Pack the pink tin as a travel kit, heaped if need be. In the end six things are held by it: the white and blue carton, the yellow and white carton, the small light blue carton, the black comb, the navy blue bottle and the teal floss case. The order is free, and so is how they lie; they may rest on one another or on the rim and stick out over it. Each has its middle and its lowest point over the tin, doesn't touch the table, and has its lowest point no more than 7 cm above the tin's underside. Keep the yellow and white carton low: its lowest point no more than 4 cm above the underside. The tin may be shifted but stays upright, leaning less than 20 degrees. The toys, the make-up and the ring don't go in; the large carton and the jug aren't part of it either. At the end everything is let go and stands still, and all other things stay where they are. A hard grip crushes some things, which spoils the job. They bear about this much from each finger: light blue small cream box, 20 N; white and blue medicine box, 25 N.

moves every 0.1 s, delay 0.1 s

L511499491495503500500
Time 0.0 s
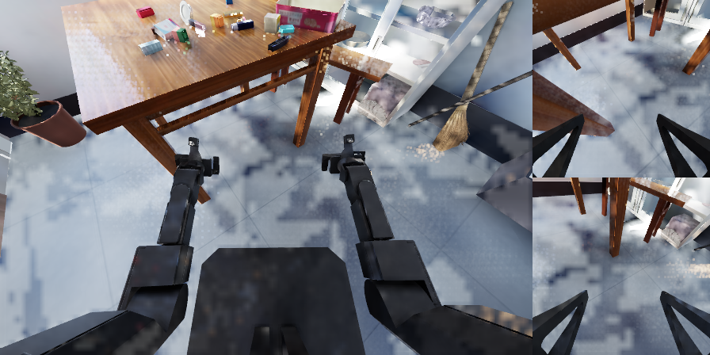C561 R568631349506553585599488501099e577608231 L434631346489553584599516503099e431608228

R501496502 L522499482489506500500
R501496502 L535492474486510499500
R501497502 L544494467483512499500
R501497502 L547491464483513499500
R501497501 L549488464482514498500
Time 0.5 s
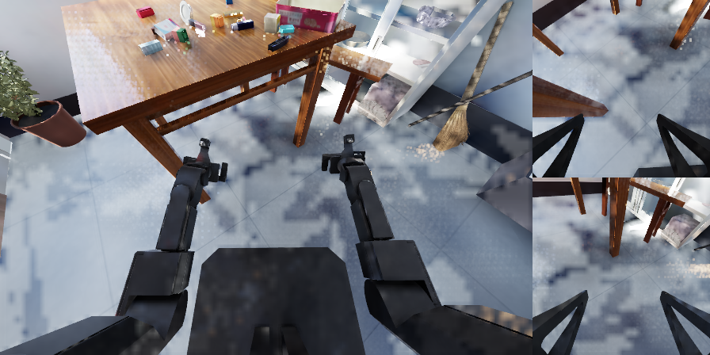C561 R568631349506553585599488501099e577608231 L449632333501576565598513484100e430608228

L546476467482514499500
L544465471482513498500
L530447486486512498500
L518433500489510498500
L487428506499510509500e373385612
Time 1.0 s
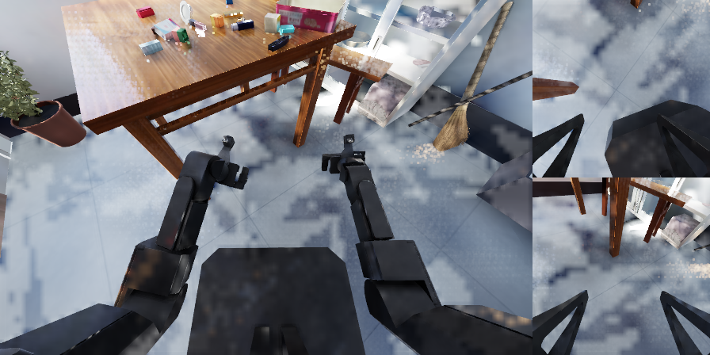C561 R568631349506553585599488501099e577608231 L470619319519592534593493465100e425602238

L482429501501504507500e414384589
L493428496503504505500
L501429497505505502500
L501432499504502500500e485421536
L496434499504501501500e487418528
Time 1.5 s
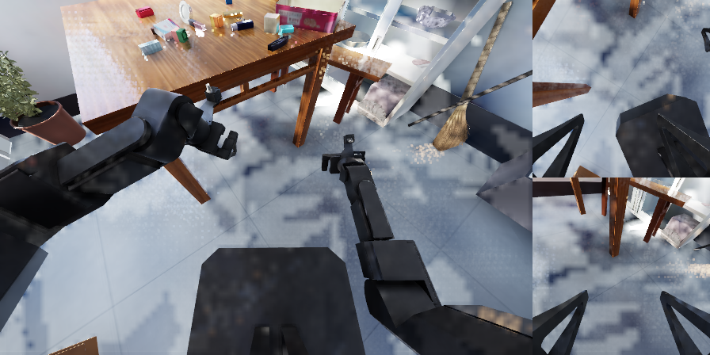C561 R568631349506553585599488501099e577608231 L465585321516593533592497462100e390556274

L493428504506500502500
L495431502505500501500
L494435501504500500500
L488434504505499500500
L470443507504498500500
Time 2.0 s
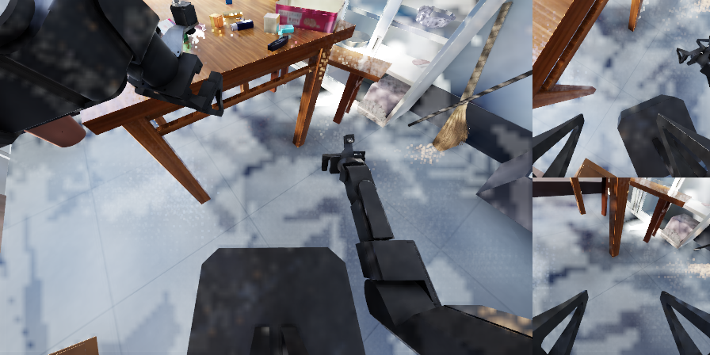C561 R568631349506553585599488501099e577608231 L464552321517591537592499462100e385523280

L455452511504497500500e471467458
L438473514502494499500e465485445
L432483517504494499500
L436495513501494498500
L440499513500493498500
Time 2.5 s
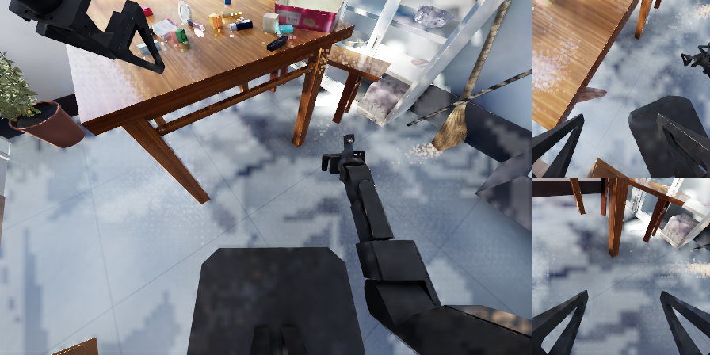C561 R568631349506553585599488501099e577608231 L441536324516589543592502461100e373510261

L450500511500495498500e487495465
L454500510500495498500e491493470
L459499507500496500500
L467498507500496499500
L481498505500497498500
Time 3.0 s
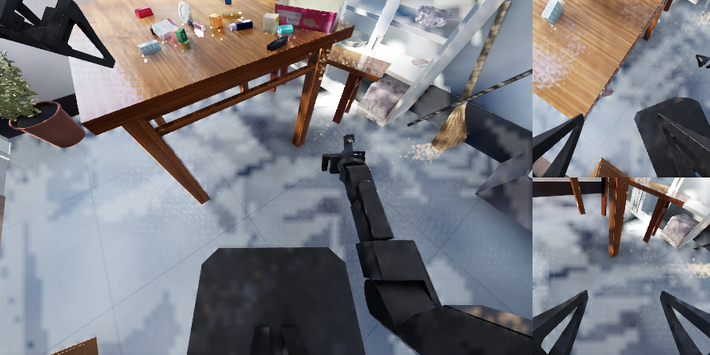C561 R568631349506553585599488501099e577608231 L421536328516588544593502464100e367510246

L490500503
L496501501
L496501500
L496500500
L496500500
L497500500
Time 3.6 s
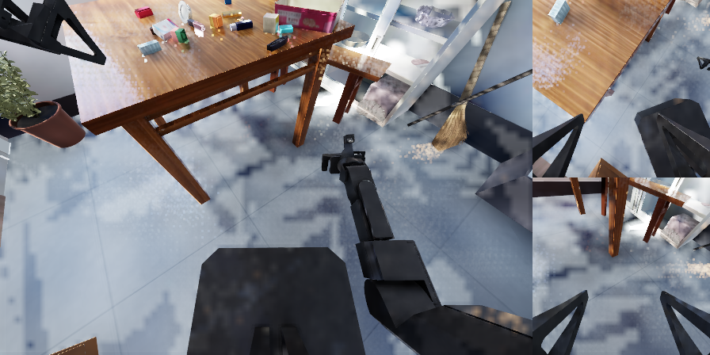C561 R568631349506553585599488501099e577608231 L418535329516588545594500465100e367510244

hold
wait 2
B505500497
B510500493
B515500489
B519500489
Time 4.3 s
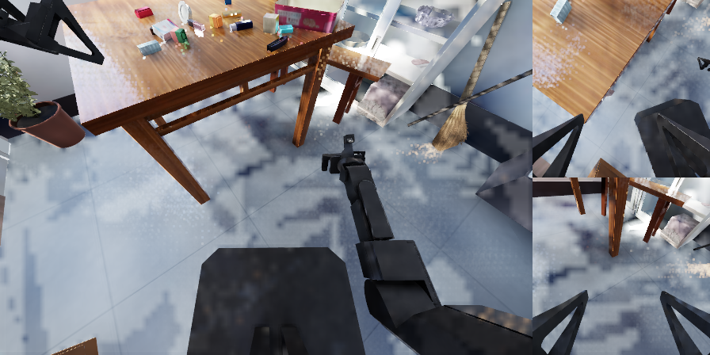C561 R568631349506553585599488500099e577608231 L418535329516588545594500466100e367510244

B520499486
B520499486
B520499485
B520499485
B520499486
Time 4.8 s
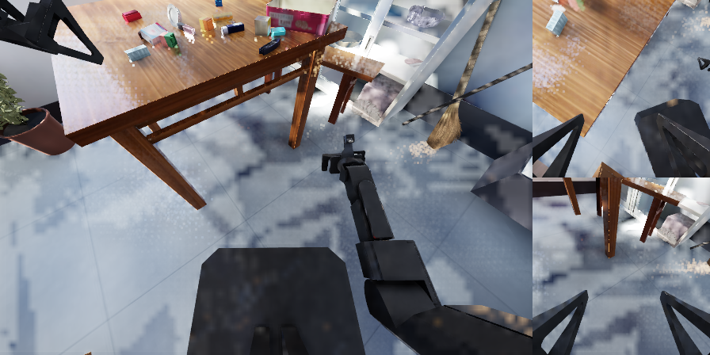C560 R570630352506553585599488501099e579607234 L420535331516588545594500466100e369509246

B520498486
B520498486
B520498486
B520498485
B520498486
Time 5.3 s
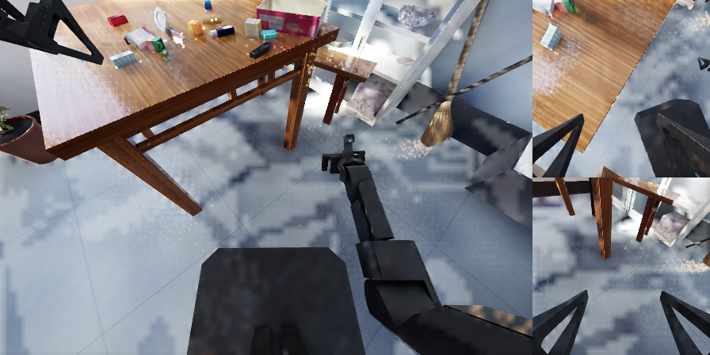C561 R571630349506553585599488500099e580607231 L421535329516588545594500466100e370509244

B521498486
B521498486
B521498486
B520498485
B520498485
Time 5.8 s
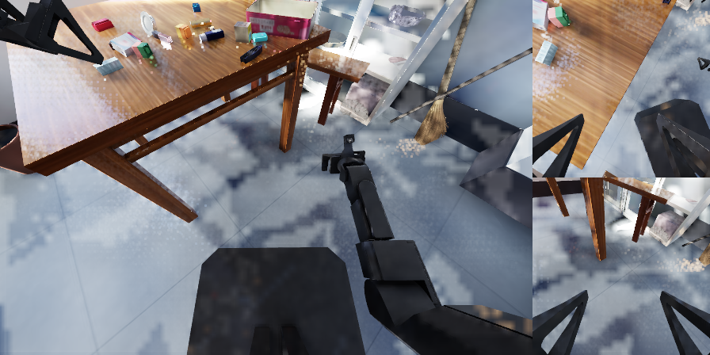C560 R571631352505553585599488501099e580608234 L420535331516588545594500467100e370510245

B520498485
B520498486
B520499486
B520499486
B520499486
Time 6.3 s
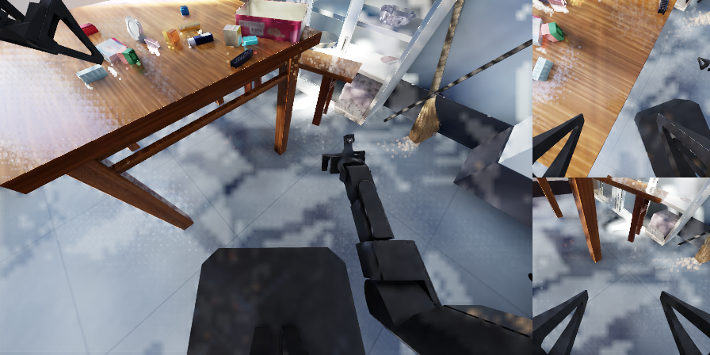C561 R569630345506553585599488500099e578607227 L418534325516588545594500466100e368508240

B521498486
B521498486
B521498486
B521498486
B520498486
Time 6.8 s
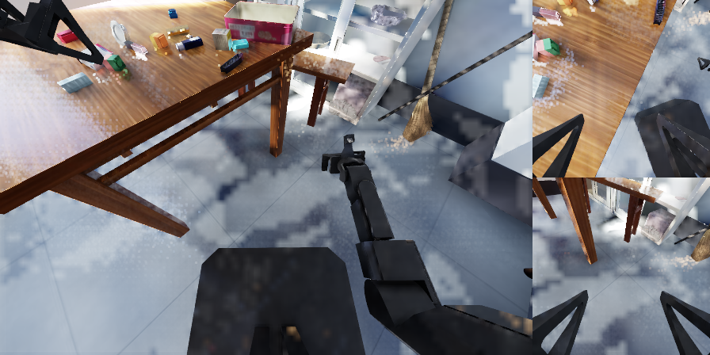C561 R573629353507553585599488499099e580606235 L422533335517588545594500465100e370507250

B520498485
B520498485
B520498485
B520498486
B520498486
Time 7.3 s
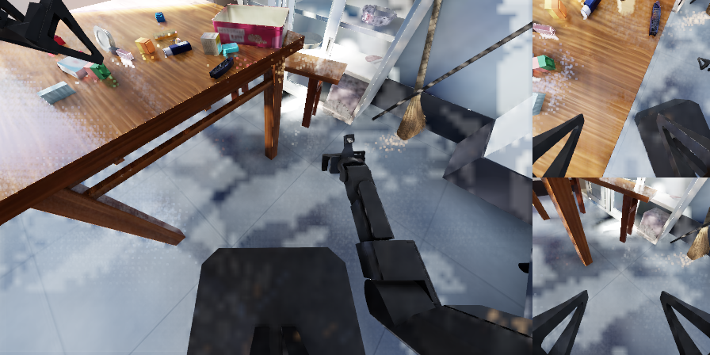C560 R572630350507553585599488500099e580607232 L421535331517588545594500465100e370509246

B520498486
B521498486
B521499486
B521499486
B521499486
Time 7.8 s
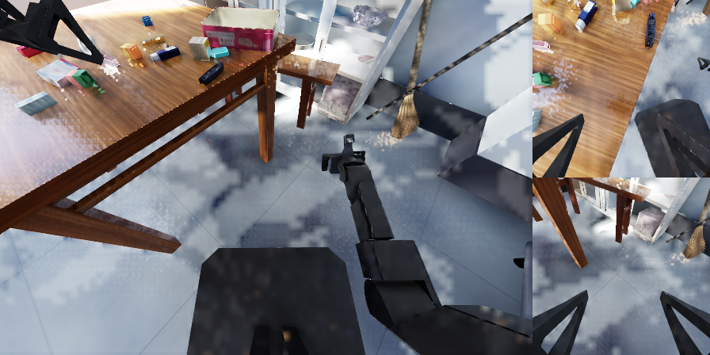C560 R565628351506553585599488501099e575605234 L414532331516588545594500467100e364506245

B520498485
B520498486
B520498486
B520498486
B521498485
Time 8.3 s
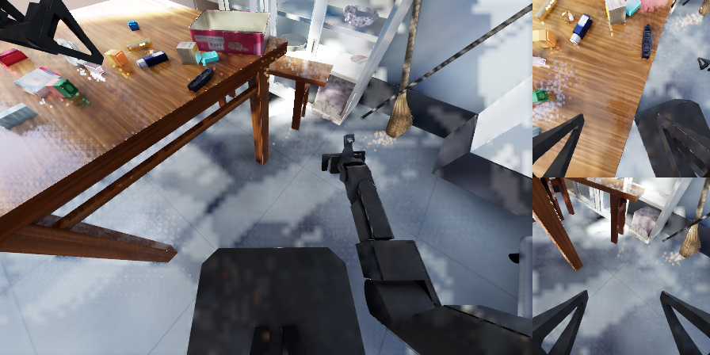C561 R574629351506553585599488501099e583606233 L423534331516588545594500466100e373508245

B521498486
B521498485
B521498486
B520499485
B520499486
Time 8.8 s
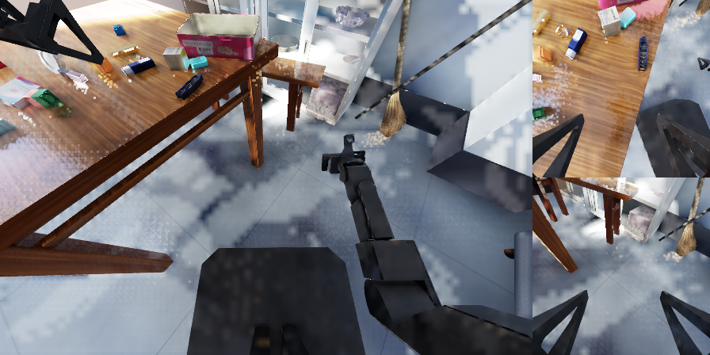C560 R570631350506553585599488500099e578608232 L419535331516588545594500466100e368509245

B520499486
B520498486
B521498486
B521498486
B521498485
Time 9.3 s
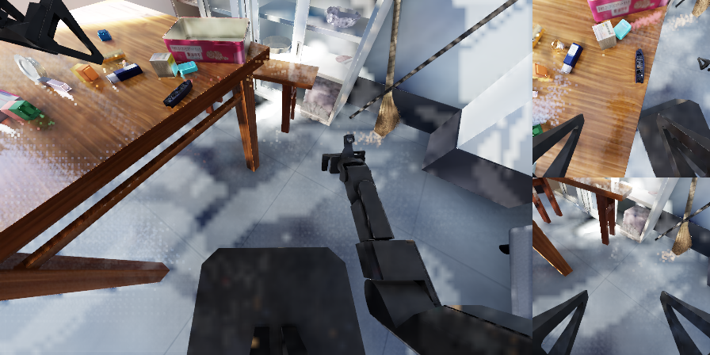C561 R571635350506553585599488500099e579612233 L420540331516588545594500466099e369514245

B521498486
B521498486
B521499486
B521499486
B520499485
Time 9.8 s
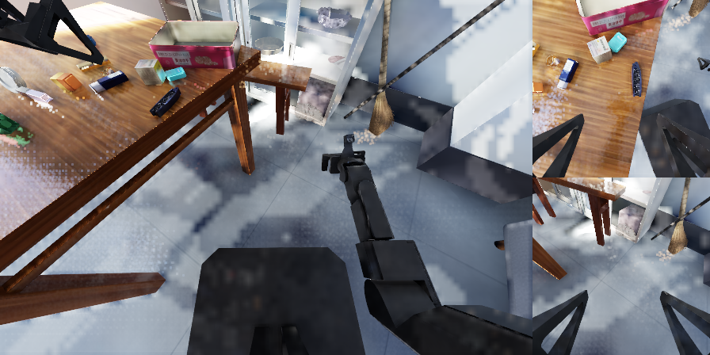C560 R575634350506553585599488501099e584611232 L424538330516588545594500466099e374513244

B520498485
B520498486
B520498486
B521498486
B521499486
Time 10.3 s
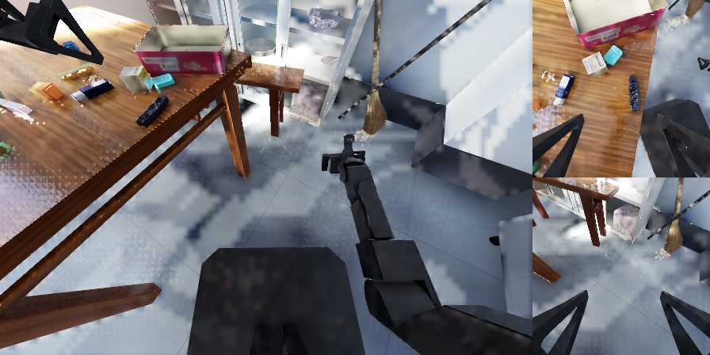C560 R573630352505553585599488501099e583607235 L422535331516588545594500467099e372509245

B521499486
B521499486
B521498485
B521498485
B521498485
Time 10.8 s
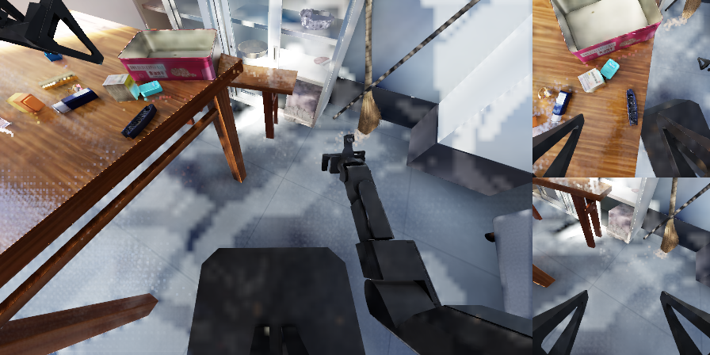C560 R575631355506553585599488501099e584608237 L425536335516588545594500466099e374510249

B521498486
B521499486
B520499486
B520499486
B520498486
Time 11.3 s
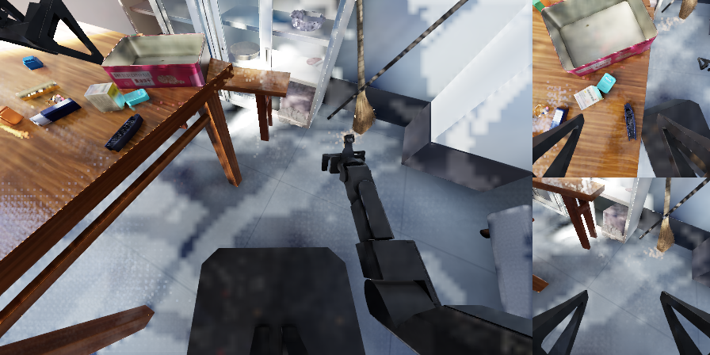C560 R570631351506553585599488500099e578608233 L419535332516588545594500466099e368510247

B521498486
B521498486
B521498486
B521499485
B521499485
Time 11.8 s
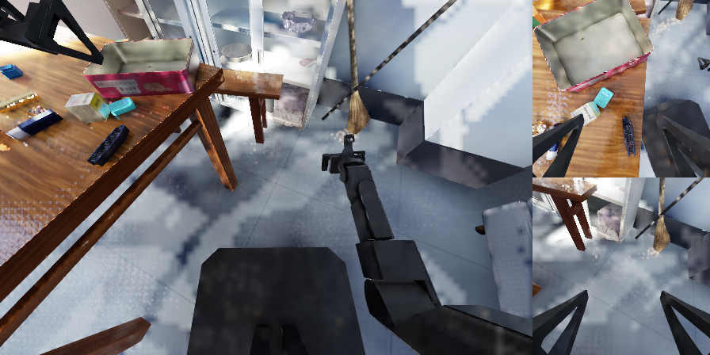C560 R569629356504553585599488503099e580606238 L419534333515588545595500468099e370508246

B521499485
B521499486
B521498486
B521498486
B521498486
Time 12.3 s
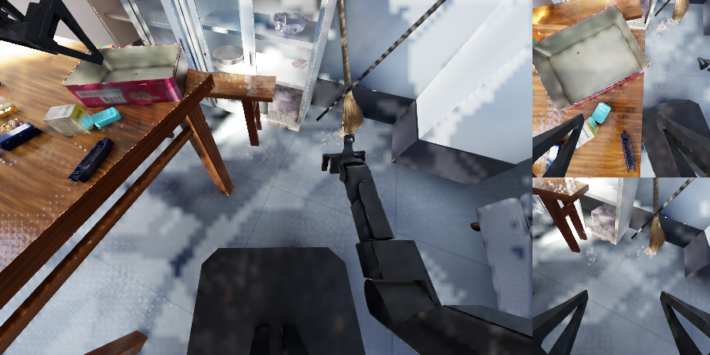C560 R570628351506553585599488501099e579605233 L419533330516588545594500466099e369507245

B521499485
B521499486
B520499486
B520499486
B520499486
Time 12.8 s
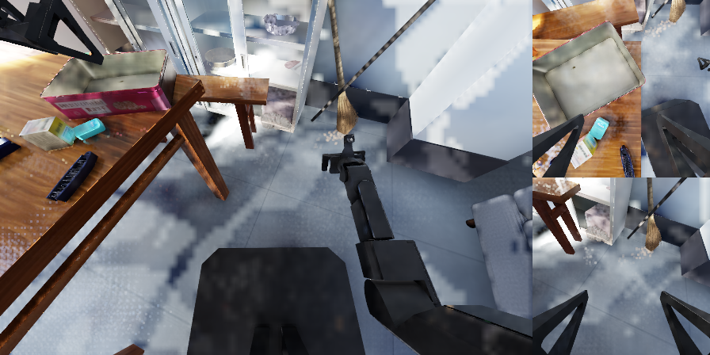C560 R574629350506553585599488500099e582606232 L423534330516588545594500466099e372508245

B521498485
B521498486
B521498486
B521499486
B516499490
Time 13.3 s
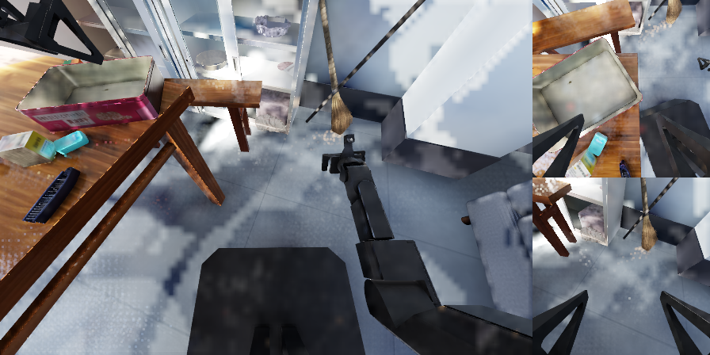C561 R572631351507553585599488499099e579608233 L421535333517588545594500465099e369509247

B511499494
B506499497
hold
hold
hold
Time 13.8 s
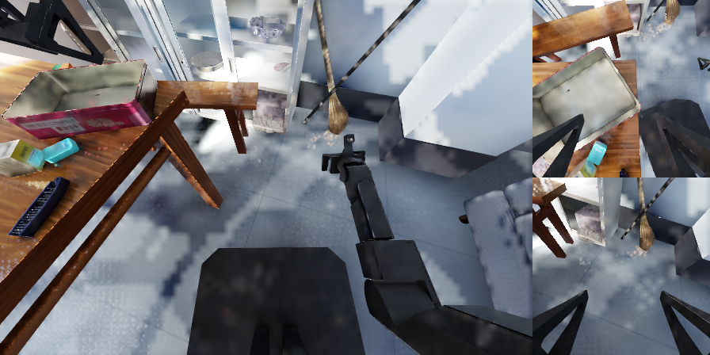C561 R565632349506553585599488501099e574609231 L414536328516588545594500467099e364511241

L496502487498498500489
L492505473495496499489
L488509453493495498475
L486511444493494498482
L485513436492493499470
L486514433491493499481
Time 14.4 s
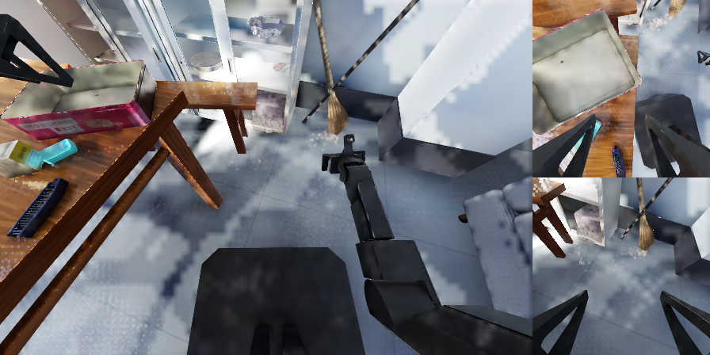C561 R565632349506553585599488501099e574609231 L408541308515592536597492478059e362511224

L487515435491493500484
L487516438491493501500
L490520445486494505500
L491523451481494508500
L495524466483496509500
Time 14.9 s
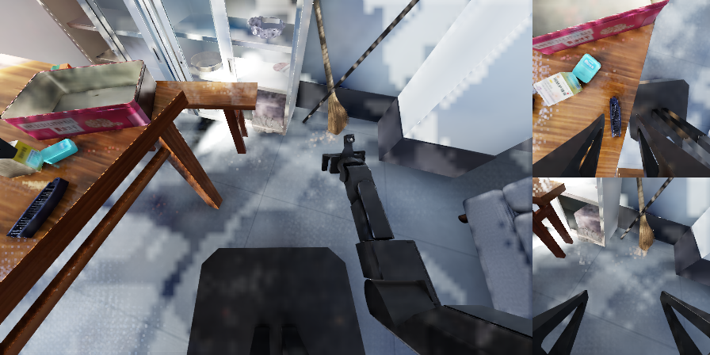C561 R564632349505553585599488501099e574609231 L401548282510598520599492493042e363510202

L495526471483496508500
L497522479489498506500
L498517488495500504500
L500509494e503487500
L499504495e503488499
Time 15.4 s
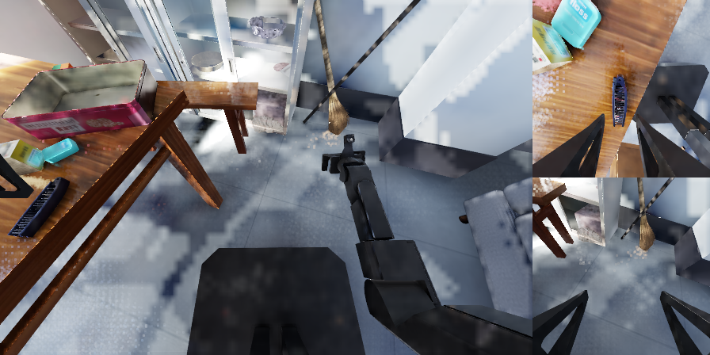C561 R565632349506553585599488501099e574609231 L399559273500600501600500498042e365500203

L500500495
L501498499
L501499498
L501499498
L501499499
hold
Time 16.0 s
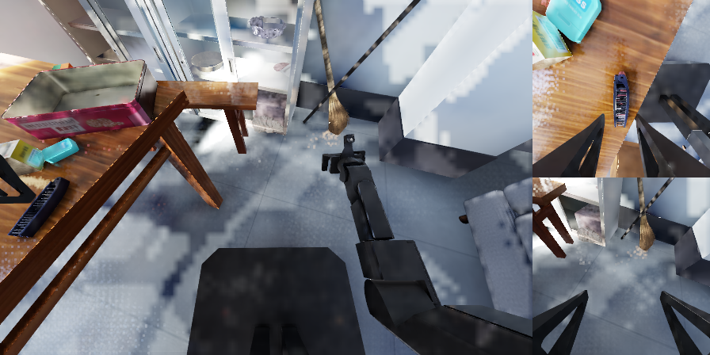C561 R565632349506553585599488501099e574609231 L399560272500600500600500498042e366498203

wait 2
L500509500
L500518501501500499500
L500522498
L499521496
L500517497e501491509
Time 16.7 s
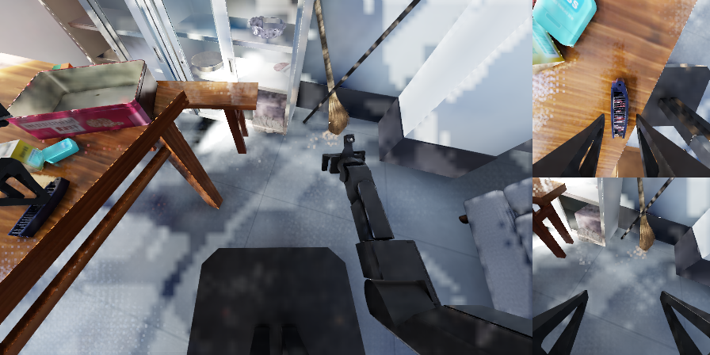C561 R565632349506553585599488501099e574609231 L400565273501600503600499498042e365498204

L500513497e501490509
L499507497498500501495
L499501499500499500495
L500500500500500500492
L500500499499500500492
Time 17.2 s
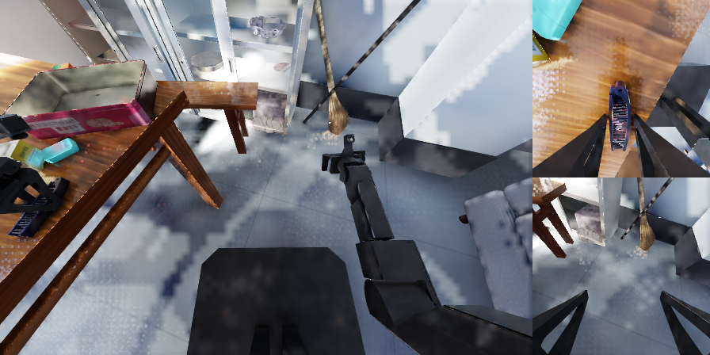C561 R565632349506553585599488501099e574609231 L400569272501600501600499498036e366495207

L500500499499500500492
L500500500500500500492
L500500500500500500492
L500500500500500500492
L500500500500500500492
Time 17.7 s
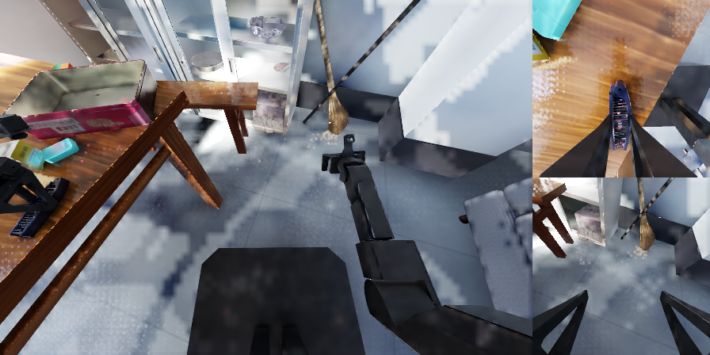C561 R565632349506553585599488501099e574609231 L400569272501600501600499498023e366495206

L500500500500500500495
L500500500500500500495
L500494500500500500506
L500488499
L499478501
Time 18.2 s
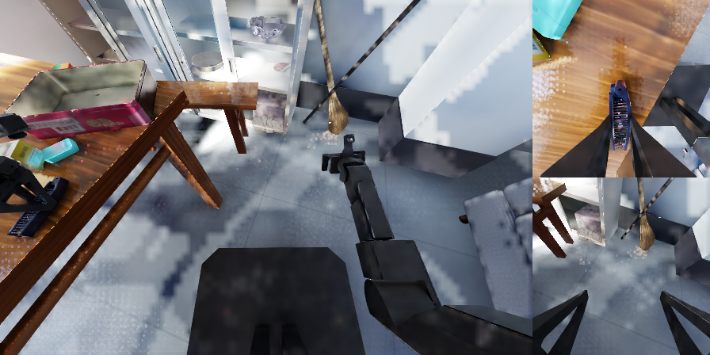C561 R565632349506553585599488501099e574609231 L400568272501600500600499498023e366495206

L499471501
L499468504e507485490
L498469504e508481491
L494482501
L497492503
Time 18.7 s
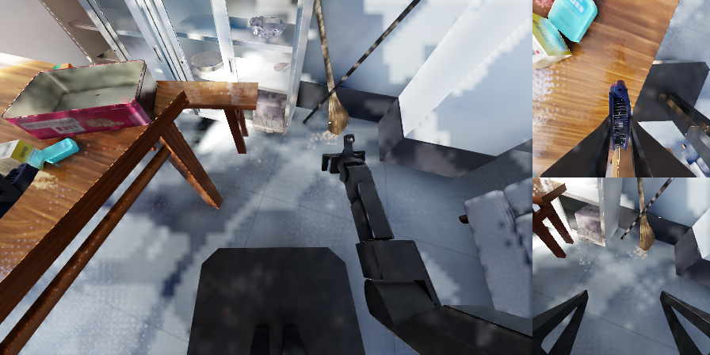C561 R565632349506553585599488501099e574609231 L400556271501600501600499497023e368490202

L497498503
L497498503
L497499503
L497498503
L498499502
hold
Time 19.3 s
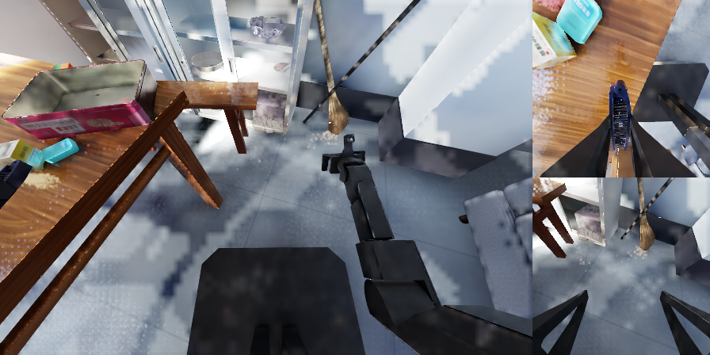C561 R565632349506553585599488501099e574609231 L400555272500600501600500498023e368490202

hold
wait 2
L503494512504499498500
L505489524508498495500
L509483541514497491500
L510481550516496489500e490520521
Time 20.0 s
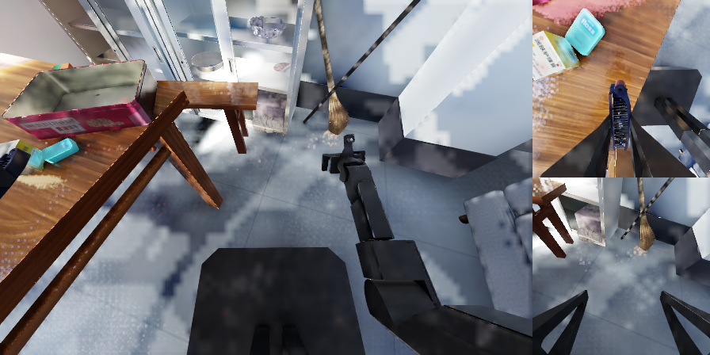C561 R565632349506553585599488501099e574609231 L400552277504600507600496501023e367494204

L511481558511495492500e481562550
L504499544502494496500
L524509548505501490500
L504505519
L498485512502499502500e501489509
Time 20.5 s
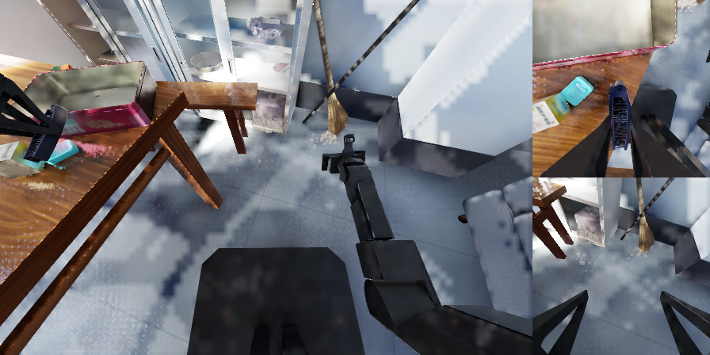C561 R565632349506552585599488501099e574609231 L406551298515597520599484505023e361514223

Re500493500 L499483504
Re500493500 L504487526499497500500
L509491549498495499500e507484555
R500496501 L515484571499495500500e514479574
R500498501 L514492571496495502500
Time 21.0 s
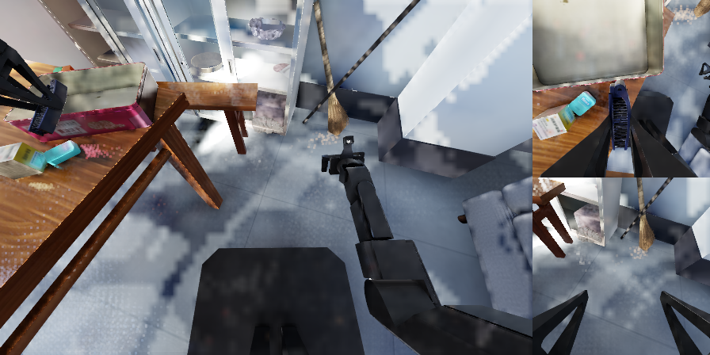C560 R570632351506553585599488500099e578607234 L411544315514597521598484509023e367507239

R500498500 L508503561490494506500
R499498500 L505508558487493509500
R499497500 L502521539487494509500
L499536521489495507500
L495544503493496504500e510501518
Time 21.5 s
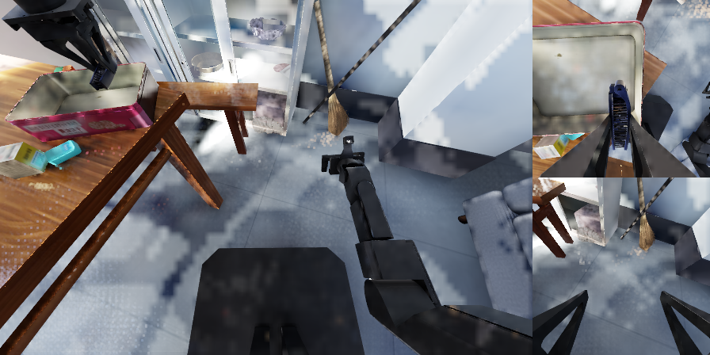C560 R570632351507553585599488500099e578607234 L418548341503600506598496517023e380496271

L495544500496497502500e505502511
R500498501 L498530498
L501522501
L503520499
L503516499e504497506
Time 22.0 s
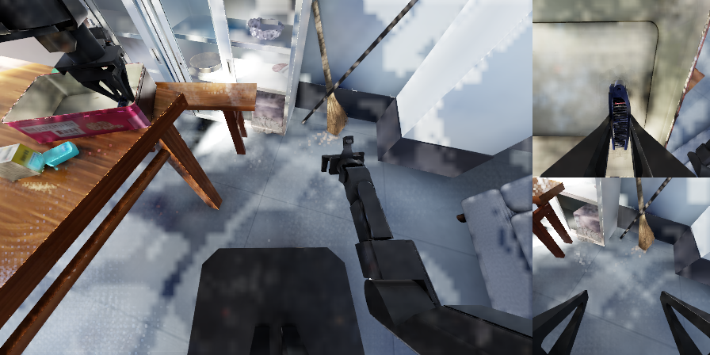C560 R570632351507553585599488500099e578607234 L415565341501600501598499522023e382498275

L503505501500501500514e504493504
L500500501500501502512
L501500501500501501508
hold
hold
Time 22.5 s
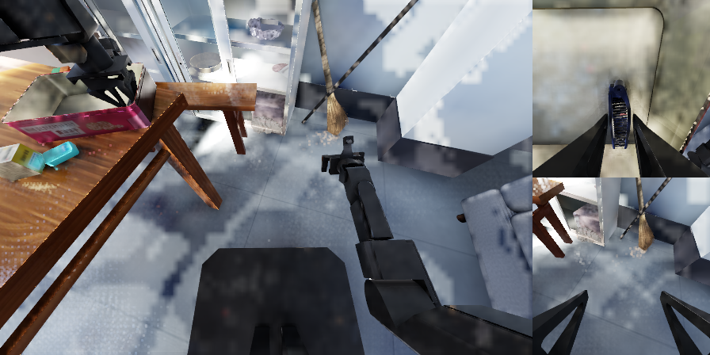C560 R570632351507553585599488500099e578607234 L416568341502600499598498522034e383498276

hold
hold
hold
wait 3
L500488500
L500477500
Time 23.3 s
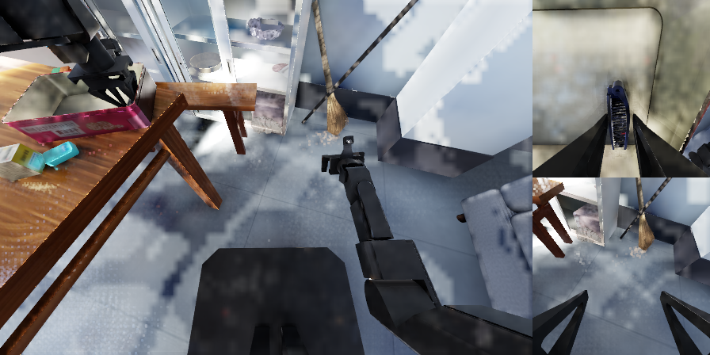C560 R570632351507553585599488500099e578607234 L416568341501600499598499521034e383497276

L500459502
L500451501
L488451490506493498500e493473472
L476456478510486496500e482480455
L462476457509484494511
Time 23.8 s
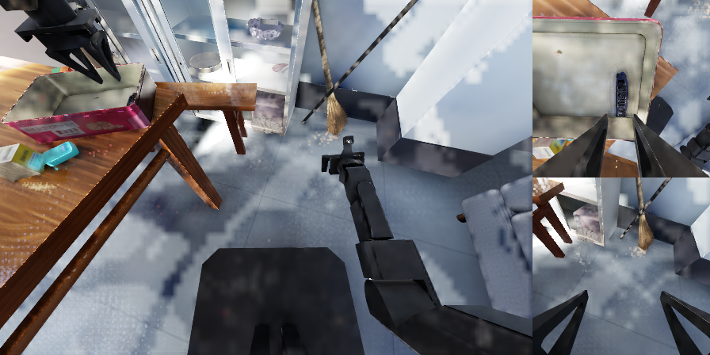C560 R570632351507553585599488500099e578607234 L414548340502600504596497527034e382490269

L455497449509484494511
L455509444508484494513
L459505446509485494507
L460500449507485496511
L460502448503485497508
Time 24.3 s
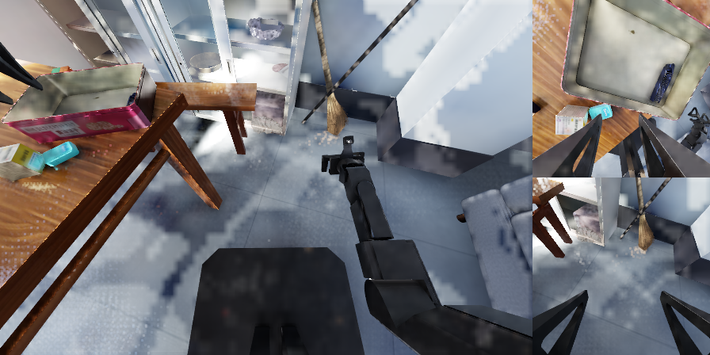C560 R570632351507553585599488500099e578607234 L390544318505597522583483554051e368499237

L461515450501485498511
L479511469501491498508
L496505484498497498505
Re499491500 L507489499
Re499491500 L489487483501496500500
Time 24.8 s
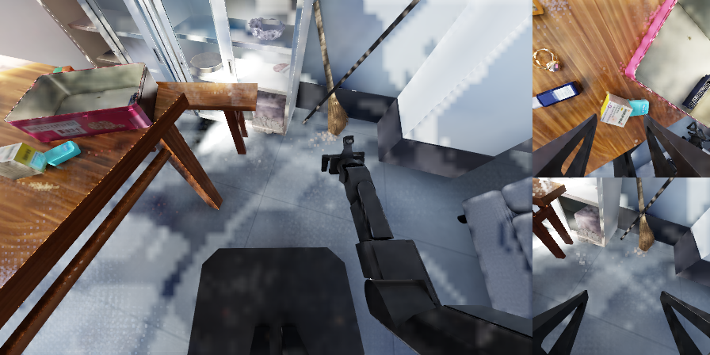C560 R570631352506552585599488500099e578607234 L375548302502597524571482568063e365511217

R500503498 L469492462500488500507
R500503498 L453500443498482499507e509492442
R501504499 L446500437500479499511
R500504499 L451496448502481500508
R500504499 L454500450500481500511
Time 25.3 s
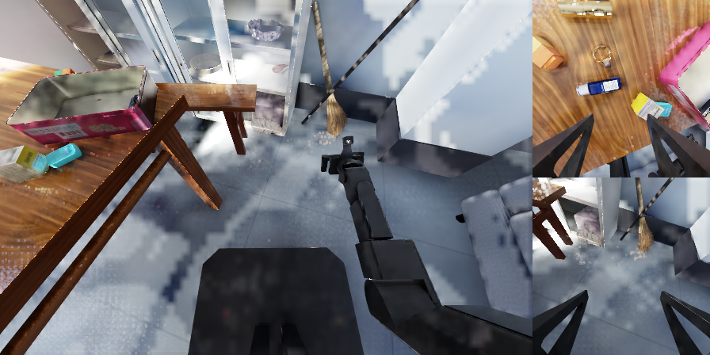C560 R569632352506552585599488500099e578607234 L359548284496597524555482581074e368508200

R500504499 L453501450500481500508e516485463
R500503499 L451500447498481499511e516478467
R500503499 L450500442494480499508
R500503499 L449498446494480499508
L451499447492481497500
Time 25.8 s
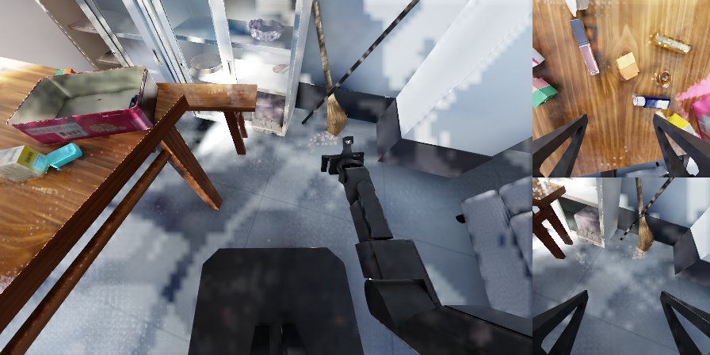C560 R570633352506552585599488500099e578607234 L335548260491598518527485595091e374502187

L451500446492480496500e506470501
L453499448493480496500e504468507
L458499449493482496500
L461501457495484497500
L471509467496487496500
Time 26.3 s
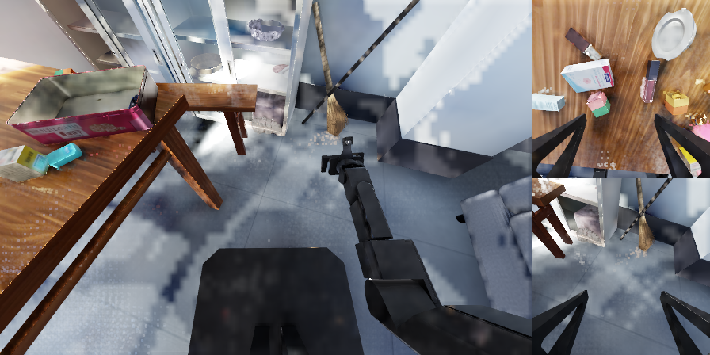C560 R570633351506552585599488500099e578607234 L316550240495600505502495600093e376494189

L477515474496489496500e494489520
L486517486498493497500e495489518
L489514484496496499500
L495507492
L499503498
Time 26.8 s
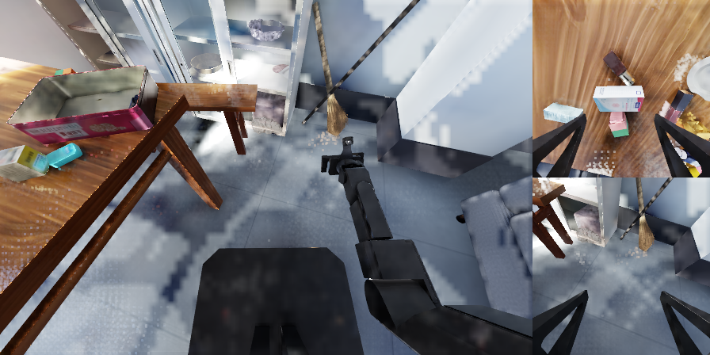C560 R570633351506552585599488500099e578607234 L308556230499600499490501599093e374491195

L500500502
L501500502
L501500503
L501499502
hold
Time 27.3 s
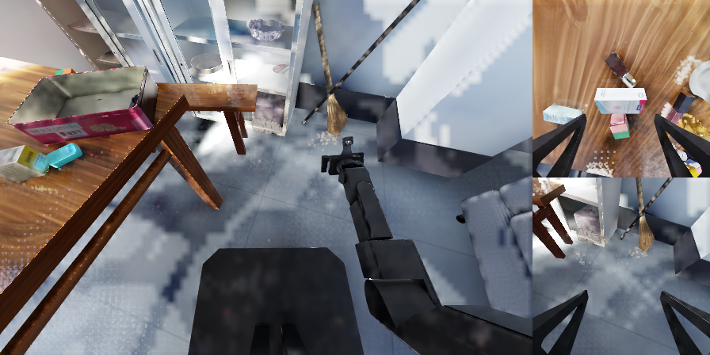C560 R570633351506552585599488500099e578607234 L307557230499600500489500599093e374492195

hold
L500510501
L500520501501499500500
L501524500
L502521501
L501516499
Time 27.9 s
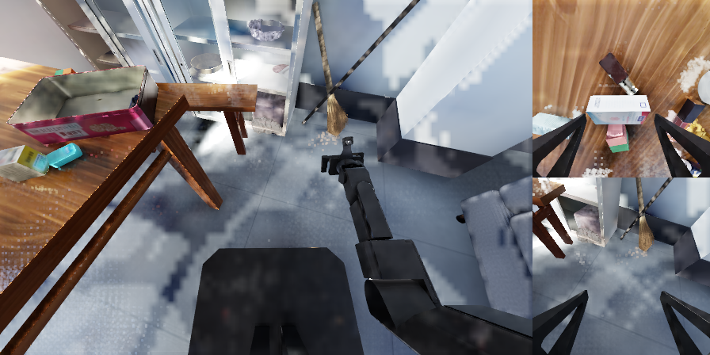C560 R570633351506552585599488500099e578607234 L307564230499600501488499599093e373495195

L501512499
L501506500500500500495
L501502500500500500495
L501500500500500500495
L501500500499500499495
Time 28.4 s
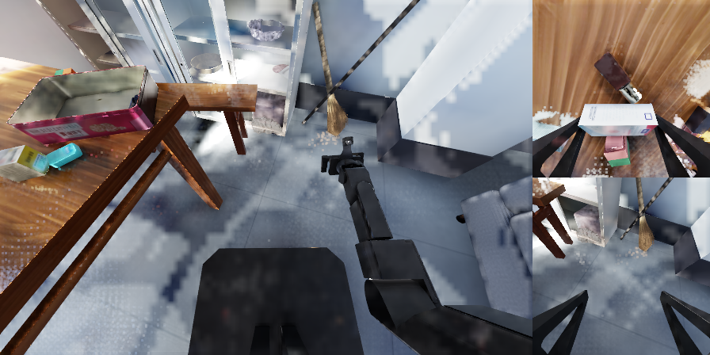C560 R570633351506552585599488500099e578607234 L307568230499600501488498599088e372496195

L501500500499500499495
L500500500499500500495
L499499499500500500495
L500499499500500500495
L500499498500500500495
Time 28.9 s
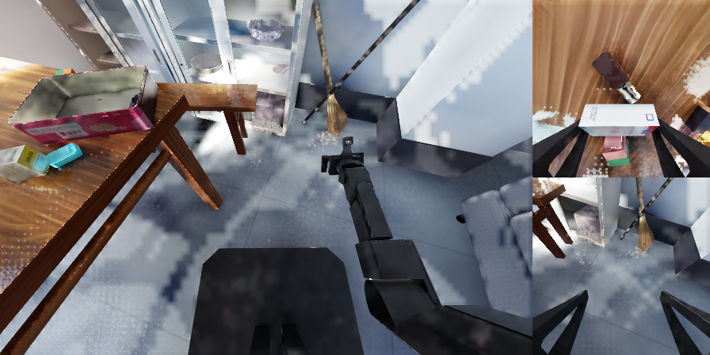C560 R570633351506552585599488500099e578607234 L307568231500600501489498599078e372497196

L500499499500500500495
L500499499500500500495
L500499499500500500495
L500499499500500500495
L500499499500500500495
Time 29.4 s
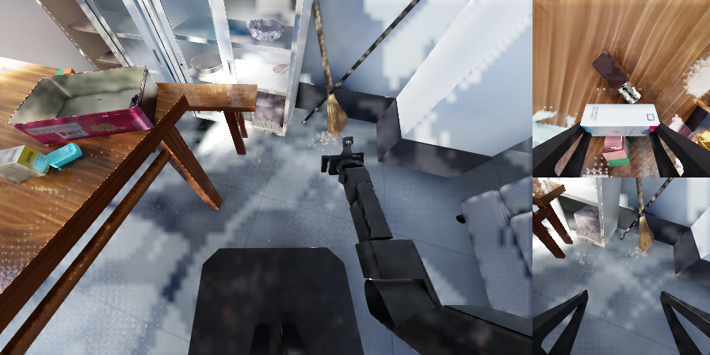C560 R570633351506552585599488500099e578607234 L307568231500600502489498599071e372497196

L500499499500500500495
L500499500500500500495
L500494500500500500507
L500488500
L499479500
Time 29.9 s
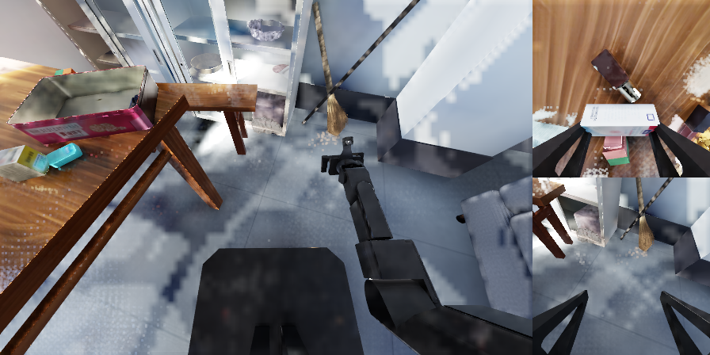C560 R570633351506552585599488500099e578607234 L308567231501600502489498599071e372496196

L498472498
L498469496
L497468495
L497479496e505484502
L497490497e503489503
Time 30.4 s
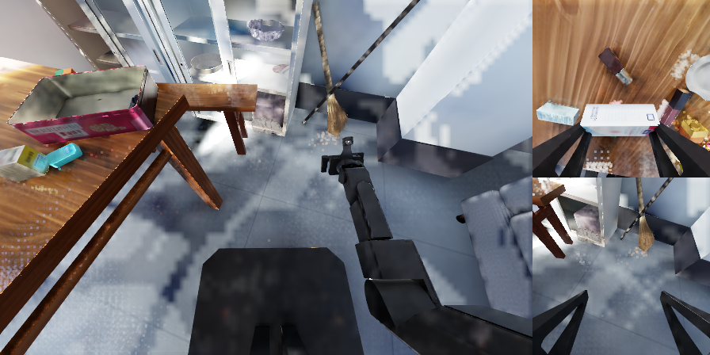C560 R570633351506552585599488500099e578607234 L308556232501600502490498599071e374492195

L499496495
L498497496
L498496496
L498496496
L498497497
L499498499
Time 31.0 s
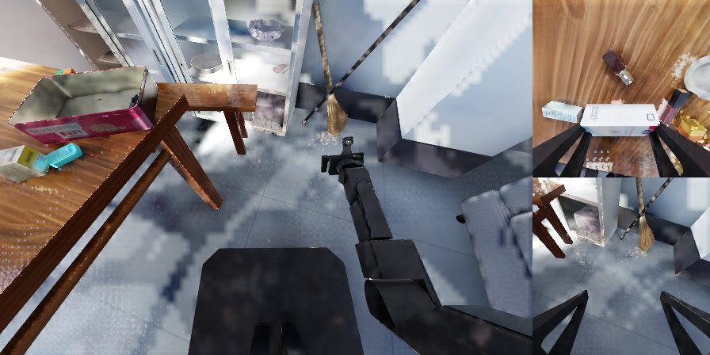C560 R570633351506552585599488500099e578607234 L308555231501600501489499599071e374489196

hold
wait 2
L508492509501504503500
L516486519503508505500
L530480534506514505500
L538480544507518506500
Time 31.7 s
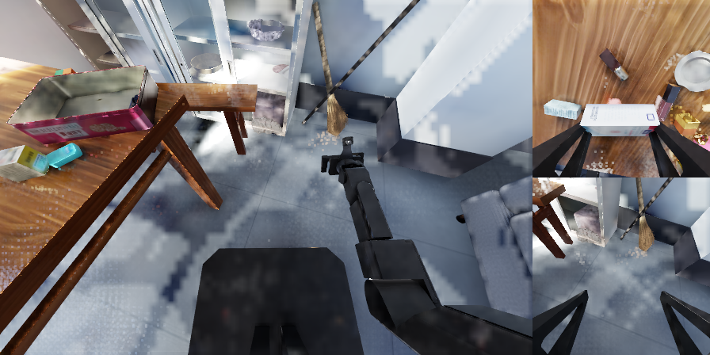C560 R570633351506552585599488500099e578607234 L310550234495600504493496600071e376488193

L546485553509521507500
L550489556509522507500
L554495557508523503500e500506494
L555498558505523501500
L555500557503523499500
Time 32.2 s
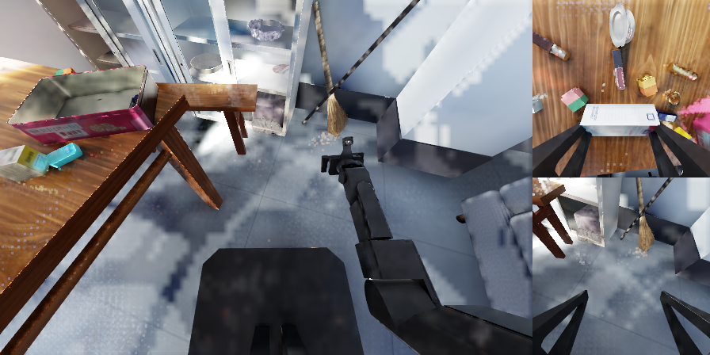C560 R570633351506552585599488500099e578607234 L331543257487597520526484595071e378489187

L555502560501524499500
L555503560500523499500
L554503557499522499500
L554502556499523499500
L553502556499523499500
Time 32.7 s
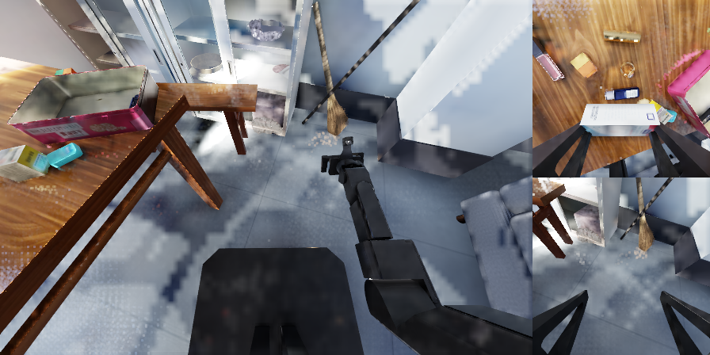C560 R570633351506552585599488500099e578607234 L351541282494597525554482582071e373493197

L554503555499522499500
L555503555500521499500e483530554
L556520554499522498500e485545560
L536522532498514499500
L524511516499507496500
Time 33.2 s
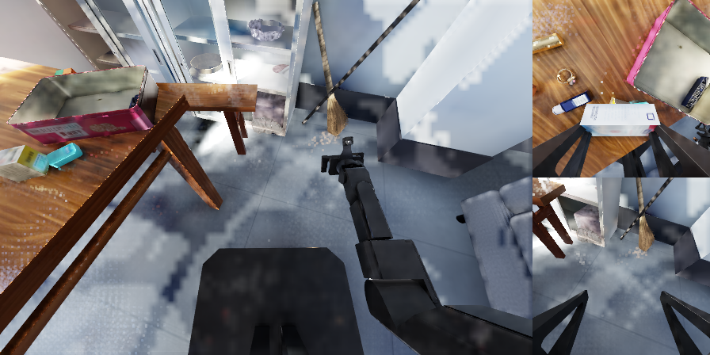C560 R570633351507552585599488500099e578607234 L372544306499597525578485561071e366505219

L505496498
R500497501e498486501 L502491497
Re498485501 L504490499
R500496499e499484501 L505488498
R498493499e499484500 L503486499
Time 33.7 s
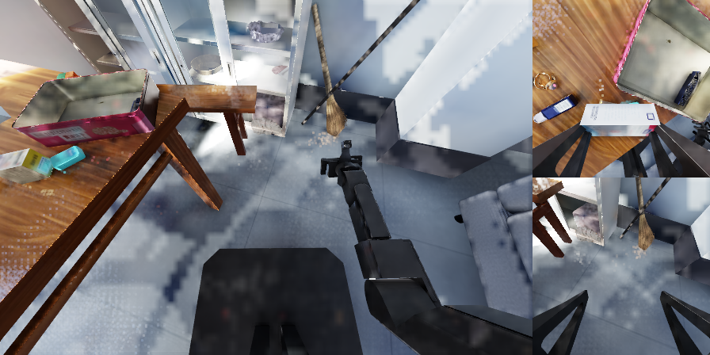C561 R576634349505553585599488501099e585604232 L381544304501597524579484560071e372507219

R499493499e499487500 L503487499
R498493500e497487503 L520490518499509500500
R497494501 L520492520497509501500
R497495498 L537490536493513500500e506471549
R497483501 L541479543491516502500e514450560
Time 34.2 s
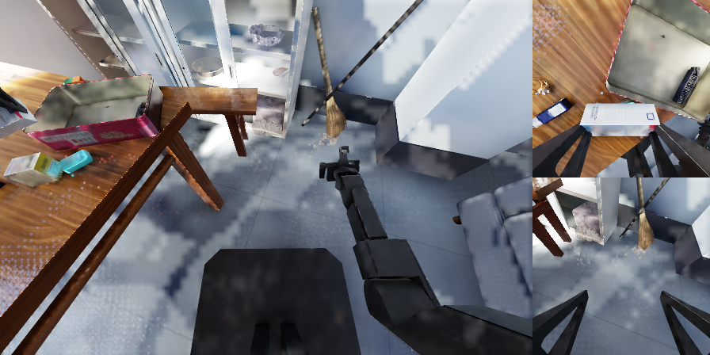C561 R572645347506556583599488501099e580607231 L384552309503598520584487552070e368510229

R498478505504499500500 L546481556489520504500e522445577
R499489503 L557488569486525507500e532443596
R499493502 L548506561487526509500e533451589
R498493502 L531523546489522510500e530466569
R498493502 L507537518493508506500
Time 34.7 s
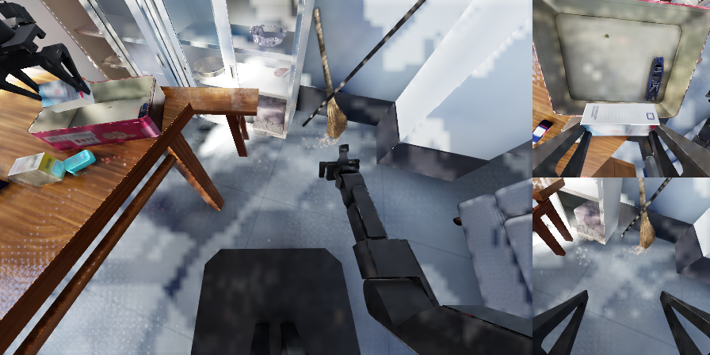C561 R571642348506554584599488501099e579607231 L401553328503600506597496525070e374500250

R499494502 L492544499497498501500
R500496501 L493538495497498499500
R499497501 L497529497
L499520500e503499507
L500515500e504497506
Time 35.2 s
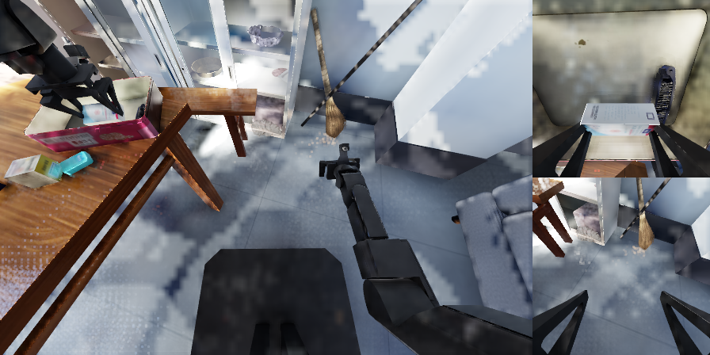C561 R571641348506553584599488501099e579607231 L401570330501600502598499521070e377501259

L498506501500500502514
L501498505501500501512
L502498504501500500508
L502497504
L502498503
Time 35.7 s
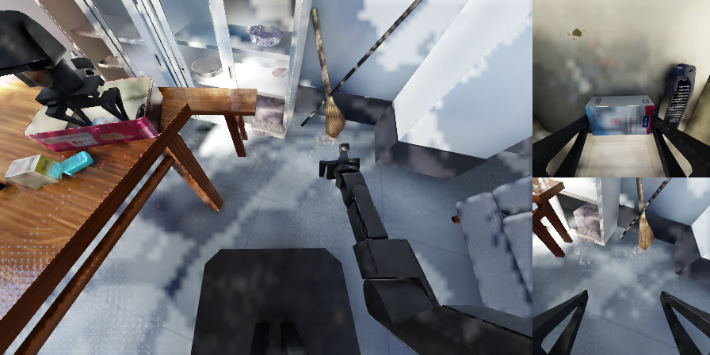C561 R571640348506553584599488501099e579607231 L400574329500600500597499522082e377501260

L502498503
L502498503
L502498503
L501498502
hold
hold
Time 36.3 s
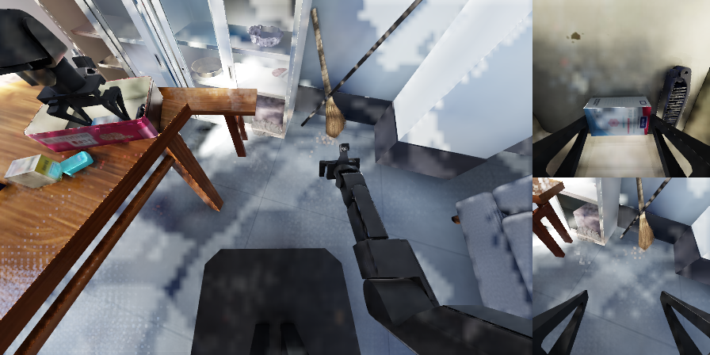C561 R571640348506553584599488501099e579607231 L401573330500600501598500522082e378500260

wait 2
L500487500
L500476500
L497459500504503500500
L495451496507505499500
L480460480515510498495
L466476464520514497495
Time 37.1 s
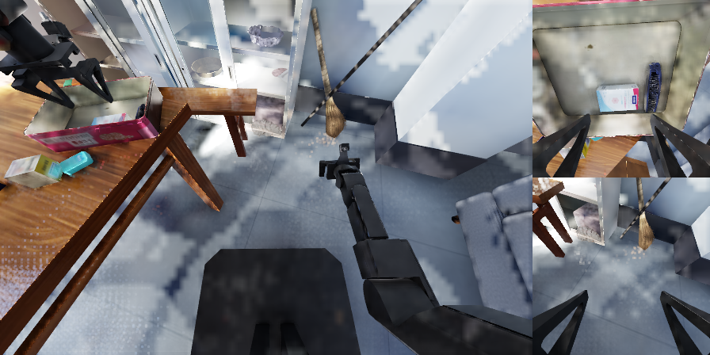C561 R571640348506553584599488501099e579607231 L401557330502600508599497515081e376497253

L454496446513514498495
L452504444507514503495
L455503446504515506495
L455502447502516507495
L452502448499514507495
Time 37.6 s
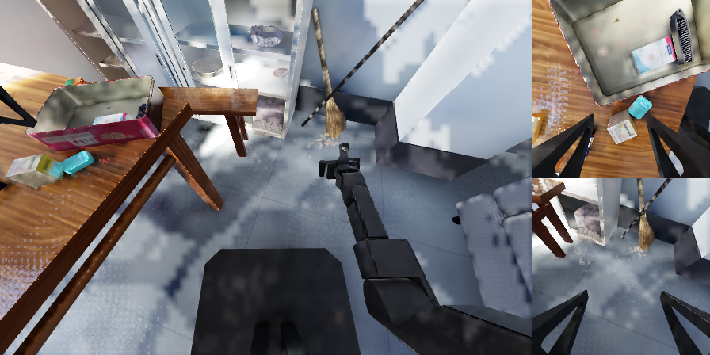C561 R571640349506553584599488501099e579607231 L380554307504597523599500483071e367509218

L448504450496511506495
L453508457492510505495
L458517458485508504495
L468522466484507501495
L472522473487506501495
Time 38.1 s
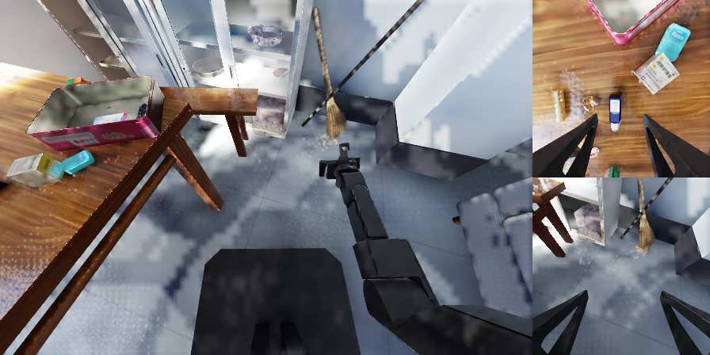C561 R571640349506553584599488501099e579607231 L361558286500599511590505457061e369510204

L481521483493503500495
L487520488495500500495
L493515490496500501495
L496507494497500501495
L498502496498500501495
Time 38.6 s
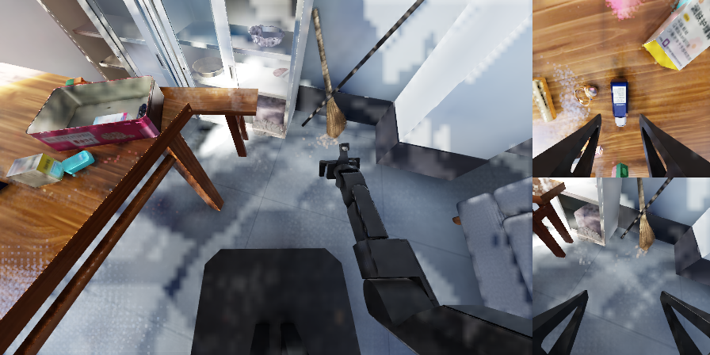C561 R571640349506553584599488501099e579607231 L355565280501600503588500453051e369507205

L498502496499500501495
L498502497
L498502496
L498502496
L499501497
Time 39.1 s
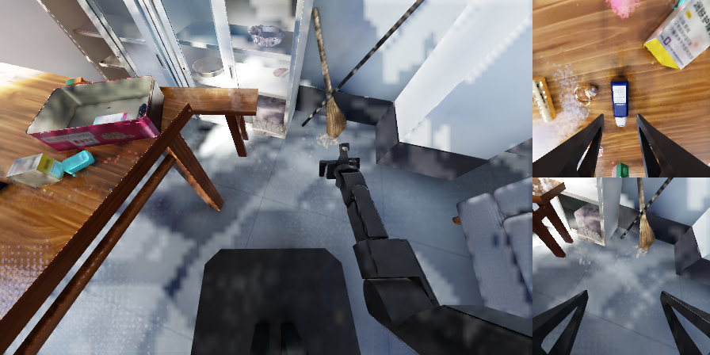C561 R571640349506553584599488501099e579607231 L354566280501600502588500453045e369507206

L499501498
hold
hold
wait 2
L499509498500498500500
L498519495499496500500
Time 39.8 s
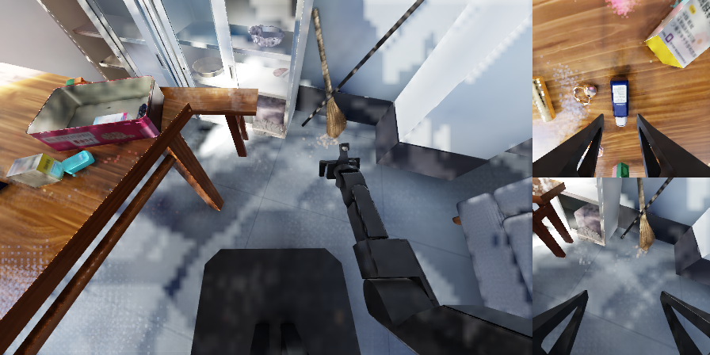C561 R571640349506553584599488501099e579607231 L354567280500600503588501453045e369507206

L498522493498497500500
L498519495
L499513497
L500510497e500493504
L500504499500500500495e500493503
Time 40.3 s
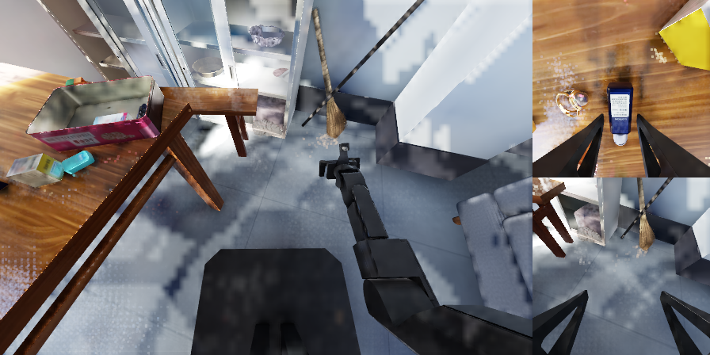C561 R571640349506553584599488501099e579607231 L354576279501600501590500456045e369507207

L499500499499500500495
L500496503501500500492
L500497502501500500492
L500497502501500500492
L500498502501500500492
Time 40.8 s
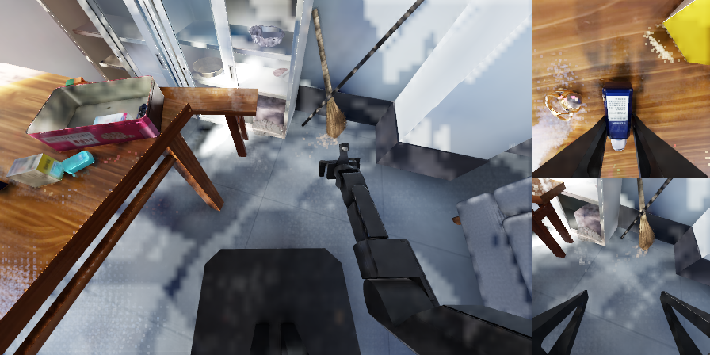C561 R571640349506553584599488501099e579607231 L354577278500600499590499456031e369505208

L500498502501500500492
L500498501501500500492
L500498502501500500492
L500498501500500500495
L500499501500500500506
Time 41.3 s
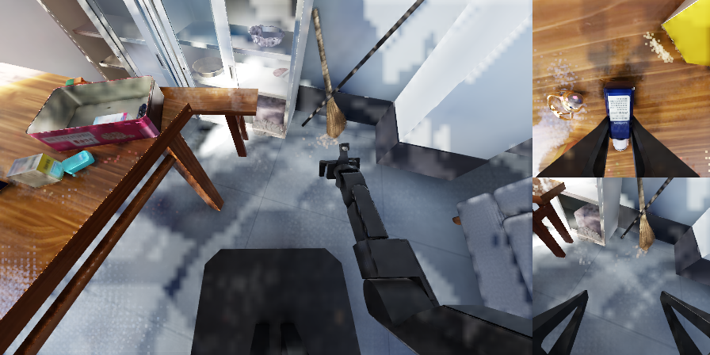C561 R571640349506553584599488501099e579607231 L354577278500600500590500456025e369505208

L500493501
L500487500
L501477502
L501471501
L500468501
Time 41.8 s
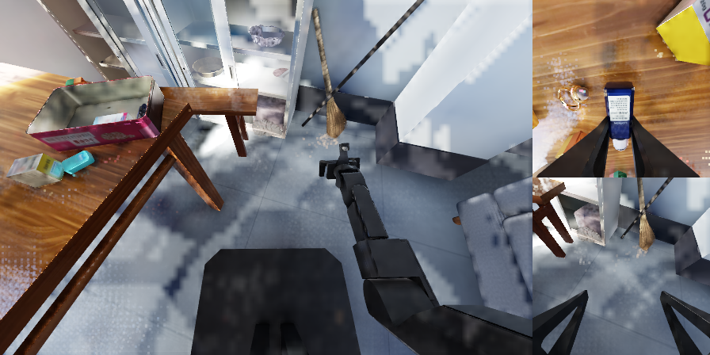C561 R571640349506553584599488501099e579607231 L354572278500600498589500455025e369505207

L500469500
L500481500e502490497
L500492500e502490499
L499502494
L501499498
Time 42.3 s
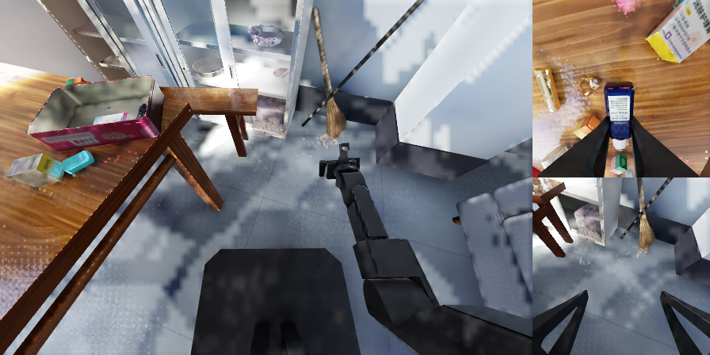C561 R571640349506553584599488501099e579607231 L353562279499600500590501456025e369503205

L501500498
L501500498
hold
hold
hold
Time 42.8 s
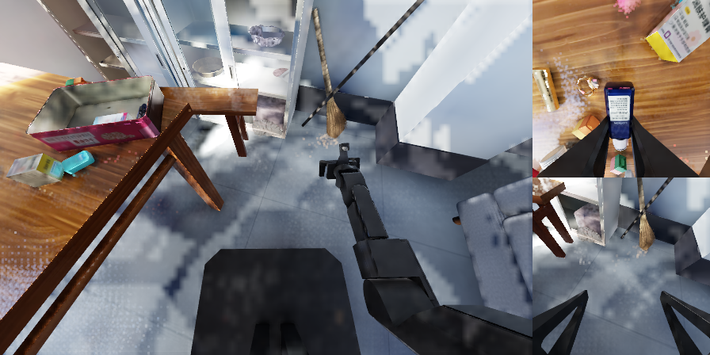C561 R571640349506553584599488501099e579607231 L353562278500600500590500456025e369503205

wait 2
L504494512505496500500
L508488524510493501500
L515481538515492502500
L519478548519491501500
L524481556514491499500e495505524
L528486562506490497500e493512543
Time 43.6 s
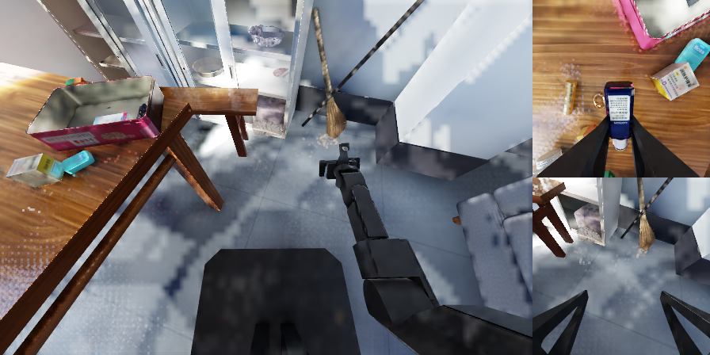C561 R571640349505553584599488501099e579607231 L356555292498598521597507477025e369505207

L532494567502490495500
L531494570502490495500
L524494567500488496500
L521492567500486496500
L521497565493486497500
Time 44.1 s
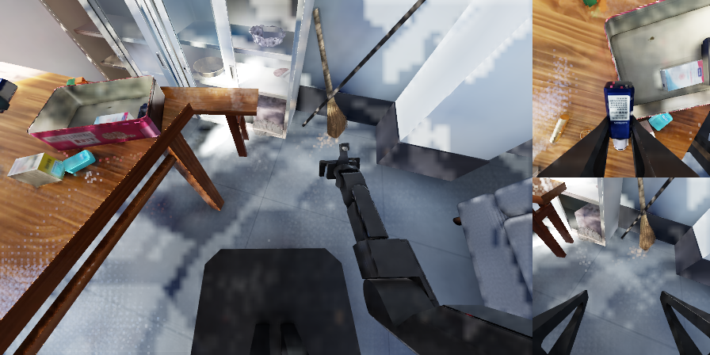C561 R571640349506553584599488501099e579607231 L369552322500598522600500500025e368511232

L520503561486486498500
L510521541483486500500e530466570
L501536527484486502500
L496543510490491502500
L494542501496496501500
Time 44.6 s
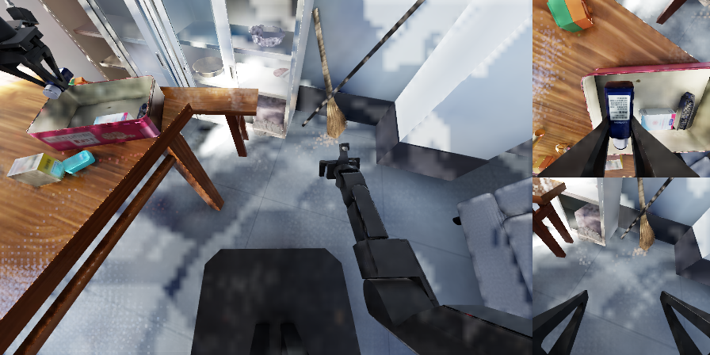C561 R571640348506553584599488501099e579607231 L377560343501600503598498519025e378504262

L496533498
L498532497
L498529496497499500500e504500508
L498523496497499500500e505497508
L496511497497500503514
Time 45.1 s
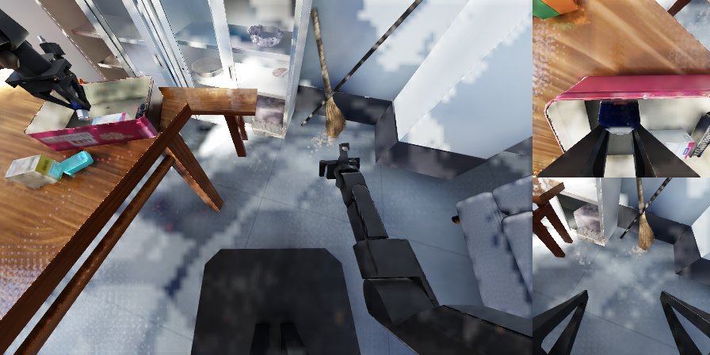C561 R571640349506553584599488501099e579607231 L376572343503600503597496523026e379507265

L498510498498501502512
L499507499498501502508
L499502502
L500501502
L500501502
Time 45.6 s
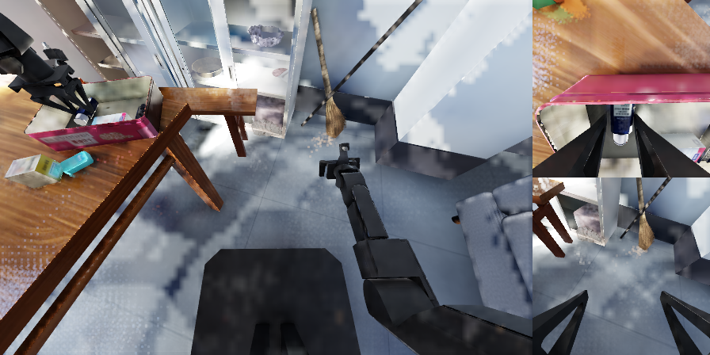C561 R571640349506553584599488501099e579607231 L375575342502600501597498523037e379506266

L501501502
hold
hold
hold
hold
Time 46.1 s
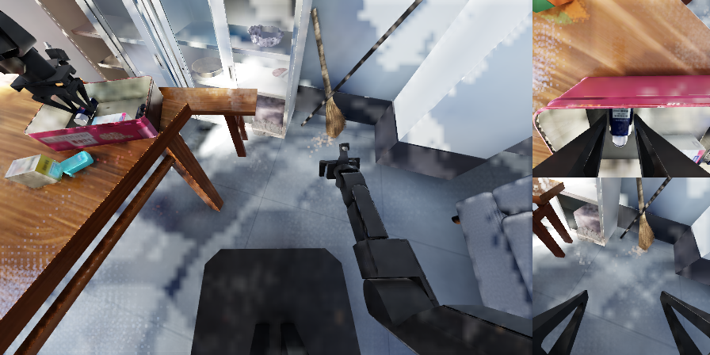C561 R571640349506553584599488501099e579607231 L376575343501600501598499522037e380506266

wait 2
L500488500
L500477500
L500460501502499499500
L501446503504499499500
L494449484508494500500
L488457465511490499500e477485444
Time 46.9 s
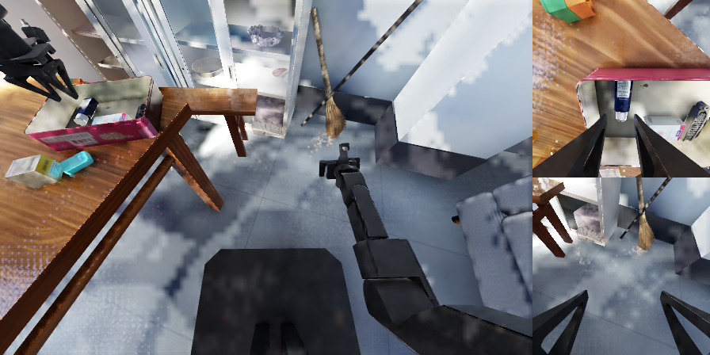C561 R571640349506553584599488501099e579607231 L375562342500600501597500526037e378502262

L481477443512489497508e470499422
L480492435512488497508
L485504432511490497510
L487500435512490498506
L486495438509490499509
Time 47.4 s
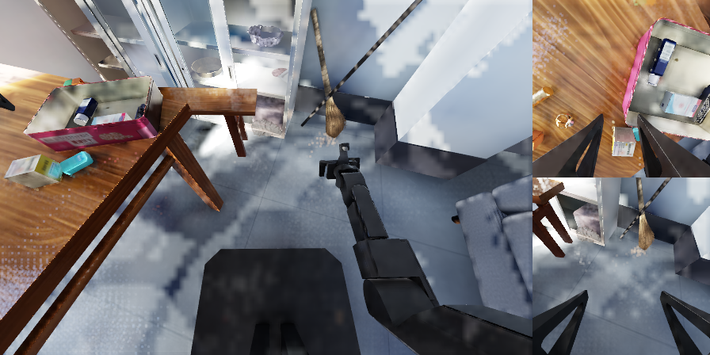C561 R571640349506553584599488501099e579607231 L363555315499598519587492548047e369505229

L487495438504490498506
L485496440503489498508
L484496440503488499506
L483497438503487499508e514506441
L482498437502488499506e518496442
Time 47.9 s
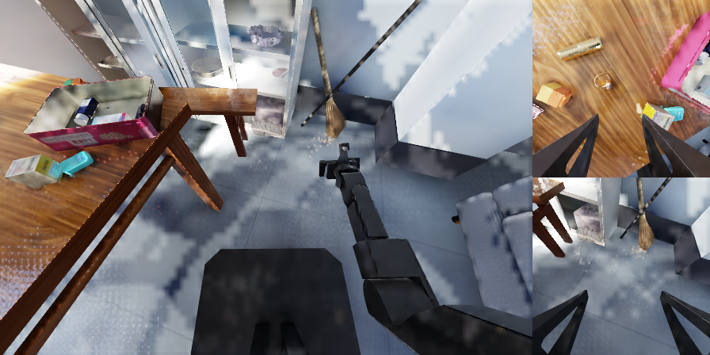C561 R571640349506553584599488501099e579607231 L353554285495597524575488565059e370517198

L482501433499488499508
L480497436502487500506
L480497437502486500508e526489450
L480498436501486501506e528481454
L480500432496486500509
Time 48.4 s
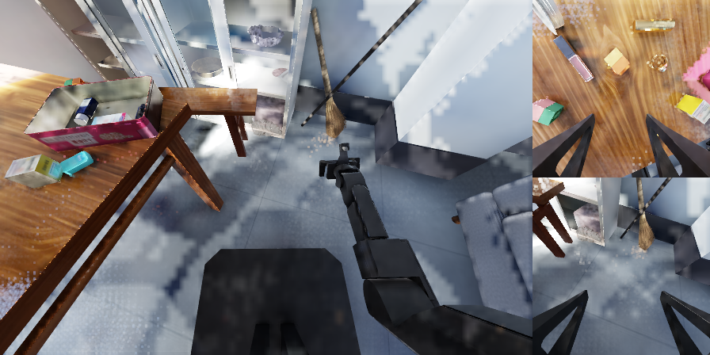C561 R571640349506553584599488501099e579607231 L343555254490597523558487580071e380515174

L477498434497485499506
L475498434495485497506e522474476
L475499432494484496500e520464483
L476499430492484495500
L476499436494484495500
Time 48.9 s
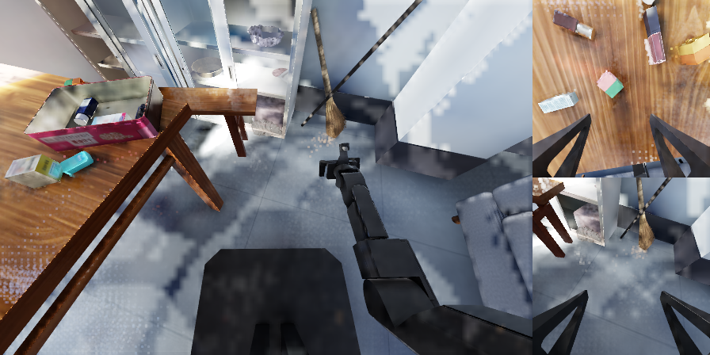C561 R571640349506553584599488501099e579607231 L332556223490599510539494592080e390503162

L481506446496486494500e507480499
L484512451496488494500e504478504
L487516456495489496500
L489519466498489497500
L496520481500493497500e497494506
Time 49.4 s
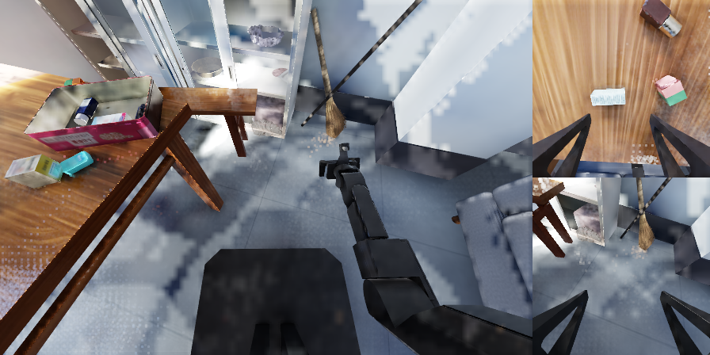C561 R571640349506553584599488501099e579607231 L324561201497600500521501598080e392496163

L498518489501496498500e496490508
L500508490
L500503498
L501500504
L501500504
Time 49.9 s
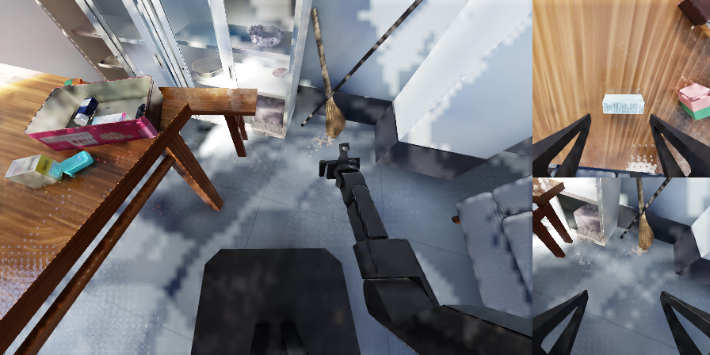C561 R571640349506553584599488501099e579607231 L323567196499600499515501599080e391494165

L501500504
L501500504
L501500503
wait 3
L501508502501501500500
L501516503501502499500
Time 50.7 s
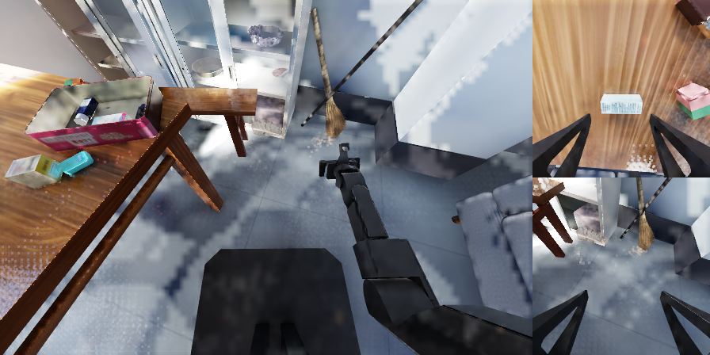C561 R571640349506553584599488501099e579607231 L323567196499600500515500599080e390494165

L502520503
L500518503e494500508
L500513499e496496507
L500509494
L499504494499499501495
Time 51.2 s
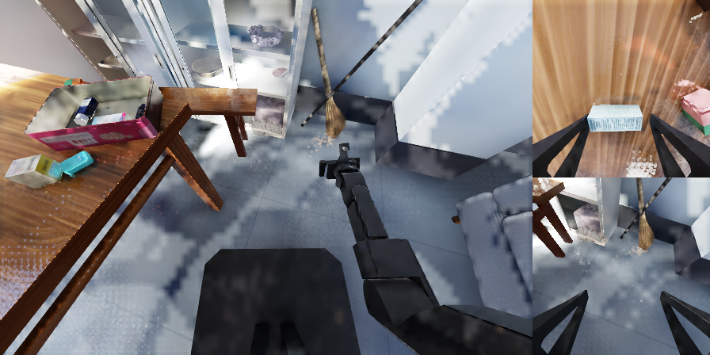C561 R571640349506553584599488501099e579607231 L324575199501600503517497598080e389496166

L499501496499499501495
L499500497499500500495
L500500497499500500495
L499500497500499500495
L499500497499500500495
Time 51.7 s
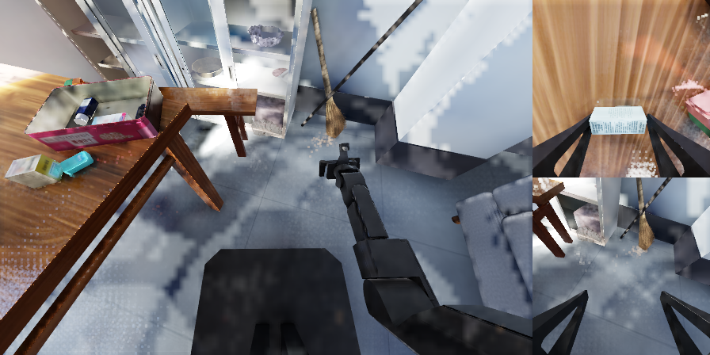C561 R571640349506553584599488501099e579607231 L323576198500600502517498598071e388496167

L499499497499500500495
L500500499500500500495
L500500500500500500495
L500499499500500500495
L500499499500500500495
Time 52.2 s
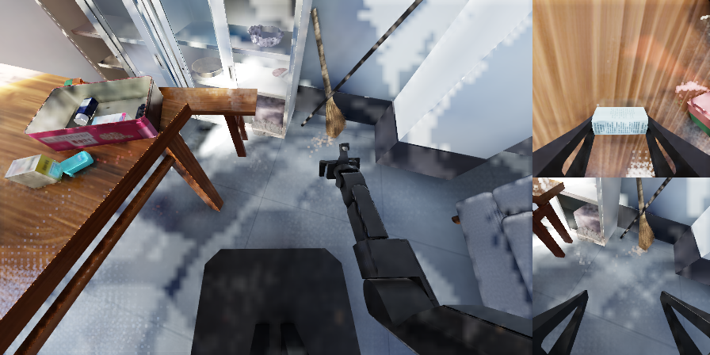C561 R571640349506553584599488501099e579607231 L323576198500600502517498599061e388496167

L500499500500500500495
hold
hold
hold
L500494500500500500495
L500488500500500500507
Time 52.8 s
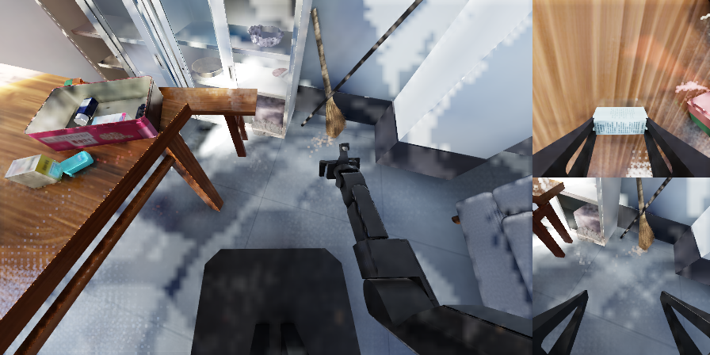C561 R571640349506553584599488501099e579607231 L323576197500600502517498598058e389496167

L499479499
L499472500
L499469498e507477503
L500469496e508476503
L500480496
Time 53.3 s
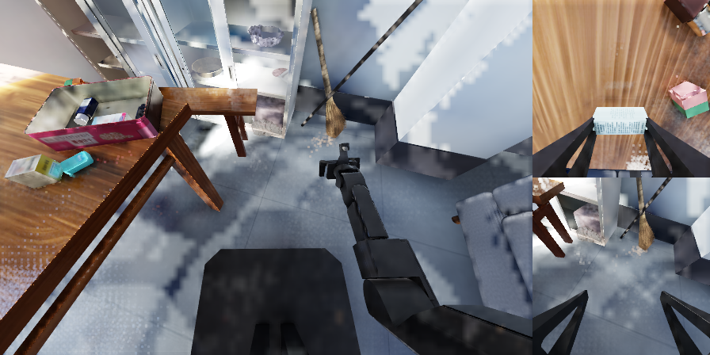C561 R571640349506553584599488501099e579607231 L323565198501600501518499598058e390491167

L500492498
L501498499
L501498499
L501498499
L501498499
L501498499
L501499499
hold
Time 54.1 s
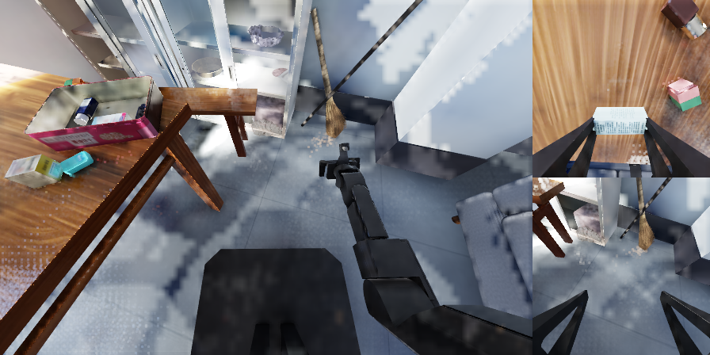C561 R571640349506553584599488501099e579607231 L323563197500600501517499598058e391488168

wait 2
L506492511501502502500
L512486522502505504500
L521480539504509505500
L527480549506512505500
L533484559507515505500
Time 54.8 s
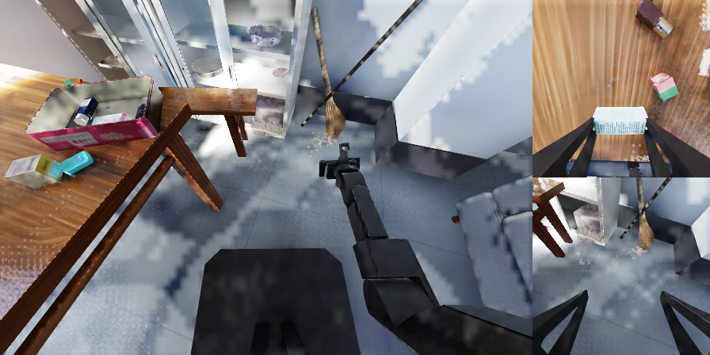C561 R571640349506553584599488501099e579607231 L327557206494600505522496597058e394485166

L536489561507514505500
L538495564508515504500
L538498566509516504500
L538501568507516501500e481521509
L541501572504517498500e474523519
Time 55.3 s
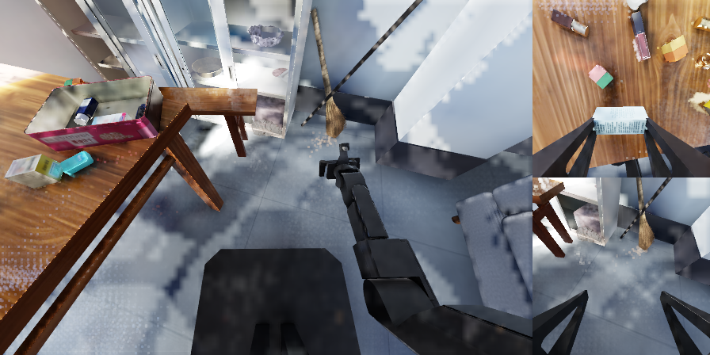C561 R571640349506553584599488501099e579607231 L341551232487597519540488591058e394485166

L538500572503517499500
L537499568502516499500
L536499564501515499500
L537499565500516499500
L538499565500516499500
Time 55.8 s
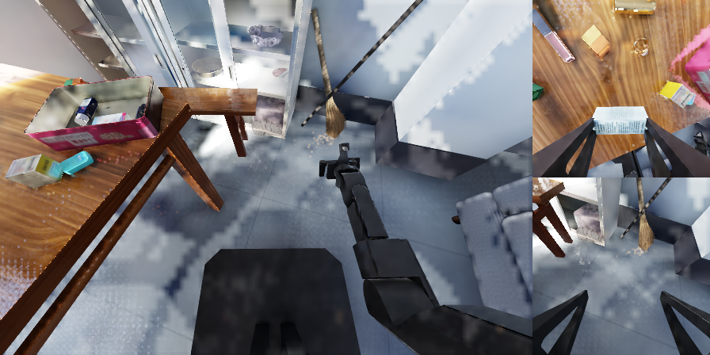C561 R571640349506553584599488501099e579607231 L358551263495597525559483579058e382493180

L536499565501515500500
L536499564501515500500
L537499564501514499500
L536499564501513499500
L534499564501513499500
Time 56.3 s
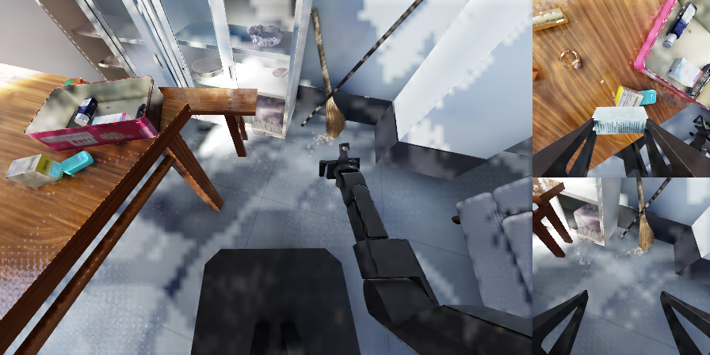C561 R571640349506553584599488501099e579607231 L374550292501597524576484563058e370501206

L534499564500512499500
L534499564499511500500
L533494566497512502500
L530495563493511503500
L530496565492511504500
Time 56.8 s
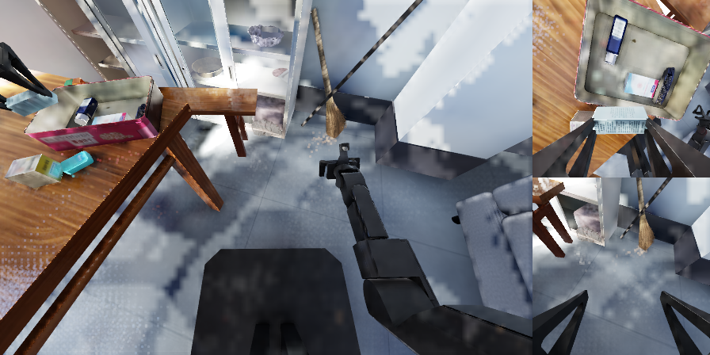C561 R571640349505553584599488501099e579607231 L390550321505598519588487545058e370509239

L530496564493511504500
L527500560493509504500
L525501560494508504500
L517519543494507504500
L509533528495506503500e527499535
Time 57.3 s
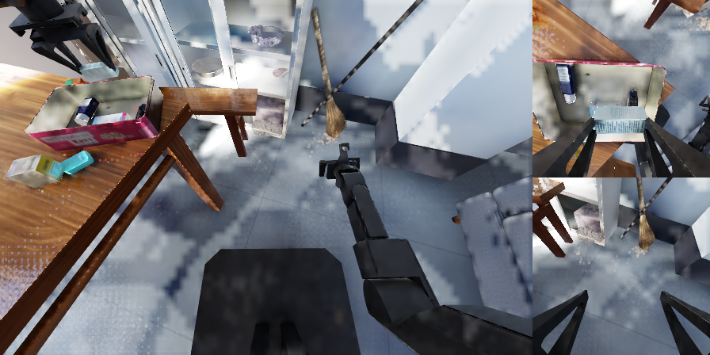C561 R571640349506553584599488501099e579607231 L406552350502600505597496526058e384500271

L499543510496503502500e514505518
L492543502497499503500
L498532500
L500526500
L501517502
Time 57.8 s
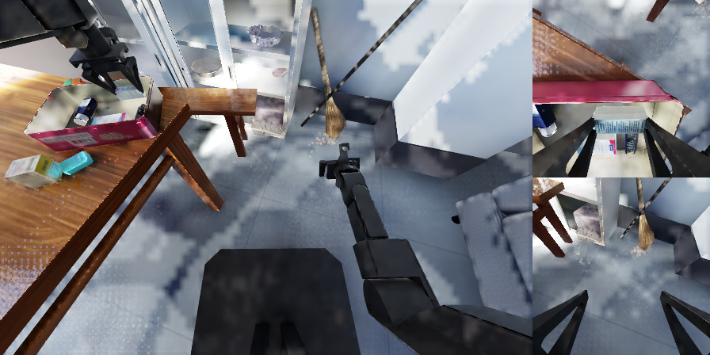C561 R571640349506553584599488501099e579607231 L407570354501600501598499522058e390502280

L501512502e507496506
L501505503500500500514e506493505
L496499503500500504512
L499496505501500503508
L502497504
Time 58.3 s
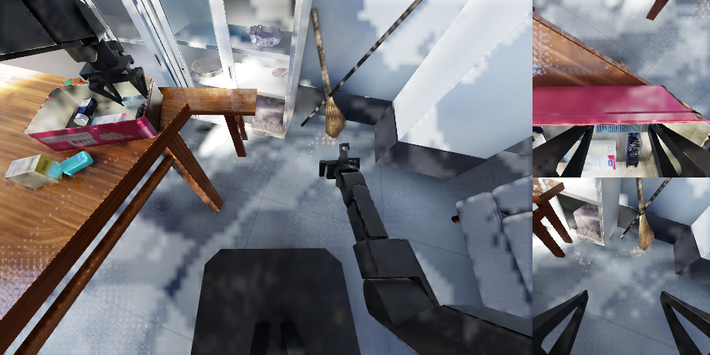C561 R571640349506553584599488501099e579607231 L407575353503600500597497523069e391503281

L502497504
L502497504
L502498503
L500498502
L499498501
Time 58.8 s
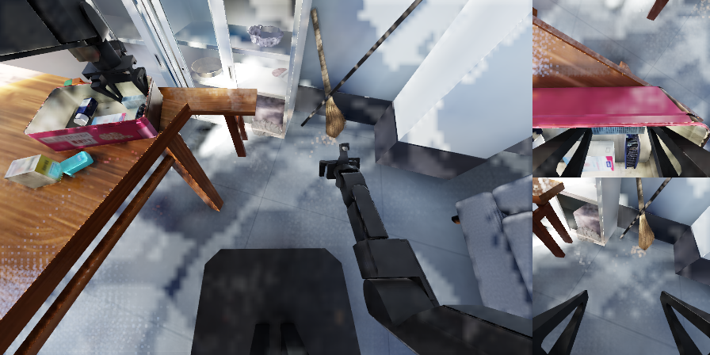C561 R571640349506553584599488501099e579607231 L408575354501600500598499522069e391503282

L499498501
L500498501
L500498501
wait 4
L500488500
L500476500
L500459501503503499500
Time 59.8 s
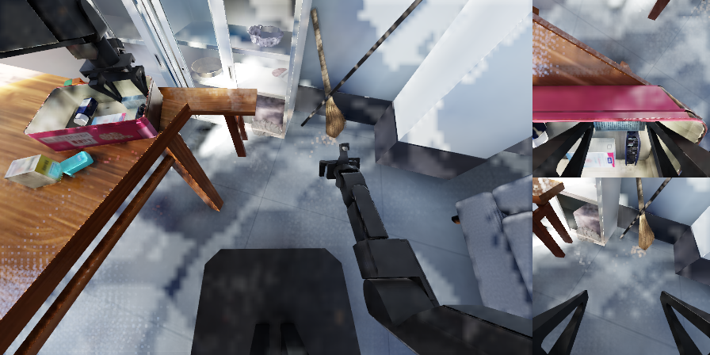C561 R571640349506553584599488501099e579607231 L407571354501600500597500523069e390501280

L500453499504505498500
L496460488509513497500
L489471478513519497500e470486454
L483487464514521497500e462496442
L484495459514521498500
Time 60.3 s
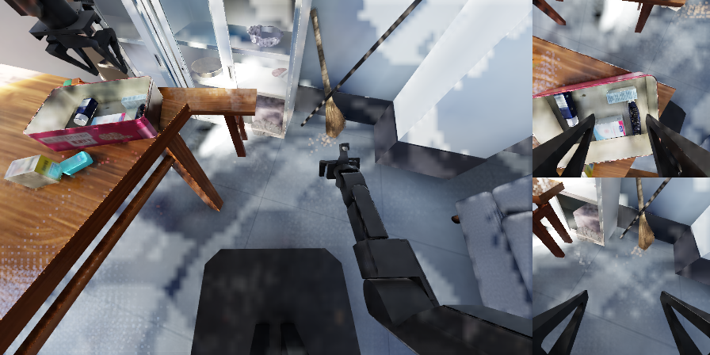C561 R571640349506553584599488501099e579607231 L404552350505598518600496497069e383495267

L486504453507524501495
L486507450501525503495
L485503454502525505495
L485501454502525505500
L483503452501524505500
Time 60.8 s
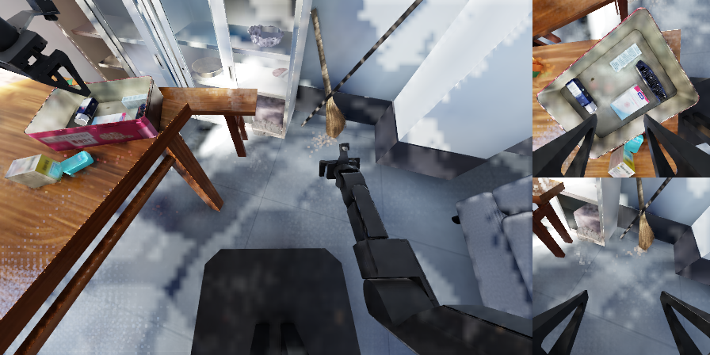C561 R571640349506553584599488501099e579607231 L396553331507597524590504457063e372499245

L482503454502524505500
L483503456499524505500
L483503457496522506500
L484503462493521506500
L483505463490521505500
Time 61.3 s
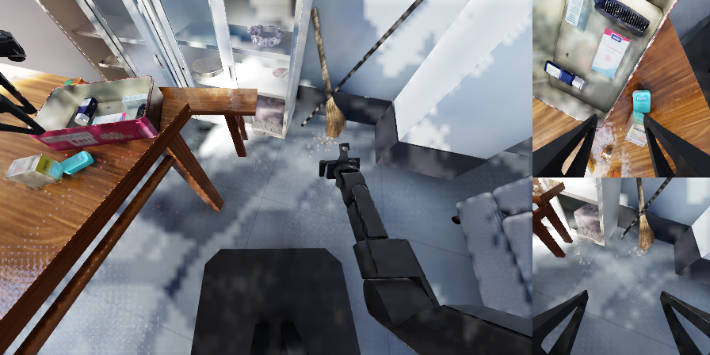C561 R571640349506553584599488501099e579607231 L388556309504599517560511421063e368505228

L484510467490519503500
L484514470490517502500
L489517475492510500500
L491515483496506500500
L495514488497502499500
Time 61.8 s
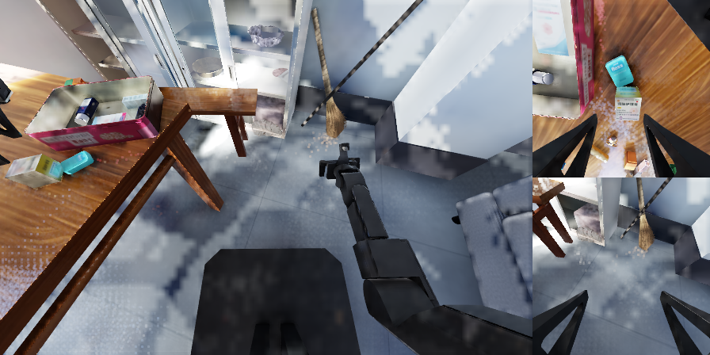C561 R571640349506553584599488501099e579607231 L382560296499600502531502405063e368505225

L497508492
L500504496
L501504496
L500504496
L501504496
L500503497
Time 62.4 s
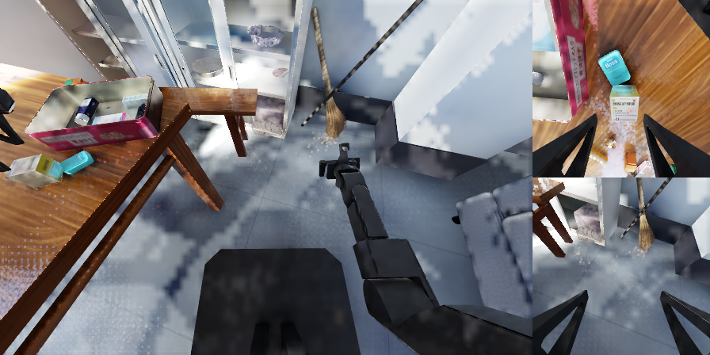C561 R571640349506553584599488501099e579607231 L381562295499600501532502405063e368505225

L500501498
hold
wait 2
L500510498500499499500
L500520497500498499500
L497524496
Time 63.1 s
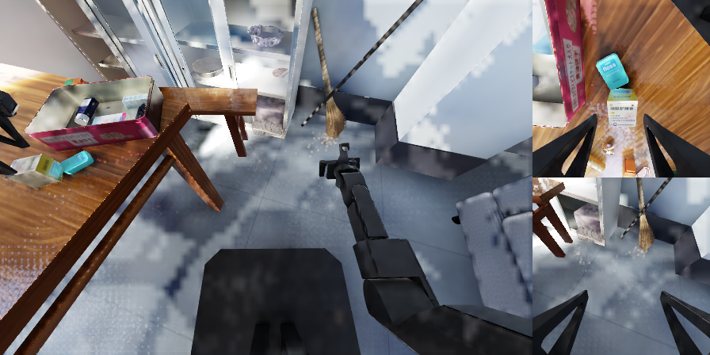C561 R571640349506553584599488501099e579607231 L381566294502600502534501406063e368506224

L500521497
L500515499
L500511499
L500505500500500502495
L501501500500500501495
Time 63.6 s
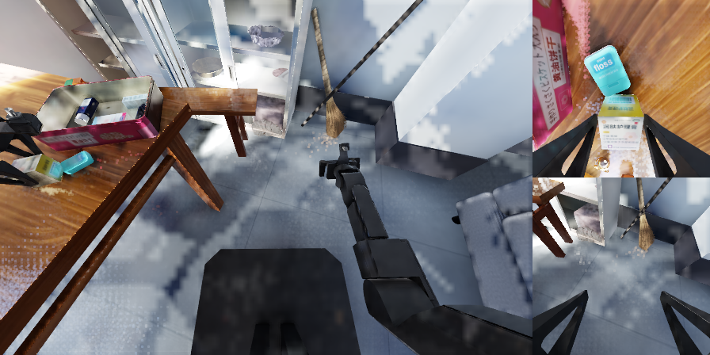C561 R571640349506553584599488501099e579607231 L380573293502600501535501406062e367507224

L502500500500501501492
L502500500500501501492
L502500500500502501492
L502500500500502501492
L501499500500501501492
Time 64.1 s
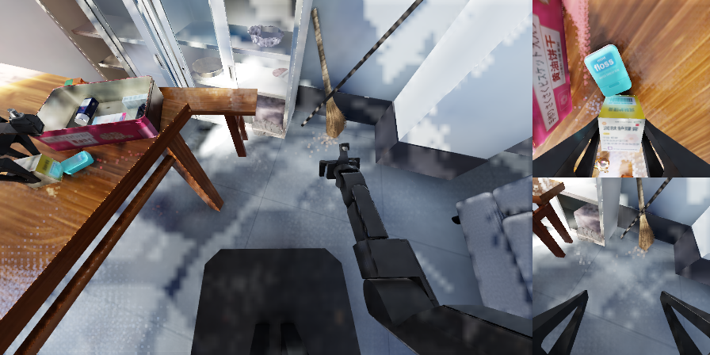C561 R571640349506553584599488501099e579607231 L380573293502600502535501406046e367507224

L501499500500501500492
L501499501500501500492
L500499501500500500492
L500499501500500500492
L500500500500500500495
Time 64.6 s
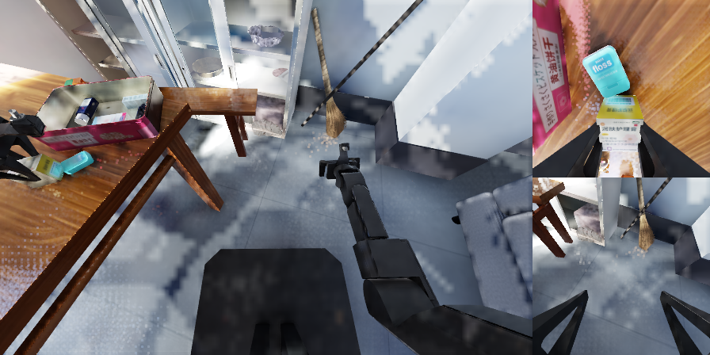C561 R571640349506553584599488501099e579607231 L380573293501600501535501406037e367507224

L500499500500500500495
L500492500500500500506
L500484500
L502472502
L500472504
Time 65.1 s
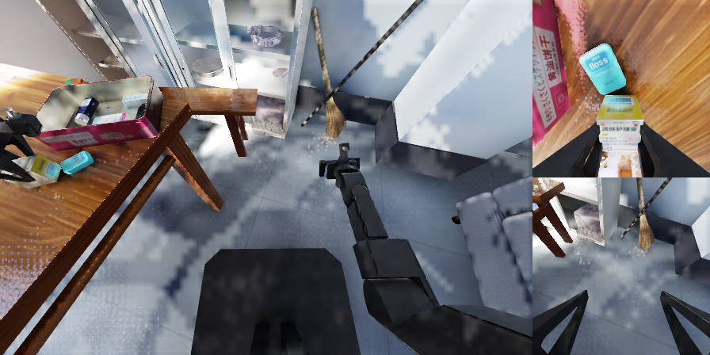C561 R571640349506553584599488501099e579607231 L380571292501600498534498406037e367507224

L499474505
L499483502
L499486503
Re498488502 L499490501
Re498485502 L499490500
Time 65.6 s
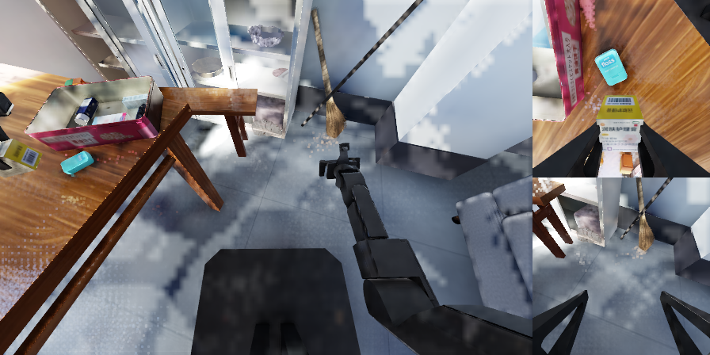C561 R571640349505552585599488501099e579607231 L381562293501600501534501406037e367506223

Re498484502 L498487499
R499495500e497484504 L500484500
R499494501e497484504 L499484500
R499494501e498484504 L498483500
R499493502e498484504 L499483500
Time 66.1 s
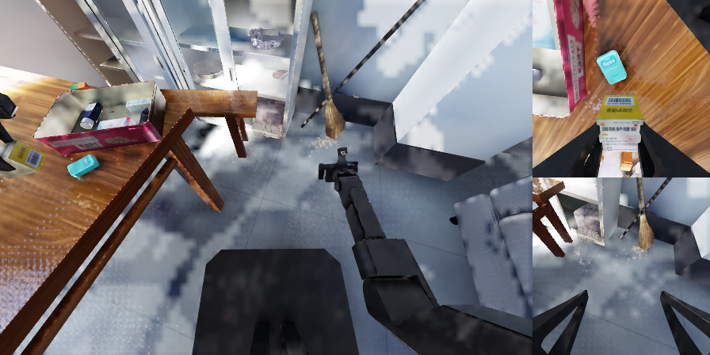C560 R567649348506553584599488501099e574610232 L376566295501600501533501406037e362509224

R499491503e499487504 L500485500
R499492502e499490502 L499488500
R499495501 L499492500
R499497501 L500495501
L500497501
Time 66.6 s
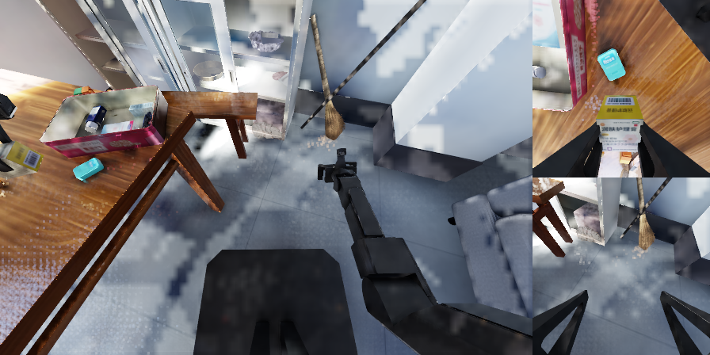C560 R572646352506554584599488501099e579606236 L381562296500600500534500406037e368505227

L500497501
L500497501
L500497501
L500498501
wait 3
L500496507505491499500
L500492514511483497500
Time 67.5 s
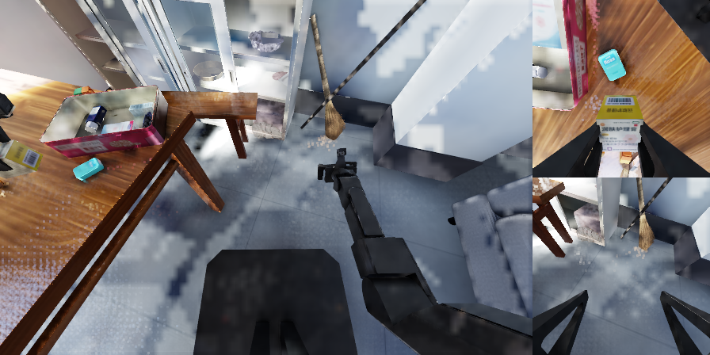C560 R572645352506553584599488501099e579606236 L381561297502600501537501407037e368506226

L500490516514481497500
L504489517514482495500
L505490518510482496500
L503490519507481496500
L504490520503481496500
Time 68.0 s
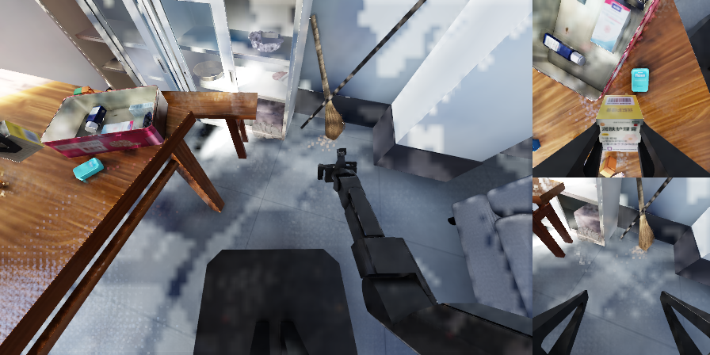C560 R572645352506553585599488501099e579606236 L380558307506597523573511432037e367509221

L504490522500480496500
L507491524499480496500
L507492524498480497500
L507499521497480496500
L506501522497480496500e502493524
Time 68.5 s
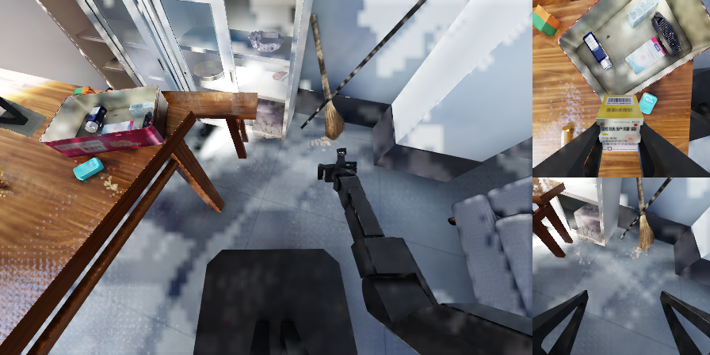C560 R572645352506553585599488501099e579606236 L380553317505596527594504466037e368505226

L506505520493481498500e503493530
L506509519489480497500
L505510518488482499500
L502512515489481501500
L501521507488481501500
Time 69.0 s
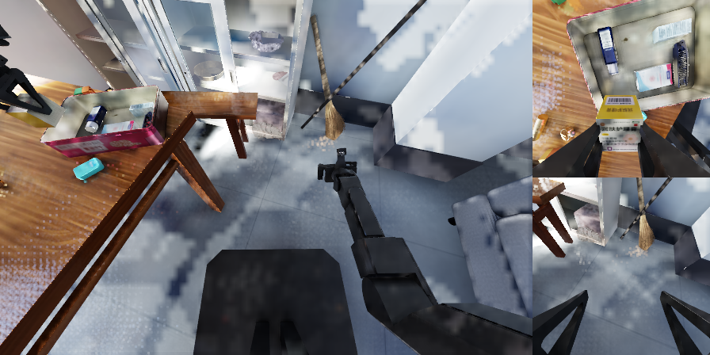C560 R572645352506553585599488501099e579606236 L381556325503599514600496503037e370500240

L501527502487483502500
L501531501492491502500
L502535502497499501500
L500534499
L500529498
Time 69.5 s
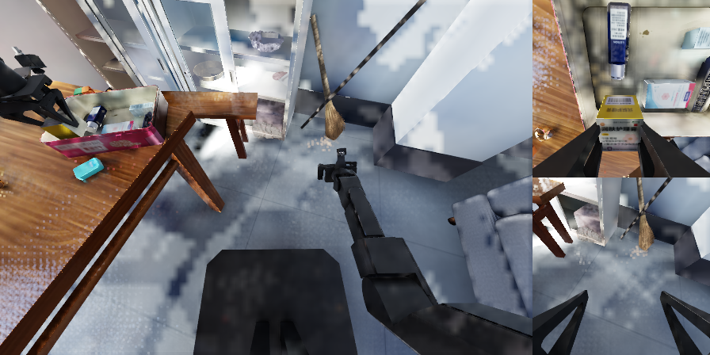C560 R572645352506553585599488501099e579606236 L381572326501600502597498523037e372500250

L501519501
L503514501e501507507
L502507502499501501514e501506505
L501503503500501501512
L499500502500500501508
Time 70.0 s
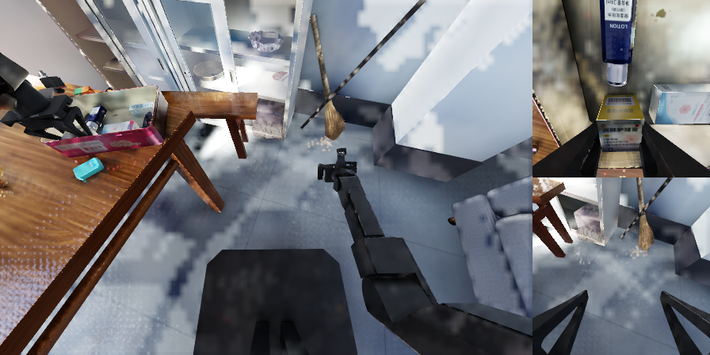C560 R572645352506553585599488501099e579606236 L382578325502600501597498523044e372503252

L499499503
L499499503
L500499502
L500499502
L501499502
L501499502
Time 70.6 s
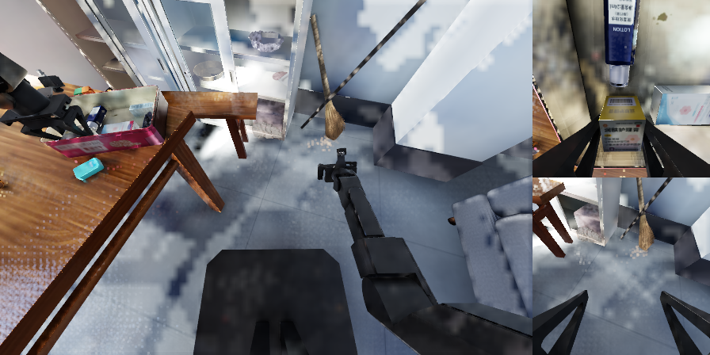C560 R572645352506553585599488501099e579606236 L382578325501600501597498523048e372503252

hold
hold
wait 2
L500488500
L500477500
L502466499501504500500
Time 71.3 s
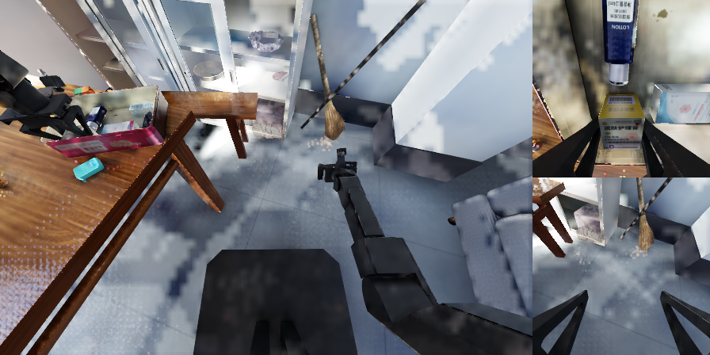C560 R572645352506553585599488501099e579606236 L382577325501600499597500523048e372502252

L504460495502508500500
L506470489502516499500
L506482483502522499500
L507492478500523499500
L509493478500524499500
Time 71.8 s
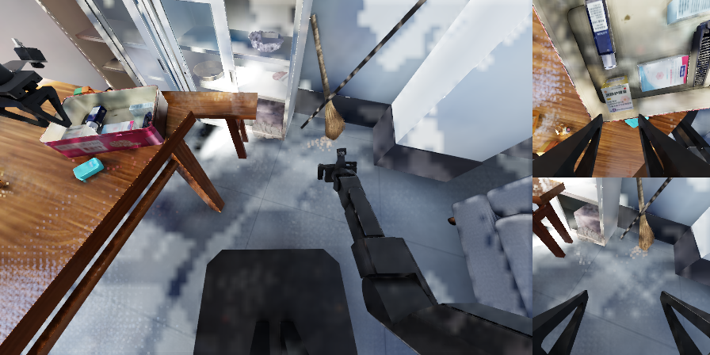C560 R572645352506553585599488501099e579606236 L383563322500600500600500497048e371501245

L509495479501525499500
L509497478501525499500
L508500476501524499500
L509500477501524499500
L509501478501524500500
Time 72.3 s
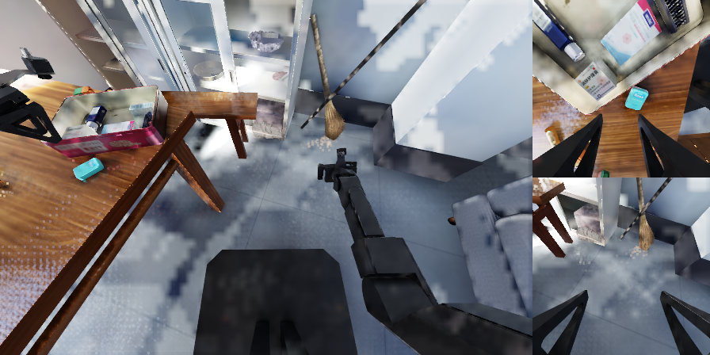C560 R572645352506553585599488501099e579606236 L387563312500600500588500452048e369503236

L510502479501524500500
L510504480500517499500
L508506482500509499500
L505504488500504499500
L504502492
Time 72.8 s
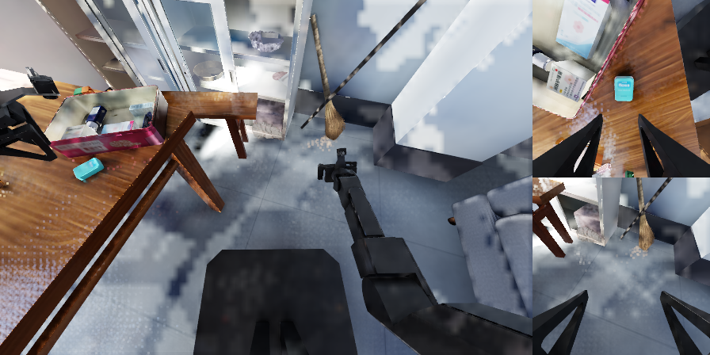C560 R572645352506553585599488501099e579606236 L390564304499600500570501429048e368505231

L503501496
L503501496
L503501496
L503500496
L502500497
L501500498
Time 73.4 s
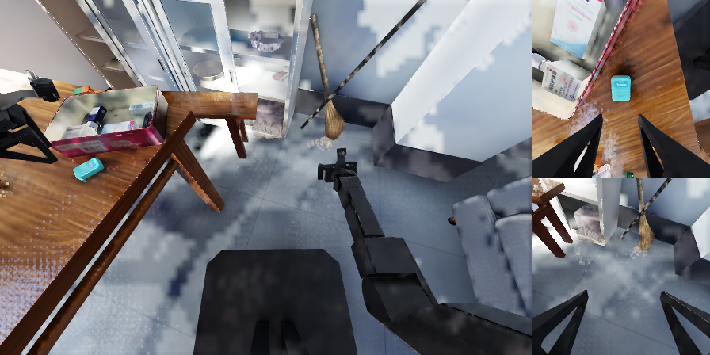C560 R572645352506553585599488501099e579606236 L391565303500600500570500428048e368505230

hold
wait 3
L502511501
L505523502
L503531499
L502533498
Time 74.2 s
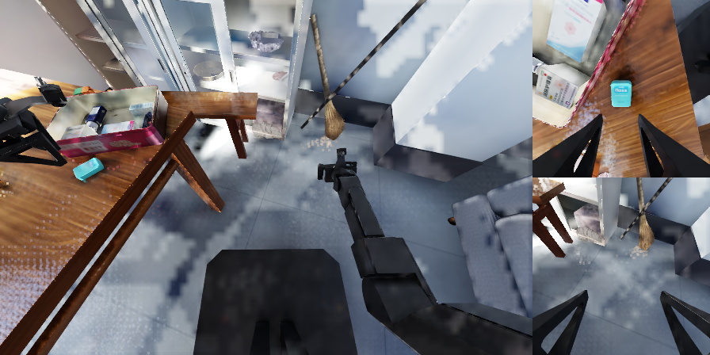C560 R572645352506553585599488501099e579606236 L391570303501600503571501429048e368506230

L502527500
L501523501
L499517501
L499513501
L498507502500500501495
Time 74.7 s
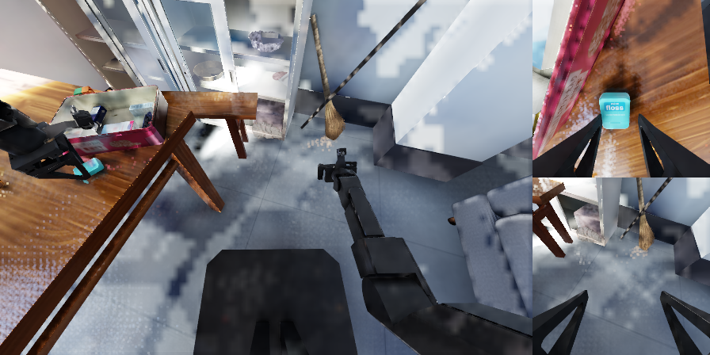C560 R572645352506553585599488501099e579606236 L393581303502600502570500428048e368506233

L498503503500500501495
L498501502500500501492
L498501502499500501492
L498501502499500501492
L498501502499500501492
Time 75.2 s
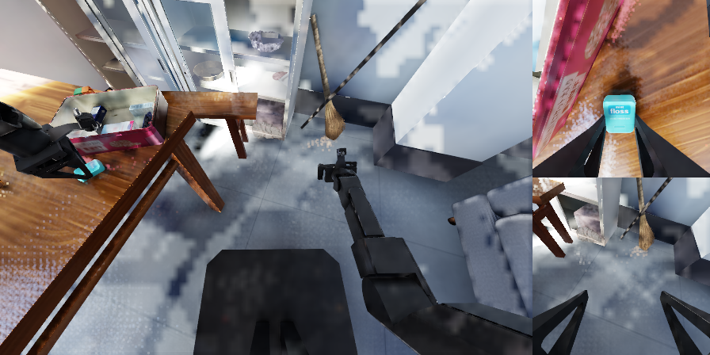C560 R572645352506553585599488501099e579606236 L393582303502600502570500428036e368506234

L498501502500500501492
L498501501500500500495
L498501500499500501495
L498493500499500501506
L499486500
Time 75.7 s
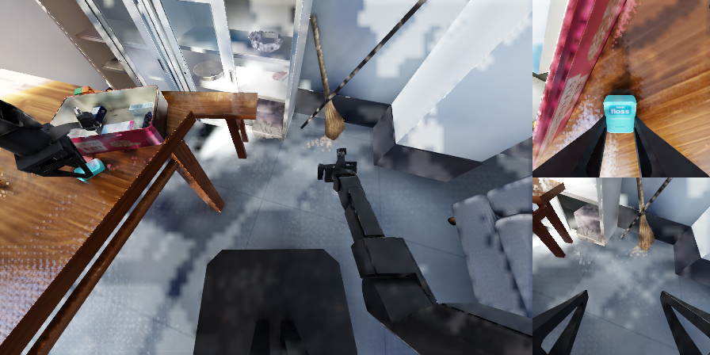C560 R572645352506553585599488501099e579606236 L392582303501600501569501428034e368506234

L500472501
L501461503503499498500
L502455506505499498500
L502459502503500498500
L503475501503501498500
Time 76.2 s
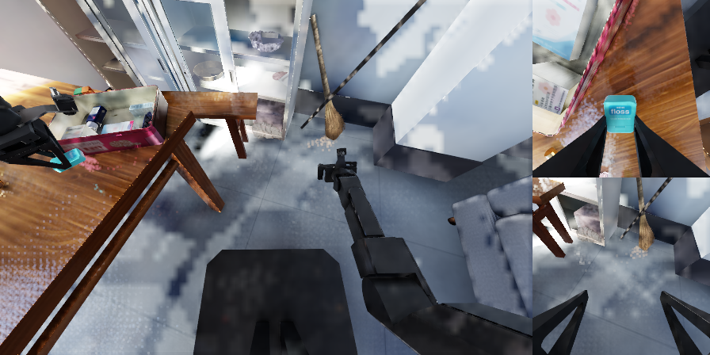C560 R572645352506553585599488501099e579606236 L391570303499600498570499428034e368505232

L502488502504500499500
L502496499
L502496498
L503496498
L502496498
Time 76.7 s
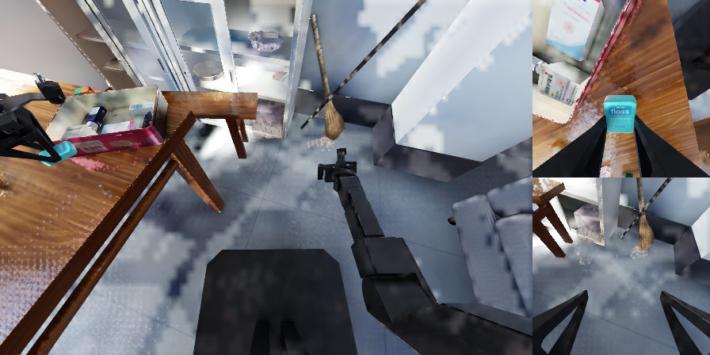C560 R572645352506553585599488501099e579606236 L392566303500600500570500428034e368505230

L502496499
L501497501
L501498501
L500498500
hold
hold
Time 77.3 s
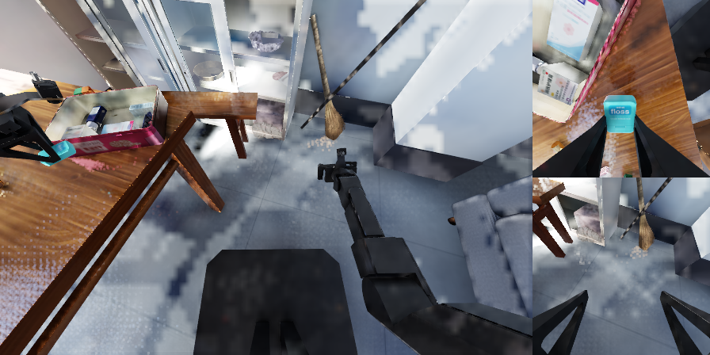C560 R572645352506553585599488501099e579606236 L392565303500600501570500428034e368505230

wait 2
L500495512506493497500
L500491524512487495500
L497488529514484494500
L497489530514483493500
L496489534508480494500
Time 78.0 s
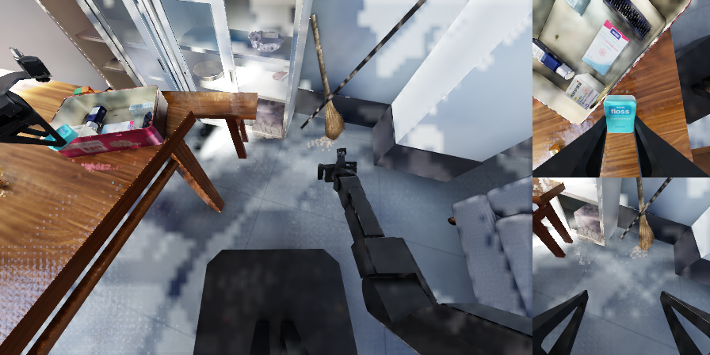C560 R572645352506553585599488501099e579606236 L393561314508597521584505445034e368505231

L495489539501478495500
L498490547499478495500
L499492550498478497500
L497496545495477497500
L496499543493478498500
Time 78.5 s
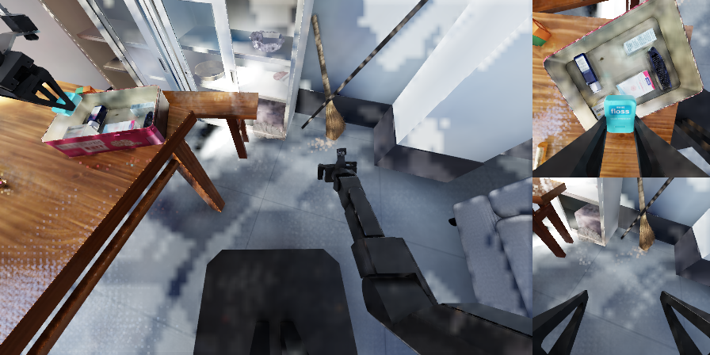C560 R572645352506553585599488501099e579606236 L391556331507597525598498480034e371500243

L496508537489480500500
L497517532485480501500
L496530520485481502500
L496537511486483502500
L497541502490490501500
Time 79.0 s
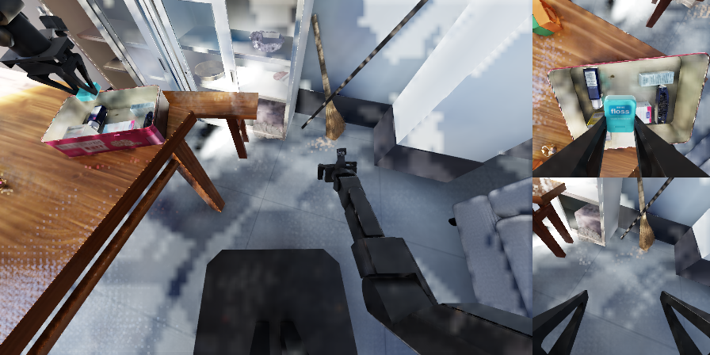C560 R572645352506553585599488501099e579606236 L391562346502600508599497515034e380496266

L495542501495496501500
L498535499
L500530499
L501521501
L502517501
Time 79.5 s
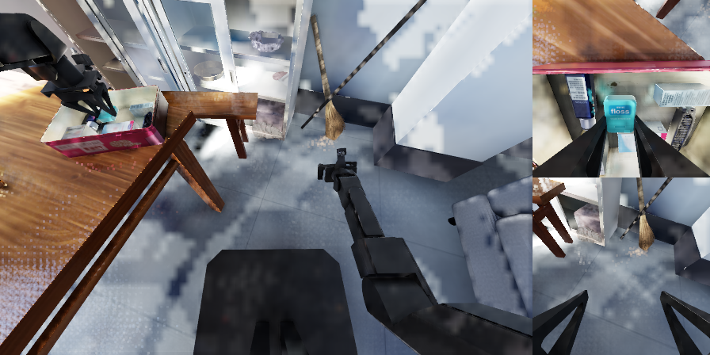C560 R572645352506553585599488501099e579606236 L390577346501600502598498521034e382501272

L501510501499500500514
L501506501499500500512
L501504501499499500508
L501504501
L501504501
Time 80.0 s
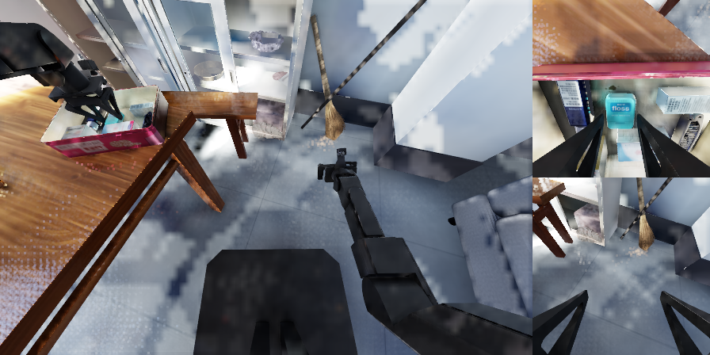C560 R572645352506553585599488501099e579606236 L390580346501600502598498521045e382503273

L501503501
hold
hold
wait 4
L500491500
L500482500
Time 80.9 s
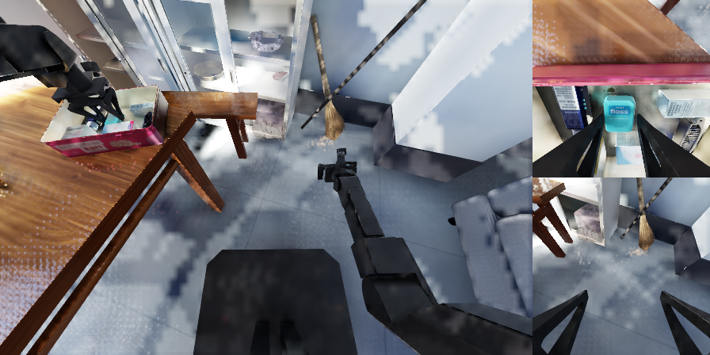C560 R572645352506553585599488501099e579606236 L390581346501600501598499522045e383502274

L499468501
L499455503
L501452499
L504455494
L506463488
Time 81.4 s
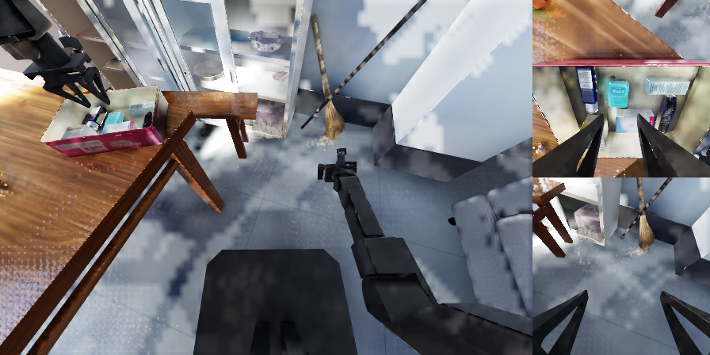C560 R572645352506553585599488501099e579606236 L391566346502600499597498523045e382497271

L506469485
L508478482
L508482483
L504489489e497491489
L501494495e499493494
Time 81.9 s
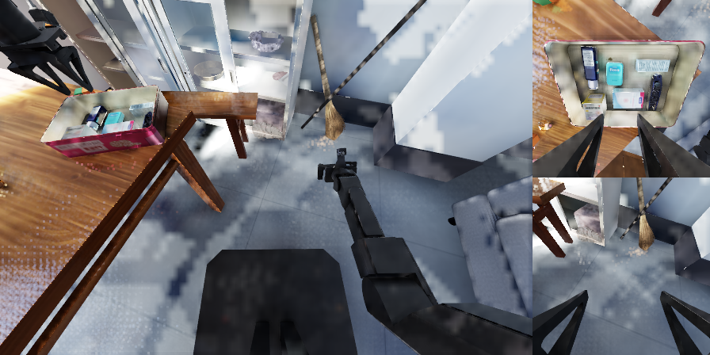C560 R572645352506553585599488501099e579606236 L394554340501600500597499522045e380493265

L500496497
L501497498
L501497498
L501497499
L500497499
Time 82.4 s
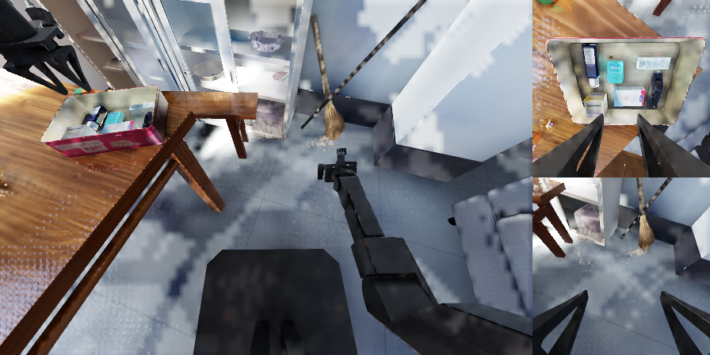C560 R572645352506553585599488501099e579606236 L395554339501600500598499522045e380491264

L499497499
L499498499
hold
hold
hold
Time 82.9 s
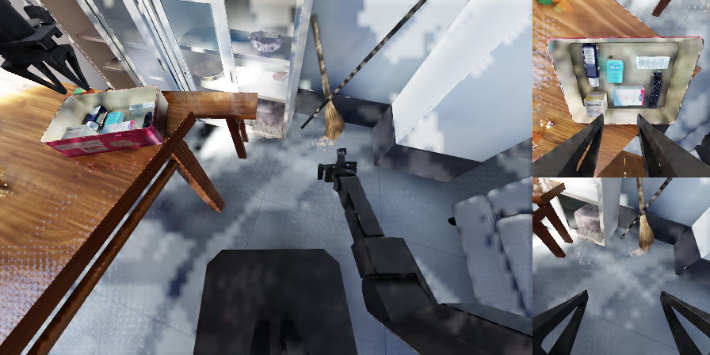C560 R572645352506553585599488501099e579606236 L395554339501600500598499522045e380491263

hold
hold
hold
hold
hold
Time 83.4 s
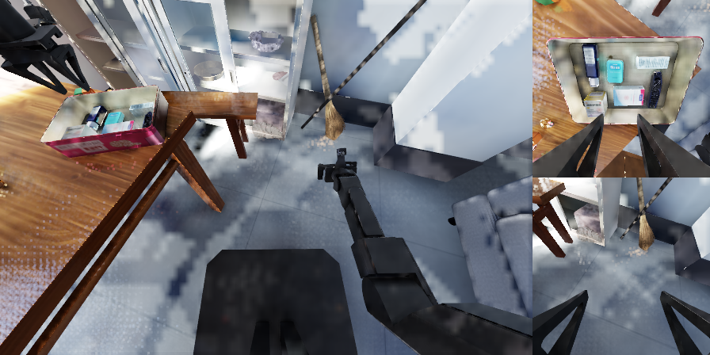C560 R572645352506553585599488501099e579606236 L395554339501600500598499522045e380491263

hold
hold
hold
hold
hold
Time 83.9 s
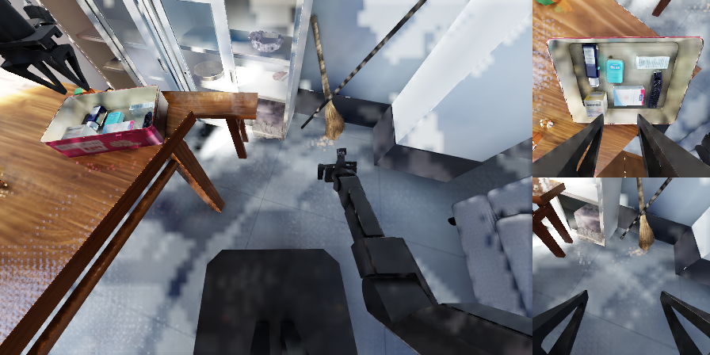C560 R572645352506553585599488501099e579606236 L395554339501600500598499522045e380491263

done
